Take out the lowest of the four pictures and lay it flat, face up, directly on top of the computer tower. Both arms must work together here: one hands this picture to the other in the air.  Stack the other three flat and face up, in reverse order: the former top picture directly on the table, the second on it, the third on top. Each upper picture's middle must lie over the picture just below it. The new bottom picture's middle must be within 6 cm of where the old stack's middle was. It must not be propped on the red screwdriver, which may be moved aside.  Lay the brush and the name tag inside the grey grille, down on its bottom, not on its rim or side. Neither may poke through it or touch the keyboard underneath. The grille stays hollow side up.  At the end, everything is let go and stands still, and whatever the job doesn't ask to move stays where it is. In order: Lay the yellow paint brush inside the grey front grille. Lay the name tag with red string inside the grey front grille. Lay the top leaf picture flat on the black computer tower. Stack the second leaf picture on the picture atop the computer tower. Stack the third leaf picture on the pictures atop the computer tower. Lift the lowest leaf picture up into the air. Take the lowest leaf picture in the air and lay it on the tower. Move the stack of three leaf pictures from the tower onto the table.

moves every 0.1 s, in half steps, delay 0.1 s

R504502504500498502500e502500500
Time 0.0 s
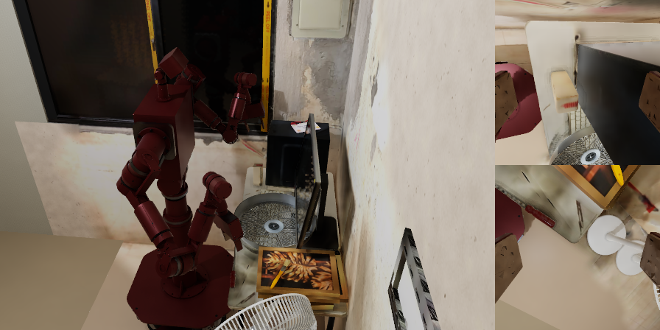C534 R482784541524597497555484418074e443770507 L506782748529596499595471488074e473769710

R517508512505492506500e504500502
R535516524509484507500e509500505
R550526535511478509500e513498507
R565536541513474511500e517496508
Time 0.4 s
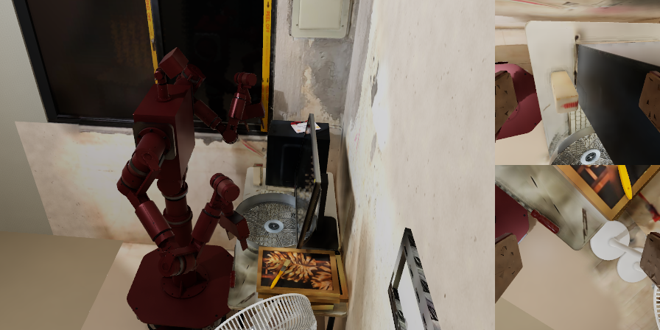C534 R488786545520598503564489424074e445770508 L506782748529596499595471488074e473769710

R573546541513474511500e521494510
R578556536513476511500e523494512
R581568528511478509500e523492512
R582574513507480505500e523490510
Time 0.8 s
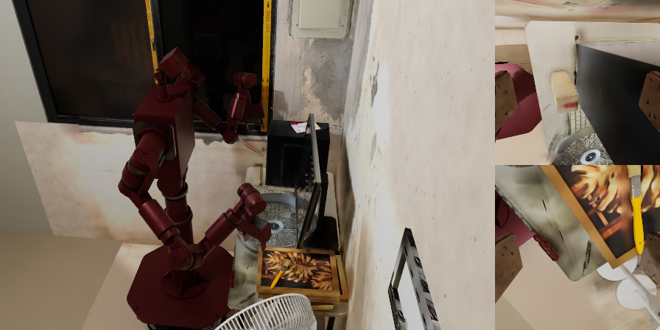C534 R504798553511598515579500438074e449768510 L506782748529596499595471488074e473769710

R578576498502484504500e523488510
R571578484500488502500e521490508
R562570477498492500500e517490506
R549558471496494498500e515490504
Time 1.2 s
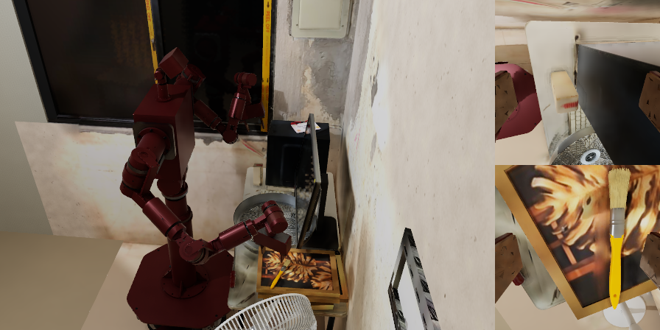C534 R521814553508598517586502450074e454766512 L506782748529596499595471488074e473769710

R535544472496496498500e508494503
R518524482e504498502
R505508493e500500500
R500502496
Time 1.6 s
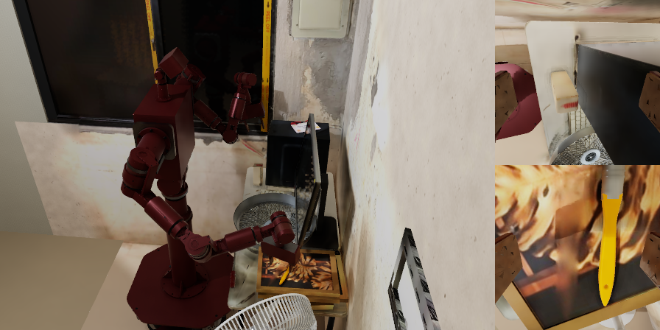C534 R528822548508599515588500452074e456764513 L506782748529596499595471488074e473769710

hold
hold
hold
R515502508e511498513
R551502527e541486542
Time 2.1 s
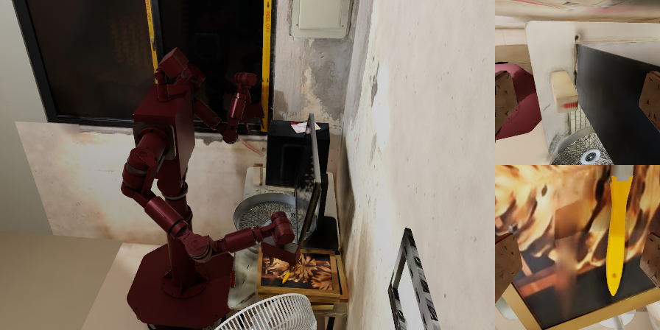C534 R528822548508599515588500452074e458764514 L506782748529596499595471488074e473769710

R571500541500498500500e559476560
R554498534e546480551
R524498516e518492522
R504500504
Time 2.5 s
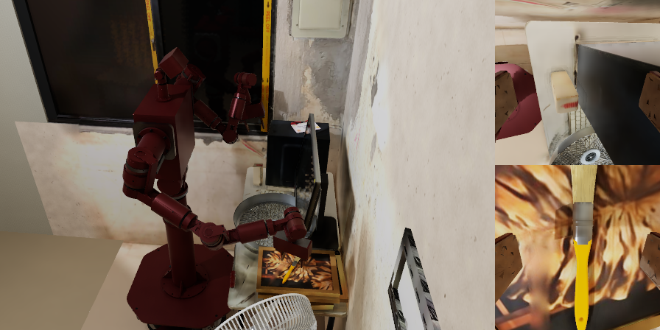C534 R540822555508598515588500453074e466760523 L506782748529596499595471488074e473769710

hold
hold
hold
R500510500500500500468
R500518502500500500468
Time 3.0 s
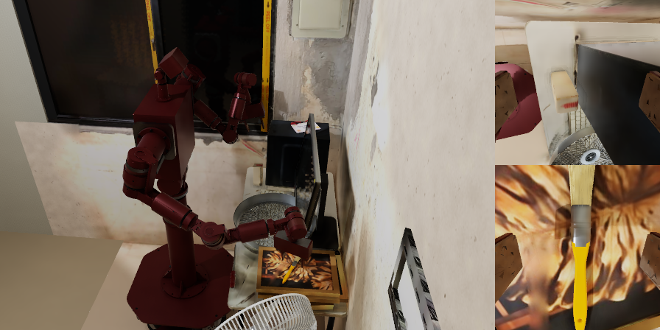C534 R540822555508598515588500453061e466760524 L506782748529596499595471488074e473769710

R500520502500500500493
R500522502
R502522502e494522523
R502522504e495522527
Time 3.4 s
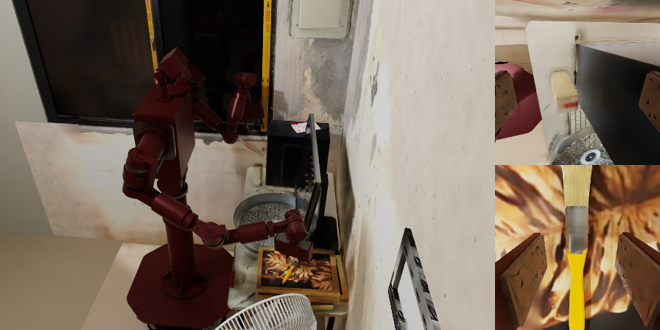C534 R541826555509598515588499453041e466761525 L506782748529596499595471488074e473769710

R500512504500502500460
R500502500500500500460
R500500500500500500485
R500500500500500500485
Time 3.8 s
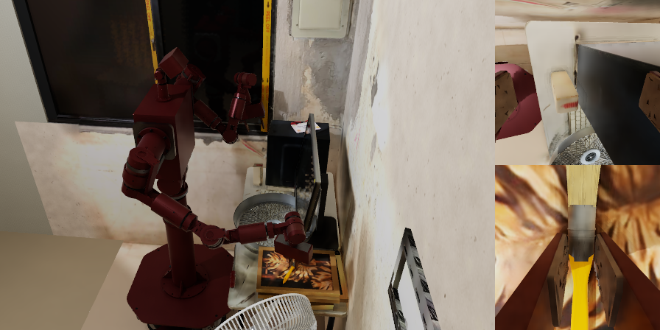C534 R541828555508599515588499453015e466764528 L506782748529596499595471488074e473769710

R500500500500500500485
R492496501
R484494502
R486494501
R486496499
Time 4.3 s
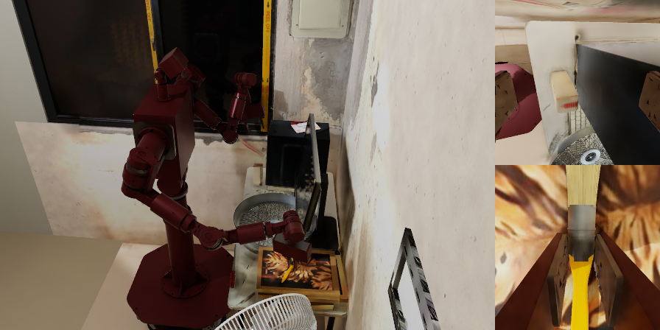C534 R539827556509599515588499453015e464765527 L506782748529596499595471488074e473769710

R488494499e489516507
R488494501e489518511
R490496501
R490498501
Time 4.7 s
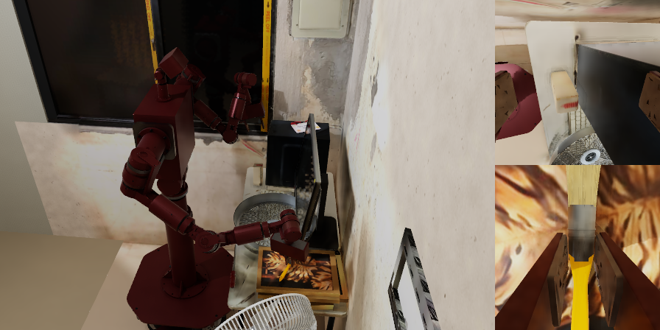C534 R537826556509598515588499453015e462767527 L506782748529596499595471488074e473769710

R492496503
R492496501
R492498501e493512511
R494498499e493514513
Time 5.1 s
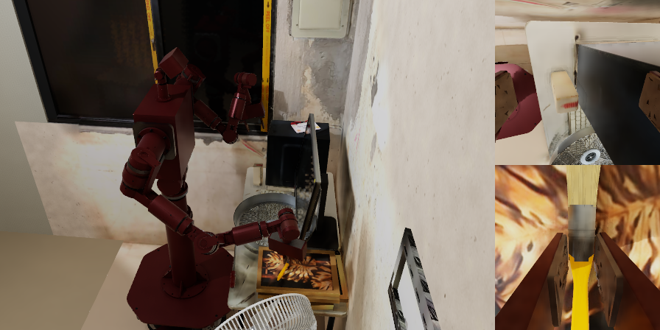C534 R535825556509599515588499453015e461768527 L506782748529596499595471488074e473769710

R494498501
R496498500
R496498500
R494498501
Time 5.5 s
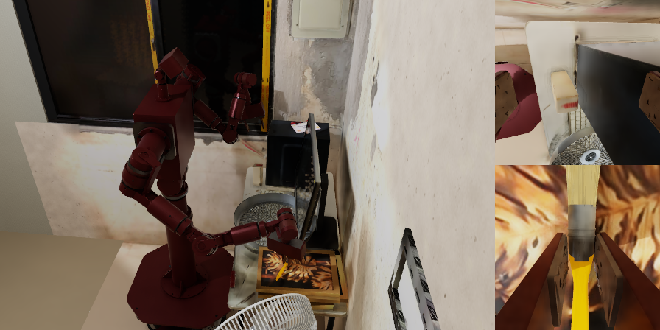C534 R534825556509598515588499453015e460770528 L506782748529596499595471488074e473769710

R494500501
R496500500e495510513
R496498500e496510515
R494498503
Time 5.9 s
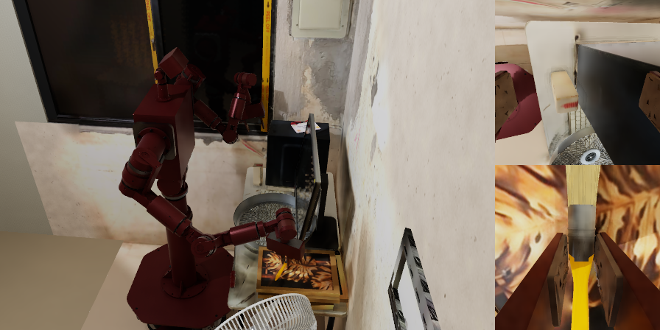C534 R533824556509599515588499453015e460771528 L506782748529596499595471488074e473769710

R494500501
R496498500
R496498500
R496498500
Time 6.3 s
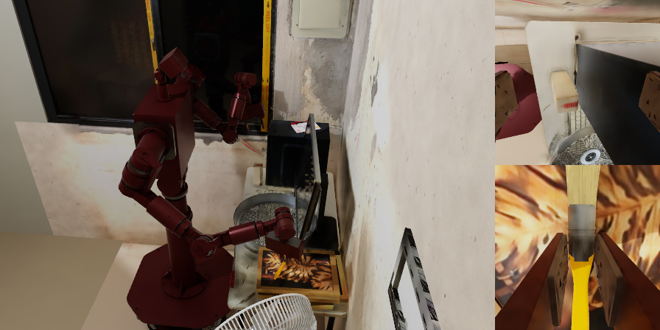C534 R532824557509598515588499453015e459772529 L506782748529596499595471488074e473769710

R496498500
Re497508510
Re497506512
hold
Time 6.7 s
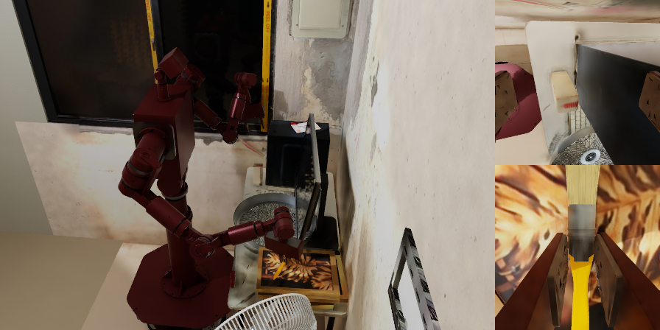C534 R531823556509599515588499453015e459773530 L506782748529596499595471488074e473769710

hold
hold
R498500504e500500502
R498494518500506502490e503502510
R496486537500514502490e504504522
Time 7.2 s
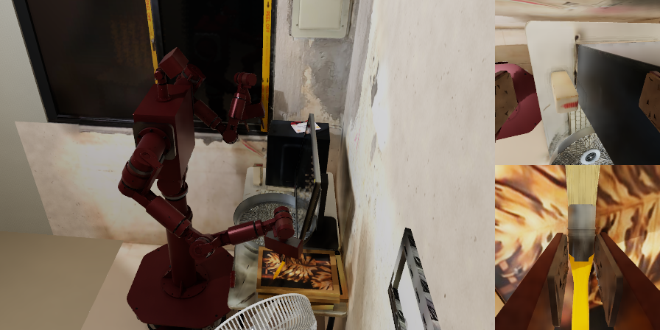C534 R531823557509599515588499452015e459773531 L506782748529596499595471488074e473769710

R494480555500518500490e505508532
R491476567500522500490e506510540
R486470574502528502490e507508546
R482464578502532502490e505508552
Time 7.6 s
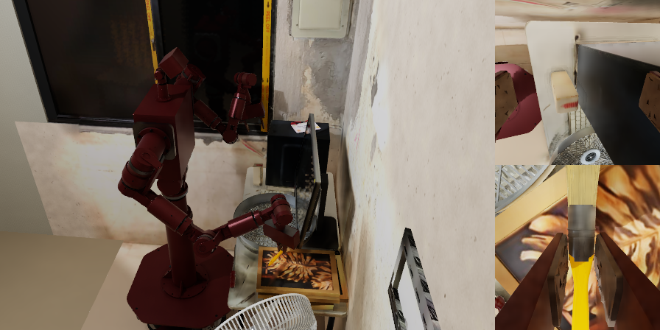C534 R529818570510599514578500438015e460774538 L506782748529596499595471488074e473769710

R481460583502534500490e506508556
R478460581504534498490e502508556
R476458575506536497490e500508554
R475458569506536499490e500504554
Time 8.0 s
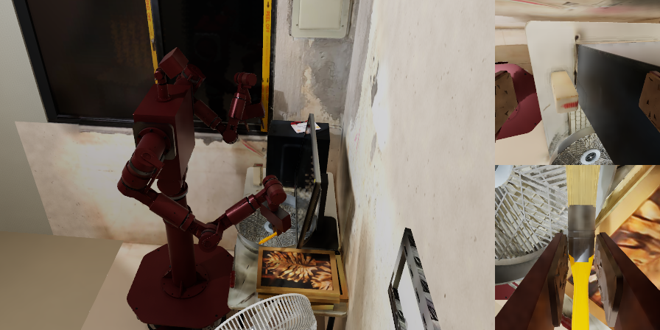C534 R525810587515598513558502419015e461776550 L506782748529596499595471488074e473769710

R477460563506534499490e500502552
R478464555508532499490e499502544
R480470542508526499490e496502535
R485480528504518500490e497502526
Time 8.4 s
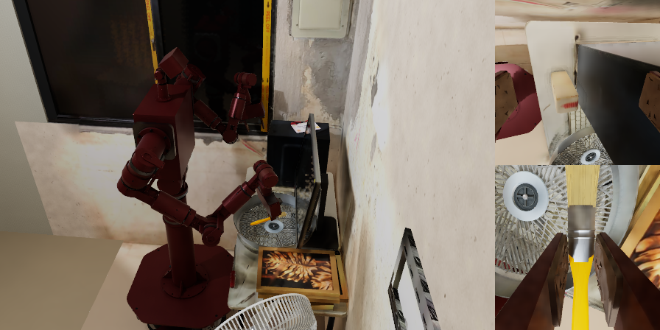C534 R520801599519597514536507407015e461777560 L506782748529596499595471488074e473769710

R492488517502510500490e498500514
R497496506e498500504
hold
hold
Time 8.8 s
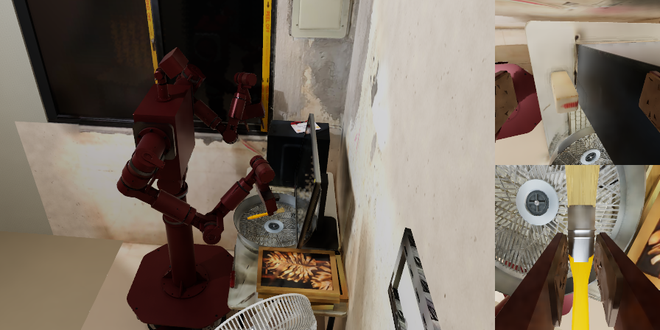C534 R518799602520597514529508405015e460777563 L506782748529596499595471488074e473769710

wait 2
R505508506e498500502
R518534520e497502510
R532564537498500502490e496502521
R537592546494498505490e495502529
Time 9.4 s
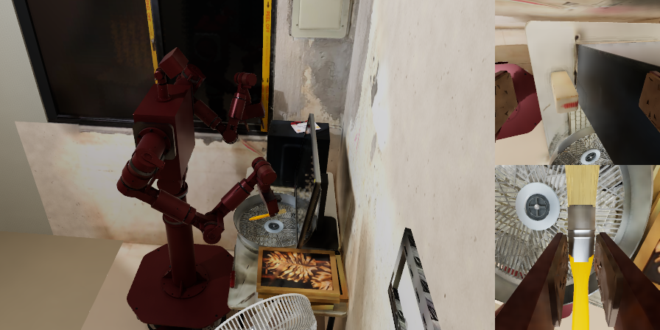C534 R521805605519597514529508405015e460777564 L506782748529596499595471488074e473769710

R533608545492498503490e493502533
R526614539492498501490e491504533
R519608530490496501490e493502529
R510588521490496501490e495500525
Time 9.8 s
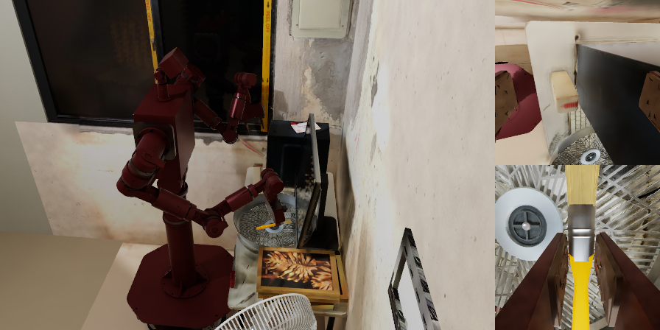C534 R528828614517598509530503405015e458778570 L506782748529596499595471488074e473769710

R505552510e496502515
R500518504e496502504
hold
hold
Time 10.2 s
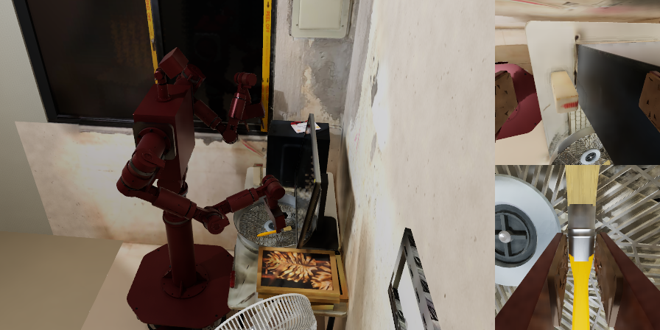C534 R529838616517598506531500405015e458778574 L506782748529596499595471488074e473769710

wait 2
R502508500
R500514500
R500508500
R500508500
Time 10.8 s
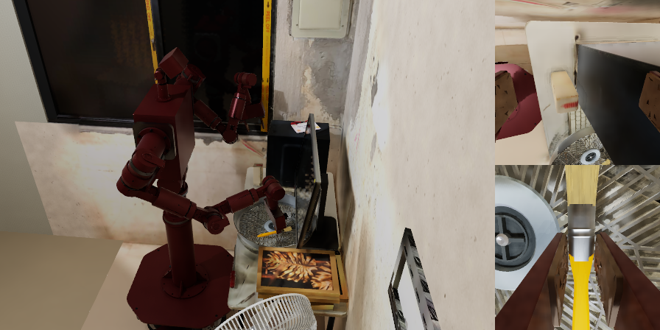C534 R529839616517598506531500405015e457778574 L506782748529596499595471488074e473769710

R500512500
R500510500
R500504500500500500517
R500500500500500500517
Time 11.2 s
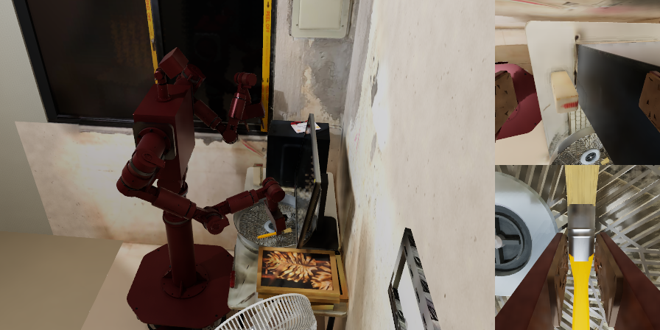C534 R529841616517598506531500405019e457779574 L506782748529596499595471488074e473769710

R500500500500500500509
hold
hold
hold
R498492500500500500520
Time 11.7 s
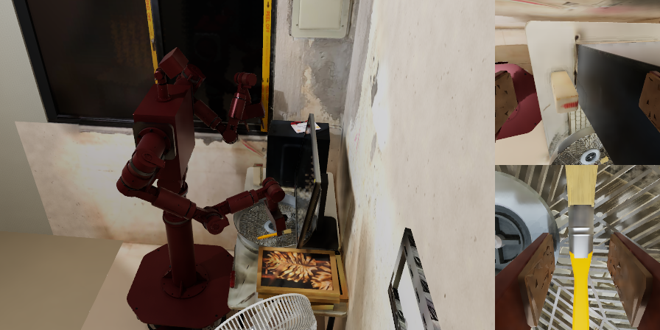C534 R529841616517598506531500405031e457779574 L506782748529596499595471488074e473769710

R498484500500500500520
R498482500
R498482500
R498482500
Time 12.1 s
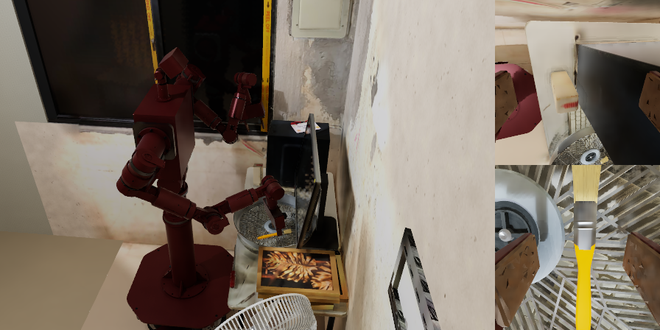C534 R528838617517598506532500405052e457779574 L506782748529596499595471488074e473769710

R498482500
R498490500
hold
hold
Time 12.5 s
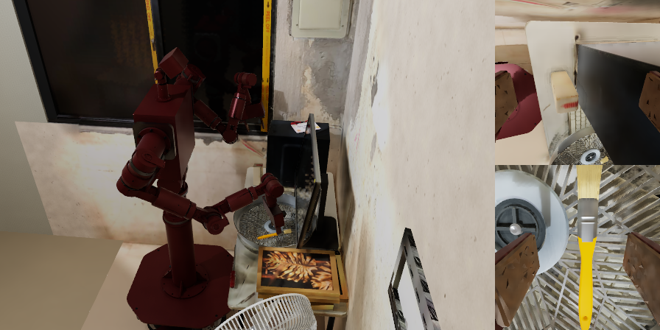C534 R527836617517598506532500405052e457779574 L506782748529596499595471488074e473769710

hold
L500490498500492498460
L498480496500486496460
L498476496499484494460
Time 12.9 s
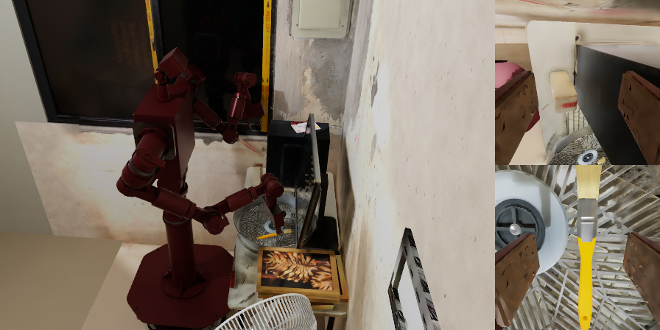C534 R527836617517598506532500405052e457779574 L506780748530596500595471492040e474768709

L500476496499484494467
L499476494499484494491
L499476494499484494500
L500476496501484494500e506494499
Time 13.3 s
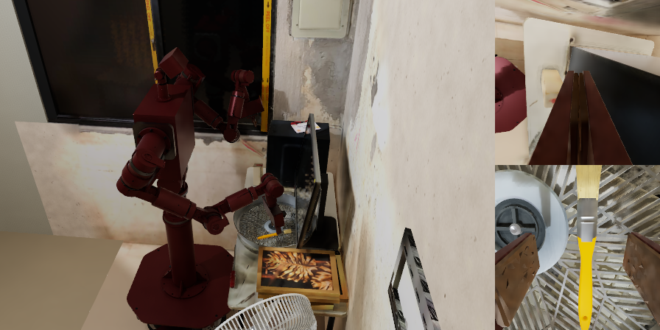C534 R527836617517598506532500405052e457779574 L505775747533594503594466504000e475766707

L498476496501484494500e506496501
L498476496500484496500
L500476496499484494500
L500476496499484494500
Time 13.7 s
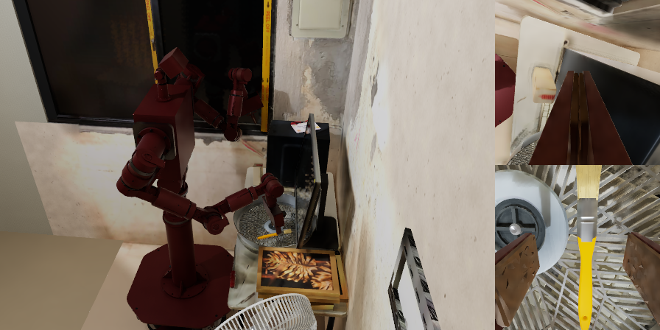C534 R527836617517598506532500405052e457779574 L505770746537593508591462516000e476764706

L497476494500484496500
L497476494499484494500
L498476496499484494500
L500486498500490496500e507498505
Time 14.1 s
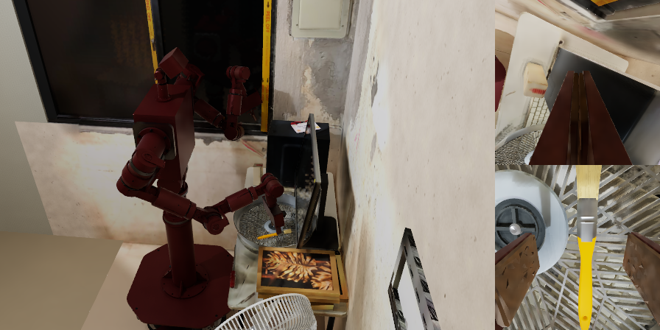C534 R527836617517598506532500405052e457779574 L505765745539591512587459528000e476761704

Le505504510
hold
hold
hold
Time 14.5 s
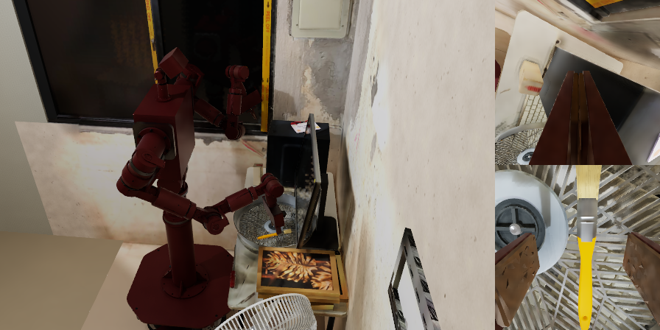C534 R527836617517598506532500405052e457779574 L505763745540591513585457530000e477760704

L504498502e502500500
L517494506504500502500e504496502
L534488513506498503500e511492505
L550482515506498503500e515486506
L564478517508498501500e519482508
L579476520510498501500e521480510
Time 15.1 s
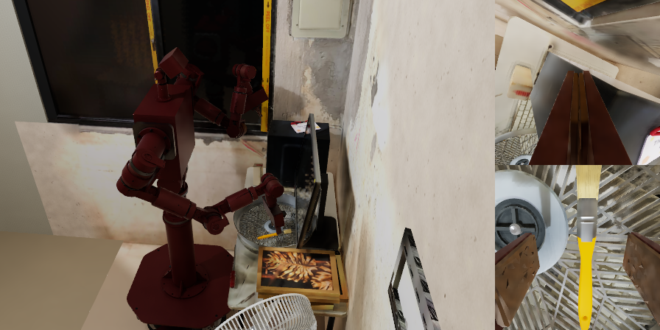C534 R527836617517598506532500405052e457779574 L513761747538591518586458529000e480758706

L590476519510498501500e526474513
L598476516508498499500e528470513
L606478509506500499500e528466515
L613482502506502499500e530464515
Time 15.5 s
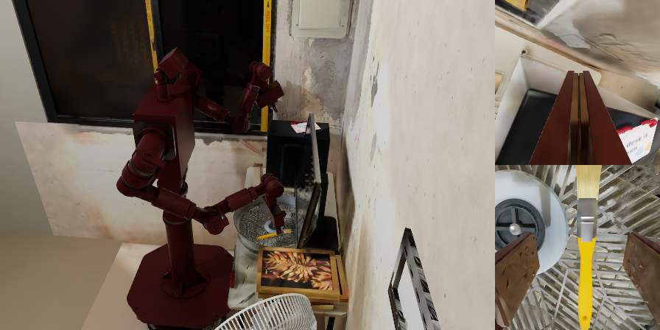C534 R527836617517598506532500405052e457779574 L534756751537589525586457528000e485753708

L612488496e528462515
L612494490e528460517
L607500483498502498500e526460517
L600506475496504496500e522462516
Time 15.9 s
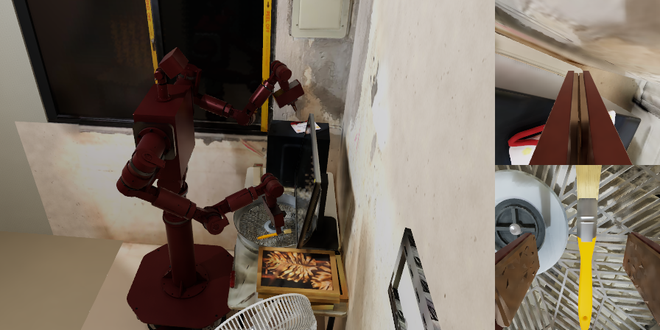C534 R527836617517598506532500405052e457779574 L558754749538589526586456527000e491744712

L591512470494504499500e520462516
L581514465494502499500e520462516
L569514465492502499500e516466514
L558518464490504499500e513468513
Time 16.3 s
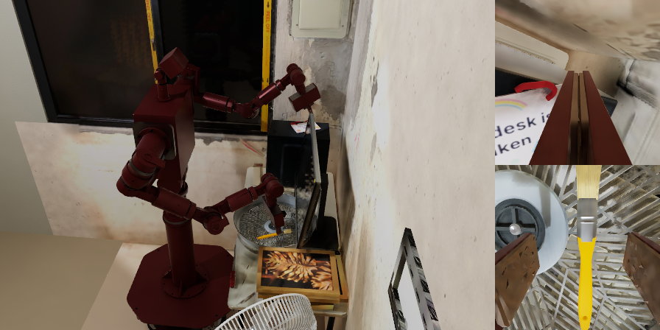C534 R527836617517598506532500405052e457779574 L577757742539590521586456527000e495737715

L545516467492502499500e511474511
L533512472492500499500e509478509
L524510479e507482507
L513504489e504490504
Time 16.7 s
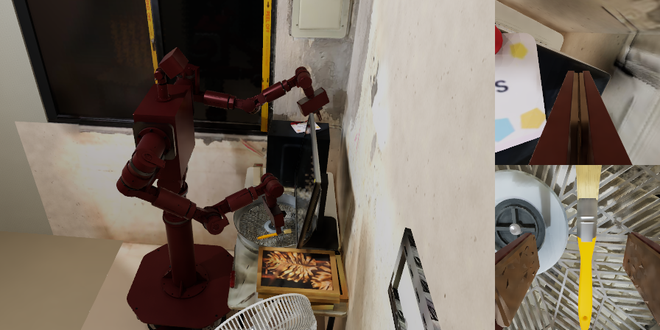C534 R527836617517598506532500405052e457779574 L587761736540590515586457529000e497731717

L504500496e502494504
hold
hold
hold
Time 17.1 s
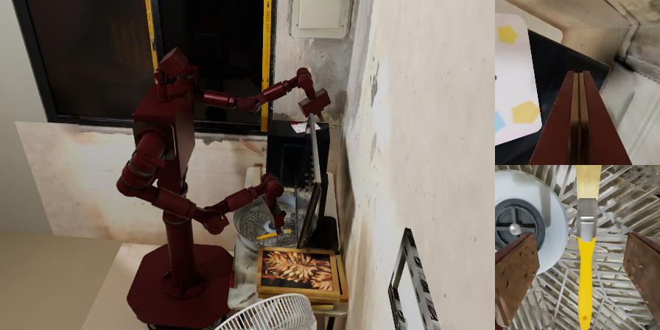C534 R527836617517598506532500405052e457779574 L588761735540590514586457529000e498731718

hold
L500510500
L498520498
L498524498
L500522498
L500518498
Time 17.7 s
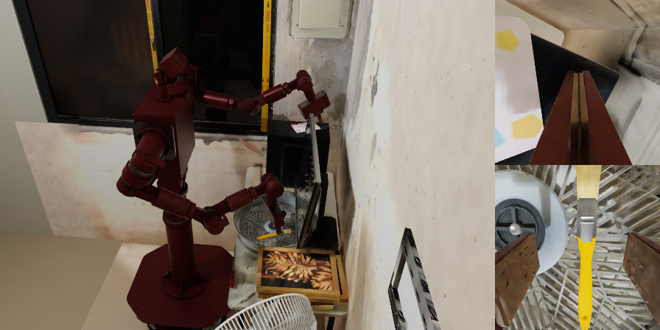C534 R527836617517598506532500405052e457779574 L587765735540590514585457530000e497733717

L498514498
L490506497
L483502496
L477502492
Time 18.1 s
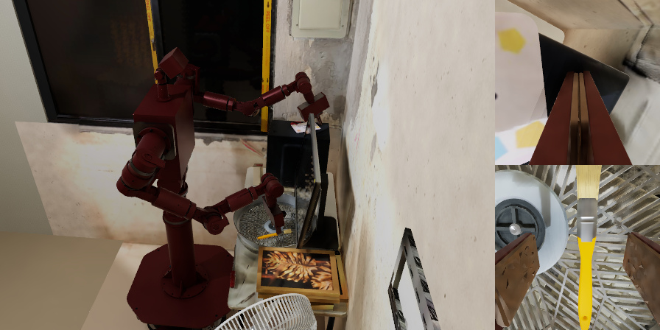C534 R527836617517598506532500405052e457779574 L586766735541590514585457530000e496736716

L475502491
L475502489e492522497
L475502489e492524499
L473502491
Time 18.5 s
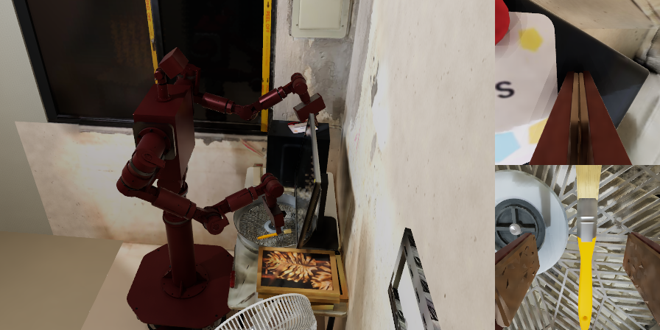C534 R527836617517598506532500405052e457779574 L581766733541590514585457530000e494740714

L473502493
L473502491
L473502491
L475502491
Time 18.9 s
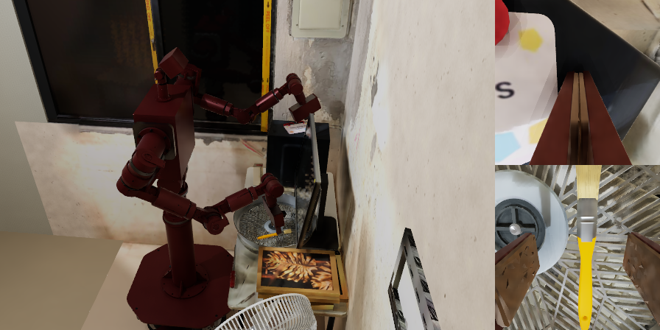C534 R527836617517598506532500405052e457779574 L576766731541590514585457530000e491745712

L475502491
L473502491e494520503
L473502491e494520505
L475502491
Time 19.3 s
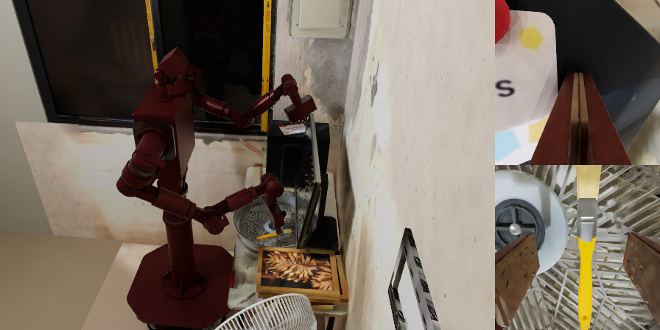C534 R527836617517598506532500405052e457779574 L570766729541590514585456530000e489748710

L473502491
L473502491
L475502491
L475502491e494516505
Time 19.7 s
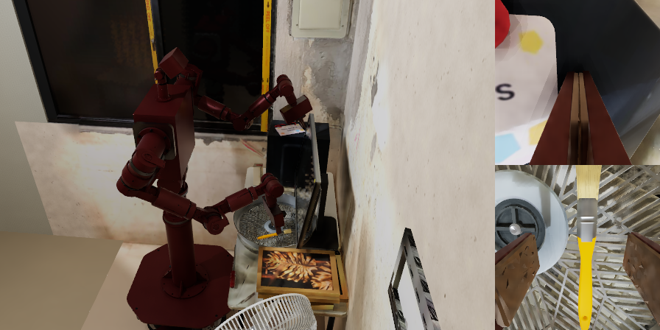C534 R527836617517598506532500405052e457779574 L564766727541590514585456530000e486751709

L473502489e495516507
L473500489
L473502491
L473502491
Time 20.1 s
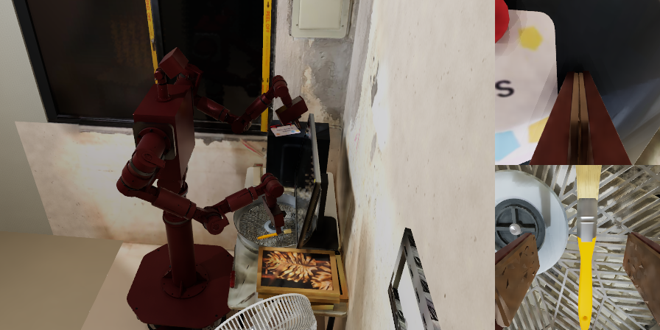C534 R527836617517598506532500405052e457779574 L559766725541590514585457530000e484755708

L475500491
L475502491e497514506
L475502491e497516508
L475502493
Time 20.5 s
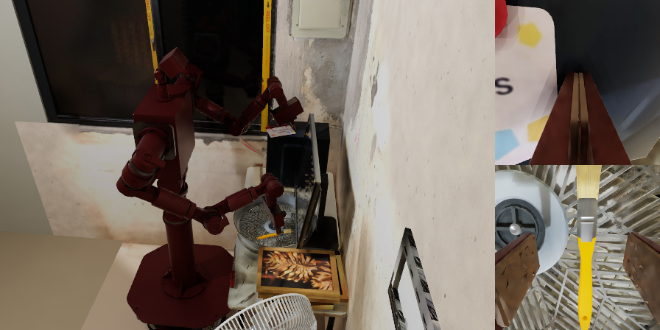C534 R527836617517598506532500405052e457779574 L553766723541590514585457530000e482757707

L473500491
L473500491
L475502491
L485490496e507500509
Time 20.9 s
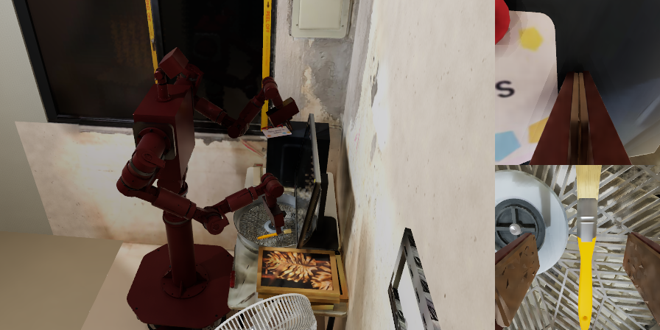C534 R527836617517598506532500405052e457779574 L548767721541590514585457530000e480759707

L496478498e520488514
L502472502
L502472502
L504472504498500500540
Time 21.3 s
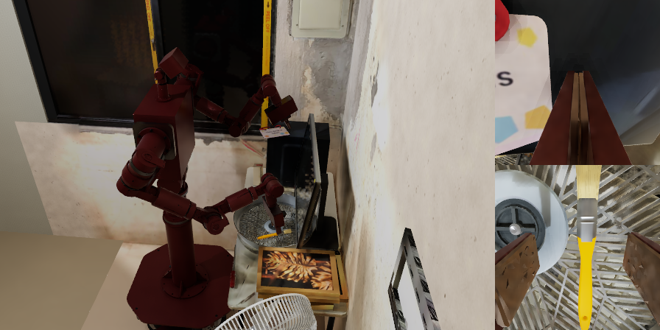C534 R527836617517598506532500405052e457779574 L546763720540590514585457529000e482758708

L504472504498500500540
L507474505500500500533
L507474505500500500514
L507474505
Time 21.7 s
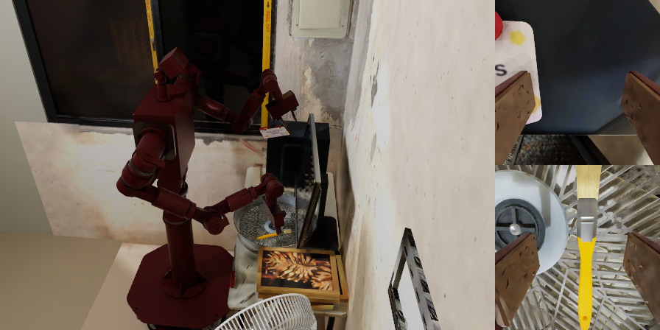C534 R527836617517598506532500405052e457779574 L547757721540591514585457530053e485753708

L507474505
L504484504
L502494500
hold
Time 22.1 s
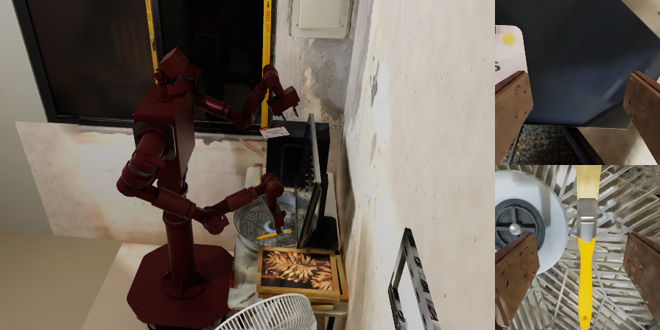C534 R527836617517598506532500405052e457779574 L548753722540590514585457530054e488749709

hold
hold
R499498506502500500500e500500500
R497496526508498499500e498500502
R496492553518496500500e499500506
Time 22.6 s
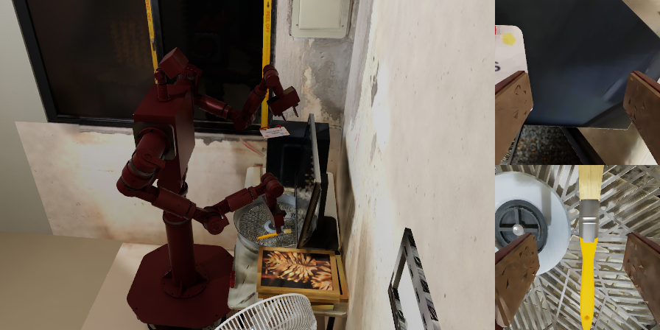C534 R527835618517598507532502405052e457779574 L548753722540590514585457530054e488749709

R492486577526496501500e499500508
R488478598532496501500e497500510
R484466614540496502500e497500512
R481454625545496503500e497500512
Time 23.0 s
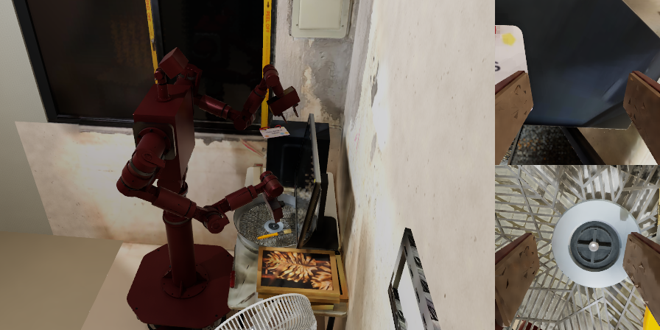C534 R526830636516594529534522409052e457778575 L548753722540590514585457530054e488749709

R478440629549498505500e498498514
R476424631553500506500e496500517
R477408627555500510500e496498517
R478396617556502512500e496498519
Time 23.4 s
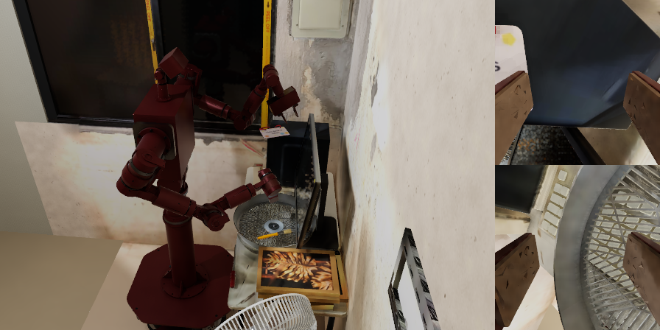C534 R521816664512577563534557425052e456778578 L548753722540590514585457530054e488749709

R479388607556506514500e494500517
R484384592554506516500e494500515
R490382575552508517500e496500515
R494386559548508519500e493500513
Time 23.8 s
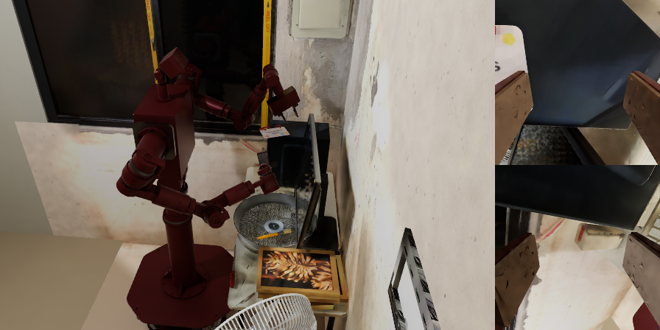C534 R517791686508545589523586454052e455778582 L548753722540590514585457530054e488749709

R499396544544508519500e496500515
R505406532540508518500e495500513
R508420521534506517500e497498510
R505438513526506513500e497498508
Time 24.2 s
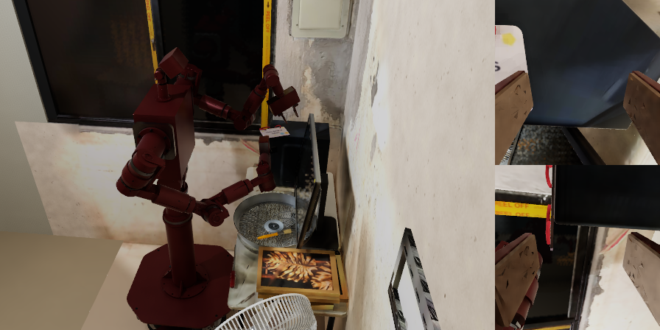C534 R517769695509516598508598483052e454778585 L548753722540590514585457530054e488749709

R505456508517504510500e497500506
R504476504511502507500e500498504
R500492502e500500502
hold
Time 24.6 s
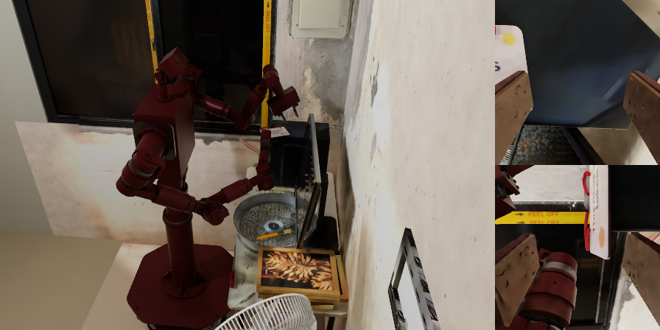C534 R518761697510505599501600495052e454778586 L548753722540590514585457530054e488749709

hold
hold
hold
R501508506500500500488
R501516512500500500488
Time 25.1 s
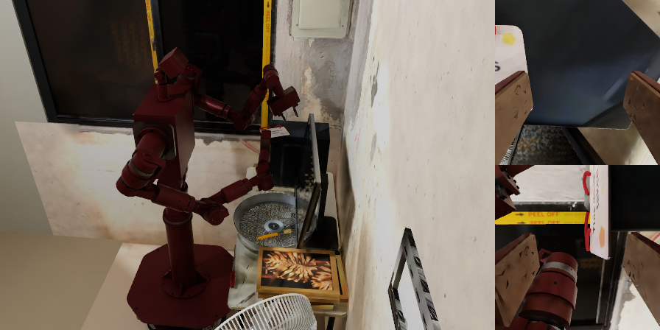C534 R518762697511505599501600495047e453778586 L548753722540590514585457530054e488749709

R499518514
R499518514
R501510508e508498495
R501506508e511496493
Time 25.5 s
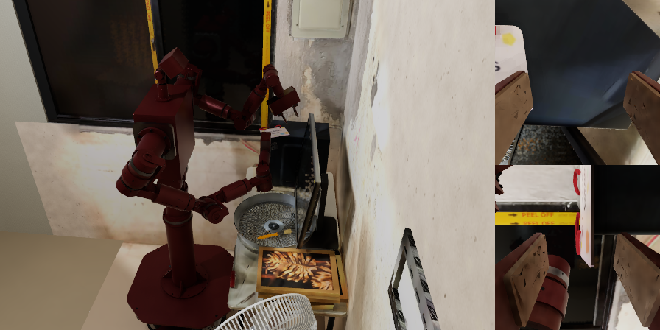C534 R517765700510505599500600495040e453777588 L548753722540590514585457530054e488749709

R503508512
R501504512
R499504512500500500484
R501502514500500500484
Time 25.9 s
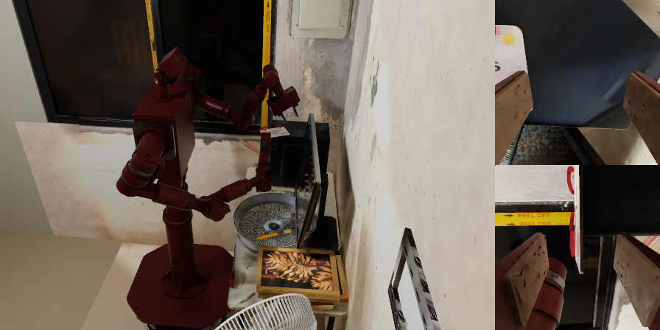C534 R518767702511505599500600495033e453777588 L548753722540590514585457530054e488749709

R501502512
R501502510
R501500506500500500476e508496495
R500498502500500500476e507498491
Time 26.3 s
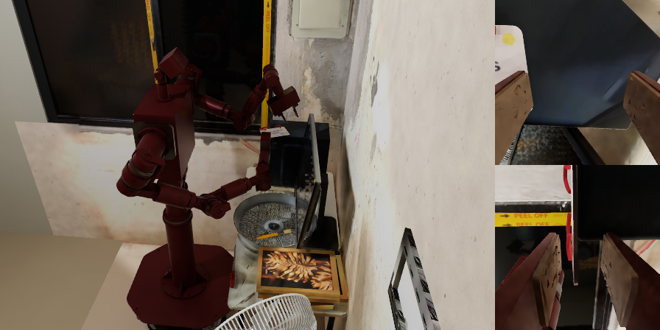C534 R518767705510504599500600496013e454776590 L548753722540590514585457530054e488749709

hold
hold
hold
R496492496
R489484493
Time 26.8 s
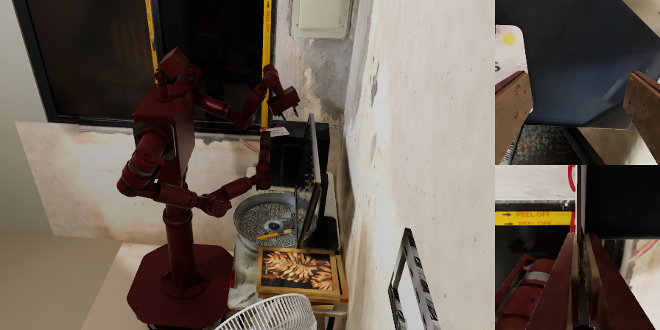C534 R517766705510504599500600496002e455775589 L548753722540590514585457530054e488749709

R489484493
R489480493
R494488497
hold
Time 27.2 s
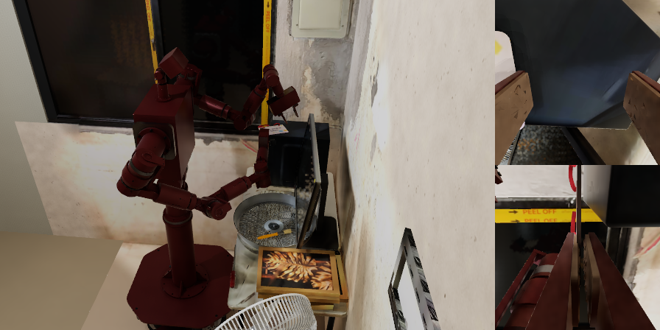C534 R516762703510504599500600496002e455776587 L548753722540590514585457530054e488749709

hold
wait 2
R499496486502498502498e499504490
R496486446507496511498e491520469
R491478396514496521498e478540442
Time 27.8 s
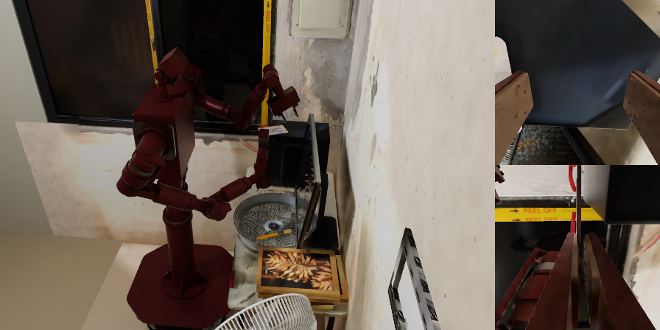C534 R515762700509503600498600497002e454778584 L548753722540590514585457530054e488749709

R482478351517496524498e463552419
R467486320515494525498e450556405
R451496308508494521498e439552398
R436508316500494518498e435544400
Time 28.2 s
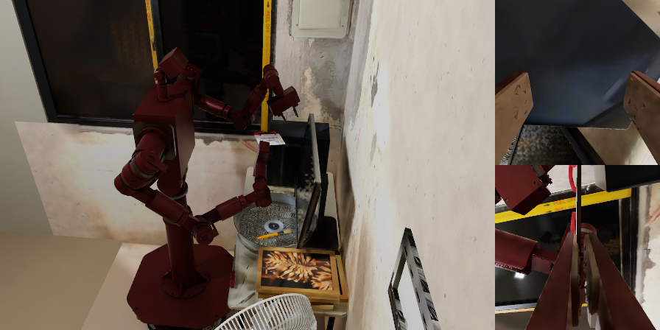C534 R509757667505494600480598507002e446788568 L548753722540590514585457530054e488749709

R431516340495494513498e436532410
R435516380493496509498e446520429
R458514430492498505498e465510457
R485506475e488502485
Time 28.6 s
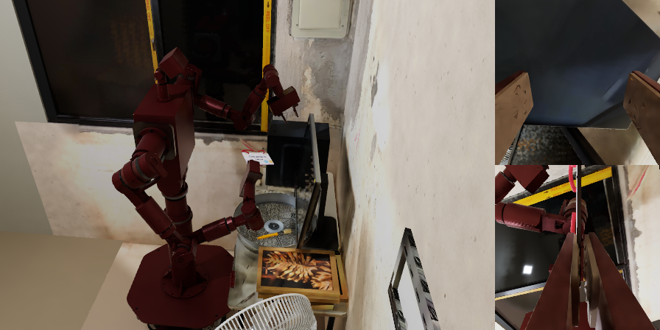C534 R496759637502497600471596503002e434794551 L548753722540590514585457530054e488749709

R499502494
hold
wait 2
R502504504498502500498e498500502
R509518509494504501498e497502506
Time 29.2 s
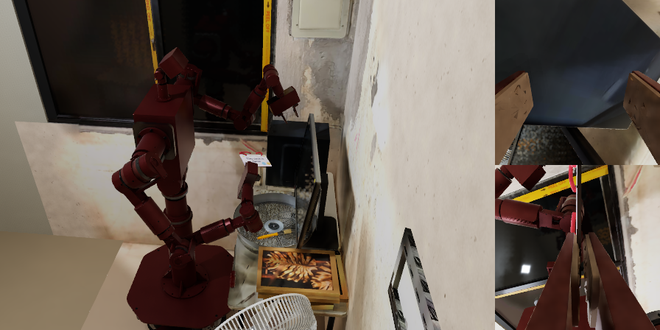C534 R495760635501498600471596502002e433795549 L548753722540590514585457530054e488749709

R516534516490508501498e495504511
R523550524486512499498e492506515
R527566527480514498498e490506519
R531576529476516499498e488506523
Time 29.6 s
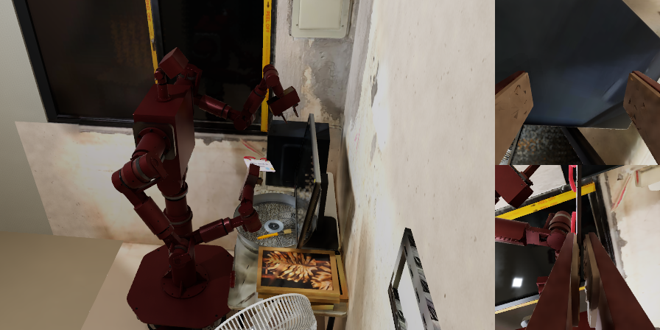C534 R499769639509508599470595495002e431796552 L548753722540590514585457530054e488749709

R535586526474518497498e485506528
R535592524471518495498e483508530
R536596520469520495498e481506532
R536596514467520493498e480506534
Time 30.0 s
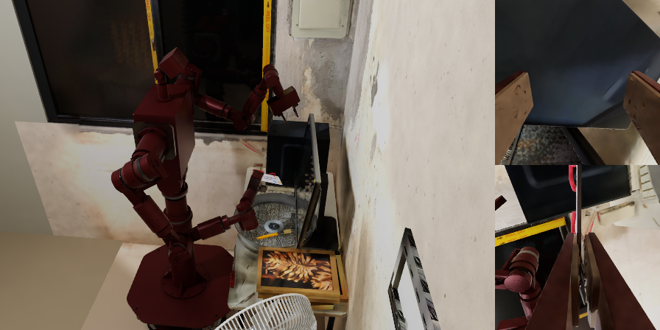C534 R507788644523528593471594479002e428797558 L548753722540590514585457530054e488749709

R533594509465518492498e480506534
R532588501465518490498e479504532
R530580495466518487498e477504533
R525572491468514487498e477504533
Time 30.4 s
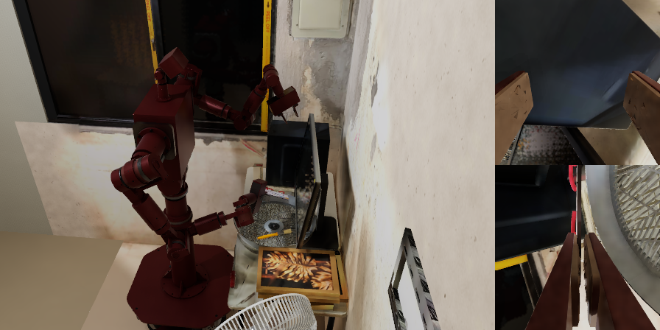C534 R515808645539548578473587459002e424798565 L548753722540590514585457530054e488749709

R523564490468512487498e481502530
R521552488470512487498e481500528
R517542486475510489498e483500526
R513534487479508490498e486500522
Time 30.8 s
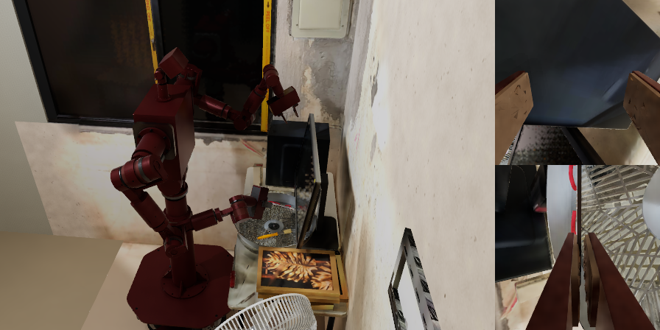C534 R520821642552560561477578442002e420798571 L548753722540590514585457530054e488749709

R511524489483506492499e490500517
R507516491487504493499e493500513
R504508496492502497499e497500508
Re500500504
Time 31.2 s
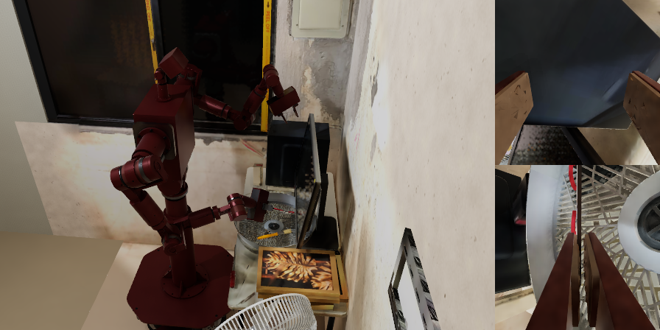C534 R522826640557564551478572435002e417798574 L548753722540590514585457530054e488749709

hold
hold
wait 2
R500510500
R500518500
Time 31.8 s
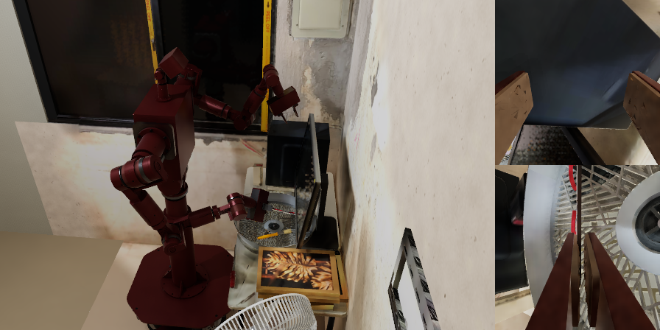C534 R522826640558564551478572434002e417798575 L548753722540590514585457530054e488749709

R500516500
R500508500500500500516
R500502500500500500516
R500500500500500500506
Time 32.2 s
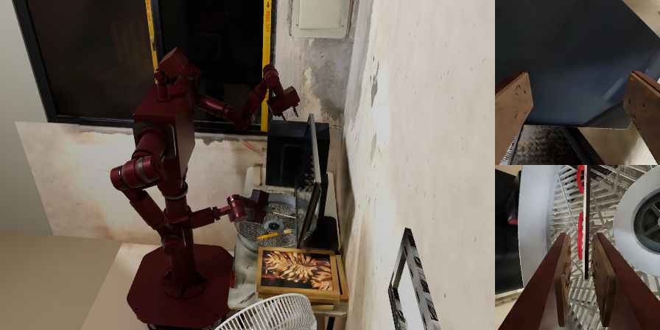C534 R523829640558564551478572434014e417798575 L548753722540590514585457530054e488749709

hold
hold
hold
R497500494500498500518
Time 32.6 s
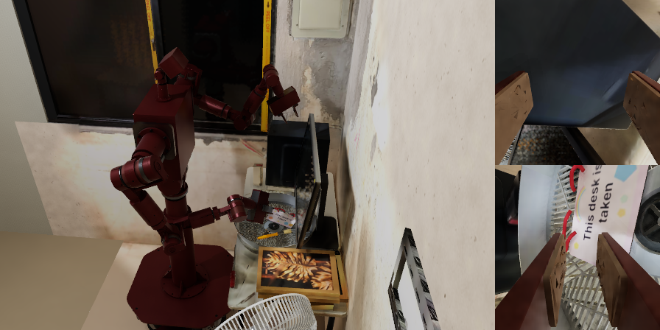C534 R523829640558564551478572434017e417799574 L548753722540590514585457530054e488749709

R495498487500500500518
R497498486
R497492490e502502484
R497486490e504502481
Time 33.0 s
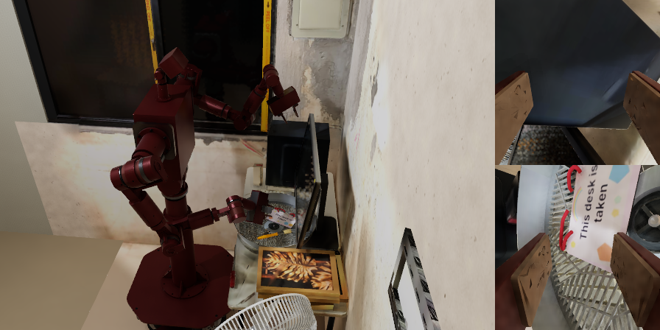C534 R521828638557564551478572434035e416799573 L548753722540590514585457530054e488749709

R497482490500498498516
R499478494500500500516
R499480494
R499480494
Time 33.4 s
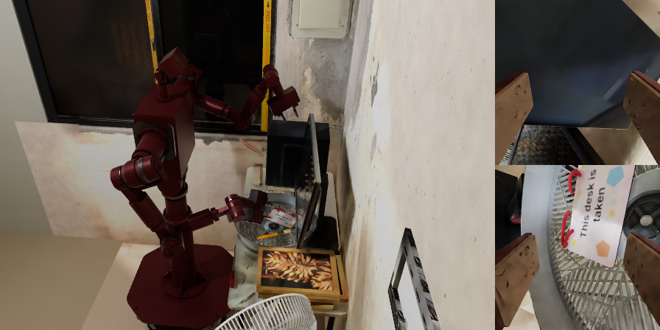C534 R520825637557564551478572434051e417799571 L548753722540590514585457530054e488749709

R500488498
hold
hold
hold
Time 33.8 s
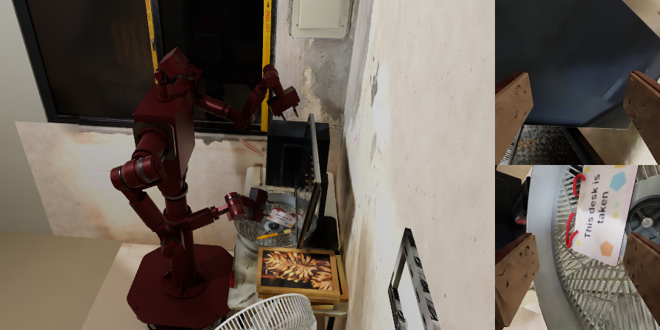C534 R520823636557564551478572434051e417799571 L548753722540590514585457530054e487750709

L502502498502500496500e496508500
L509504489507500487500e488526499
L515506472514498476500e476546499
L517506450515502466500e464562500
L510504427512508461500e456570501
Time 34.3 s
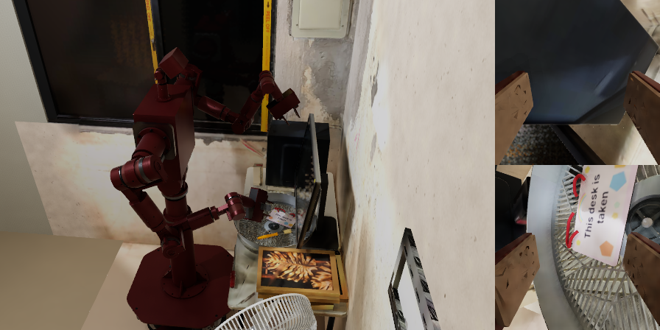C534 R520823636557564551478572434051e417799571 L551753718552583520578444527054e484756709

L498506406510514459500e448574502
L486510391506520461500e446568504
L474512390501522468500e450558505
L470512407498520478500e460542504
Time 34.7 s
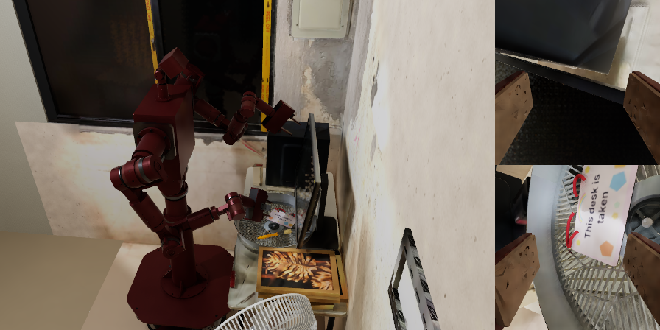C534 R520823636557564551478572434051e417799571 L550754697576562516560422516054e474770709

L478508442497514488500e474524503
L492504479500506496500e490510501
L498502496
hold
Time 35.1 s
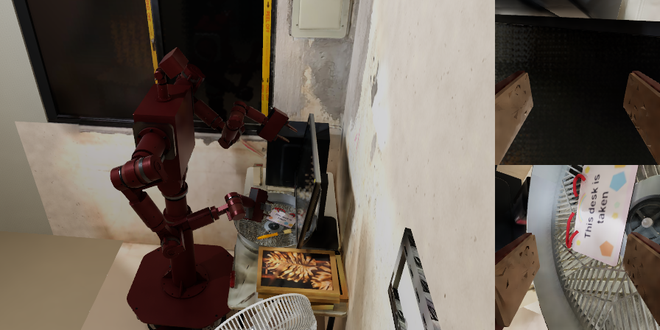C534 R520823636557564551478572434051e417799571 L546755686582556509555417512054e469776710

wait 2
L502504498e498502500
L504516496498504500500e488510501
L505530491498508500500e475524507
L505546489498510500500e461534508
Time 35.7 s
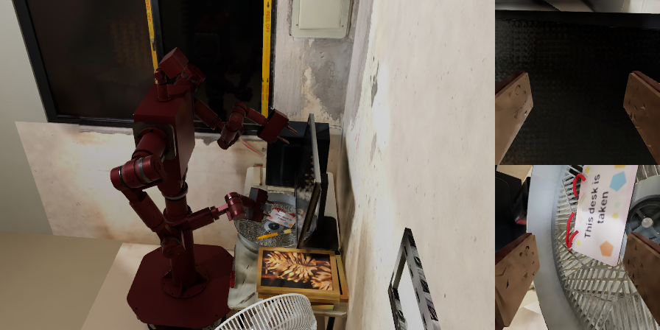C534 R520823636557564551478572434051e417799571 L547758685583556507555417511054e466778710

L504560485496512498500e445542512
L501572486496514498500e433548515
L494580485496514498500e422548518
L489584487494514497500e410546520
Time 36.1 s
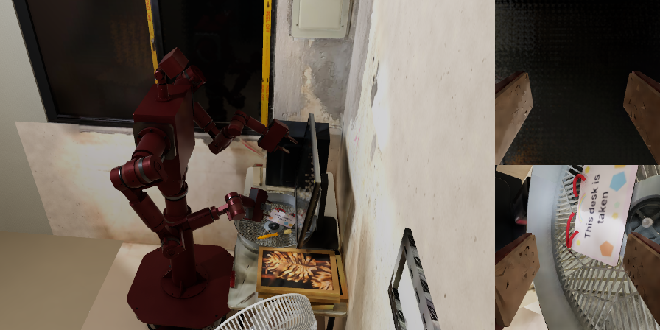C534 R520823636557564551478572434051e417799571 L548771682584555497555417508054e454787713

L479590490494516497500e398546523
L469590493493514495500e390538524
L459588496493512495500e384530524
L452584503493512495500e382520525
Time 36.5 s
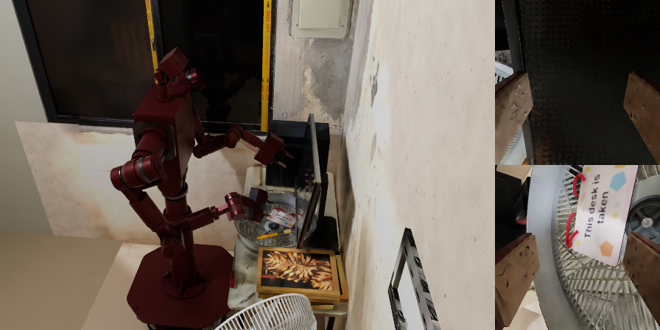C534 R520823636557564551478572434051e417799571 L543789680585550485552415507054e432795718

L444576506493510493500e380510525
L437568511495508492500e382500525
L435560515495508492500e388492524
L433550517495506494500e396484523
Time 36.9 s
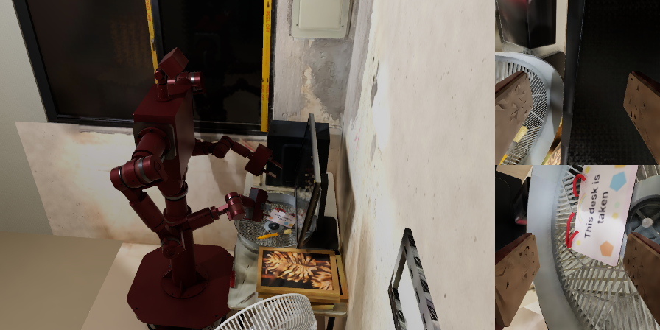C534 R520823636557564551478572434051e417799571 L531804681587544476547412507054e407797723

L433540517497504494500e406478520
L439530516497504494500e415476517
L445524516499504494500e427474516
L455516513499502494500e441476512
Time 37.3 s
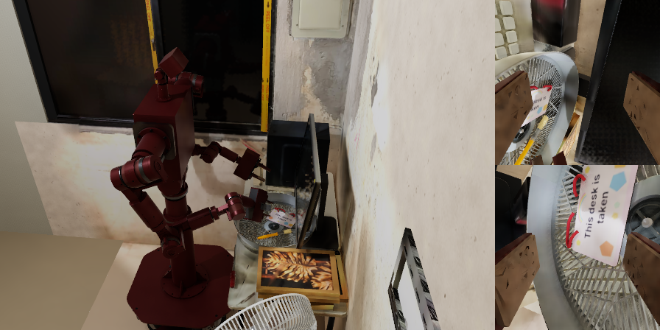C534 R520823636557564551478572434051e417799571 L518811685588539472542410507054e388793727

L467510512e459482510
L481506508e477490507
L492502503e490496503
hold
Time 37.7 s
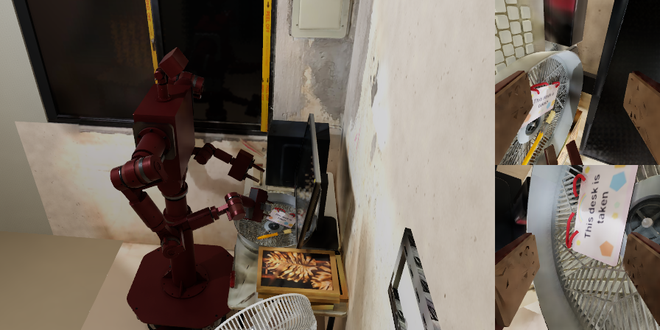C534 R520823636557564551478572434051e417799571 L512813687588537471540409507054e380789729

hold
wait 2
R498496500504500500500e494500501
R492484503512498499500e481502508
R488468503522500498500e464502520
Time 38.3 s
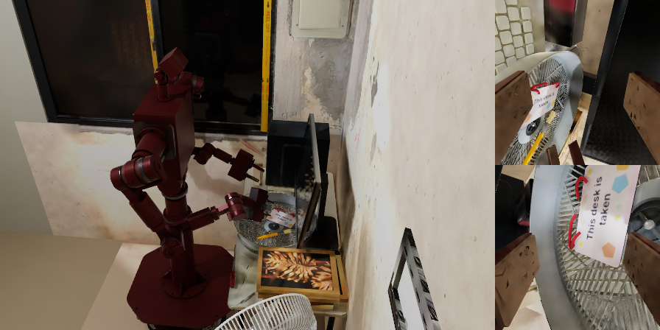C534 R520821636557563553479573435051e416799571 L512813687588537471540409507054e380789729

R483458496532504497500e445502528
R485450475537510492500e433498533
R490450445539518490500e422494539
R490458411539526488500e418488541
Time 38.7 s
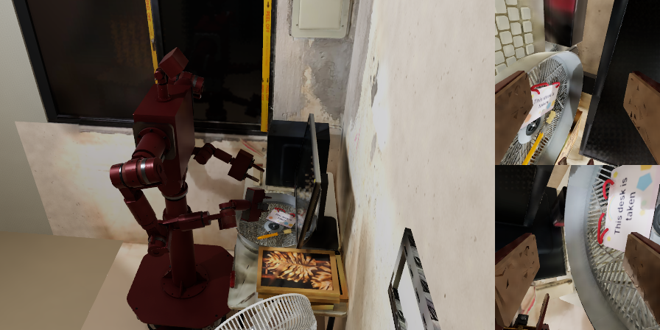C534 R518811632563545563481588456051e404799577 L512813687588537471540409507054e380789729

R489468374533534486500e418482541
R479484343525540487500e420476539
R463500327517544488500e421472537
R449512322507546491500e427470534
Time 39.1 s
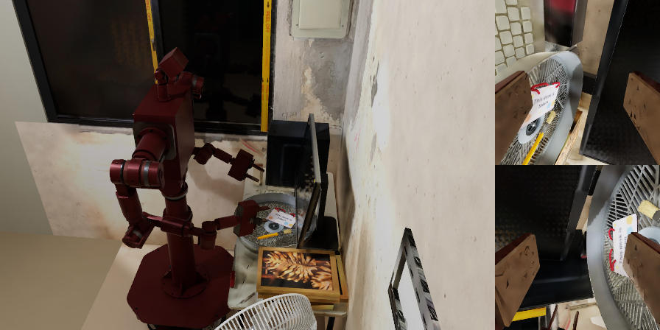C534 R514805603582524552484597481051e387795586 L512813687588537471540409507054e380789729

R438518332501544494500e437470529
R434520354498538496500e450472523
R442518392496528500500e463478516
R465510437496516500500e479488508
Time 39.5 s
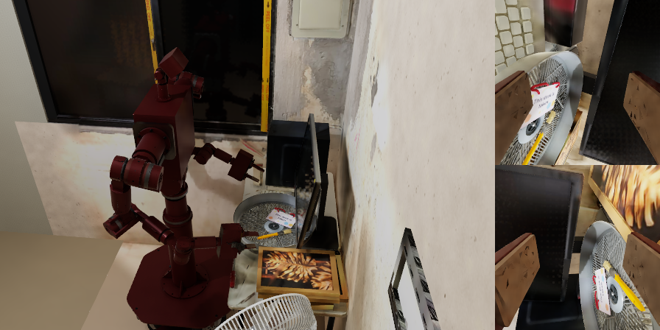C534 R502809569595520524483598486051e375789591 L512813687588537471540409507054e380789729

R486504477498506500500e492496503
R498500496
hold
hold
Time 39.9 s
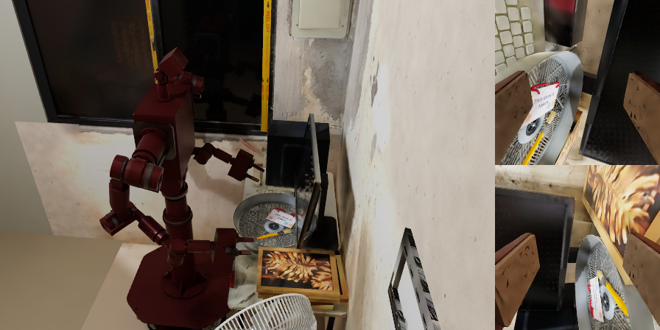C534 R499809564596520520482597485051e372788592 L512813687588537471540409507054e380789729

hold
R500502498e502500500
R503510492505504493500e504502502
R506522483509508487500e508502501
R505532471511514487500e512504503
R500542462511518487500e515502504
R496550458511522489500e515504504
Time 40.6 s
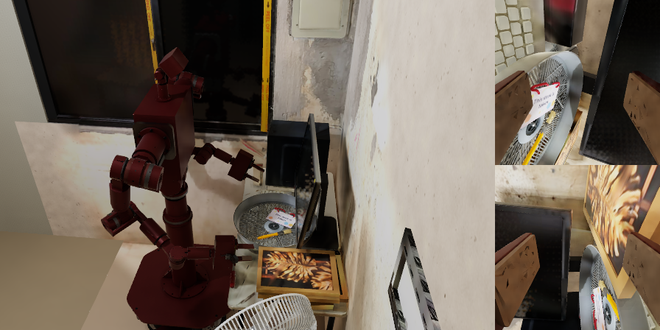C534 R499815559598511513490599491052e374788593 L512813687588537471540409507054e380789729

R492554459511524493500e513502505
R488550465510520497500e510502503
R492530479506512499500e506502501
R497512492e502500502
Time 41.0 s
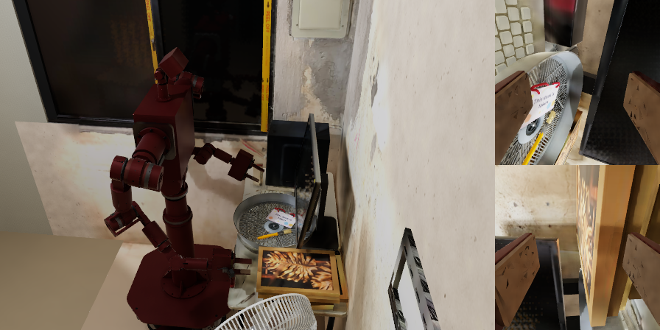C534 R498826551600507499493600500052e377789594 L512813687588537471540409507054e380789729

hold
hold
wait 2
R508506499500500498492
R516514500500502496492
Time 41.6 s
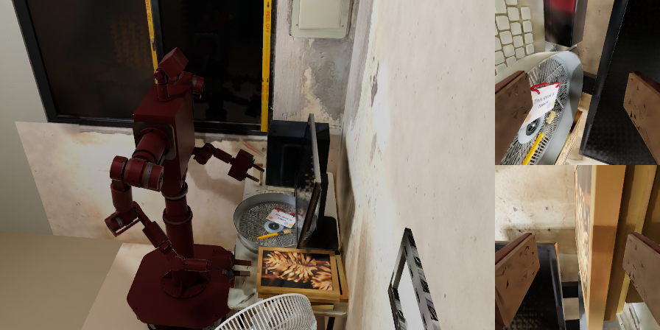C534 R498827550600506497494600500048e377789593 L512813687588537471540409507054e380789729

R518516500
R518516500500502496500e508512481
R520512498e506512477
R500500500500500500500
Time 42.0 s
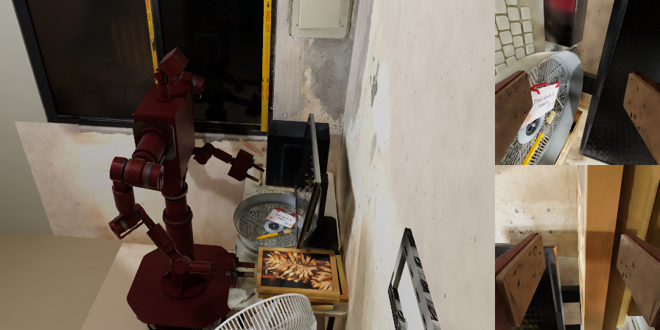C534 R502829550600502496498600500044e381791592 L512813687588537471540409507054e380789729

R500500500500500500500
R501506494
hold
hold
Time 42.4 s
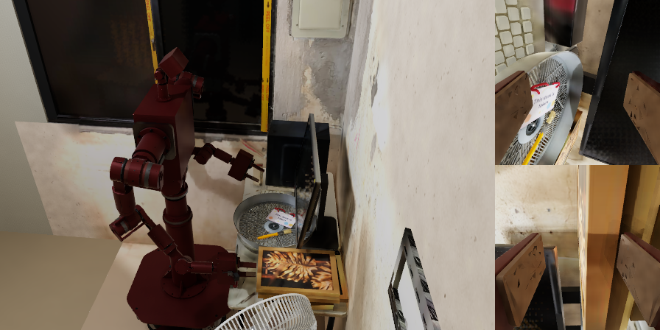C534 R503829550600502496498600500044e381791591 L512813687588537471540409507054e380789729

hold
R500502500499500508500
R502504500500500516500
R504502500500500516500
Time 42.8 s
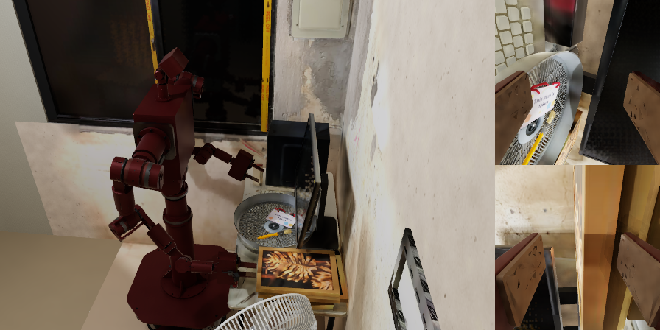C534 R503830550600507495493600500044e380791590 L512813687588537471540409507054e380789729

R504502500500500516500e465502474
R502502500499500512500e468504467
R502500500499500512500
R504502500502500516500
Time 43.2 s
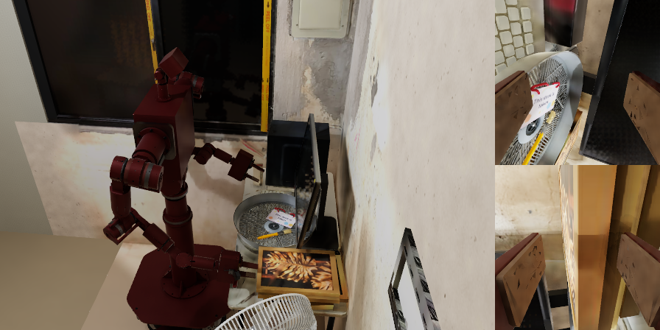C534 R504830550598518495482598501044e374791586 L512813687588537471540409507054e380789729

R504502500498500516500
R502500500498500516500
R502500500499500512500e474508426
R500500498496498504500e487504457
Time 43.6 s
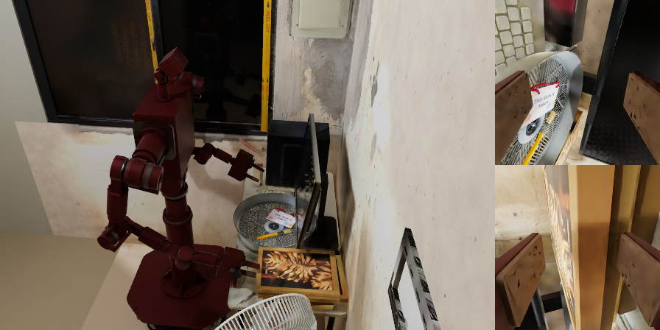C534 R505830550596529495471596503044e369793576 L512813687588537471540409507054e380789729

hold
hold
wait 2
R506506499500500500491
R510510499500500500491
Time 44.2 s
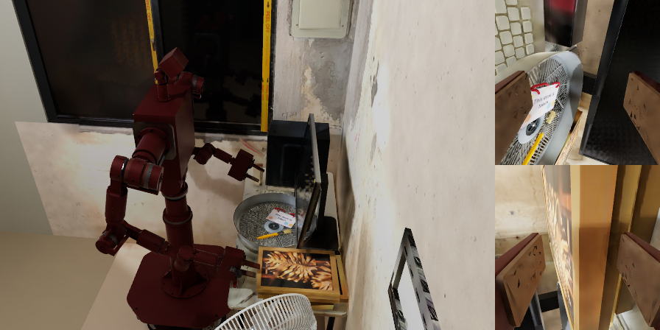C534 R504831550595530496470595501040e368793572 L512813687588537471540409507054e380789729

R510512499
R512512499
R506506499500500500474
R502500500500500500474
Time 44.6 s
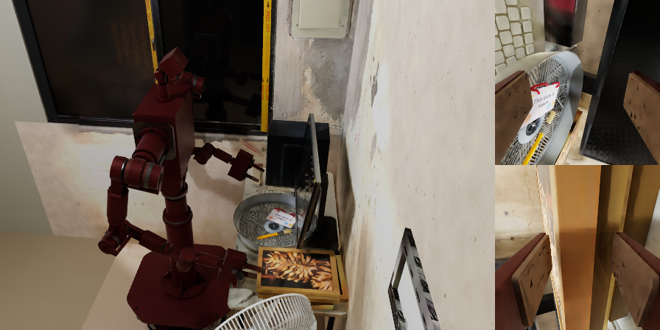C534 R506833550595530496470595501029e370794572 L512813687588537471540409507054e380789729

R500502500500500500487
R500500500500502500487
R500500500500500500487
R492500501
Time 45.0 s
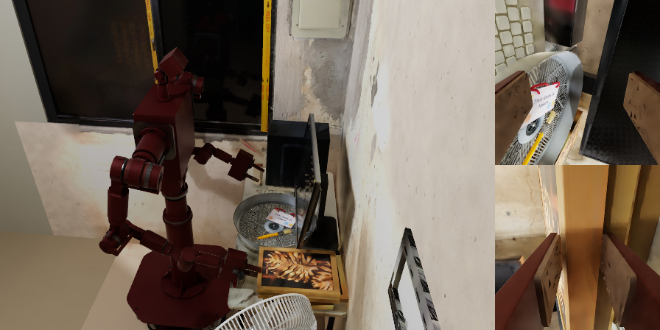C534 R507833550595530495470595501022e370794573 L512813687588537471540409507054e380789729

R484500502
R482502502
R482502502
R488500501500502500514
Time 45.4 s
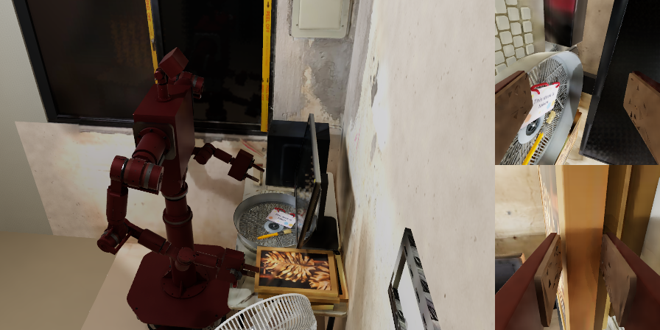C534 R504833550595530496470595501022e368793574 L512813687588537471540409507054e380789729

R496500500500502500514
R500500500500500500506
hold
hold
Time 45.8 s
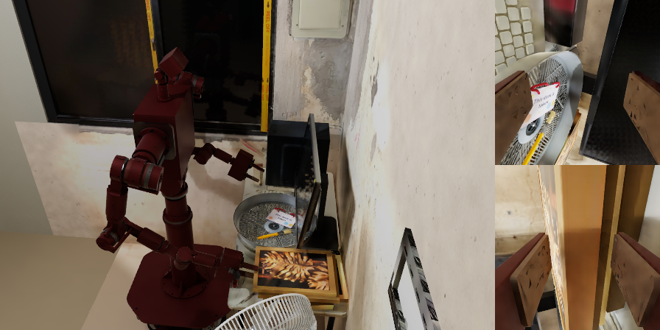C534 R503833551595530495470595501036e368793575 L512813687588537471540409507054e380789729

hold
R508502499
R516502498
R514502499
R506500499500500500472
R502500500500500500472
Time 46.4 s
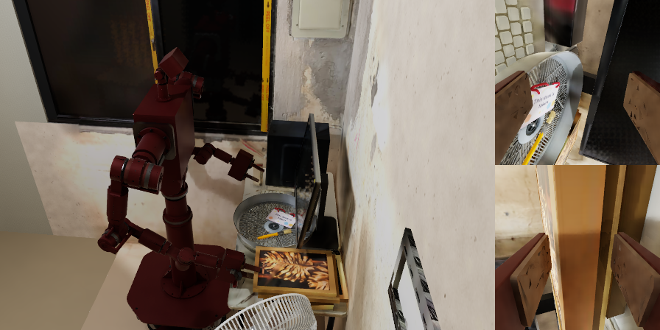C534 R505833550595530495470595501030e369793574 L512813687588537471540409507054e380789729

R500502500500500502484
R500500500500500500484
R500500500498500500484
R496490498499500488490
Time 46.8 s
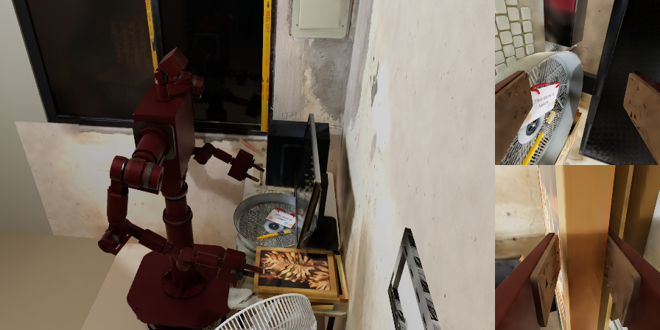C534 R506833550595530495470595501025e370794575 L512813687588537471540409507054e380789729

R491478495499500476490
R489474493505502473490
R489474493501500472486
R489474493499500472487
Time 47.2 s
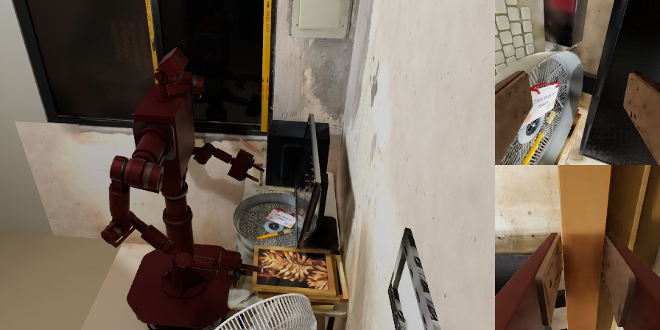C534 R503830549599515495485599500021e373792584 L512813687588537471540409507054e380789729

R489474493501500474488
R493486495501500486490e503504494
R500496498
hold
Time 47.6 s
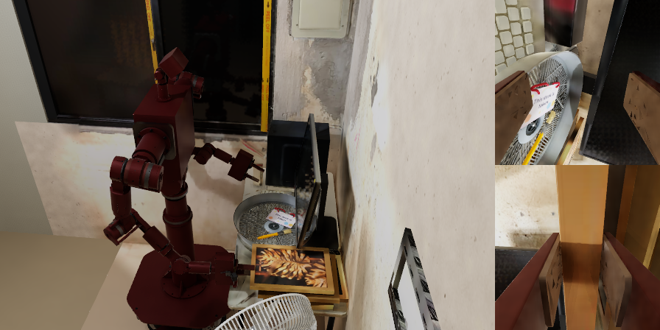C534 R501826548600501495499600499020e376792586 L512813687588537471540409507054e380789729

hold
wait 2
R483498490e490496501
R439496460500504500490e461488494
R388490429500506502490e426476484
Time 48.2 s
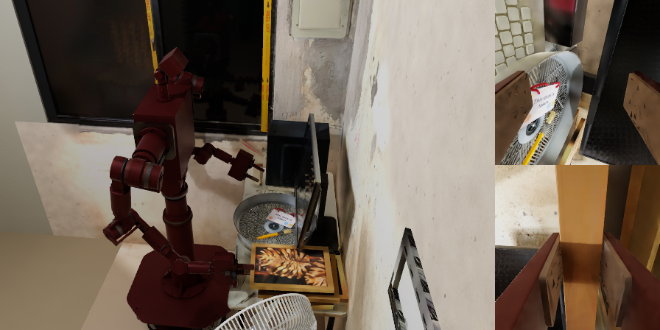C534 R498825546600500495500600499020e373791585 L512813687588537471540409507054e380789729

R346478412501504506490e397460477
R328458412497500506490e384442472
R329436428493494507490e382428468
R348424448493490509490e390418467
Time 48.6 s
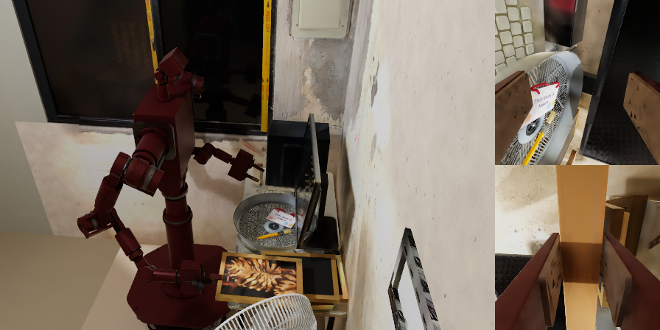C534 R466818528600503493497600499020e353782580 L512813687588537471540409507054e380789729

R376424467495488511490e408418472
R410438483497488510490e433432477
R449462495497490506490e462458484
R482486498e487484493
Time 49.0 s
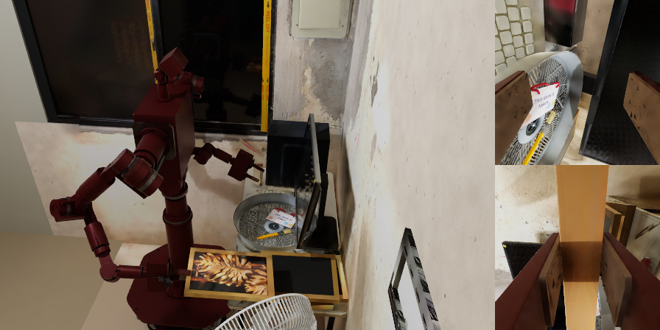C534 R442803522600510501490599495020e335767575 L512813687588537471540409507054e380789729

hold
hold
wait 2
R512496517502496498490e504504504
R541486562509484493490e517520510
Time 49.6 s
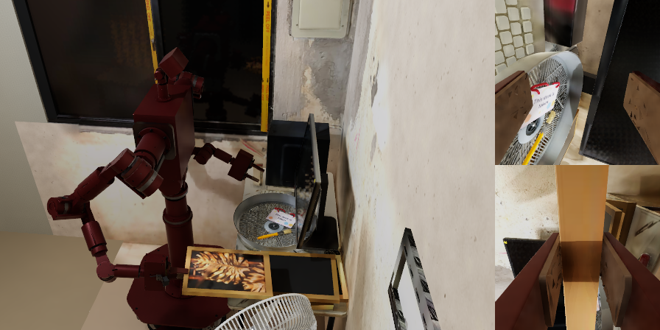C534 R441802522599510503490599494020e334766575 L512813687588537471540409507054e380789729

R573468621515468486490e534538518
R592448669516454480490e551550527
R596432703518442478490e568560531
R584418718514436480490e580562534
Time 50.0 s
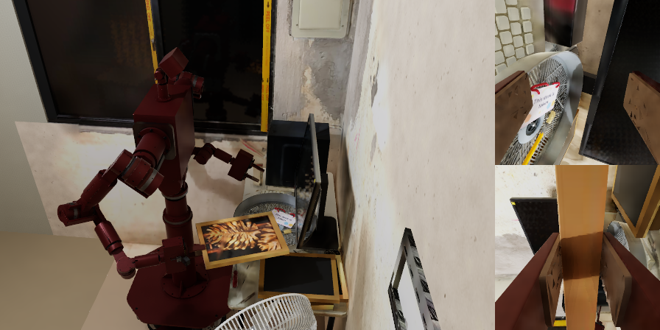C534 R457794552595497532501600505020e343774578 L512813687588537471540409507054e380789729

R562412721508434485490e586556537
R538414709501434488490e592550534
R517426683493440491490e592542532
R504440650489450495490e584532529
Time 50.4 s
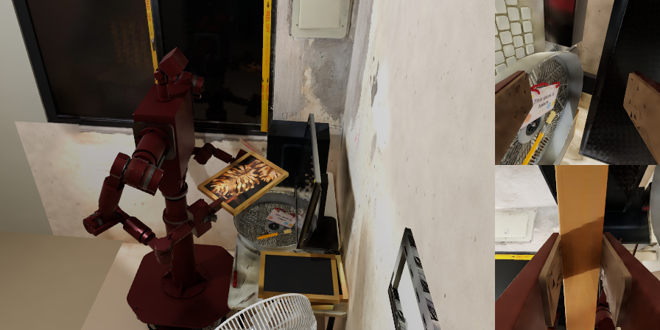C534 R468776598567487573506599512020e361785586 L512813687588537471540409507054e380789729

R496454615486462498490e571522525
R493468581488472497490e556514518
R497482545492486499490e533508511
R499494514e511502505
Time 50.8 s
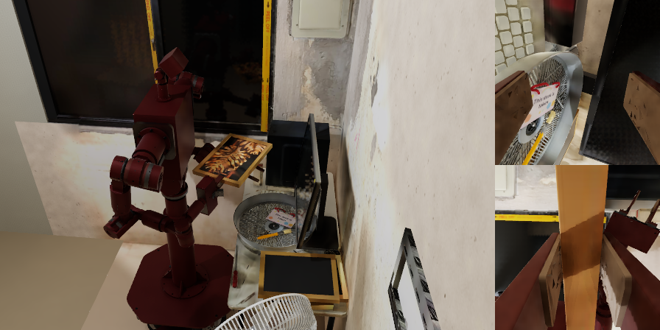C534 R467767621546494589505600504020e374790590 L512813687588537471540409507054e380789729

hold
hold
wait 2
R511498505502500500490e510504499
R538492518508498501490e530510499
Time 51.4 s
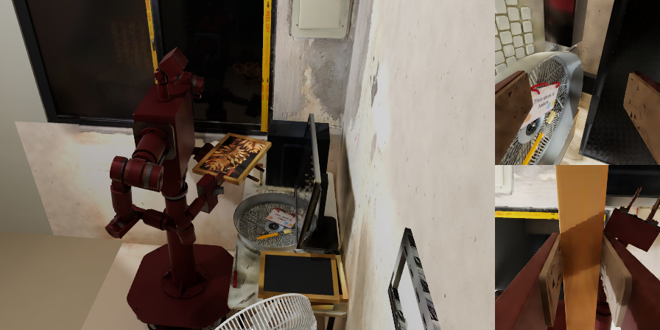C534 R468766622545494589506600504020e377790591 L512813687588537471540409507054e380789729

R574484538514498501490e558516500
R601476562514498501490e583518501
R618470584512494503490e603516501
R622468608509492505490e619510499
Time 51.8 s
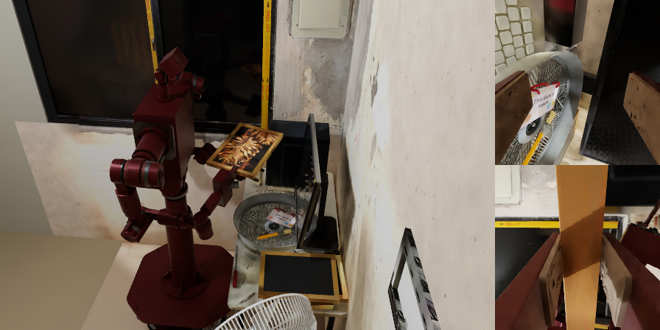C534 R485763633543487589504599513020e390793591 L512813687588537471540409507054e380789729

R620470626502492504490e625502499
R609478635494492503490e625492499
R595488633486494501490e620482497
R581496618482496498490e608476497
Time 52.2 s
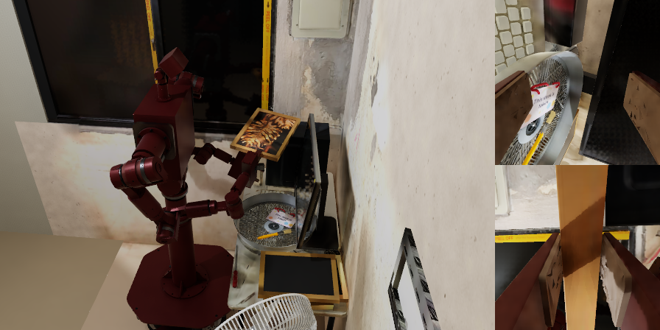C534 R510759660538489592499599513020e415793590 L512813687588537471540409507054e380789729

R566504594482498498490e590474496
R549506567485502496490e564478497
R528504537490502497490e536486498
R509502513e514494501
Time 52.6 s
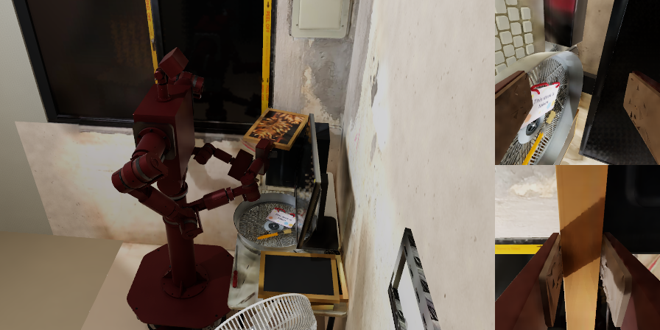C534 R522760678538499593500600501020e432789590 L512813687588537471540409507054e380789729

hold
hold
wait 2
R502510502
R504518504
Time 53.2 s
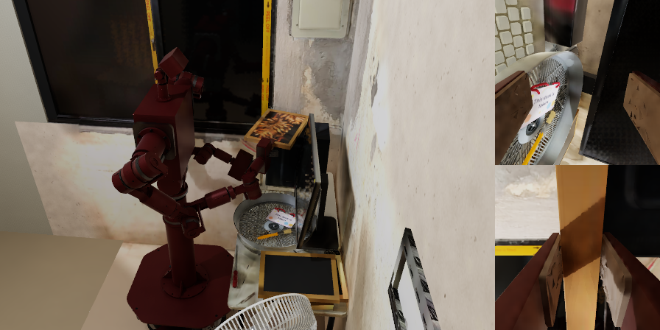C534 R523761679538501593500600499020e434788589 L512813687588537471540409507054e380789729

R504512502e511506475
R502510502e517508468
R504516502
R504514502
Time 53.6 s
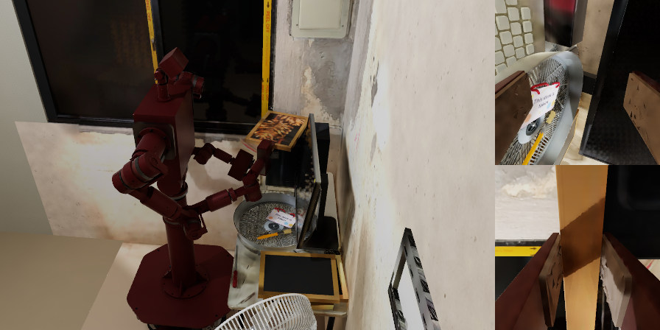C534 R524764680538501593500600499020e435789586 L512813687588537471540409507054e380789729

R502506502500498500514
R500502500500498500513e509502487
Re505502487
hold
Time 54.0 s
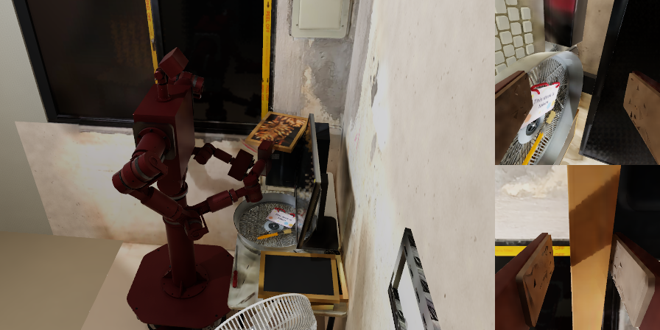C534 R524764680537500593500600500033e436789585 L512813687588537471540409507054e380789729

hold
hold
R497500494500500500511
R495502488500500500511
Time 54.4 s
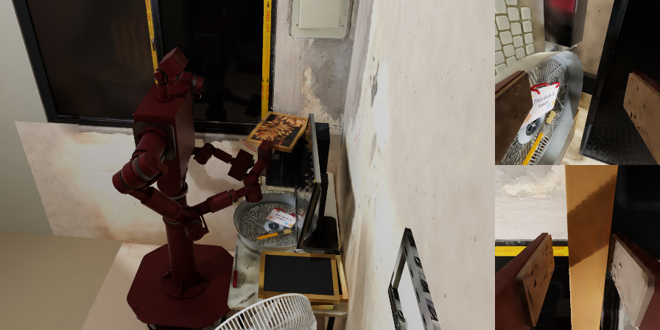C534 R524764680537500593501600500037e436789584 L512813687588537471540409507054e380789729

R495502488
R497500490e507506471
R499500494e511506471
R497500494
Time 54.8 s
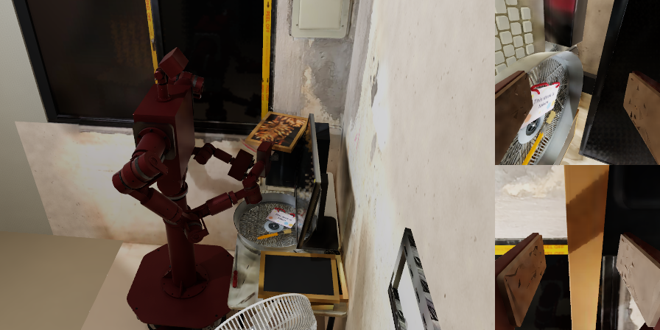C534 R523764678537500593500600500043e436790581 L512813687588537471540409507054e380789729

R497498492
R497500492
R497500492e506504479
R497500494e509502475
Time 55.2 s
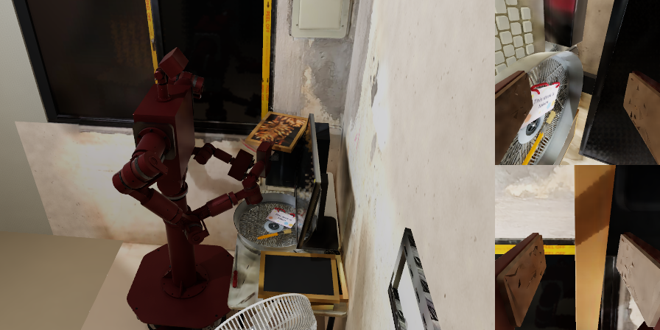C534 R523764677537500593500600500043e437791579 L512813687588537471540409507054e380789729

R499500494
R500498496
R497492492
R495484488
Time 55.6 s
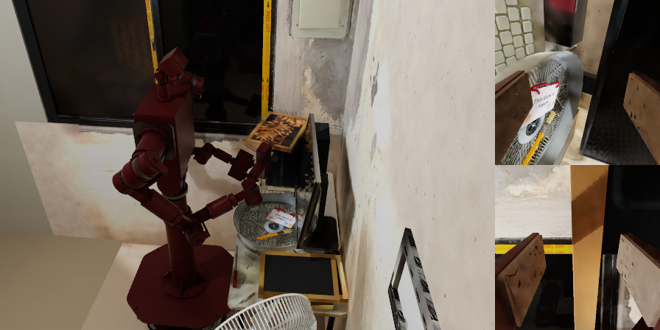C534 R522763675537500593500600500043e438791576 L512813687588537471540409507054e380789729

R497488492
Re505500489
Re505500489
hold
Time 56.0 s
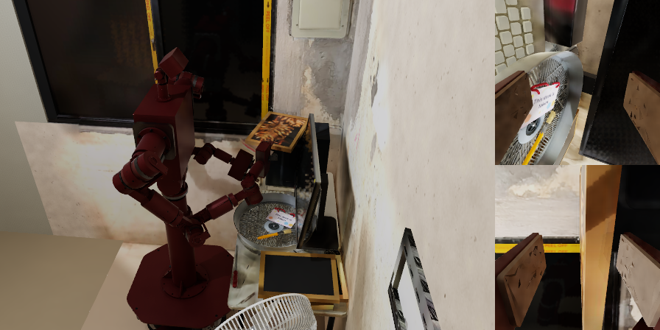C534 R522762674537500593500600500043e438791574 L512813687588537471540409507054e380789729

hold
hold
R502498496502502500500e494502503
R508492483506508499500e483506510
R520486464510514499500e468510518
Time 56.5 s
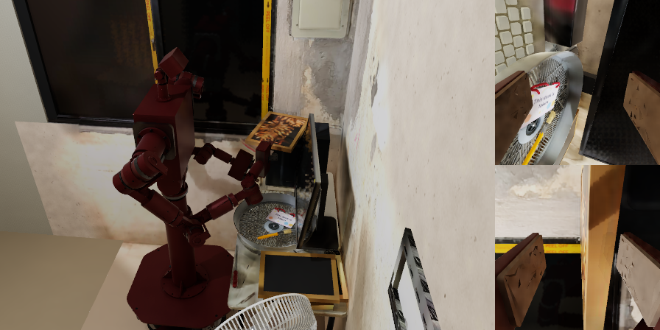C534 R522761673538499592501600501043e438792574 L512813687588537471540409507054e380789729

R530486441514522501500e452514525
R539494415515530504500e439514531
R544512387515536506500e427514534
R545536356513544509500e417512537
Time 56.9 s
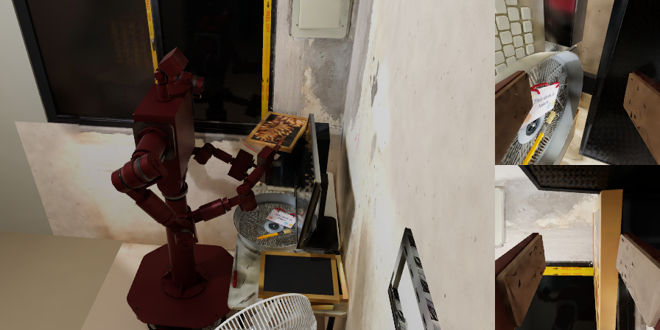C534 R530758657555490583501599511043e427794579 L512813687588537471540409507054e380789729

R540564331507550513500e412506540
R526596306502554518500e409500538
R500626293496556523500e407494536
R471650286489556529500e409488534
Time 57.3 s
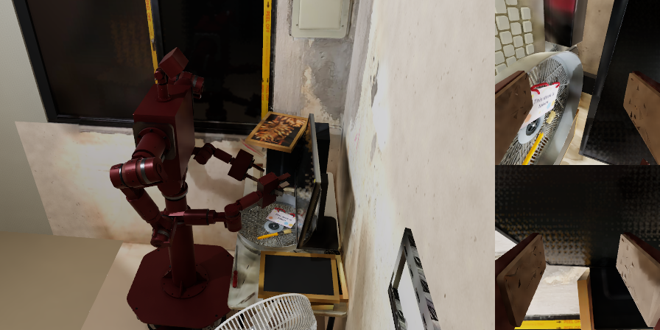C534 R538774618583495555496599515043e408795587 L512813687588537471540409507054e380789729

R439660289483552532500e415484531
R410660298480548534500e421480529
R388652317480544536500e428478526
R379630346480536534500e438478521
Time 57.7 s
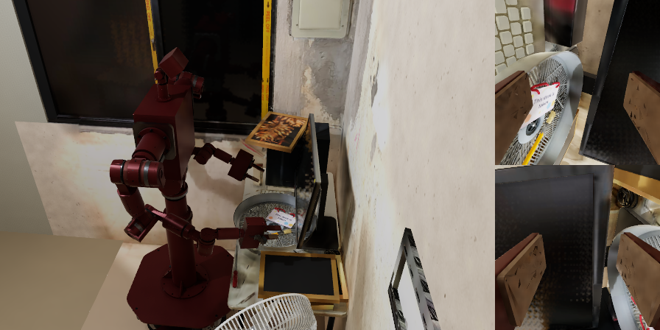C534 R523808573596521518477597507043e391792594 L512813687588537471540409507054e380789729

R384602378483526530500e451480515
R406572409486518522500e465484512
R442542450491510513500e479490506
R478516484499504506500e492496503
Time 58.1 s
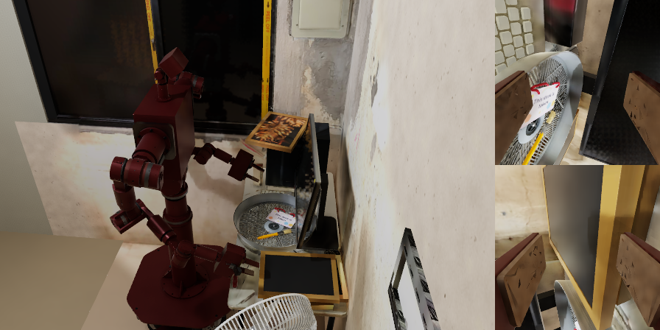C534 R502827549591540497460591502043e381788597 L512813687588537471540409507054e380789729

R496504498
hold
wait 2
R508506501
R516514502498500502500
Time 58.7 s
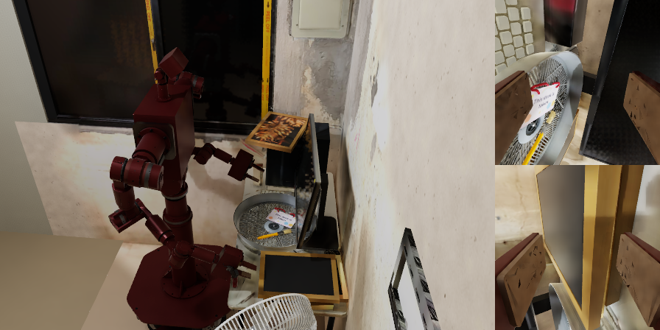C534 R500829548591542496458591502043e380788597 L512813687588537471540409507054e380789729

R518516502e495514470
R516514502500500504500e486516461
R514516501
R516516500498500504500
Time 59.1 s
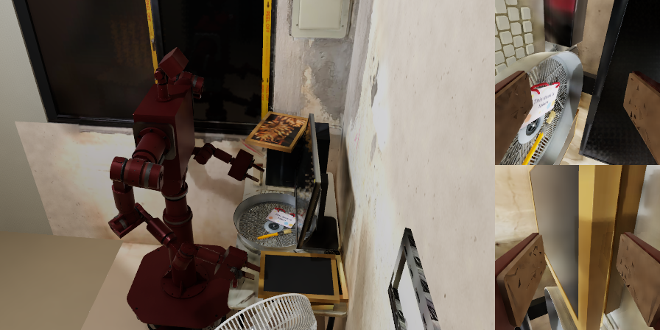C534 R504832548590544496456590502043e380790592 L512813687588537471540409507054e380789729

R519514504
R518514502500500502505e494516462
R518514500500500502496e489518453
R518512496498498500494
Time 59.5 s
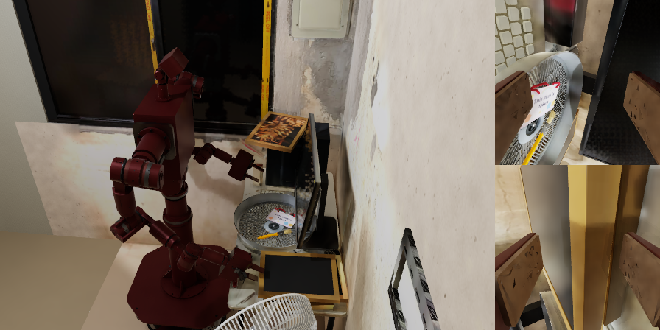C534 R508836549589546495454589503044e382792589 L512813687588537471540409507054e380789729

R520512498
R520512500
R512506499500500500467e502506482
R502500498500500500467e494504485
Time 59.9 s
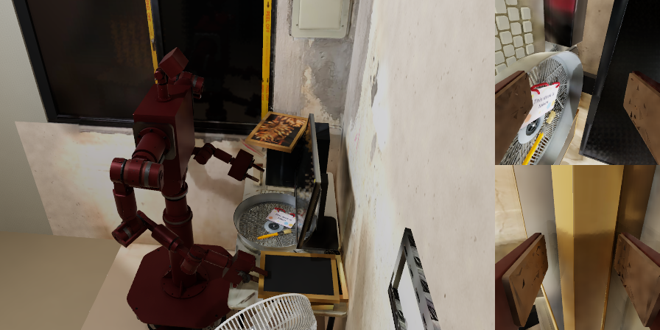C534 R512838549589546496454589502036e384794585 L512813687588537471540409507054e380789729

R498502500498500502478
R500502500500500500478
R500500500500500500478
R498488498499500490490
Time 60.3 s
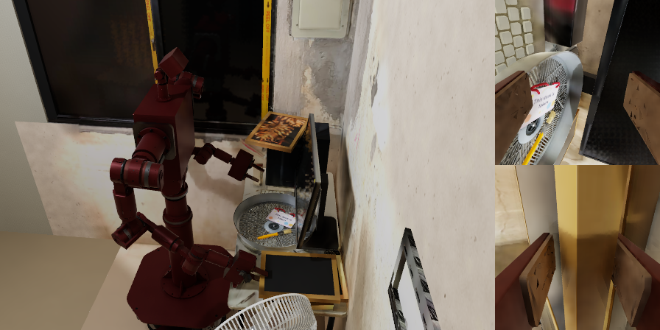C534 R512838549589546496454589502031e383795582 L512813687588537471540409507054e380789729

R496480498498500478490
R494478497499500474479e447508421
R493478495499500476481e464504447
R492480499503500476483
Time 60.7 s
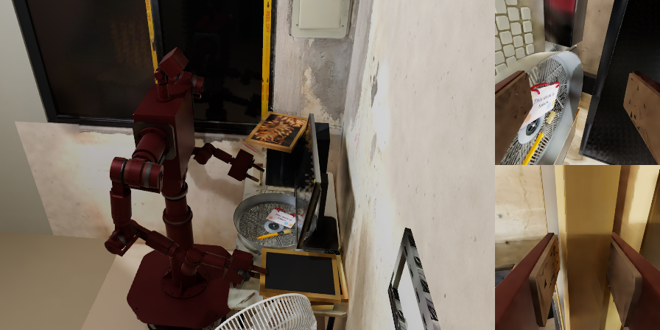C534 R512833549595531496469595500025e377796575 L512813687588537471540409507054e380789729

R494478499503502476484
R496476498503502474486
R496476498501502474486
R494474497501502474487
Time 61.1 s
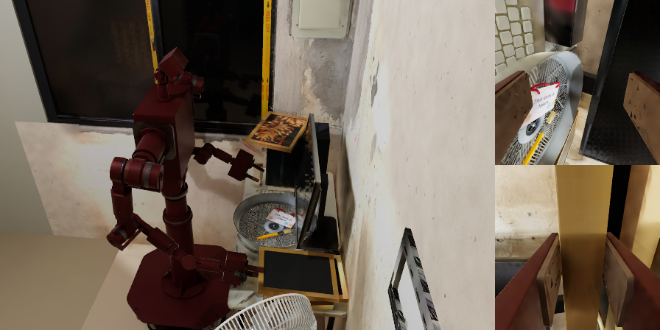C534 R510829548599514495486599500020e378794582 L512813687588537471540409507054e380789729

R494476499499500476489e515502504
R498486498501500486489e506504495
R500496500502500496489
hold
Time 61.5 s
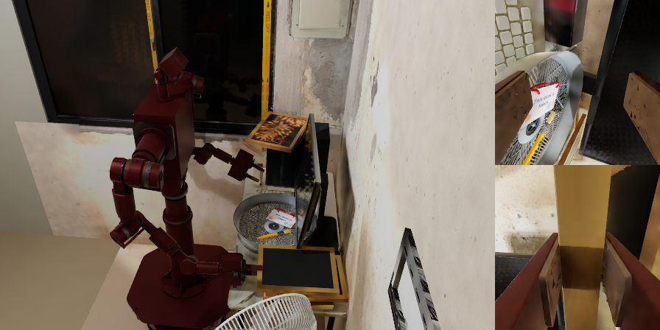C534 R509826548600500495500600500020e381794585 L512813687588537471540409507054e380789729

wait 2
R489498491e489500495
R456498466498500502490e466496485
R413496441496500504490e435488475
R380488426494500505490e408478466
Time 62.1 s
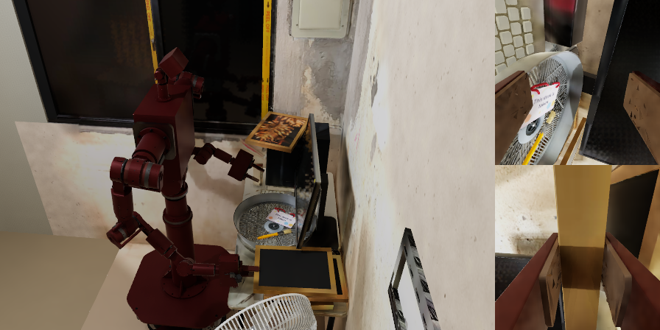C534 R503825543600500495500600499020e376793582 L512813687588537471540409507054e380789729

R361470424493496507490e391464459
R356454433491492509490e382448452
R362442450489486511490e382436448
R376434471491480513490e390426449
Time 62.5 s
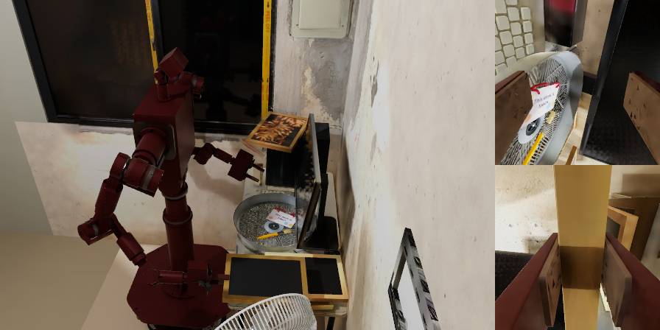C534 R474816528600505499495600494020e354784573 L512813687588537471540409507054e380789729

R396434491493478513490e404422452
R418442505495480513490e423426458
R443456510497482510490e446440467
R467476510499488506490e470464479
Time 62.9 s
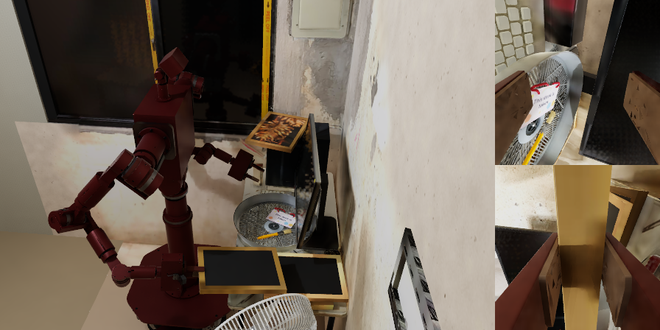C534 R453803526598514514488599488020e335770564 L512813687588537471540409507054e380789729

R488492503e489486493
hold
hold
hold
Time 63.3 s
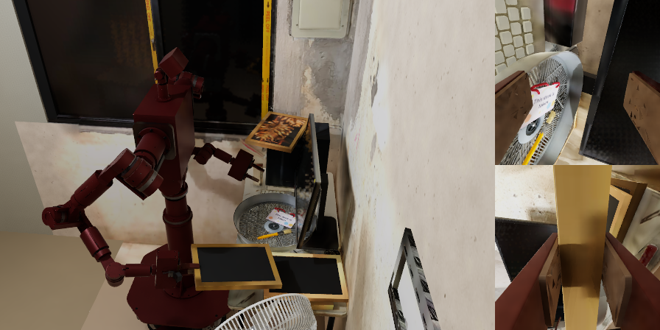C534 R450801527597516517486598487020e332766562 L512813687588537471540409507054e380789729

hold
R508494515502498498490e505506506
R530480557507488493490e518522520
R556460609514476484490e540546534
R572438649518466480490e562562550
R575422677520456480490e581568560
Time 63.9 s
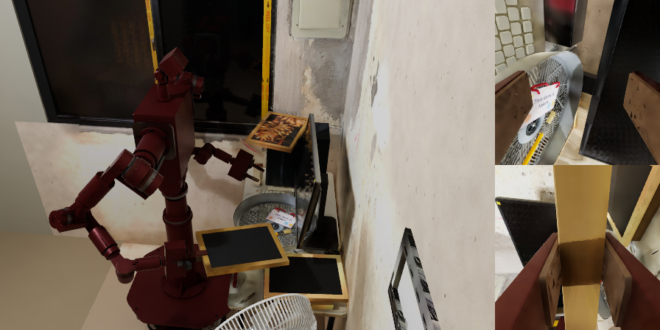C534 R458795544595507531495600494020e339772567 L512813687588537471540409507054e380789729

R569408692516450478490e597568564
R559402691512450481490e608560569
R543402680507452487490e616548570
R529408660501454492490e616536566
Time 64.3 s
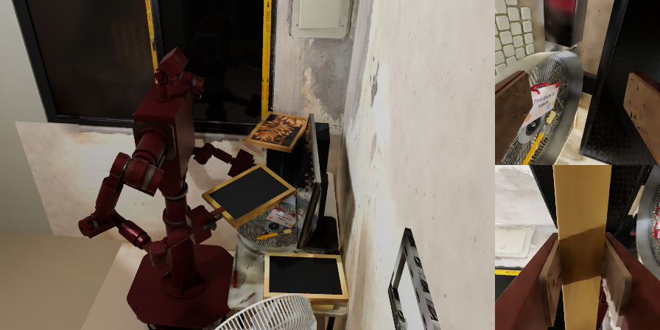C534 R472775585577490563508599506020e359786581 L512813687588537471540409507054e380789729

R518420635497460492490e609524557
R509436604494472497490e590510549
R502452572494480499490e566502537
R502472538496488498490e540502520
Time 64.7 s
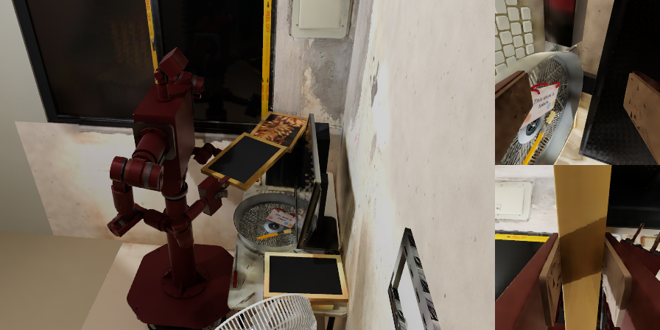C534 R475760612557490582509599507020e379790592 L512813687588537471540409507054e380789729

R501490514e515500506
R500498504
R500500500
hold
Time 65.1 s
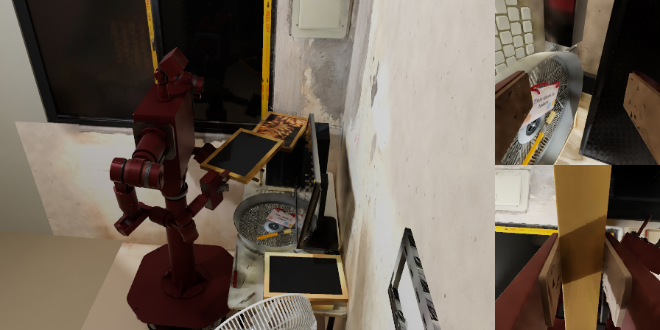C534 R475757615553491584509599506020e384790595 L512813687588537471540409507054e380789729

hold
R511496505502500500490e506502501
R534488518508498499490e526506499
R561478540514494501490e550512495
R583470564516488500490e572514492
R596468590512484501490e591514488
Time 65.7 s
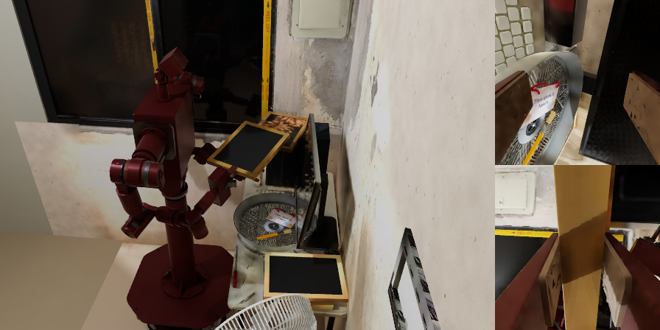C534 R484754622550484585508599513020e392792594 L512813687588537471540409507054e380789729

R601470614506484503490e599508487
R596478631500484504490e605502487
R587490640492484505490e609494484
R575504637484488504490e605488483
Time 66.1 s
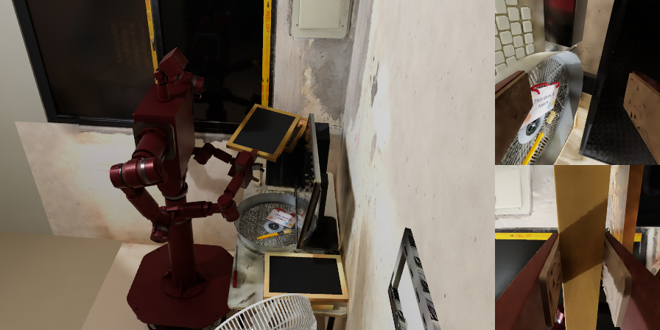C534 R505749648540483590503598518020e412793591 L512813687588537471540409507054e380789729

R567514622478494502490e595482484
R555526597478496500490e581480485
R541522566482498498490e559482490
R526516535490500499490e534488494
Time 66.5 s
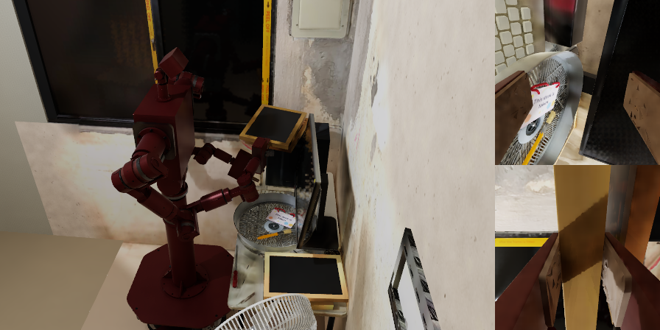C534 R518754672536497593500600503020e431790588 L512813687588537471540409507054e380789729

R511504511e512496497
hold
hold
hold
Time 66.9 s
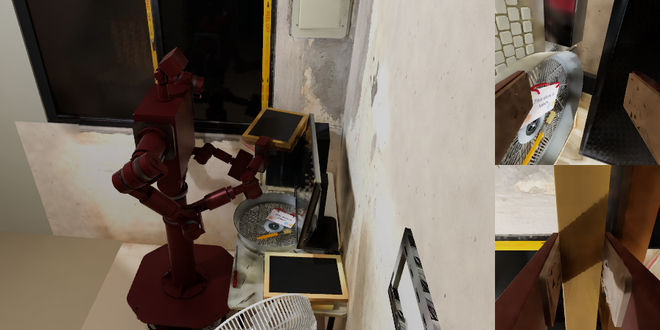C534 R521755675536500593500600500020e434789587 L512813687588537471540409507054e380789729

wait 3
R500508504
R503518506
R505522506500502500490e504508477
R505520506e507510471
R502516502
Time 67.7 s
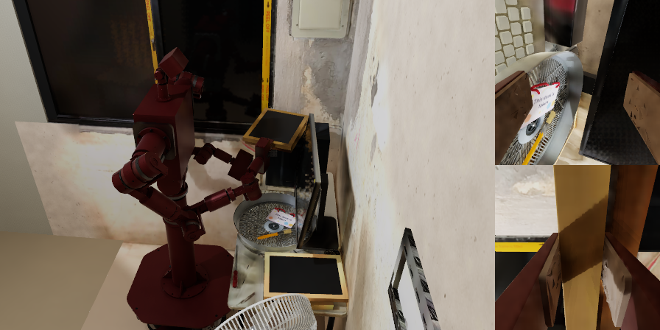C534 R521759676537500593501600500020e434790586 L512813687588537471540409507054e380789729

R500504500500500500514
R500500500500500500513
hold
hold
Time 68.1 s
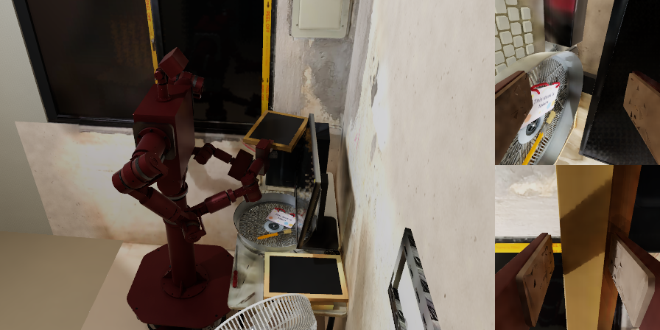C534 R522760676537500593500600500033e435790584 L512813687588537471540409507054e380789729

hold
hold
R497502494498500500511
R495502488500500500511
R495500487e507508467
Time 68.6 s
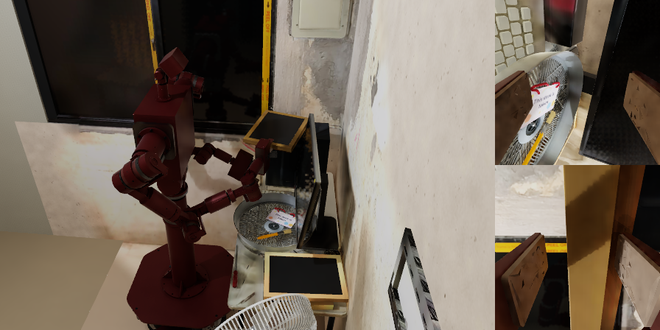C534 R521759676537499593501600500042e435790583 L512813687588537471540409507054e380789729

R495500488e510508463
R497502488
R497500488
R497502490
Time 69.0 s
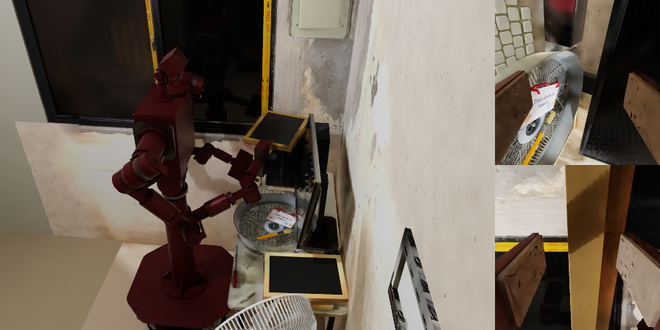C534 R521759673537499593501600501043e435792578 L512813687588537471540409507054e380789729

R497502494
R498498496e510502479
R497498494e511502475
R499500494
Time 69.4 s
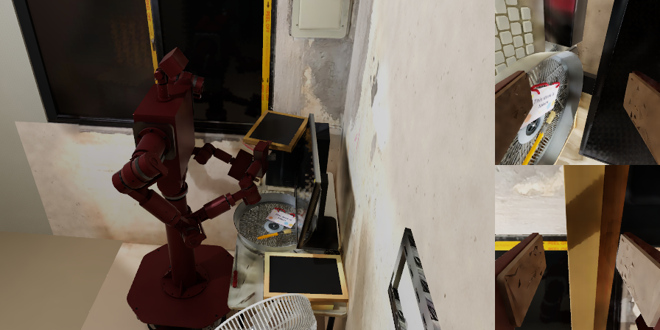C534 R519759672537499593500600501043e436792576 L512813687588537471540409507054e380789729

R499498494
R497498494
R498498496
hold
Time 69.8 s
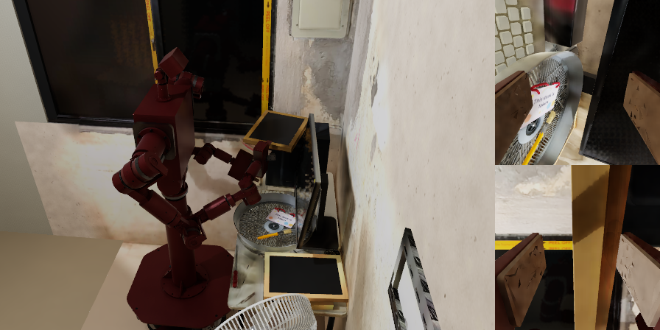C534 R519759671537499593501600501043e436792574 L512813687588537471540409507054e380789729

R497492494498500500510e510498483
R497484490498500500510e514498478
R499492492
hold
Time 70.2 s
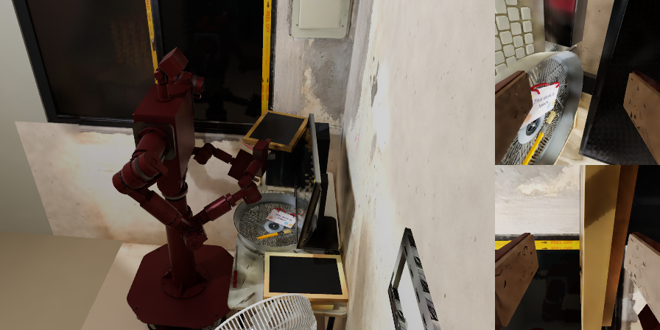C534 R519757669537500593500600500053e437792571 L512813687588537471540409507054e380789729

hold
hold
R505500493e498500500
R518504476502506500500e494502501
R535510452502512500500e486506499
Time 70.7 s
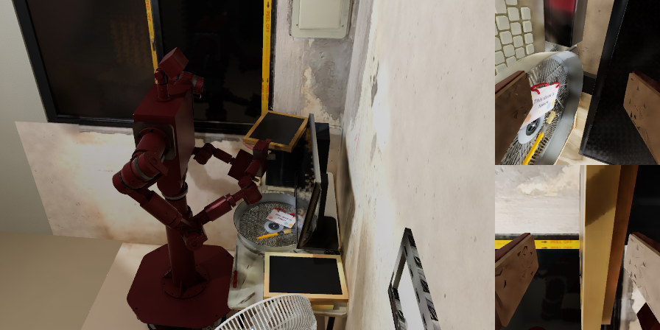C534 R520756668537500593501600500053e437792571 L512813687588537471540409507054e380789729

R550518426500516502500e484506498
R560528401500520502500e479508496
R563540377500524504500e473510495
R565554354499528506500e471510493
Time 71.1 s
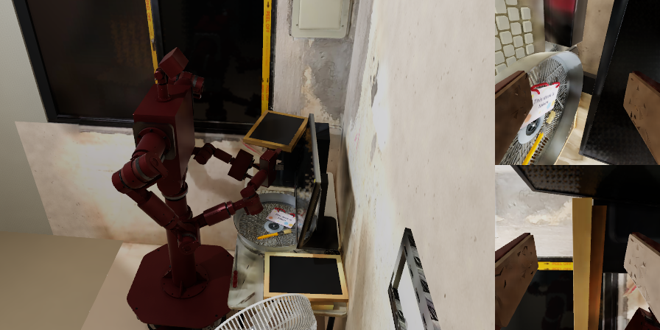C534 R531760649550499587501600501053e433794570 L512813687588537471540409507054e380789729

R557570335497530506500e469510491
R543586320497530508500e465510490
R528600310495532511500e463510488
R509610298491532513500e460510484
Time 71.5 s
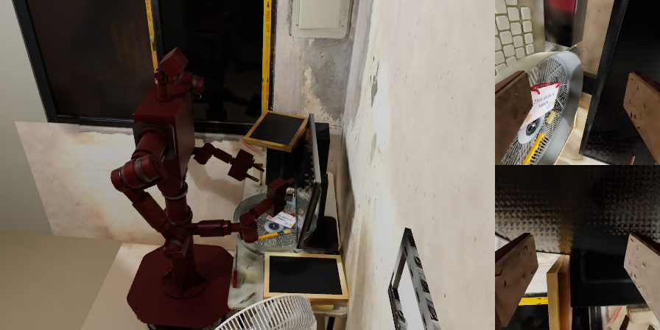C534 R543777613568504573495600499053e426796568 L512813687588537471540409507054e380789729

R486616292491532513500e460510482
R462622297491532513500e456510481
R441620307490530515500e458508480
R424614317490528517500e460506480
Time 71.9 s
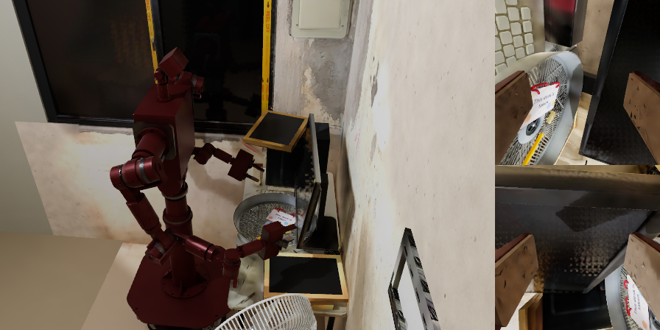C534 R539802568583516554485599493053e417798565 L512813687588537471540409507054e380789729

R414604330490526515500e461504478
R406594353492522515500e462504480
R404580373493518513500e466502482
R410566393493516511500e470502483
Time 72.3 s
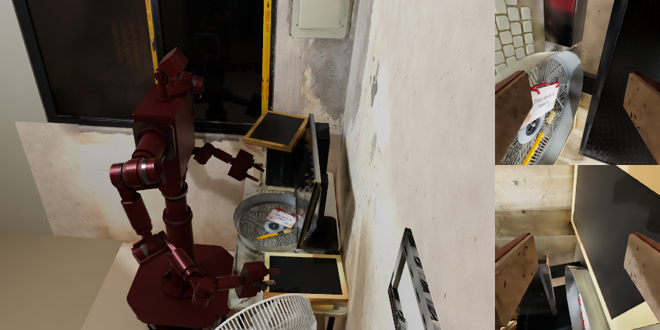C534 R520824533588529537472596490053e409799561 L512813687588537471540409507054e380789729

R425548419493514511500e475502489
R444534444495510509500e481500492
R466520467498504504500e489500493
R487506487e496500496
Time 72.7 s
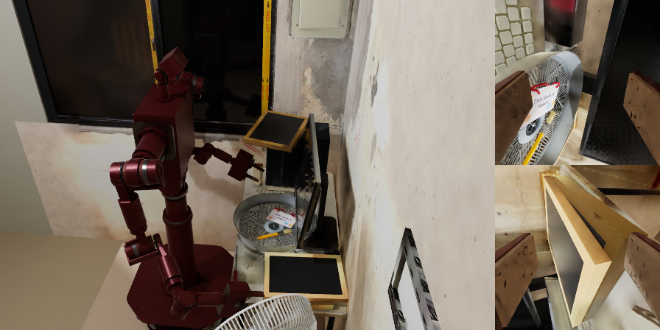C534 R506834517589537527465593489053e404799558 L512813687588537471540409507054e380789729

hold
hold
hold
hold
R504512500500500500516
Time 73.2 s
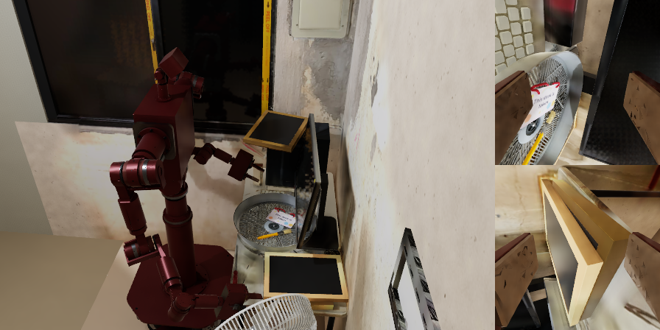C534 R505834516589537527465593489053e404799557 L512813687588537471540409507054e380789729

R510524499498498502516
R510526499
R510524497500498502500
R510524497500498504500
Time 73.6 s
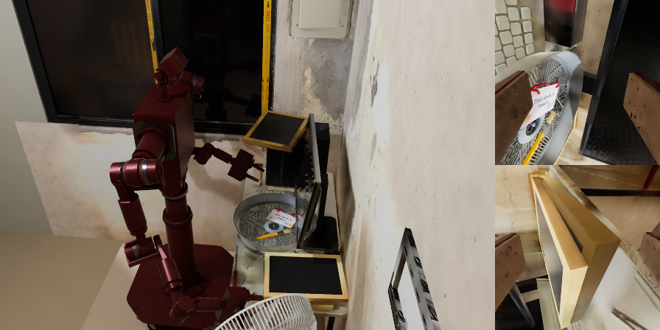C534 R506840516588539528463592488069e405799556 L512813687588537471540409507054e380789729

R510524497
R510524499498498502500
R510524499
R510522501498498502500
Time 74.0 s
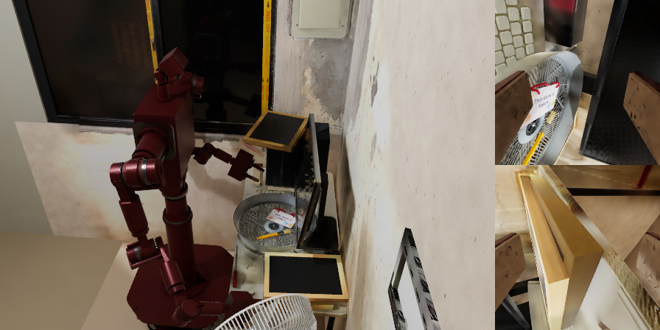C534 R508845516586541529461591487069e408799554 L512813687588537471540409507054e380789729

R511522505
R513520509
R513520511
R511520511
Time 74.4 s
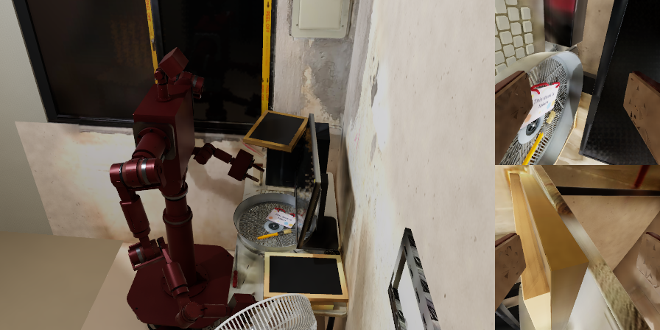C534 R510850517586542529461591486069e410799552 L512813687588537471540409507054e380789729

R511522509
R509524507
R507524505
R501514492
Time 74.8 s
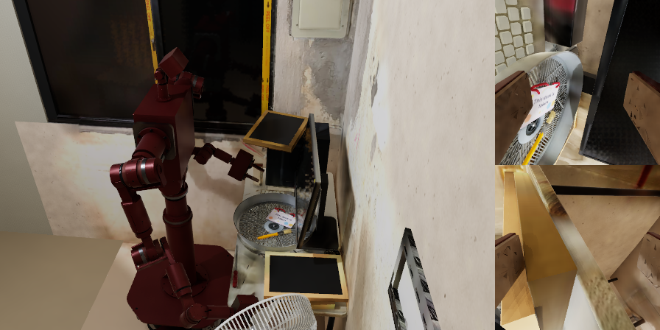C534 R513853518587540530462592486071e412798552 L512813687588537471540409507054e380789729

R496506480
R493506475
R491508475
R500500500500500500500
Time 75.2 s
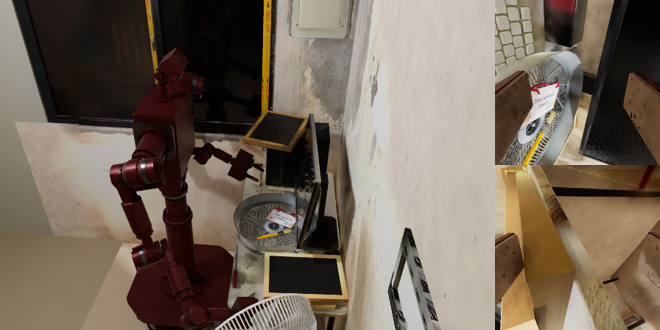C534 R514853517587539531464592486072e413798550 L512813687588537471540409507054e380789729

R500500500500500500500
R486526499501502506500
R500504504
R501506512
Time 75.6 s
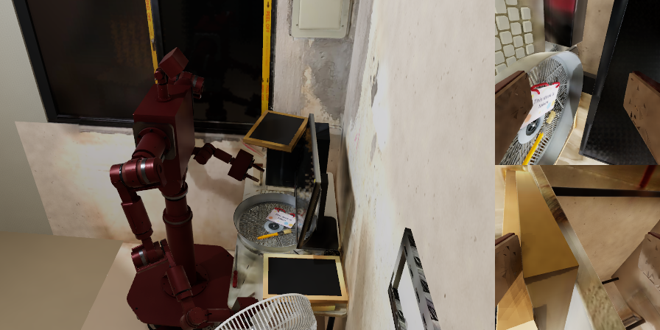C534 R514853517587539531464592486071e413798549 L512813687588537471540409507054e380789729

R501506510
R498506502
R498504502
R498504502
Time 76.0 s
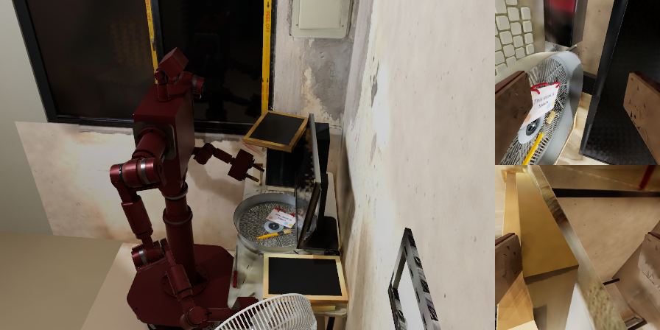C534 R514853517587539530463592487071e413798550 L512813687588537471540409507054e380789729

R495506490
R494506481
R494508479
R491508477
R491506475
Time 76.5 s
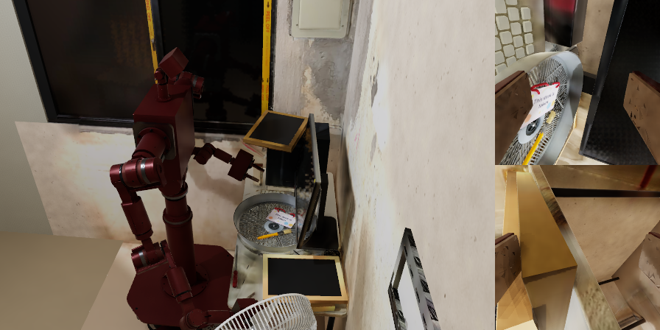C534 R514853515587538531465592486071e414798547 L512813687588537471540409507054e380789729

R500500500500500500500
R500500500500500500500
R491520511
R501504508
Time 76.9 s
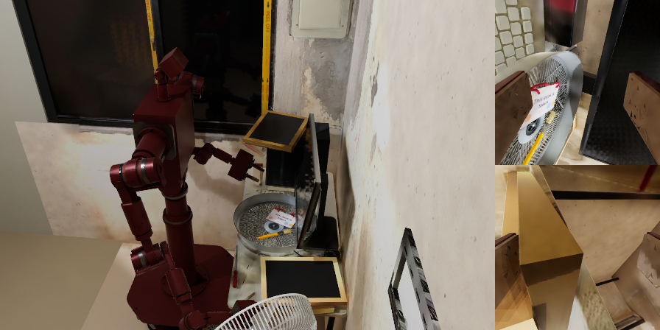C534 R513853514587538531464592486070e414798546 L512813687588537471540409507054e380789729

R500504502
R498504502
R498504502
R498506496
R497508492
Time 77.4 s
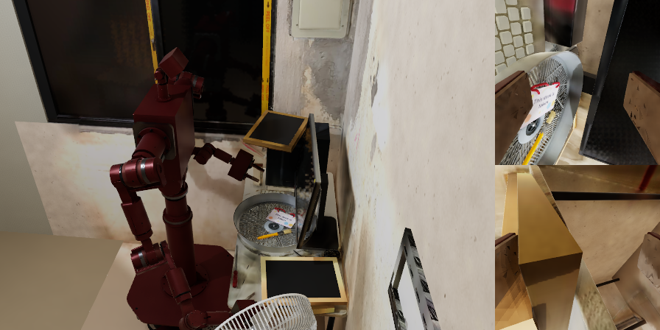C534 R513853514587538531464593487071e414798546 L512813687588537471540409507054e380789729

R497508488
R497506486
R497506486
R497506486
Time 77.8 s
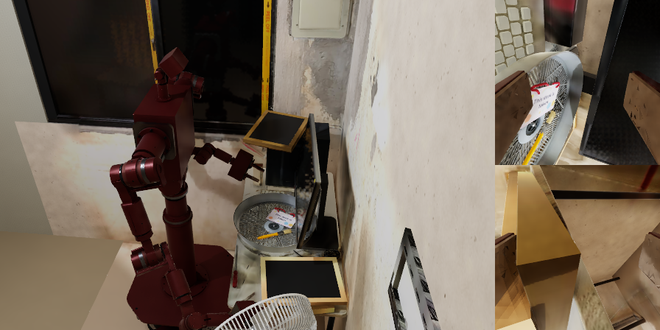C534 R513853513587537532465593486071e414797544 L512813687588537471540409507054e380789729

R500500500500500500500
R500500500500500500500
R494512505
R499504506
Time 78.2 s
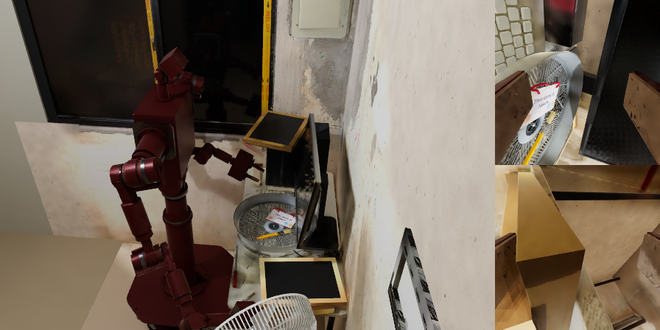C534 R513853513587537532465593486071e414797544 L512813687588537471540409507054e380789729

R500504502
hold
hold
R500494498
R500486498500500498500
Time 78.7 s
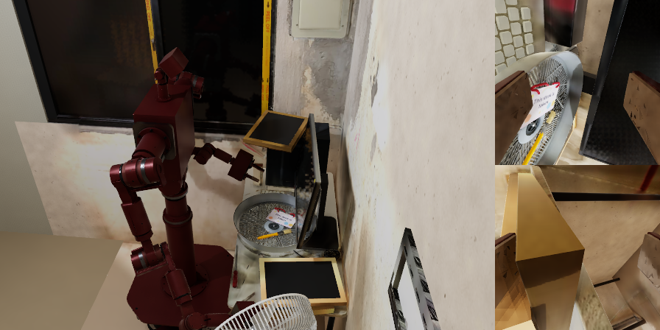C534 R513853513587538532465593486071e414797544 L512813687588537471540409507054e380789729

R508486497503502492479
R516486496506504485480
R518488496506506483500
R518488498506506483500
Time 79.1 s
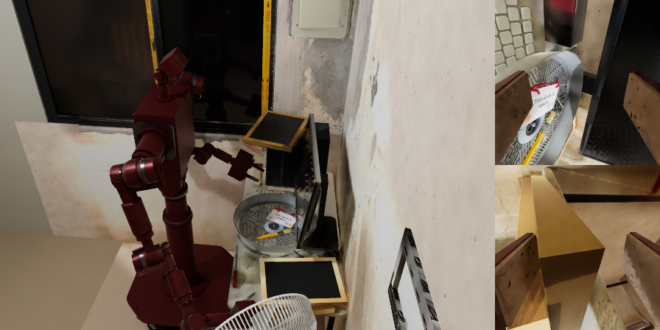C534 R515851513590530531472595489050e415797544 L512813687588537471540409507054e380789729

R512492499503504490462
R504498500502502498462
R502500500500500500479
R500502500500500500479
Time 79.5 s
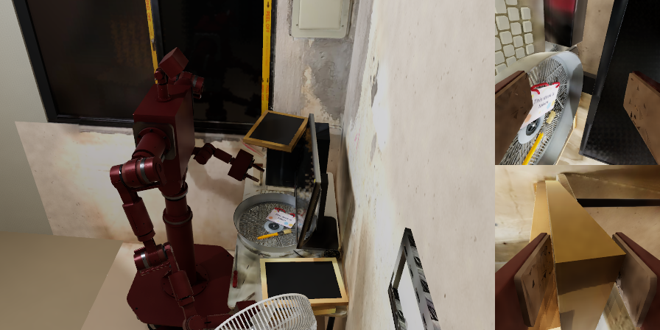C534 R517849513592523530478597492034e417796543 L512813687588537471540409507054e380789729

R500502500500500500479
R499500490
R498500482
R498500478
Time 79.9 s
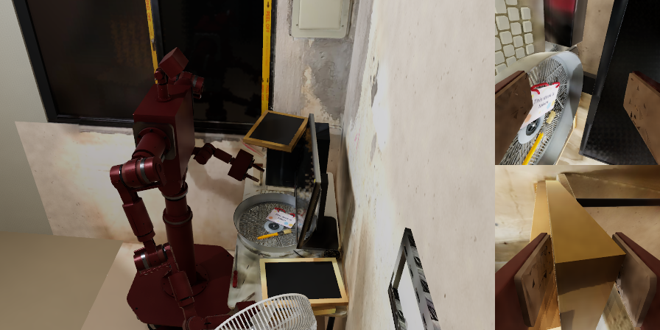C534 R517849512592523530478597493034e417796542 L512813687588537471540409507054e380789729

R497502476
R498500478
R498500478
R499502486498500502517
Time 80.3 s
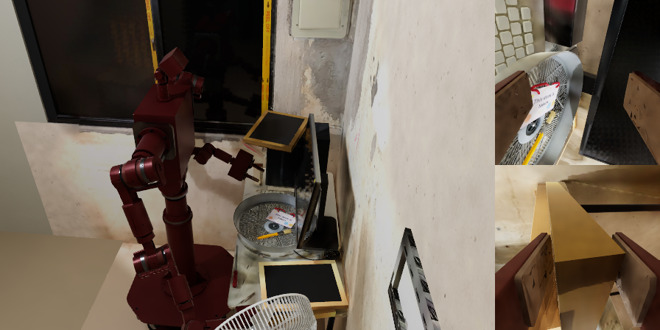C534 R517849507592523530478597493033e418795538 L512813687588537471540409507054e380789729

R499500494498500500517
R500502500500500500508
hold
hold
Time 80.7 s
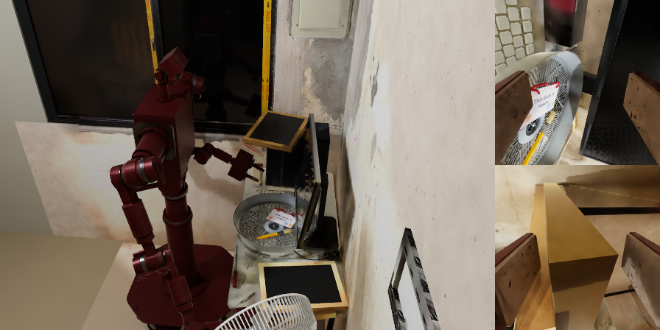C534 R516849506592524530477597492050e418795536 L512813687588537471540409507054e380789729

hold
R488498497
R477496496
R476496497
R476496497
R475496495502502496500
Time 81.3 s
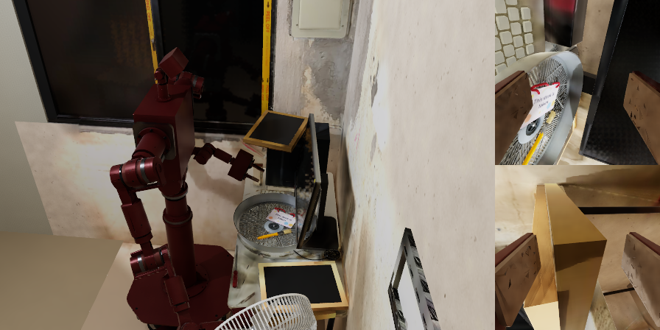C534 R512849505592525530477597491050e415795537 L512813687588537471540409507054e380789729

R477496494501504494500
R477496494501504494500
R476496497501502494500
R480496498504502496500
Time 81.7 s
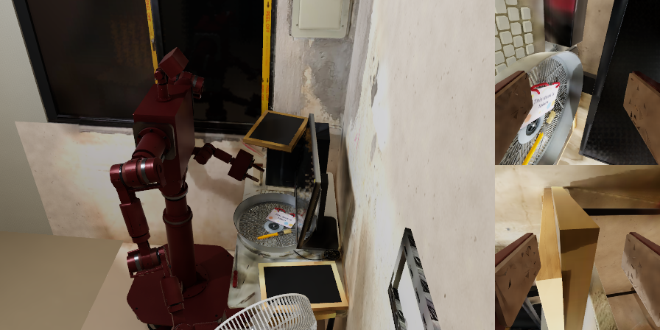C534 R507847503594520528481598493050e412796538 L512813687588537471540409507054e380789729

R482496504504504496500
R489494513501504494488
R494494519501502494488
R497498512
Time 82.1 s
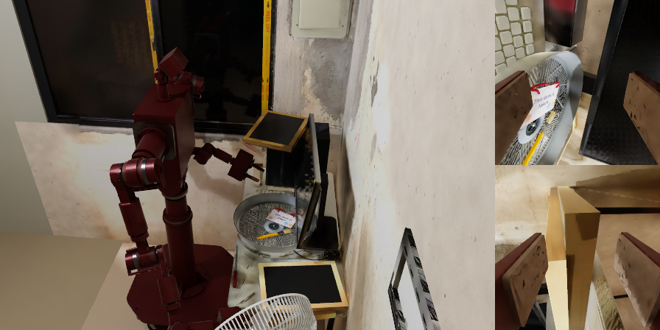C534 R504846505595516526485599495039e410797541 L512813687588537471540409507054e380789729

R497498512500500498500
R498494516500502496500
R498496516502502496500
R498498514
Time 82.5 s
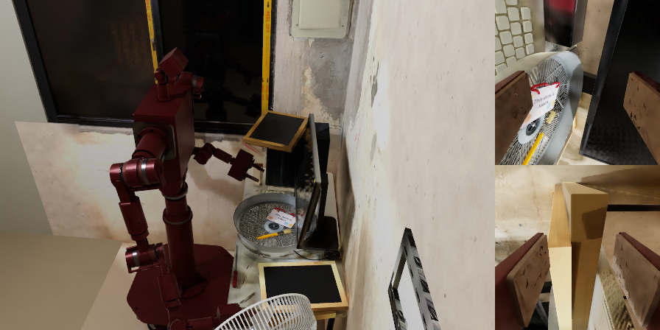C534 R503845508596513526488599496038e409798545 L512813687588537471540409507054e380789729

R499496512502500496500
R499496514
R499498510500502498500
R497498510
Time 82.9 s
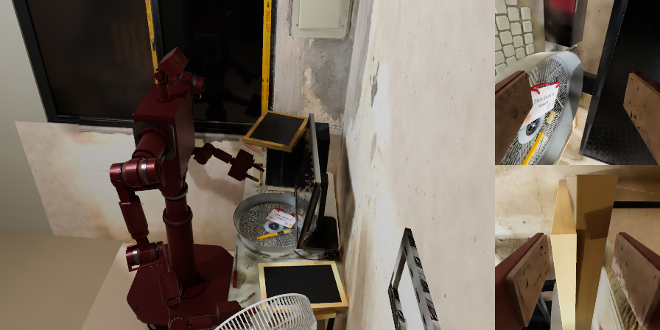C534 R503845511596511525490599497038e409798547 L512813687588537471540409507054e380789729

R499498510502500498500
R499498510
R499498508500500498500
R499498506
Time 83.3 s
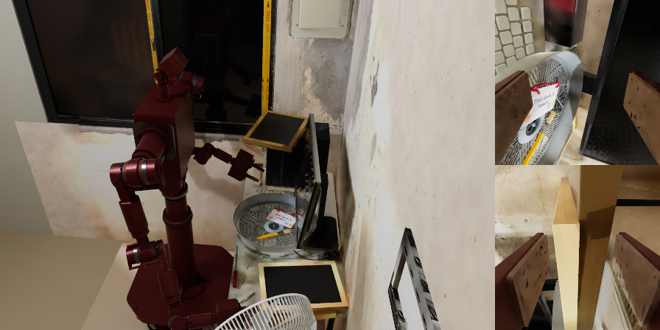C534 R503844513596509525491600497038e409799549 L512813687588537471540409507054e380789729

R499498506500502498500
R500498504
R500500504
R498500504502500498500
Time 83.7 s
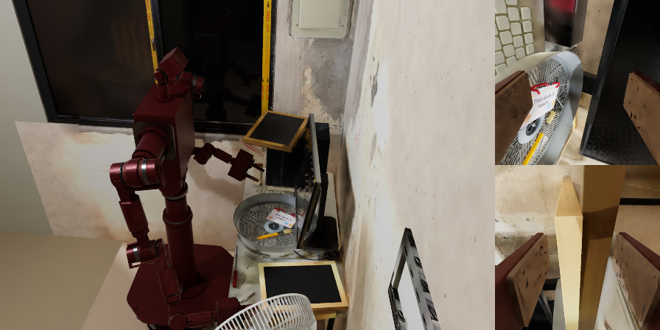C534 R503844514597508524492600497038e408799551 L512813687588537471540409507054e380789729

R499498506
R500498504
R500498504
R498500504
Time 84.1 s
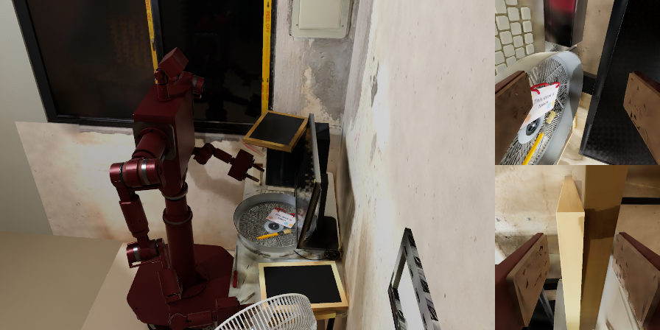C534 R503843515597507524493600498038e408799551 L512813687588537471540409507054e380789729

R499500506500500498500
R501498506
R500498504
R498500504
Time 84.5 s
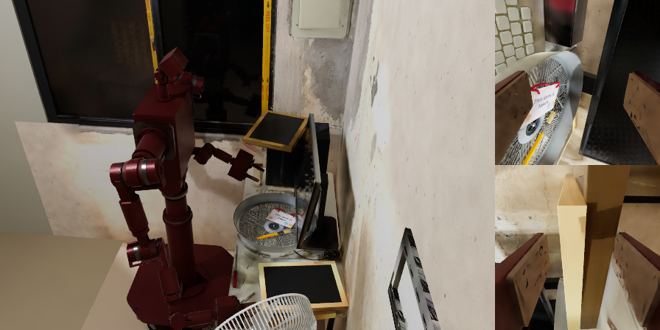C534 R503843516597506524494600497038e408799552 L512813687588537471540409507054e380789729

R498500504502502498500
hold
hold
hold
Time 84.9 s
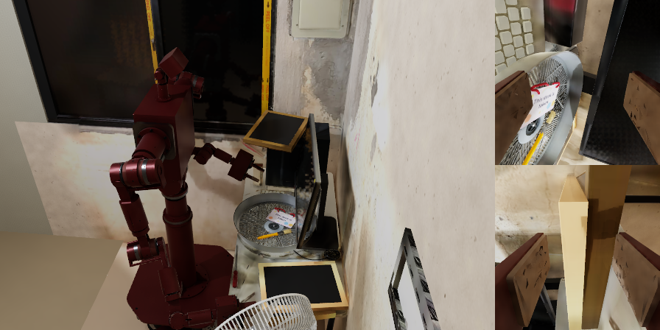C534 R502843516597505523495600498038e408799553 L512813687588537471540409507054e380789729

hold
R511498505
R519498510500498500500
R523498510
R523498506
R522500502
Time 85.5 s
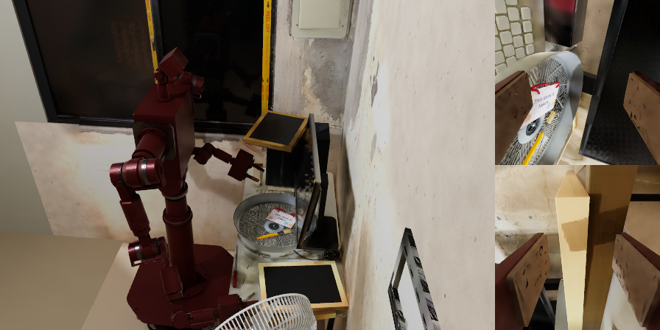C534 R505843518597505524495600499038e410799553 L512813687588537471540409507054e380789729

R524500499
R524500499
R524500497
R514500499
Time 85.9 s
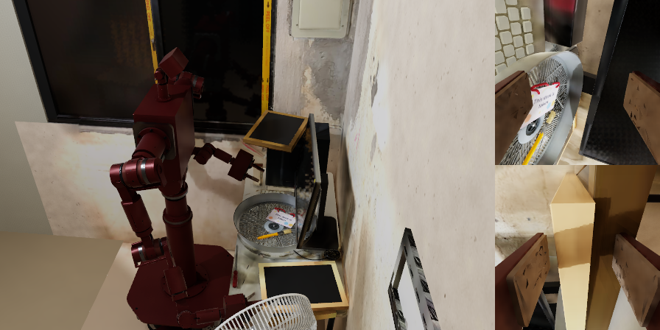C534 R510843518597505524495600499038e413798552 L512813687588537471540409507054e380789729

R512500499
R518500498
R516500496
R506498497498500500470
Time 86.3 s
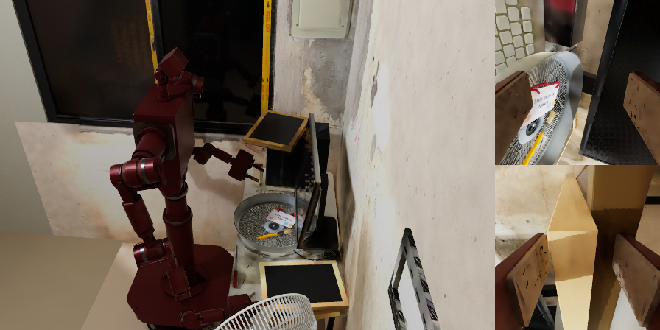C534 R514843518597505524495600499038e415798551 L512813687588537471540409507054e380789729

R502498500498500500470
R502504500500500502488
R500502500500500500488
R500502500500500500488
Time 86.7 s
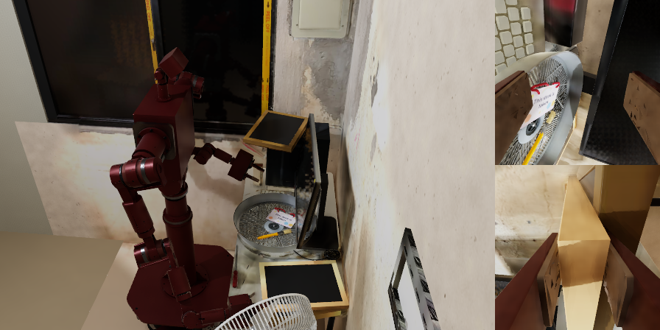C534 R514842517597505524495600498021e416798551 L512813687588537471540409507054e380789729

R496492498
R492480497500500498490
R490476499501500494490
R492476497
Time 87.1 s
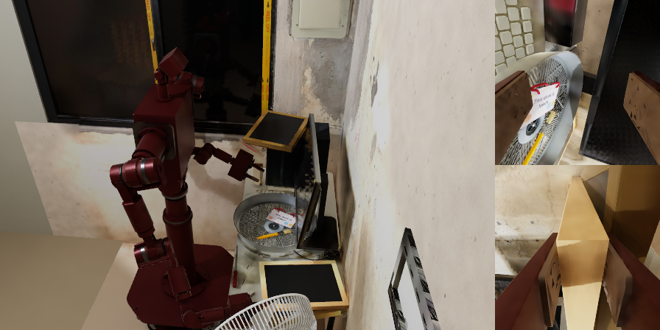C534 R514840517597504524497600498020e415798552 L512813687588537471540409507054e380789729

R492476497502500496490
R490474499
R494486499
hold
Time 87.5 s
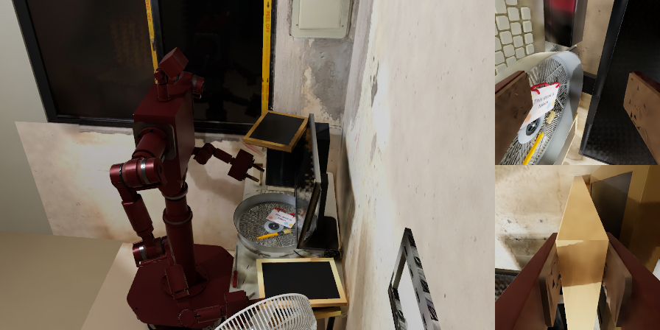C534 R511836516597502524499600499020e413798554 L512813687588537471540409507054e380789729

hold
hold
hold
R489498493e494500499
R459494472500506500490e470504501
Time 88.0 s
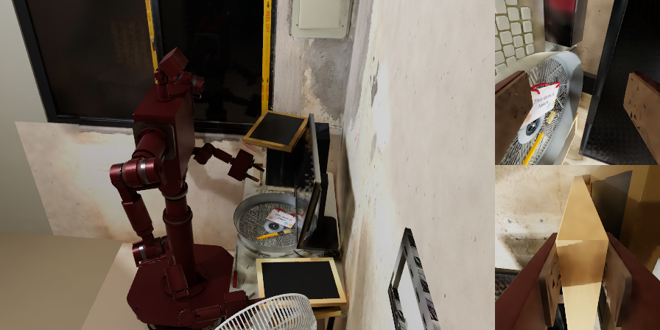C534 R511835517597501524499600499020e412798554 L512813687588537471540409507054e380789729

R422484452500512502490e438508507
R389470441498514502490e413506511
R369448444498512502490e395500513
R365420458498508500490e381492515
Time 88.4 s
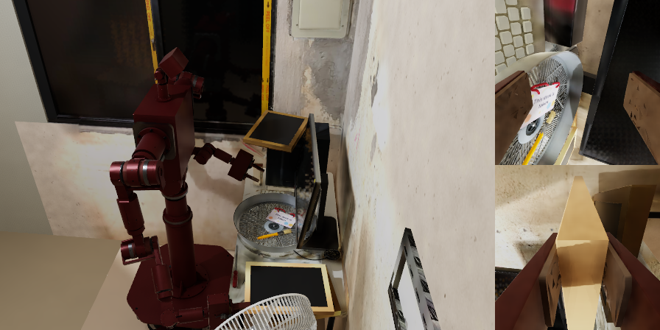C534 R493829506599502516499600499020e399799556 L512813687588537471540409507054e380789729

R367396482498502496490e373482516
R378382511499496494490e373470516
R395380533501490494490e381462515
R415384549504486496490e395458511
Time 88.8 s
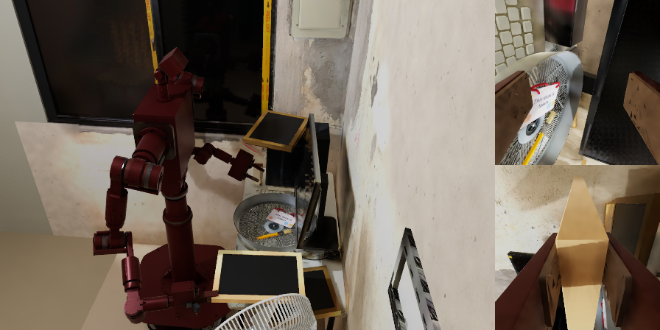C534 R466805504599498516502600499020e373795559 L512813687588537471540409507054e380789729

R435398555504484496490e413458511
R455424549504486498490e436466507
R473456531504492500490e462478504
R489484511e486492501
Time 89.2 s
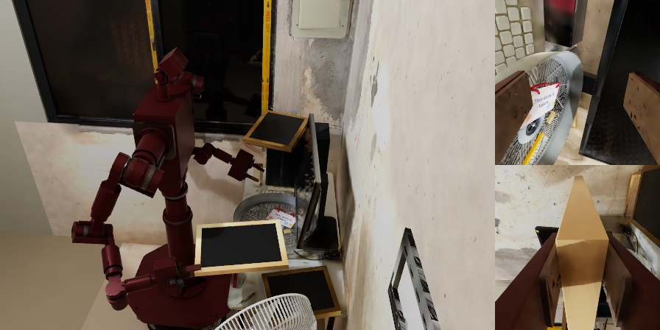C534 R453786514597495525505600503020e356787561 L512813687588537471540409507054e380789729

hold
hold
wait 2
R514502523504494500490e511506505
R553506587512478497490e537520522
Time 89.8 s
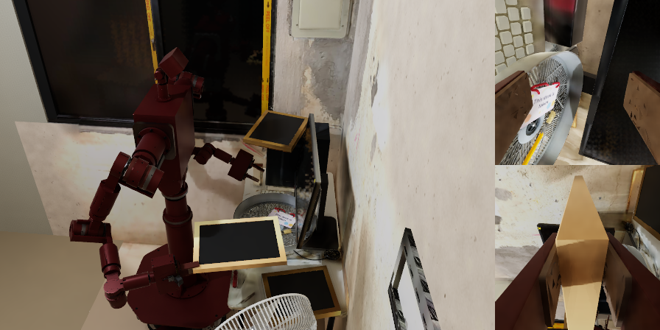C534 R453785516596494527505600504020e356787562 L512813687588537471540409507054e380789729

R596500665517460494490e569534543
R619476727519446494490e597540560
R615442767517436490490e614536570
R592412778509432487490e622524571
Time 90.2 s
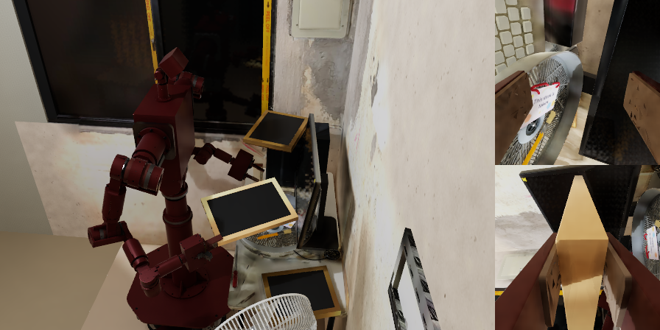C534 R473782556582486556504598518020e371793571 L512813687588537471540409507054e380789729

R562392761500434484490e622512568
R527394720492444483490e607502557
R503412665488458485490e581494544
R496446595491476491490e549494527
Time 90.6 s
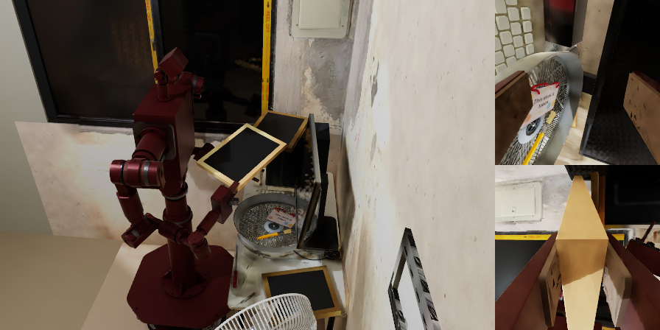C534 R484761608546481586505598519020e394796584 L512813687588537471540409507054e380789729

R499480532498492496490e515496510
R500496504
hold
hold
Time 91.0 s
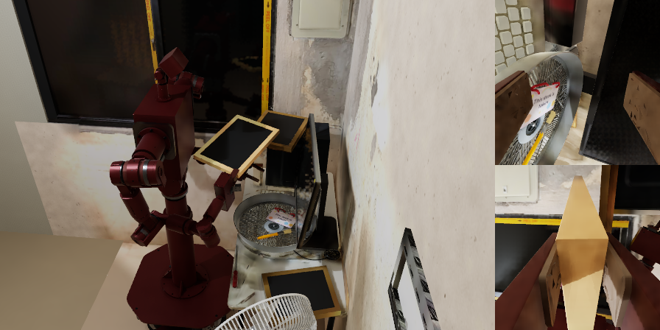C534 R483756616539482590507598517020e401795587 L512813687588537471540409507054e380789729

hold
R508498503e504500502
R527496511504498500490e522500500
R551492523506494499490e544500497
R570484539506492499490e568498497
R586480553504490500490e584492495
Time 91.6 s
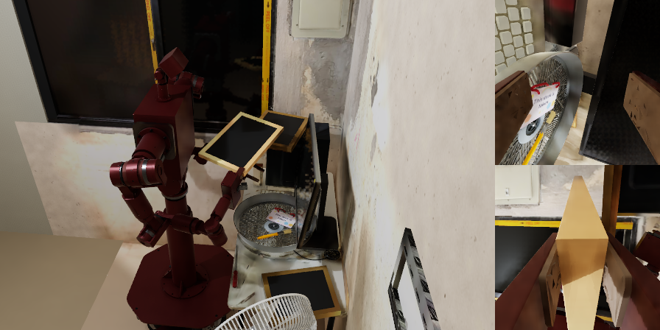C534 R491755619537479590506598520020e407795586 L512813687588537471540409507054e380789729

R596478568502488500490e596486494
R599476580498486500490e604476493
R596478590492484501490e608468493
R592480593488488501490e606460493
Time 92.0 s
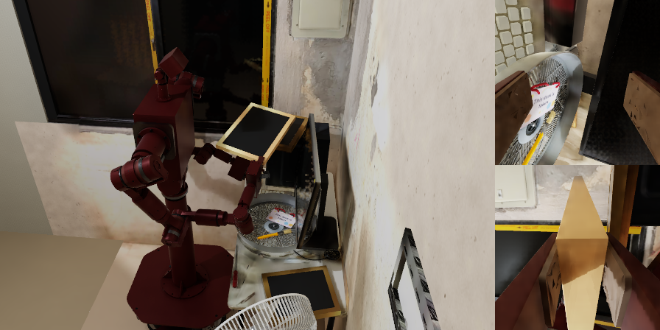C534 R512751635528479594503598521020e427791585 L512813687588537471540409507054e380789729

R584486592484490502490e598454494
R575494585482492500490e590450492
R564498572480494498490e578450494
R552502555482496500490e562456495
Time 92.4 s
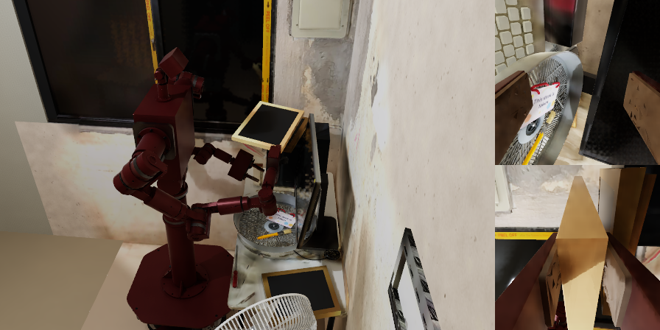C534 R529750654522492597500600508020e447782584 L512813687588537471540409507054e380789729

R540502538486498499490e544466495
R522502522492500499490e526480497
R507500507e508494499
hold
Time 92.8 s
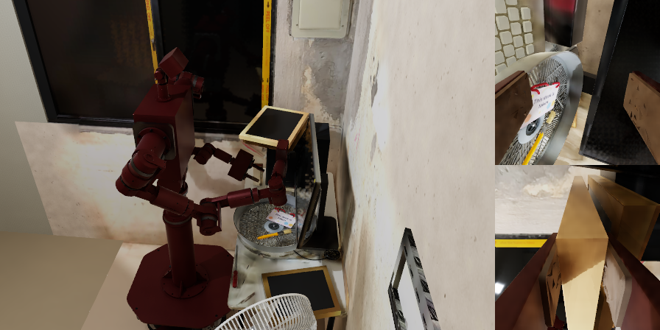C534 R536751662520500598500600500020e455776583 L512813687588537471540409507054e380789729

hold
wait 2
R504508502
R507518505
R505522508500498500490
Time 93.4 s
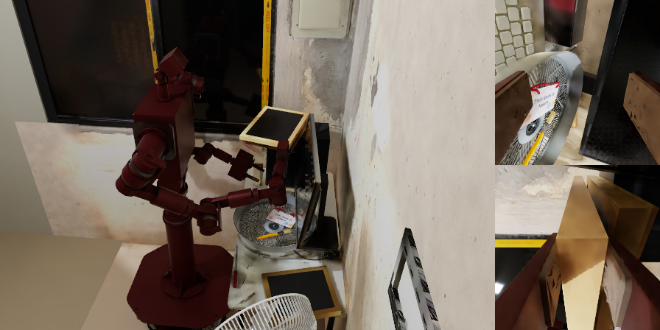C534 R537752662520500598501600499020e455776583 L512813687588537471540409507054e380789729

R505520508
R504512504e506502483
R502504502500500500514e506502483
R500502500498500500513
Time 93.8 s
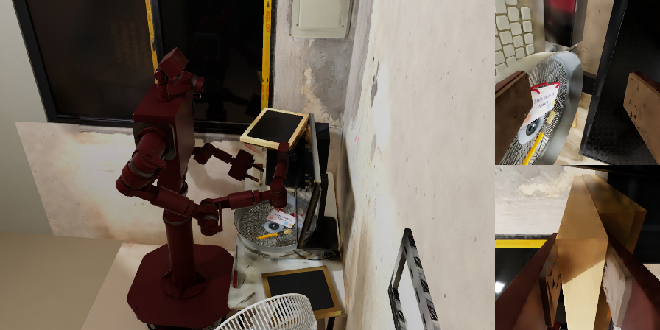C534 R538755663519500598500600500024e456776582 L512813687588537471540409507054e380789729

hold
hold
hold
hold
R497502492500500498511
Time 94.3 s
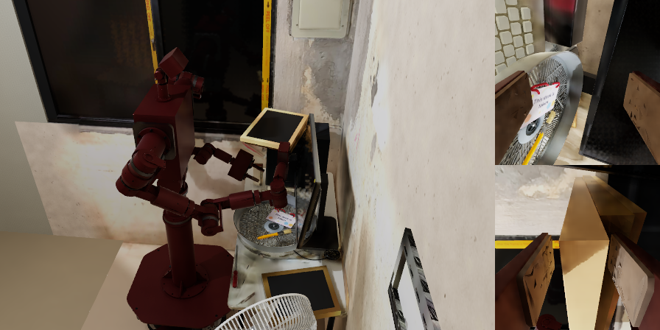C534 R538755663520500598500600500032e456776581 L512813687588537471540409507054e380789729

R496502484500500500511
R498502484
R499500486
R497500488
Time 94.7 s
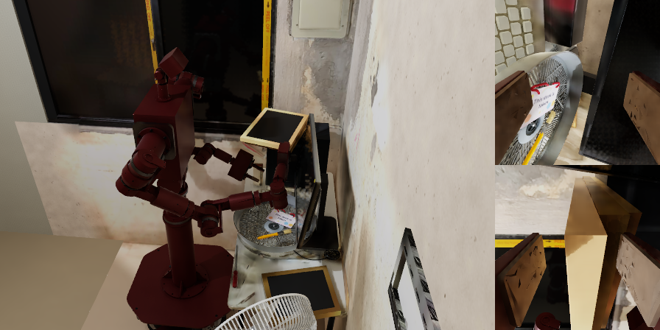C534 R538754661520500598501600500043e456777579 L512813687588537471540409507054e380789729

R497500488
R497500488e504506477
R499502494e504504477
R501500494
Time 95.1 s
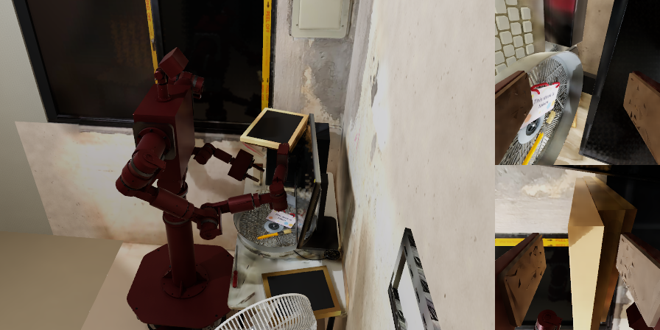C534 R537754658520500598500600500043e456778577 L512813687588537471540409507054e380789729

R499498492
R497498492
R497498494
R499498494
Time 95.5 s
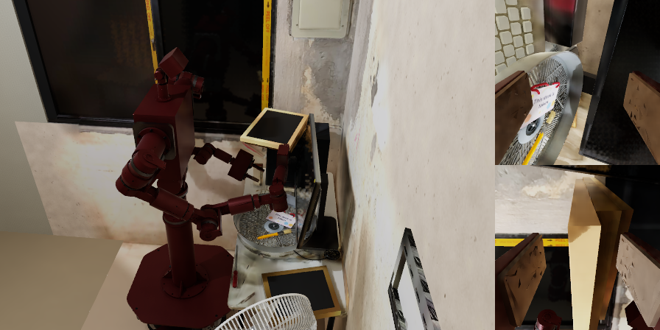C534 R537754657520500598500600500043e456778575 L512813687588537471540409507054e380789729

R499500494
hold
R499492494500500500510e506500481
R497482488500500500510e508500477
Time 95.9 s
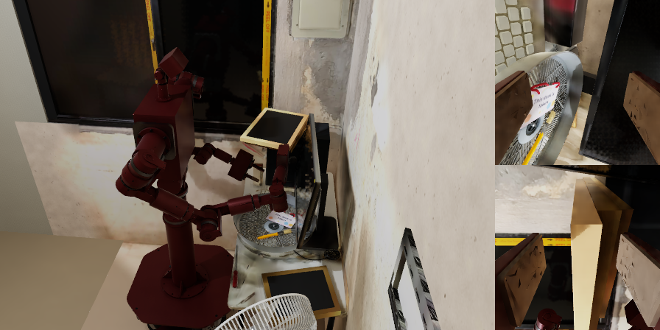C534 R536754656520500598500600500047e456778574 L512813687588537471540409507054e380789729

R499492492
hold
hold
hold
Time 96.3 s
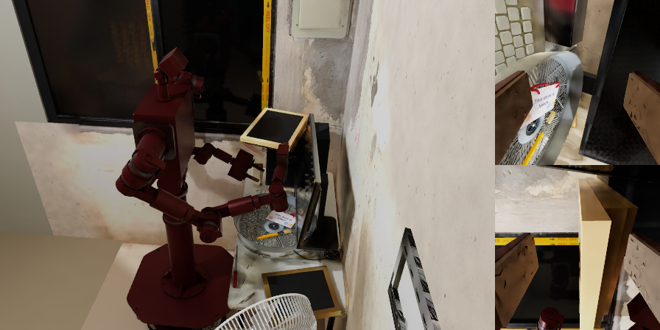C534 R536752654520500598500600500053e456779571 L512813687588537471540409507054e380789729

R502510486502502500500e493506495
R512540446509510505500e476524478
R523580393513520511500e449546457
R521618341516530514500e421560442
R509650298516540516500e394566429
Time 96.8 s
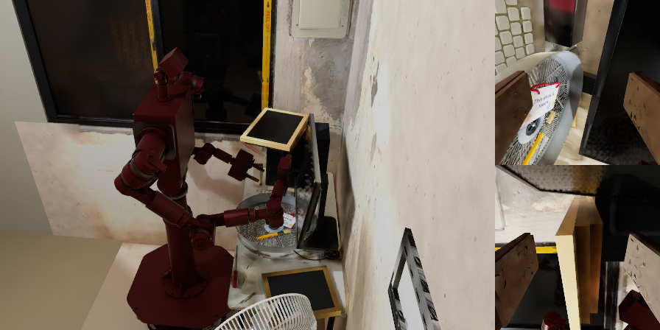C534 R539763638530494595497600507053e448785565 L512813687588537471540409507054e380789729

R483672266512546517500e371564419
R451678246504550518500e356550415
R420670237498550516500e346532414
R394652244490548515500e348514418
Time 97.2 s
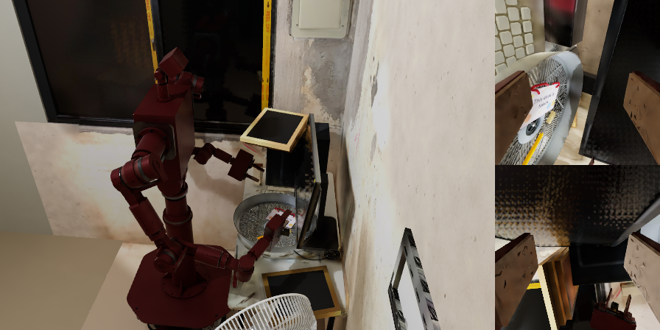C534 R534799586562493578490598517053e421797548 L512813687588537471540409507054e380789729

R385620267485544514500e359496426
R389584307483534510500e383484438
R410554357485524508500e415482453
R445528415490514505500e451486473
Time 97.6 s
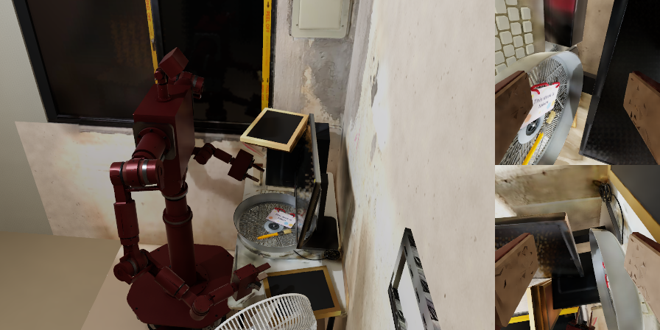C534 R512822540582506556486598510053e394797534 L512813687588537471540409507054e380789729

R479510470e483494490
R496502496
hold
hold
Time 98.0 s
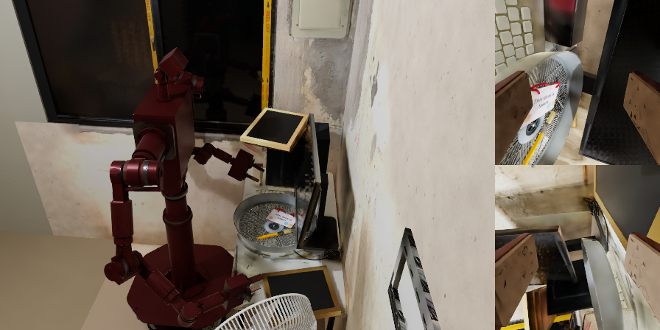C534 R507825533585509553485598508053e389796531 L512813687588537471540409507054e380789729

hold
R511522467492510503500e508502503
R525574395475532511500e523504510
R520612349466546520500e530506513
R506590383474534517500e523504512
R499540454491514507500e511502505
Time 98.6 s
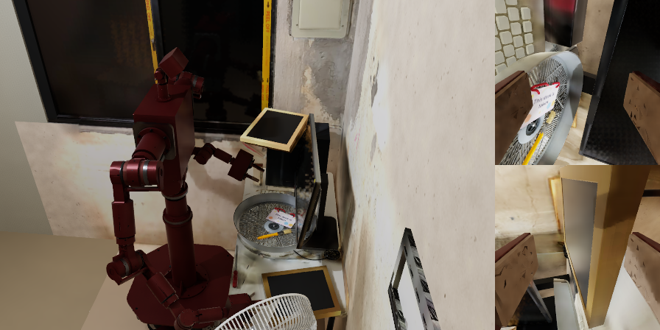C534 R510841511592525529476597494053e392796533 L512813687588537471540409507054e380789729

R499506494
hold
hold
hold
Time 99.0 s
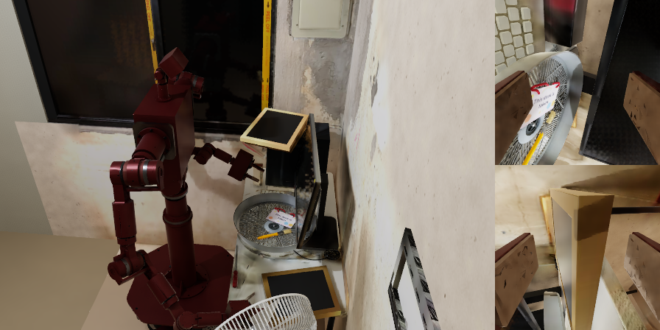C534 R510844507593527525474596493053e394797533 L512813687588537471540409507054e380789729

hold
R507506505500498498500
R511514511500498496500
R515514512502498496500
R515514510504498496500
R517510508
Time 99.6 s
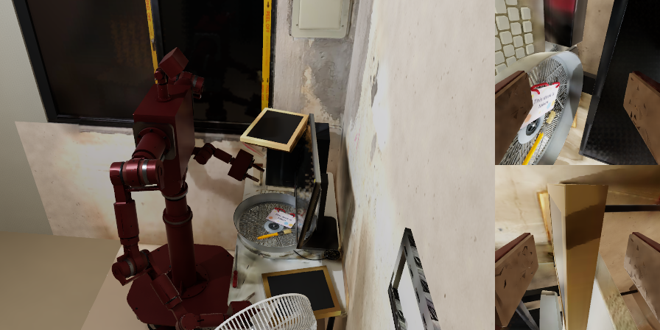C534 R512847509593525526476597493053e398797534 L512813687588537471540409507054e380789729

R517510510502500496500
R519506508
R523504508
R523502508
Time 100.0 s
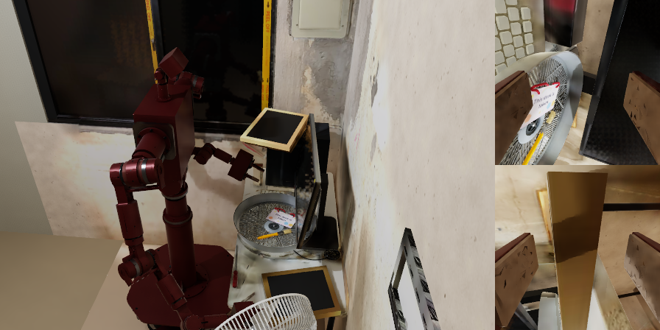C534 R516848511594522527479598494053e403797534 L512813687588537471540409507054e380789729

R523502506
R523502506
R523502506
R515500504500500500460
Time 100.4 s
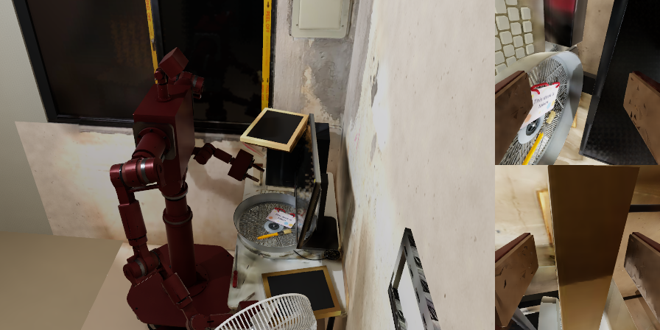C534 R521849512594522527479598494053e407797535 L512813687588537471540409507054e380789729

R504500502500500500460
R500500500500500500477
R500500500500500500477
R500500500500500500477
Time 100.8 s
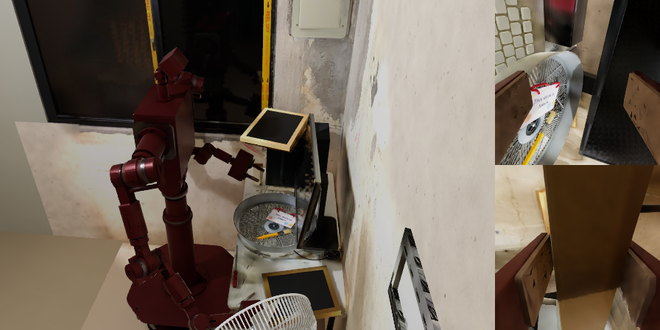C534 R522849513594522527479598494033e409797535 L512813687588537471540409507054e380789729

R490498501503500492490
R482496502504500483490
R490496501503500488490
R492490501503500492490
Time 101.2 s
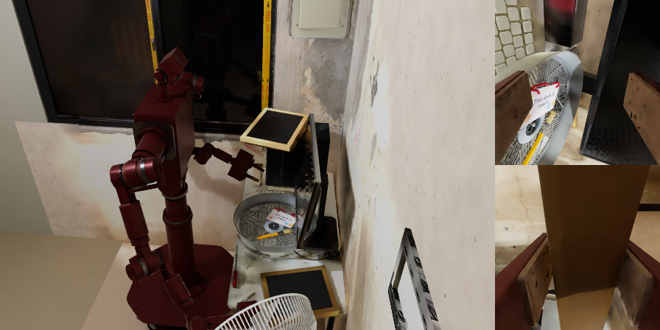C534 R520849513595515527486599496031e410796535 L512813687588537471540409507054e380789729

R486484501503500492490
R486482501501500492490
R488480501501500494482
R488480501502500496482
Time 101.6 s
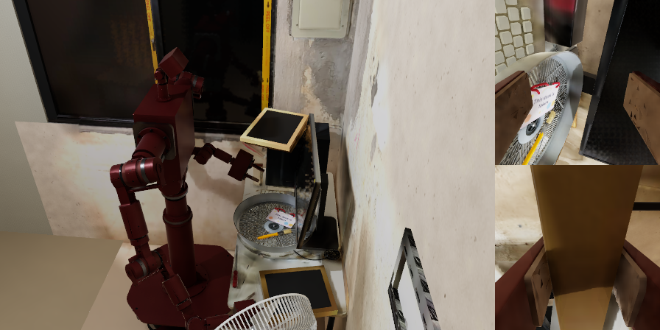C534 R518845513596508527492600498028e409797535 L512813687588537471540409507054e380789729

R488480501501500494483
R488480501501500494490
R488478501501500494490
R492488501
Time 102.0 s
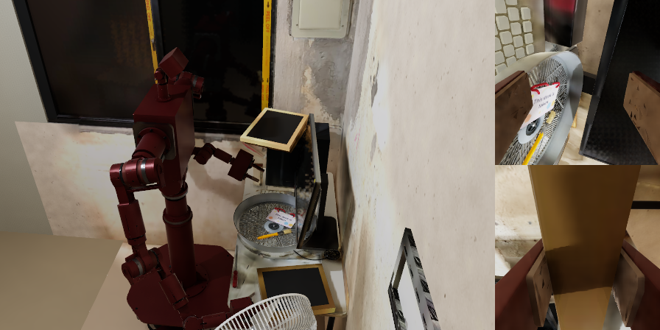C534 R515841514596505527496600497027e406797536 L512813687588537471540409507054e380789729

hold
hold
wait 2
R496498500e494500501
R482496500e477502507
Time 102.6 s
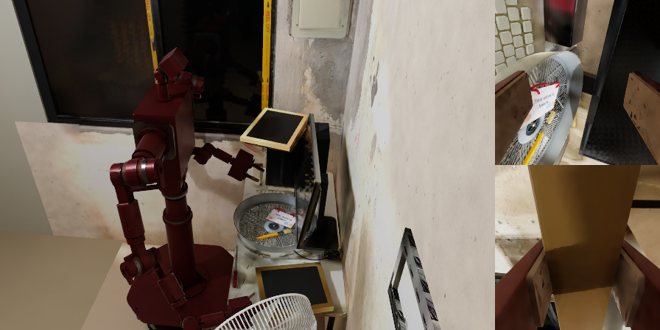C534 R514840514596504528497600498027e403798537 L512813687588537471540409507054e380789729

R460494500498502500490e455504513
R442490502498504500490e432504521
R426484506498504500490e416500523
R417472511498504498490e404494526
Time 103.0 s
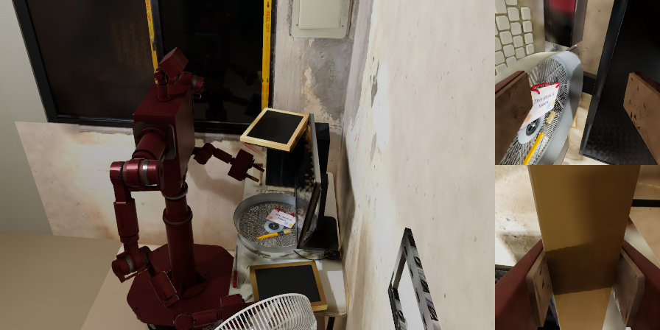C534 R506837514597503526498600497027e393798540 L512813687588537471540409507054e380789729

R409464518e395486529
R408452524500502498490e393478532
R413440529502502496490e393470532
R417436535e398462529
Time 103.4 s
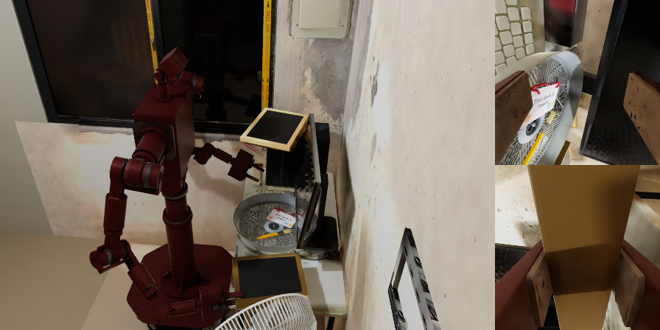C534 R487826518597501524500600496027e372794546 L512813687588537471540409507054e380789729

R423436536504500498490e406458528
R435436533506500495490e422458522
R447444530e436460519
R462458524504498500490e453468515
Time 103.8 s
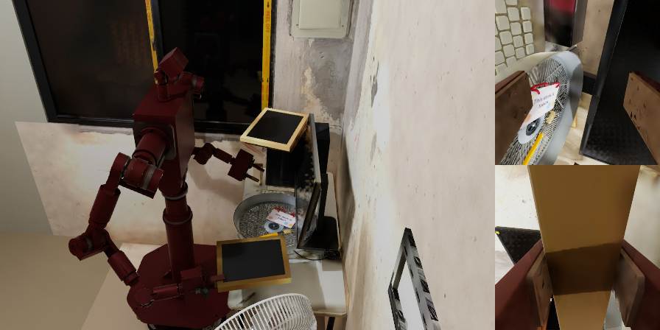C534 R472812525597497523503600499027e354786551 L512813687588537471540409507054e380789729

R479476512e477482507
R492492505e490494503
hold
hold
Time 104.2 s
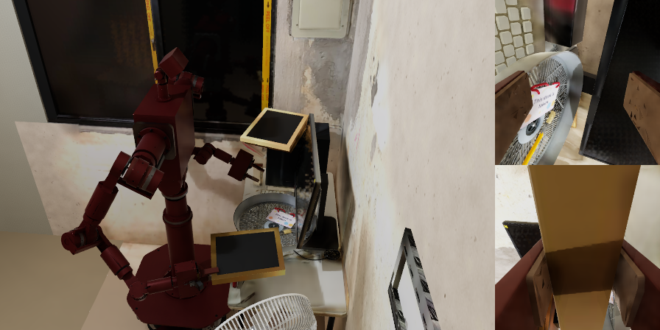C534 R468808528597497524503600501027e348782553 L512813687588537471540409507054e380789729

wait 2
R503504512e499500508
R509512543498502498490e497500524
R517522585498504498490e491496545
R523526622500504502490e489492564
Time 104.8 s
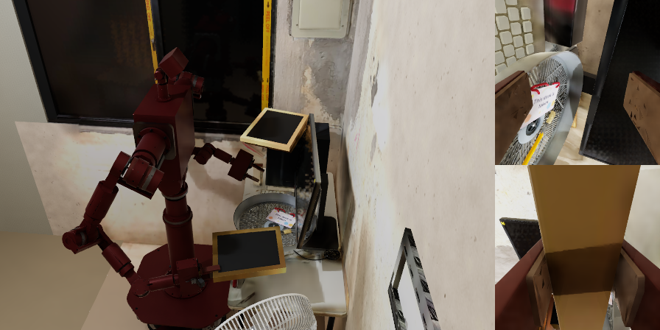C534 R469809534597496523504600499027e347782557 L512813687588537471540409507054e380789729

R526520650500504502490e488488576
R526510672502504502490e489482582
R525494682e491478583
R525476678502502504490e493474581
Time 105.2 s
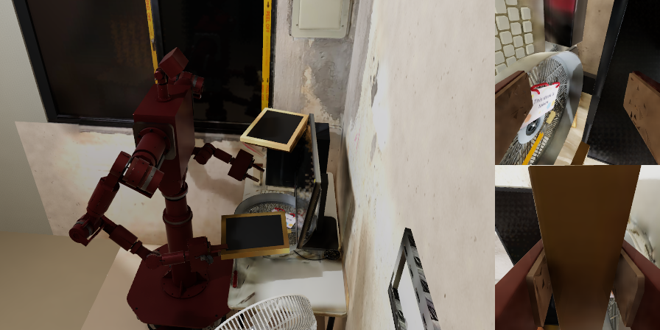C534 R475812568598497520503600498027e345779573 L512813687588537471540409507054e380789729

R522462665e493472571
R517456641504498502490e498476559
R513460607502496502490e499480544
R507474562e499488526
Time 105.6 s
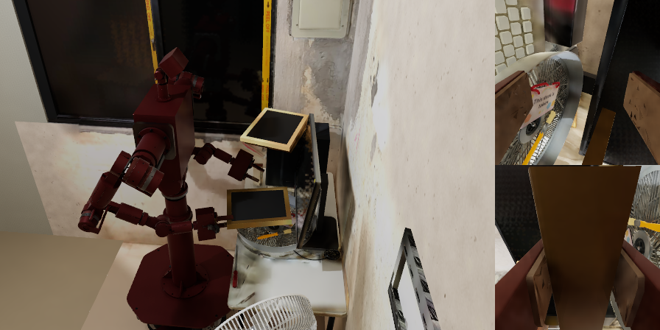C534 R480805601598499520501600499027e344774587 L512813687588537471540409507054e380789729

R502490522e499494508
hold
hold
hold
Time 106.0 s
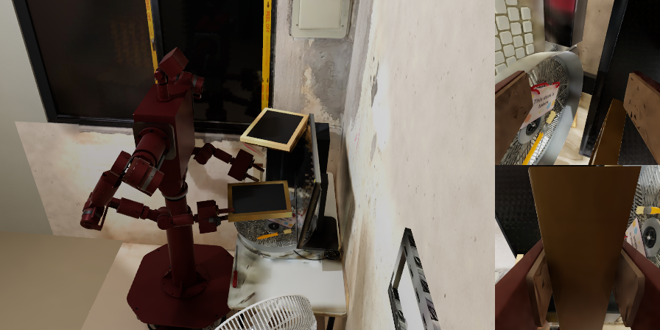C534 R480803606598500520501600499027e344773590 L512813687588537471540409507054e380789729

hold
L502498498500502496500e500502504
L507488491501504488500e501502506
L510476479502508480500e503502506
L508468465503512472500e503502506
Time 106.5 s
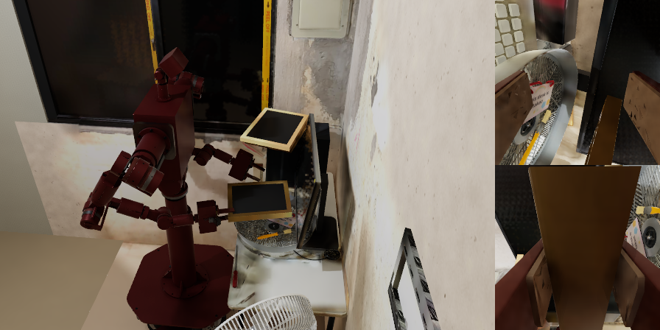C534 R480803606598500520501600499027e344773590 L513810685590531470534406506054e380789730

L501464450503518468500e503502506
L487466437505524467500e503504506
L477470432501524472500e502502504
L469478435499526476500e502502502
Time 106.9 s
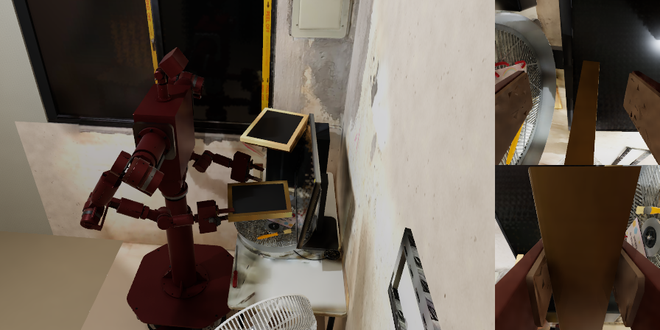C534 R480803606598500520501600499027e344773590 L512803674590510457512401501054e380790731

L470486445500522482500e502502504
L478492466503514488500e502502502
L493498489500506496500e500500500
hold
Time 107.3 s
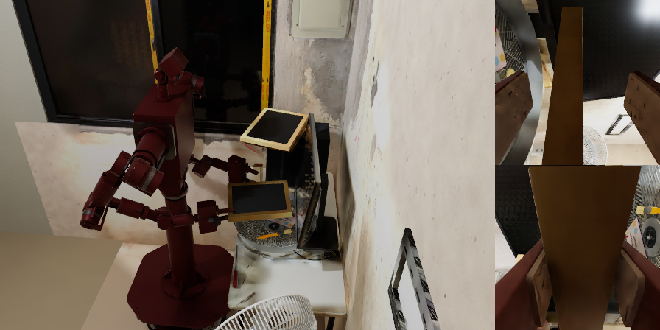C534 R480803606598500520501600499027e344773590 L506800664583500445500400500054e380790732

hold
hold
hold
L503504490
L506506481
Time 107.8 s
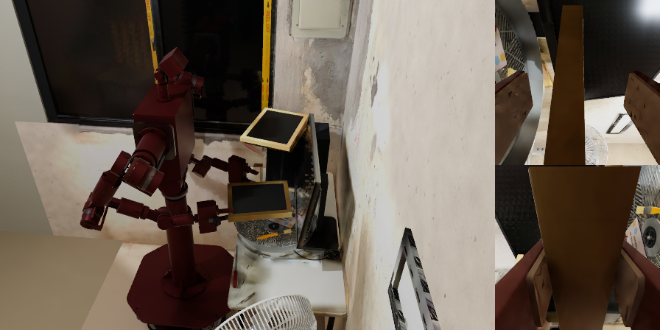C534 R480803606598500520501600499027e344773590 L506801664583500445500400500054e381790731

L508506479
L508506479
L510504479500500500490
L510502479500500500490
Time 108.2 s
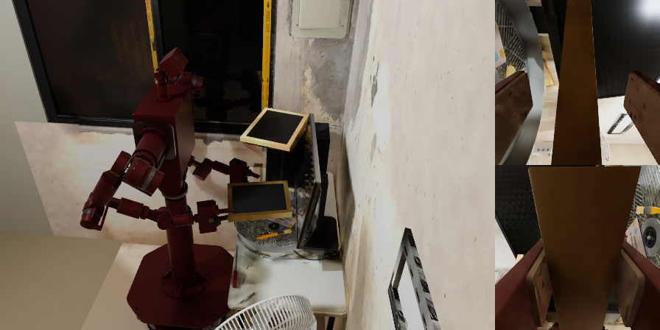C534 R480803606598500520501600499027e344773590 L508803659583500445500400500051e382790727

L510500479
Re501494510 L510500479
Re501494510 L508500479
L508498479
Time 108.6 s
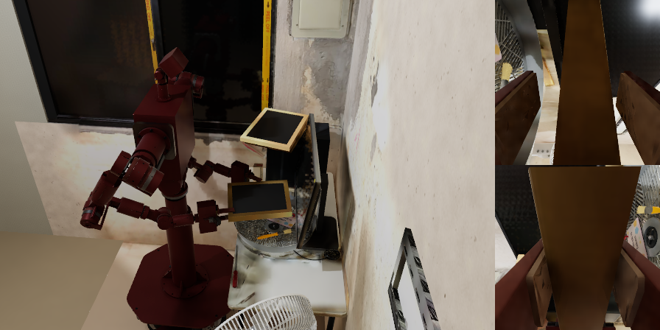C534 R480802606598499521501600499027e344773591 L510803655583501445501400500045e385790723

L504498485
L502500496500500500466e507506507
L502500500500500500466e505506512
L500500500498500500484
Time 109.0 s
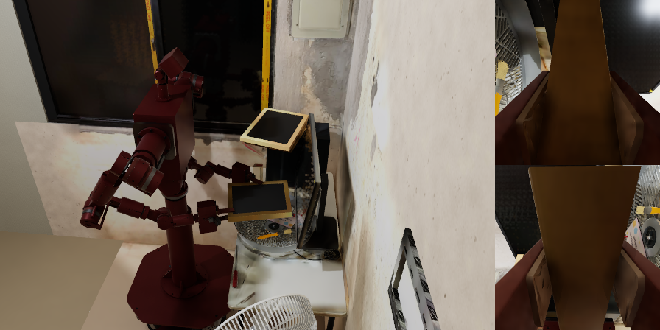C534 R480803606598500520501600499027e344772591 L511803652583500445500400500027e386790721

L500500500500500500484
L500500500500500500484
R500500500500500500520
R500500500500500500520
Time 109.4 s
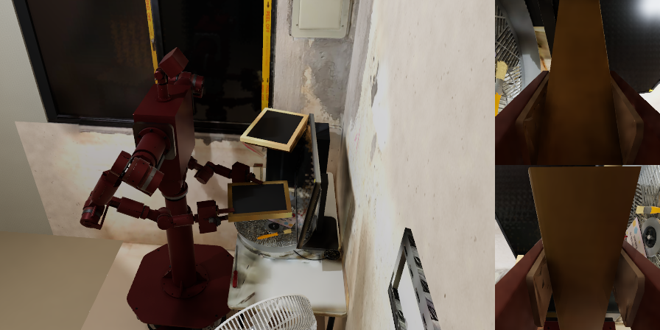C534 R480802606598499520501600500032e344772591 L511803652583500445500400500027e386790721

R500500500500500500508
hold
hold
hold
R494502497500500500528
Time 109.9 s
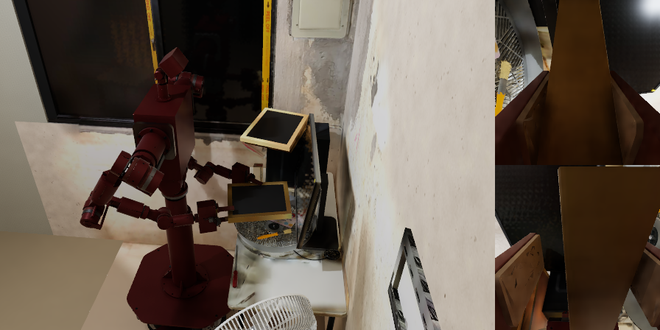C534 R480802606598499521501600500046e344772591 L511804653583501445500400499027e386790721

R487504491500500500528
R487504491500500502506
R489504493
R489502493
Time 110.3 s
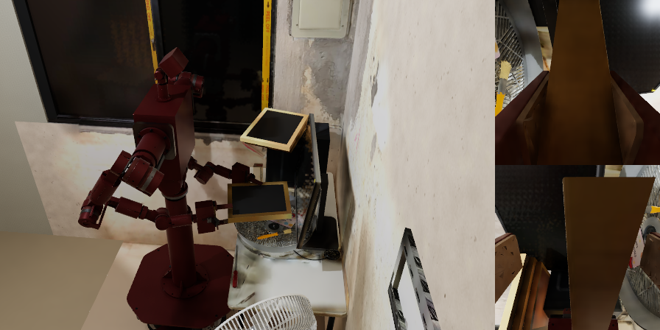C534 R478802605598499521501600500074e343771590 L511804653583501445501400499027e386790721

R491502493
R491504493
R494502497 Le503506510
R496500496 Le503506510
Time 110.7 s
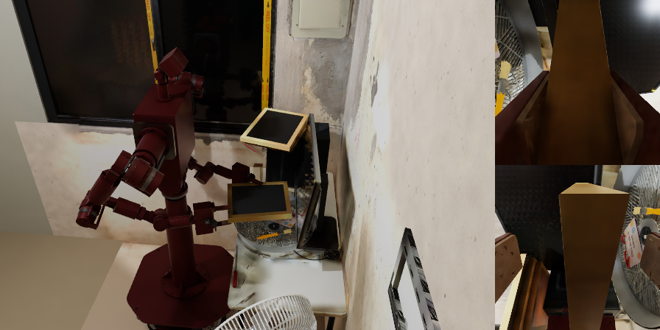C534 R476803604598499521501600500074e342771589 L511804653583501445501400499027e386790722

R495500494
R494502497
R494500497
R496500496
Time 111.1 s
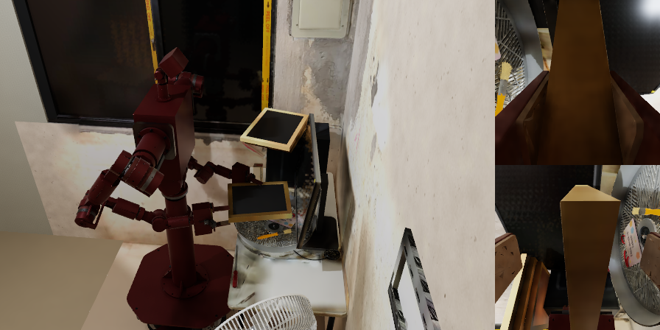C534 R475803603598499521501600500074e341770589 L511804653583501445501400499027e386791723

R496500496e501496508
R496500498
R498500500
R498498498
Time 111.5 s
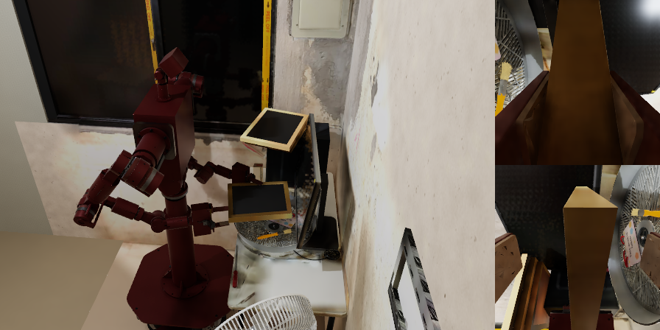C534 R474803602598499521501600500074e340769589 L511804653583501445501400499027e386791723

R498496498
R498496500
R498496500
R498496498
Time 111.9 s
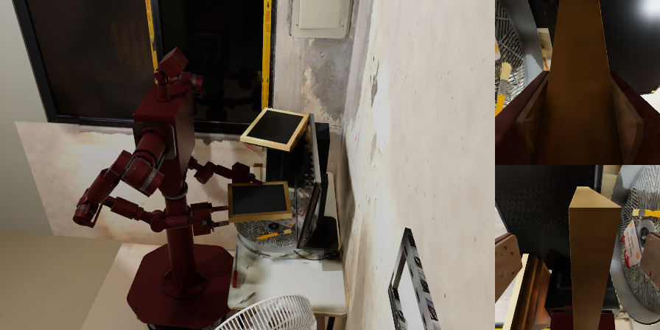C534 R474802602598499520501600500074e340769589 L511804653583501445501400499027e386791723

R498496498
R498496500
R498496500
hold
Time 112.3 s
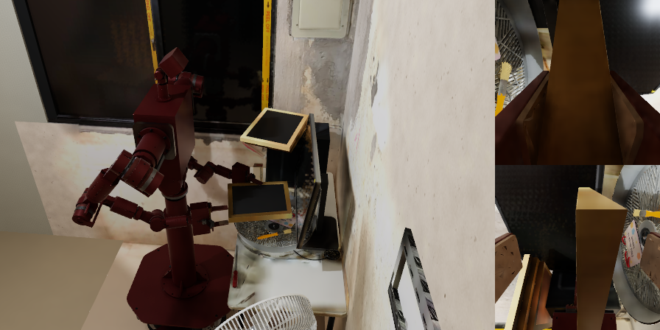C534 R474801602598499520501600500074e339768589 L511804653583501445501400499027e386791723

hold
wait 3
R505504489e502510486
R524510461500498502500e509534455
R547514427499498506500e521558417
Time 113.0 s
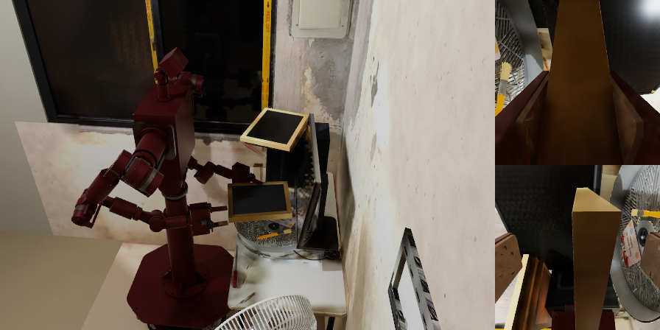C534 R474802600598500521499600501074e340770585 L511804653583501445501400499027e386791723

R567510396497502506500e534572386
R581498377497504506500e550572366
R585482372497506506500e560560363
R578470381496508504500e561542375
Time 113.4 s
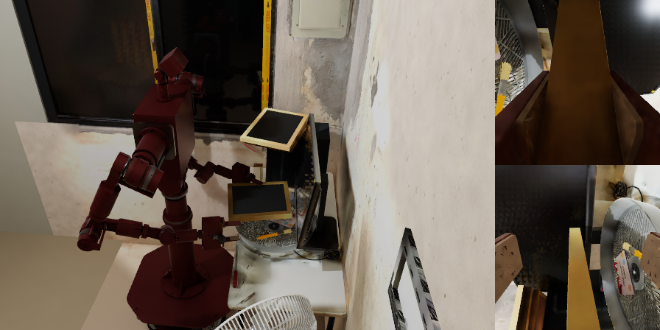C534 R489803577598506519494600500074e347783563 L511804653583501445501400499027e386791723

R564470401496508502500e553526398
R540478439496506500500e536512438
R514490478e512504479
R502496496
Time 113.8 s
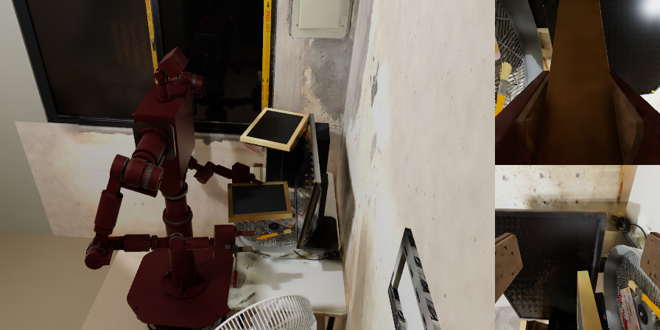C534 R500798560599508514492600499074e357789544 L511804653583501445501400499027e386791723

hold
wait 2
R506496503502498498500e506504501
R524486514503496492500e523514504
R545470525504492483500e546526513
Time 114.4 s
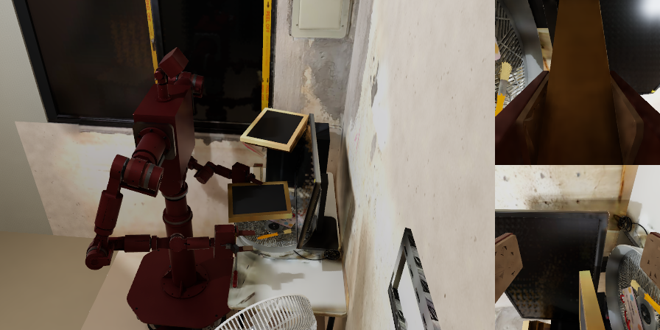C534 R501797560599507515493600500074e359790544 L511804653583501445501400499027e386791723

R565454541508488477500e570536517
R579442562507482473500e593540520
R587430583511474471500e611540522
R590422605509466469500e629534524
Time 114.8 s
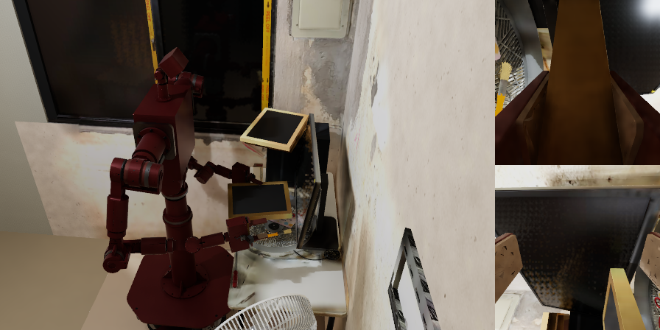C534 R516787571596488526510599507074e375797547 L511804653583501445501400499027e386791723

R588416625507458471500e646524527
R579420642504450477500e654510530
R567426656500446484500e656496530
R553432661495444490500e656480530
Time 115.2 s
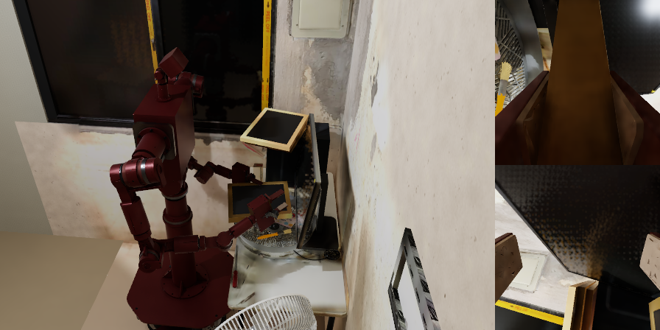C534 R533771600578470555524595518074e406801553 L511804653583501445501400499027e386791723

R537444657488442497500e650464530
R526456646482444502500e644452529
R514466631479448506500e630442526
R504480612477454510500e611440524
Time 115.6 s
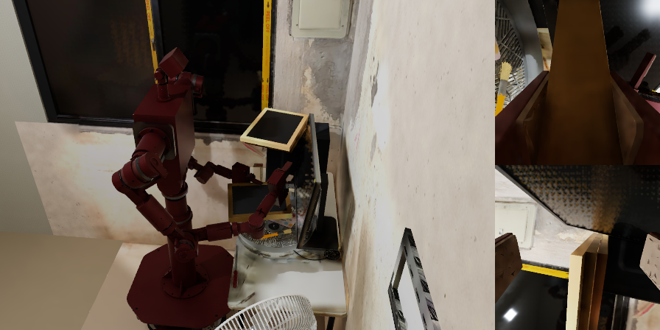C534 R540761633547477585514597518074e437793559 L511804653583501445501400499027e386791723

R497490589475462513500e591440523
R493496565477472510500e568448519
R494498543483480508500e548460513
R498498522490488505500e529474507
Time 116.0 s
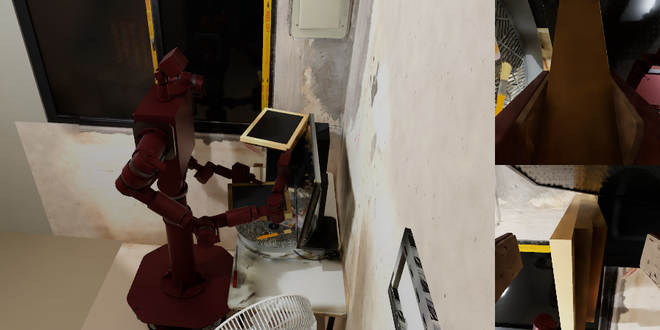C534 R540760650524496597503600503074e454782564 L511804653583501445501400499027e386791723

R501498508e510490503
hold
hold
hold
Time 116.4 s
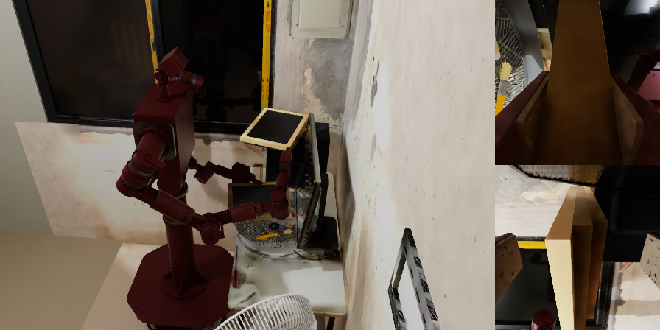C534 R540759652521499598501600501074e458779565 L511804653583501445501400499027e386791723

hold
R499500512
R500502522
R503502526
R505502526
R505500526
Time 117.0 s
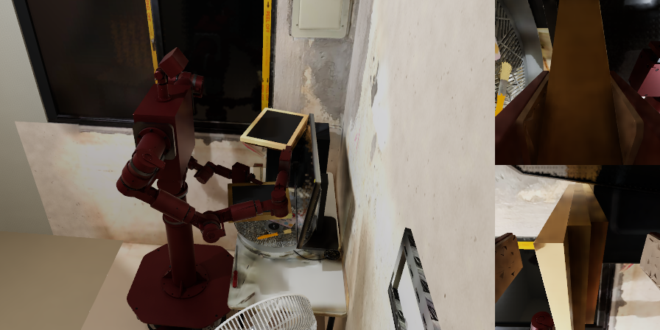C534 R540760657521499598500600501074e458779567 L511804653583501445501400499027e386791723

R505500526
R505500526
R505498528
R505498528
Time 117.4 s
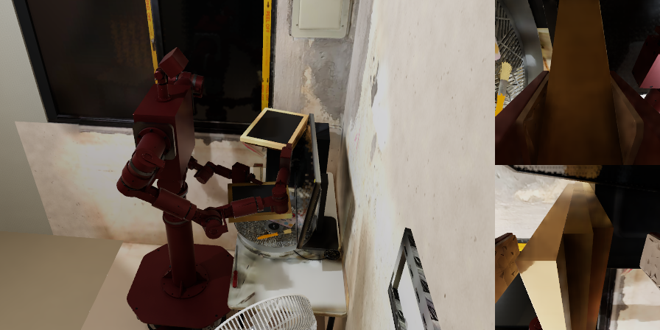C534 R541760662521499598500600501074e459777571 L511804653583501445501400499027e386791723

R505500526
R505500526
R507498525
R503498514
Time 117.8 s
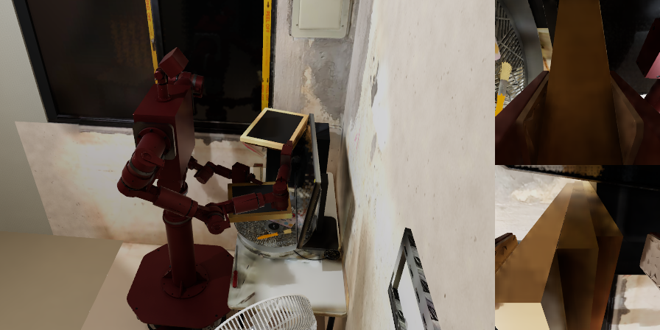C534 R542760668521499598500600500074e460775575 L511804653583501445501400499027e386791723

R503498514
R504500520
R502500516
R503500514
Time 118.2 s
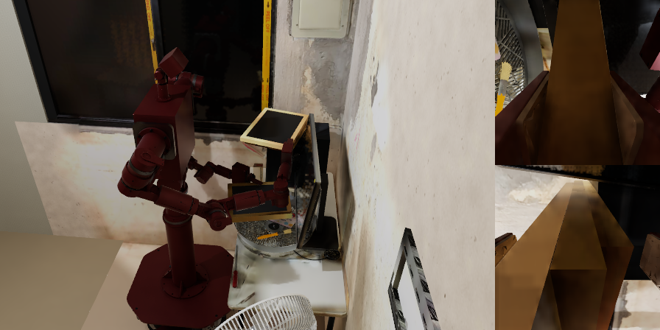C534 R543760671521500598500600500074e461773577 L511804653583501445501400499027e386791723

R504500516
R504498516
R503498510
R500500502500500500466
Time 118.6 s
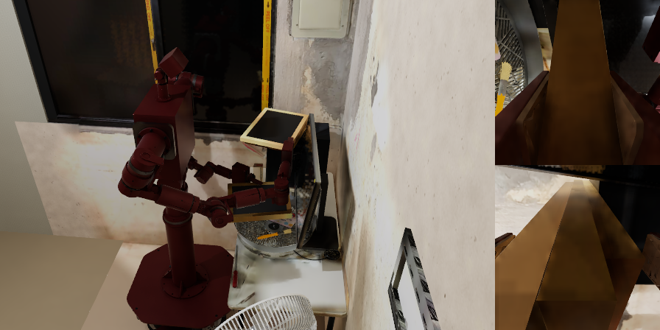C534 R543760675521500598500600500074e462772579 L511804653583501445501400499027e386791723

R500500500500500500466
R500500500500500500482
R500500500500500500481
R500500500500500500481
R500490498
R500482496
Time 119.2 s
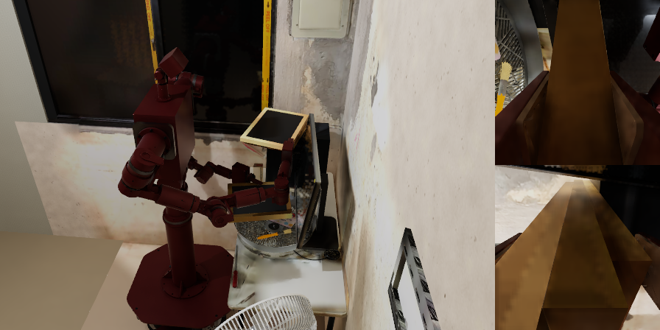C534 R543760675521500598500600500060e462771579 L511804653583501445501400499027e386791723

R500478496
R498478496
R499476494
R500476496
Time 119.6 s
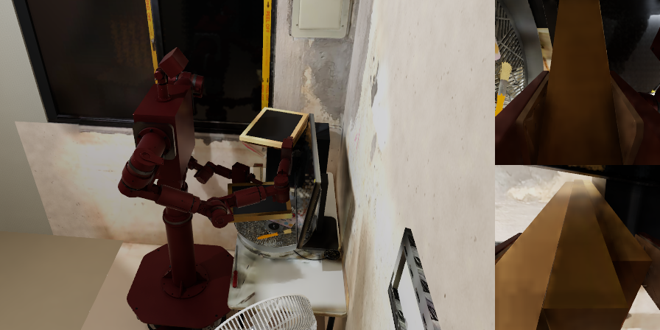C534 R543757674520501598502600499060e463771578 L511804653583501445501400499027e386791723

R500484498
R500494500
hold
hold
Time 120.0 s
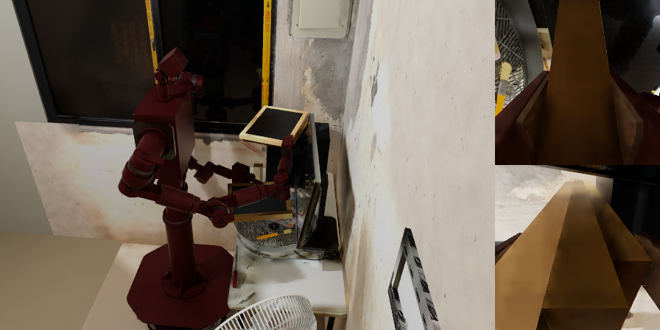C534 R543755674520501598502600499060e463771578 L511804653583501445501400499027e386791723

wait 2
R493494493e496506496
R476488478506496501490e483520492
R455486455512492503490e468534487
R438488426514490502490e454548481
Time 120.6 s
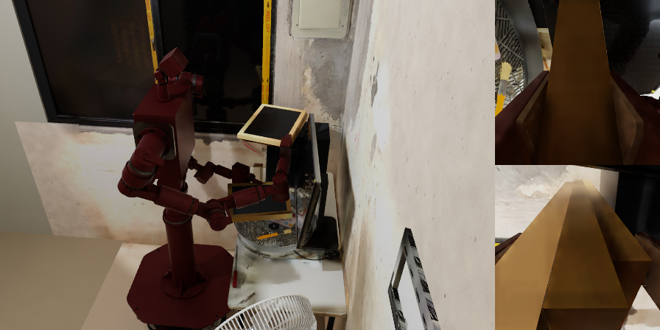C534 R539753670518498598501600502060e460774577 L511804653583501445501400499027e386791723

R427494399512492503490e441556476
R421510378508494503490e429560473
R417528362e421558472
R415548358494504503490e414554471
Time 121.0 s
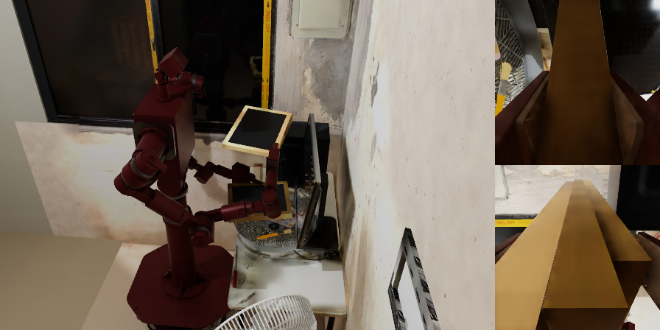C534 R522752647512490599499599510060e447785572 L511804653583501445501400499027e386791723

R413560364486508503490e412548469
R417566378483510506490e418538470
R425564399483508508490e429530475
R440552426485506508490e446520482
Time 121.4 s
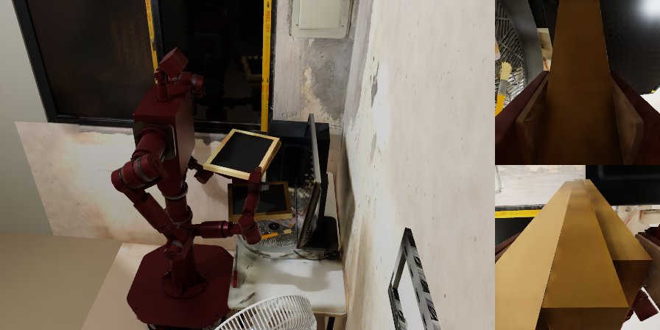C534 R504764619517500598497600500060e431795566 L511804653583501445501400499027e386791723

R463532458491506507490e467510489
R486514485e486504498
hold
hold
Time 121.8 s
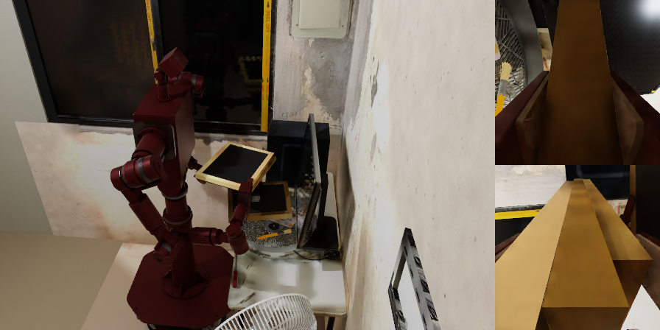C534 R497770611520507598493600495060e423797564 L511804653583501445501400499027e386791723

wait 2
R501502490502502500490e496502498
R498508458508510499490e475506493
R491516418514522499490e444512488
R483528379516534500490e418516483
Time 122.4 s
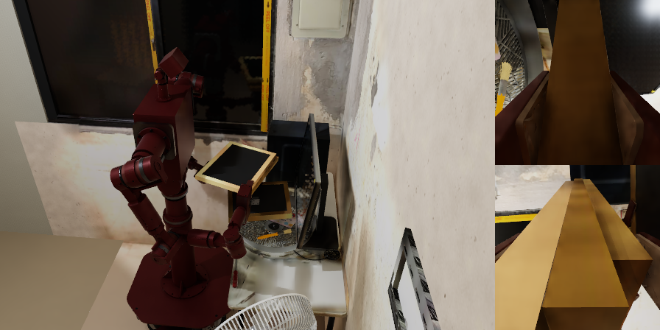C534 R497770605526502597494600500060e419798563 L511804653583501445501400499027e386791723

R469538344514544499490e397512479
R447544323510550497490e381506476
R425542309502554498490e373496475
R407536305494556499490e370486474
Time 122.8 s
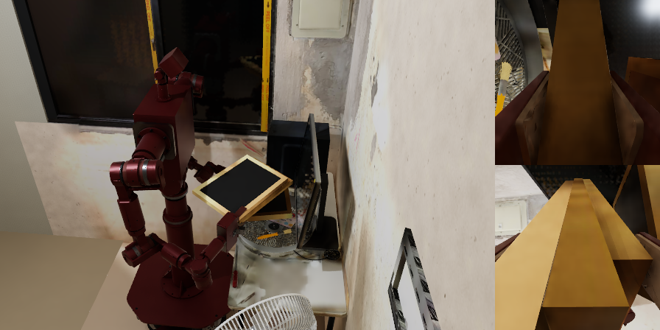C534 R489778570557493582499600510060e398800558 L511804653583501445501400499027e386791723

R394524316486552498490e376476473
R390508339480544498490e389470474
R401494368480536498490e409468477
R424490406484526500490e432472483
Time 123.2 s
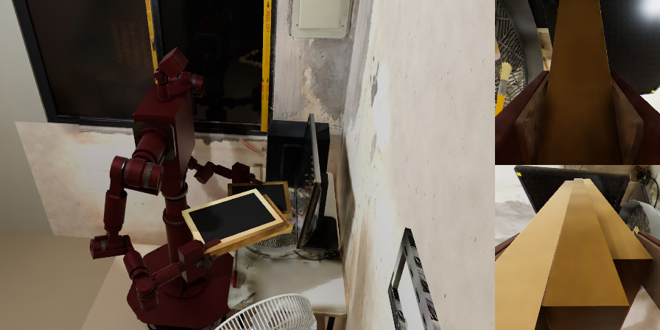C534 R467782532583499556503600498060e373795553 L511804653583501445501400499027e386791723

R454492449490514501490e459482490
R482496482496504500490e485494496
R496500496
hold
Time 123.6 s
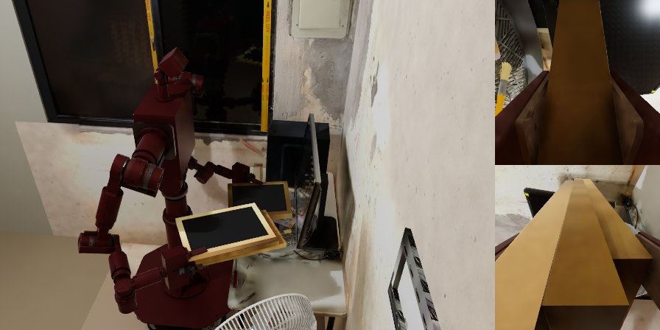C534 R459780522588502548502600492060e365792550 L511804653583501445501400499027e386791723

hold
hold
R507508489498504500490e508504503
R524532459496514498490e531514507
R544564425496526498490e559524510
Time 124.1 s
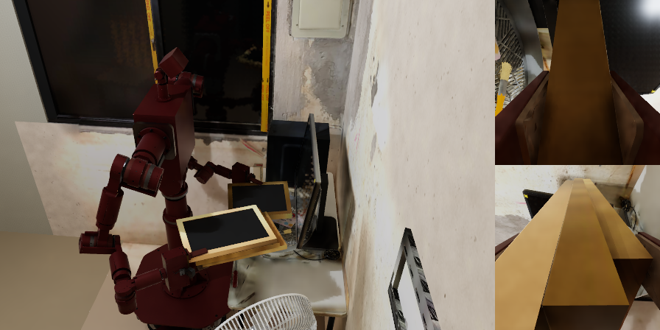C534 R460782520589503546502599490060e368793551 L511804653583501445501400499027e386791723

R561592409498534500490e586530515
R575616414502534500490e608528517
R590632438506528501490e622522517
R608632474510520503490e628514517
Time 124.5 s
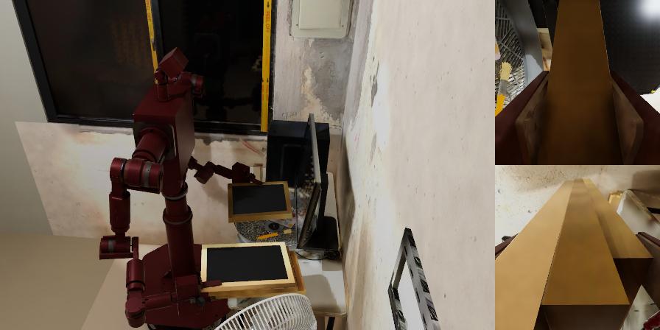C534 R474805501597504523499599488060e387798554 L511804653583501445501400499027e386791723

R622620517512510501490e626502517
R629596555512500499490e616494516
R623566575512492497490e598488514
R600536572508490497490e575486508
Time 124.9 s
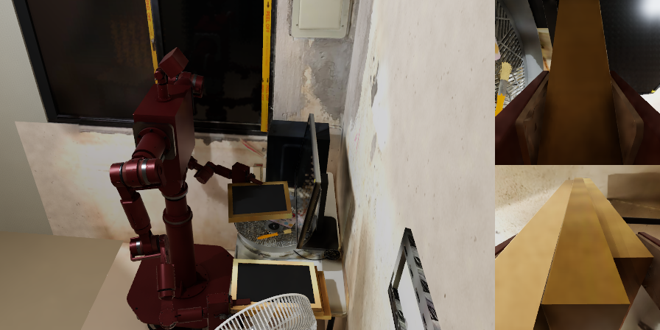C534 R500829507598503518498600496060e411798557 L511804653583501445501400499027e386791723

R561514548506494497490e543490507
R524502520e516496502
R504500504
R500500502
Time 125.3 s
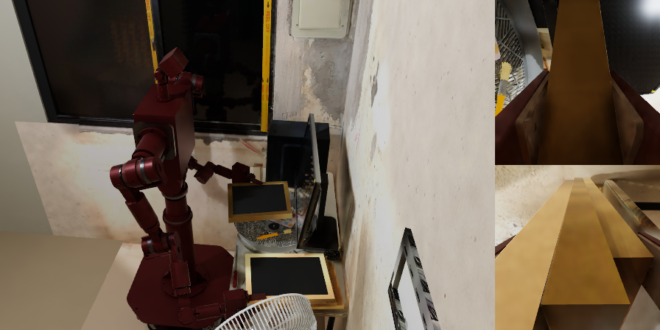C534 R511833515598501521499600499060e421797559 L511804653583501445501400499027e386791723

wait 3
R504508502
R508518499500498500490
R508520499
R508520499
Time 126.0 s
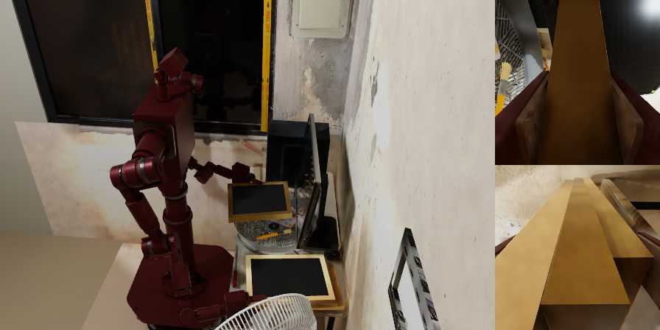C534 R512835516598501522499600499060e421797556 L511804653583501445501400499027e386791723

R506520499500498500490
R504520500
R502522498
R500522500
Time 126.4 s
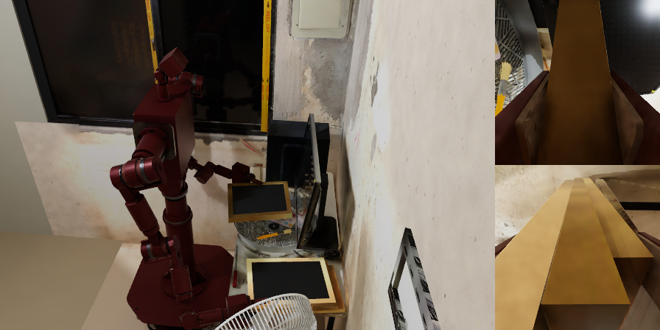C534 R513840515597501523499600499060e421796552 L511804653583501445501400499027e386791723

R500522500
R500522500
R500512500498500500515
R500504500498500500515
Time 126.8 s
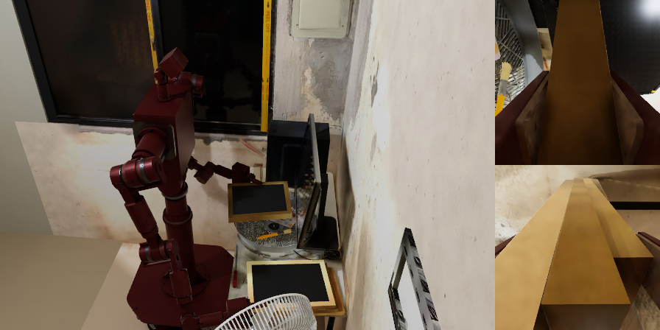C534 R513844515597500523500600500063e420796547 L511804653583501445501400499027e386791723

R500502500498498500507
hold
hold
hold
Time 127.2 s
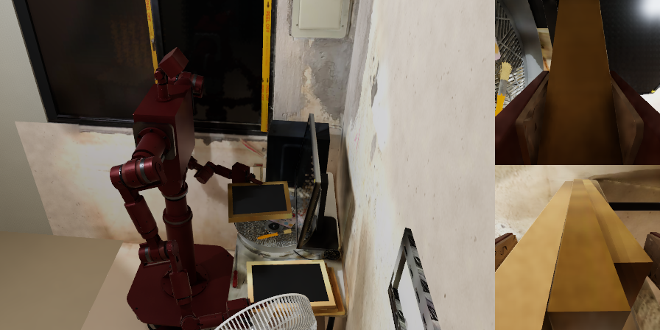C534 R513844515597500523500600500074e420796546 L511804653583501445501400499027e386791723

R495502492
R494502485
R497502488
R495500488
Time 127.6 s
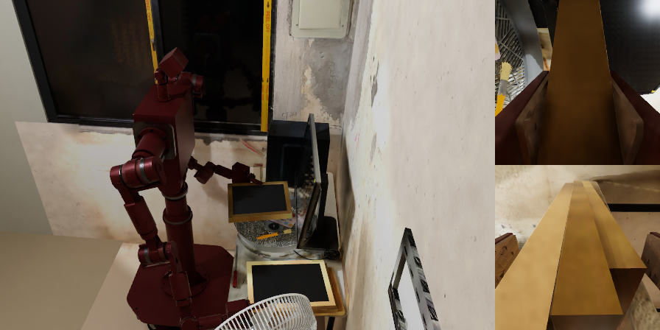C534 R513844513597500523500600500074e420796544 L511804653583501445501400499027e386791723

R495500487
R495500487
R495500487
R497502488
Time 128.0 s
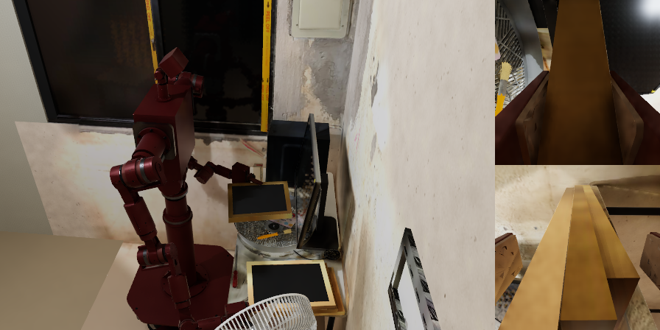C534 R512844510597500523500600500074e420795541 L511804653583501445501400499027e386791723

R497502490
R495500490
R497500494
R497498494
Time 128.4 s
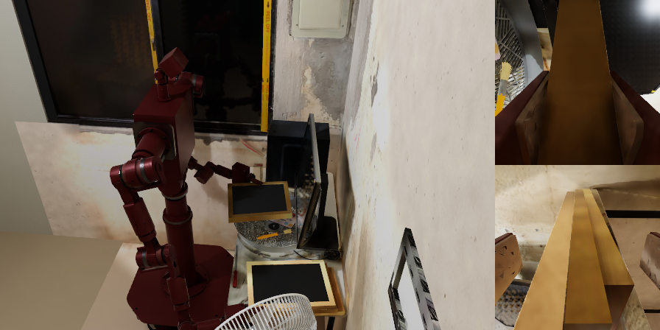C534 R511843508597500523500600500074e419795539 L511804653583501445501400499027e386791723

R497498494
R497498494
R497498494
R498498496
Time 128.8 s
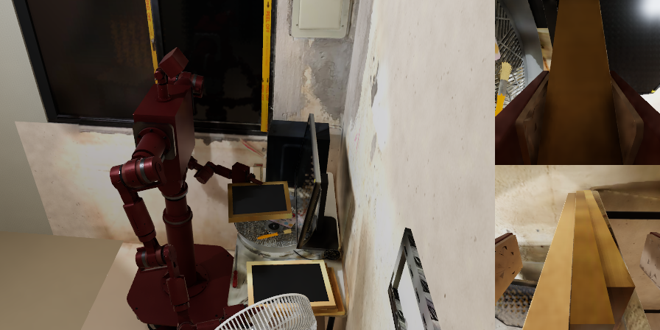C534 R511843507597500523500600500074e419795538 L511804653583501445501400499027e386791723

R498498496
R495492494
R493484491
R496490496
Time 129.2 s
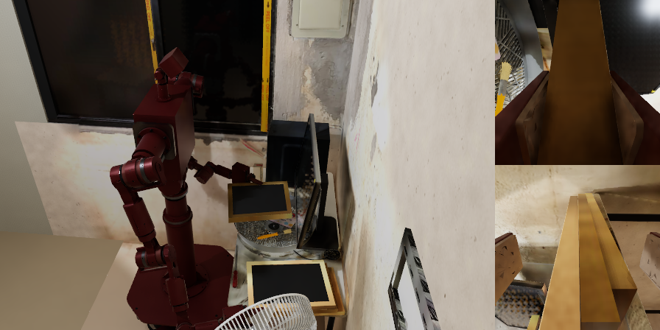C534 R510841505597500523500600500074e419795538 L511804653583501445501400499027e386791723

hold
hold
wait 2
R496500496e498502502
R483494488500502502500e493504511
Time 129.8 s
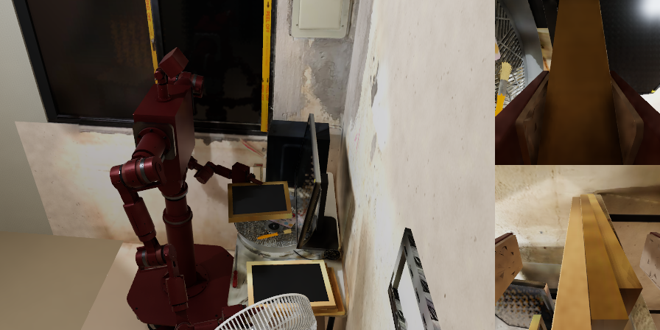C534 R510840505597500523500600499074e419795540 L511804653583501445501400499027e386791723

R468482481500504504500e486508524
R458474480499502506500e483510530
R450466483499500506500e481510530
R449456489497500506500e478510535
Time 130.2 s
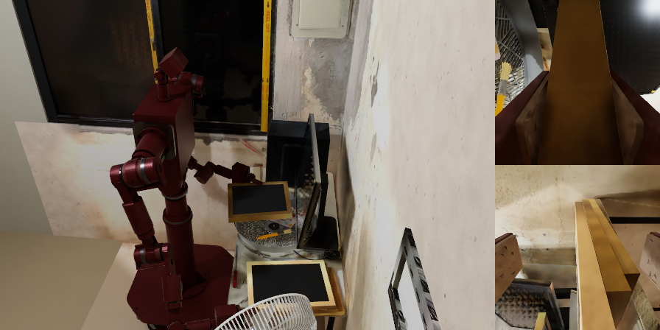C534 R502836501598503521497600499074e416797544 L511804653583501445501400499027e386791723

R453454497497500506500e478508535
R460454502e481506530
R469464507498498504500e484504524
R483478506e491502513
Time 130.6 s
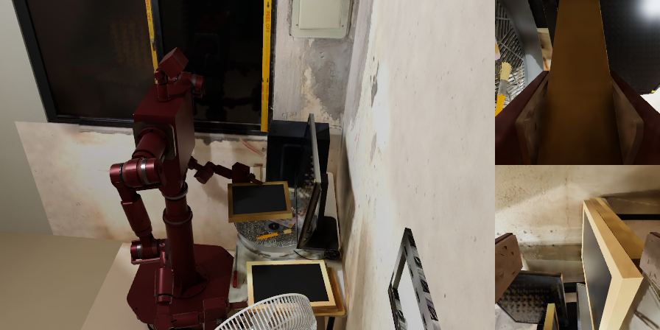C534 R493826500597507521493600498074e412798551 L511804653583501445501400499027e386791723

R494492503e497500506
hold
hold
hold
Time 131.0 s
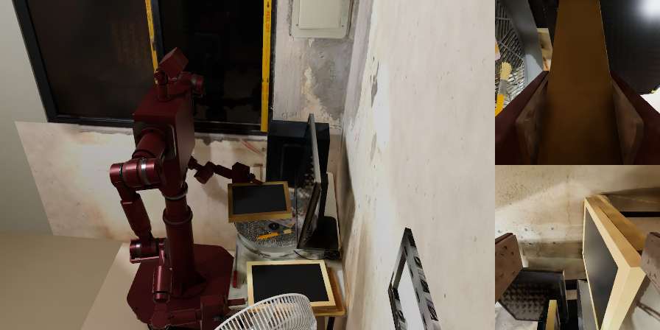C534 R491824501597508522492600498074e411798552 L511804653583501445501400499027e387791723

hold
L503490492e506502497
L511466473502506496490e523510504
L517434452501512492490e545522511
L520406438502512486490e566530517
L517384434504510481490e585534521
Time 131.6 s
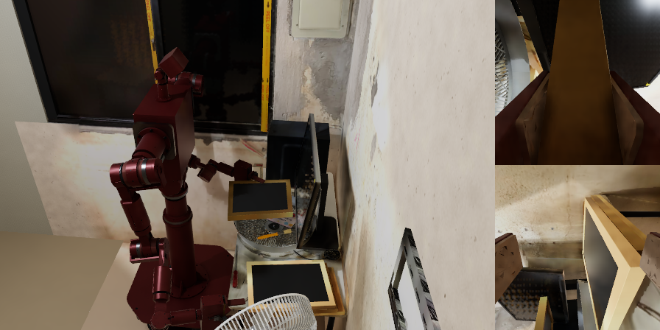C534 R491824501597508522492600498074e411798552 L514794645580498440497400499027e394794724

L508372439502508482490e601532525
L499368450500506478490e610526531
L488366463501502470490e614518528
L478374478495498472490e612508528
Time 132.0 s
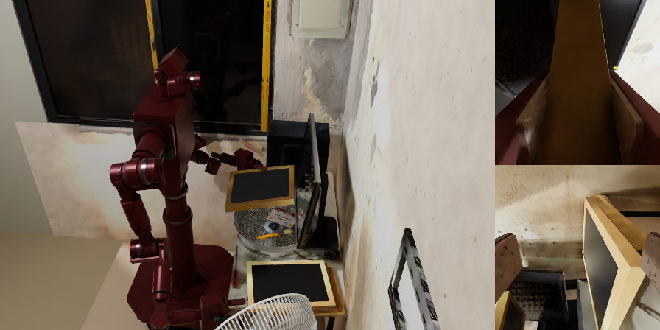C534 R491824501597508522492600498074e411798552 L514766633576486436482402500027e415800729

L471388491493496473490e603502527
L470408499491498477490e587496523
L474432503492500481490e566494517
L484462504495500488490e539494510
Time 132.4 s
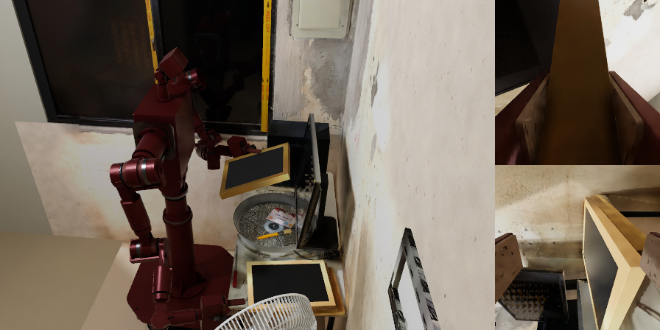C534 R491824501597508522492600498074e411798552 L508744630572469438465406506027e434800734

L496486502e516498502
hold
hold
hold
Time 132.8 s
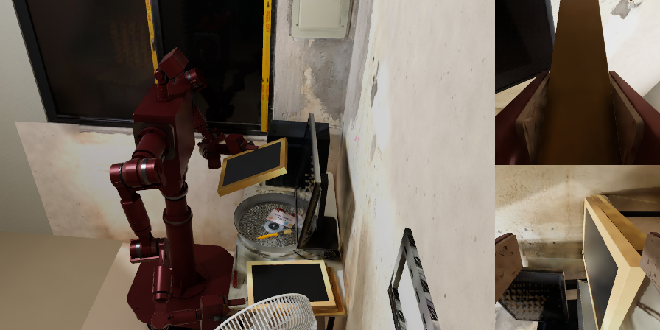C534 R491824501597508522492600498074e411798552 L507741631571466438462408507027e438800736

hold
L505498506500496500490e498500498
L514496519498490502490e497500494
L528492537496480502490e497500492
L538486556494472501490e497498490
L542482576492464501490e497498488
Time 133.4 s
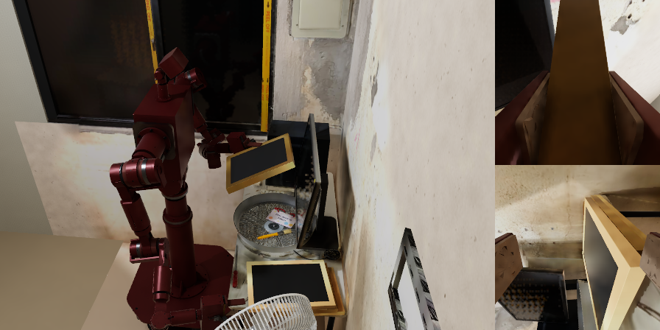C534 R491824501597508522492600498074e411798552 L511739637578465448462408504027e438800735

L544482594490456503490e496498484
L540482610488452503490e496498482
L529482624486448503490e496498482
L516484635484446504490e496496480
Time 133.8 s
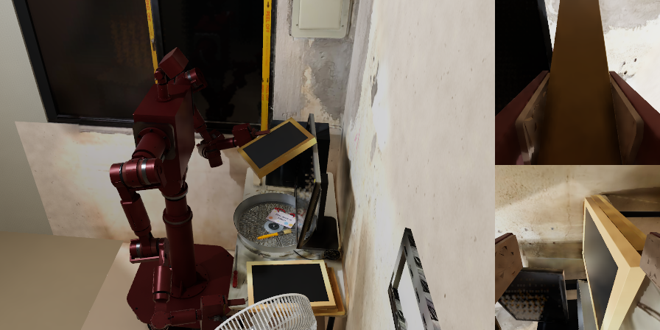C534 R491824501597508522492600498074e411798552 L520735659591464480463407499027e437799731

L501488641480446504490e494496483
L485494640478444502490e496496480
L470502636478446502490e496496480
L457508627478448502490e494496483
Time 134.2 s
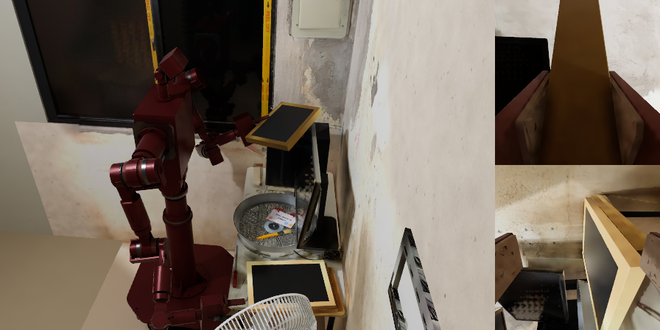C534 R491824501597508522492600498074e411798552 L519733690591467525466406498027e436799727

L448514614478452502490e494496483
L444516596480458502490e497496486
L446518580482464502490e497496488
L452516561484470502490e497498488
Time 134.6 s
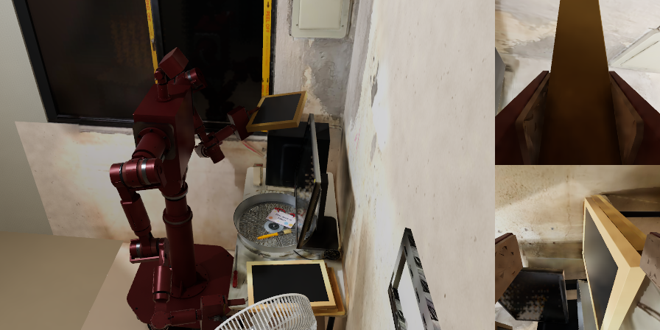C534 R491824501597508522492600498074e411798552 L508736713577475559468405501027e436798724

L462514542488478501490e497498492
L478508522494488501490e498500496
L493502507e500500500
hold
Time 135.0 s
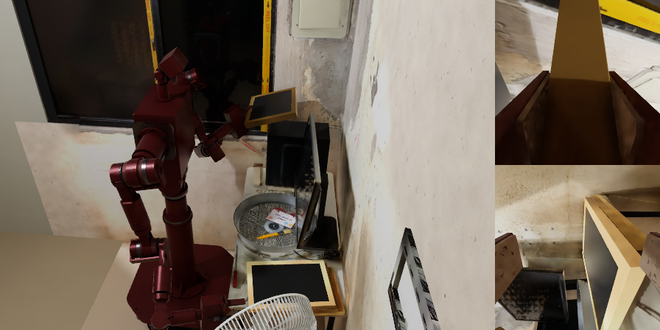C534 R491824501597508522492600498074e411798552 L501738721568480571468405504027e435797723

hold
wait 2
L514526515501502512490e496506519
L541580544506508540490e483518552
L553616563510512555490e472522575
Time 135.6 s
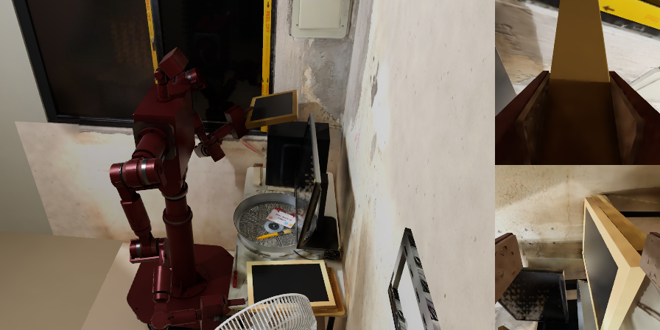C534 R491824501597508522492600498074e411798552 L504743724571486569477403503027e434798725

L536596551507510544490e475516563
L512542523502504518490e489506527
L500506504
hold
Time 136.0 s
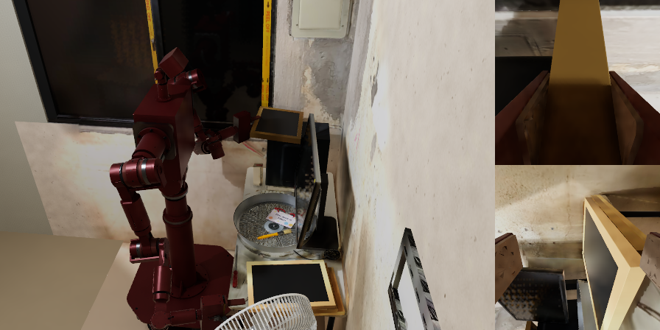C534 R491824501597508522492600498074e411798552 L510759732576501565501400500027e430801735

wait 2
L500512500
L502522500
L502526500
L500526500
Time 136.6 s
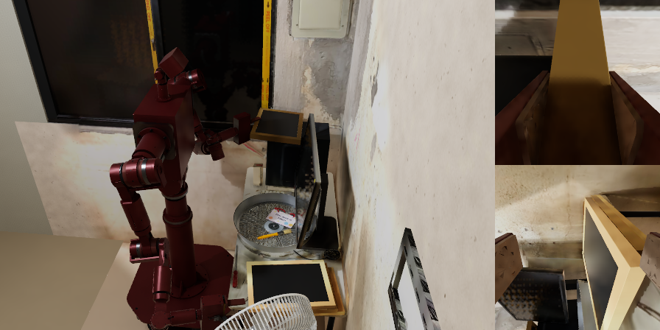C534 R491824501597508522492600498074e411798552 L510761732576501565501400501027e430801736

L500514500502498500518
L500504502502498500518
L500500500500500500508
hold
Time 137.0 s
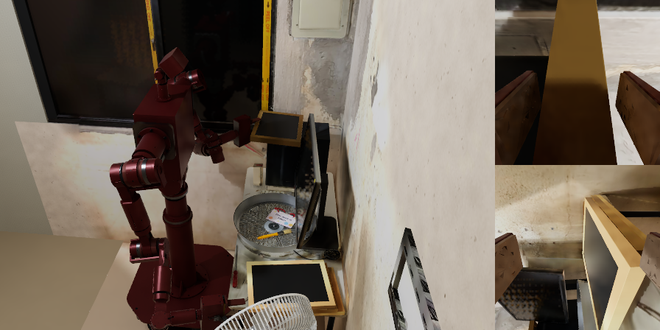C534 R491824501597508522492600498074e411798552 L510764732575500566500400500044e429802738

hold
hold
L491502507500496502512
L481502512500494502512
L487500509e507500507
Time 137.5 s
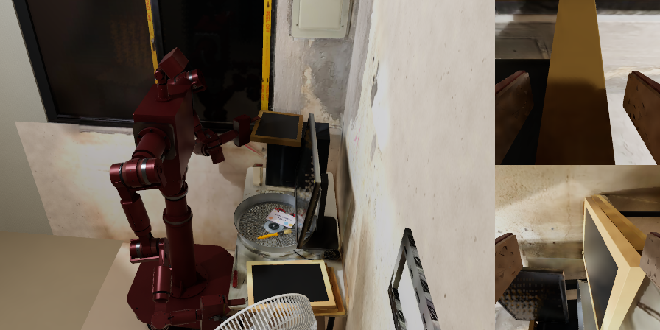C534 R491824501597508522492600498074e411798552 L509764733574500567500400500055e429802738

L489500507500496500500e509500509
L487500509500494500500
L487500509
L487500507502496500500
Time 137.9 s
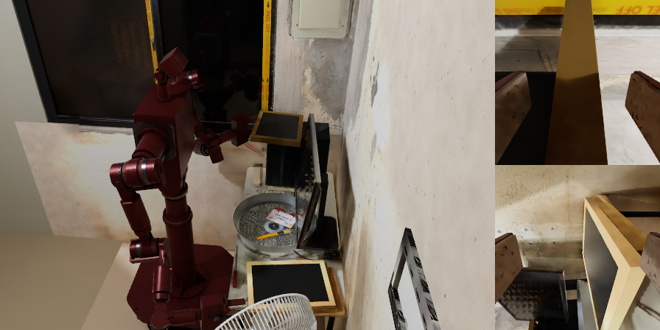C534 R491824501597508522492600498074e411798552 L506764735572501569500400501056e429802738

L487500507
L489500507500496500500
L491500507e510500503
L494500505e515500506
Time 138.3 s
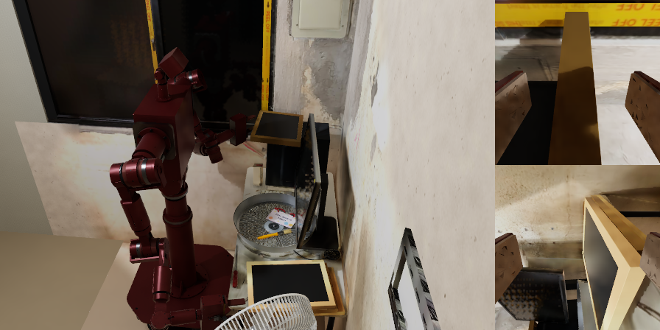C534 R491824501597508522492600498074e411798552 L503764736570500571500400500056e428802739

L496498504500498500500
L494496503500496500500
L494496503
L494498505
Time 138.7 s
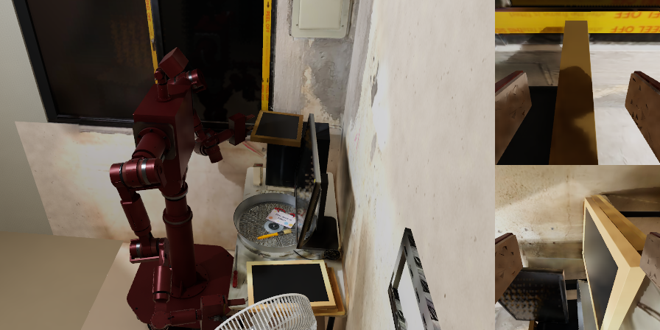C534 R491824501597508522492600498074e411798552 L502763737569500573500400500056e430802739

L494498505500498500500
L494496503e514498501
Le514498502
L494490505500496500500
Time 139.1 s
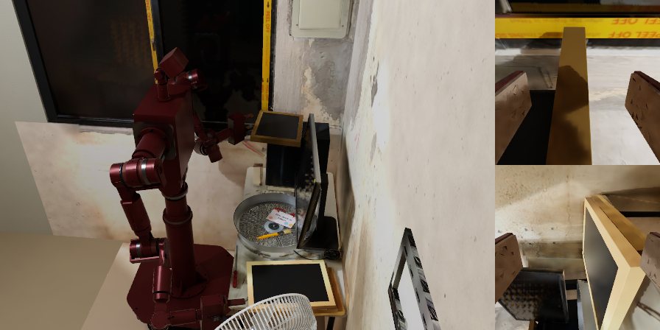C534 R491824501597508522492600498074e411798552 L501763738568500573500400501056e430802739

L491482507500492502500
L494488505
hold
hold
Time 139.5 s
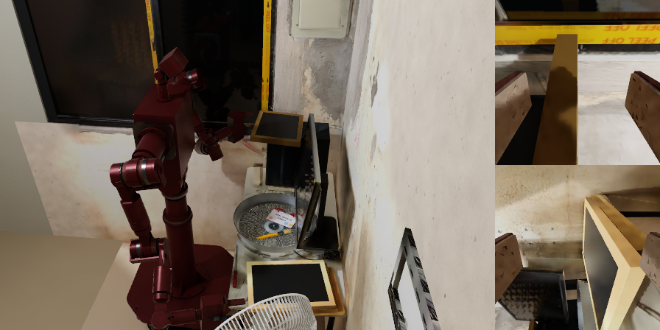C534 R491824501597508522492600498074e411798552 L499760739566501575501400500056e432801737

hold
L472496521504486498500e494500501
L420488557506460495500e487500495
L412488558506456497500e489500491
L456494525502478498500e495500494
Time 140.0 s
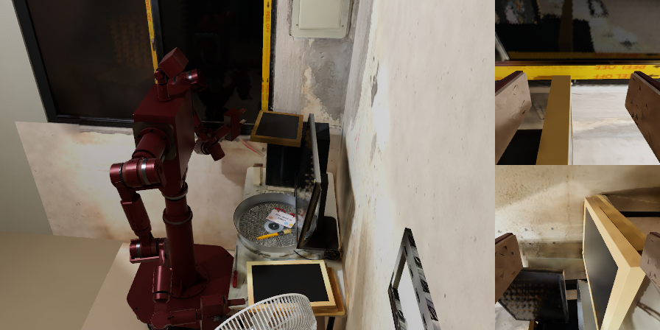C534 R491824501597508522492600498074e411798552 L489758746551497586498400497056e431801737

L492498503
hold
hold
hold
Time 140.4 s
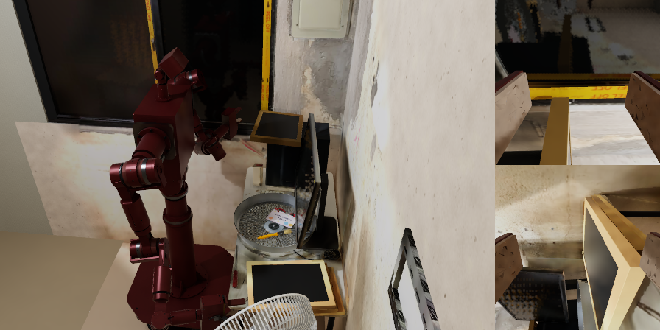C534 R491824501597508522492600498074e411798552 L486758748546497589498400497056e430801736

hold
hold
hold
hold
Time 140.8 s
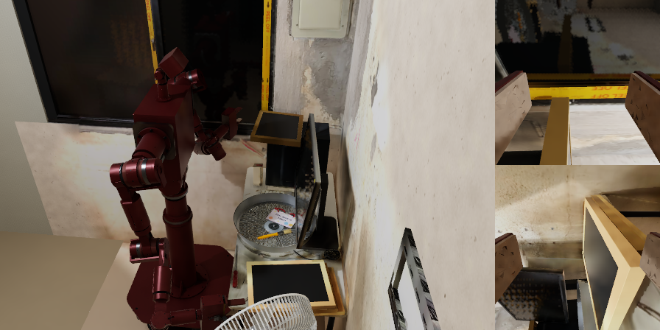C534 R491824501597508522492600498074e411798552 L486758748546497589498400497056e430801736

hold
hold
hold
hold
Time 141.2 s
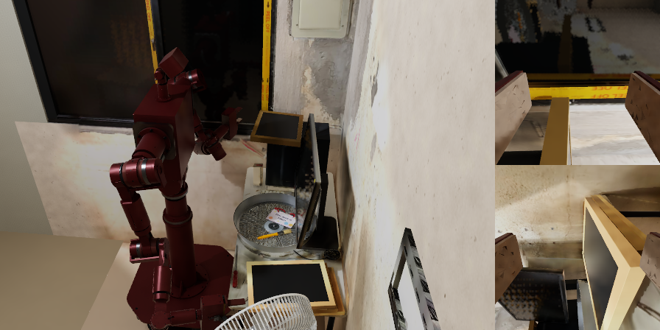C534 R491824501597508522492600498074e411798552 L486758748546497589498400497056e430801736

hold
hold
hold
hold
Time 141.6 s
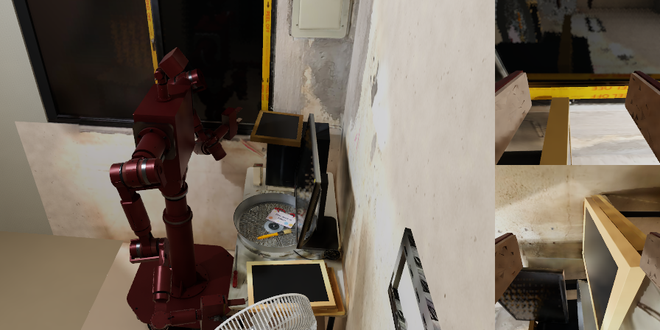C534 R491824501597508522492600498074e411798552 L486758748546497589498400497056e430801736

done
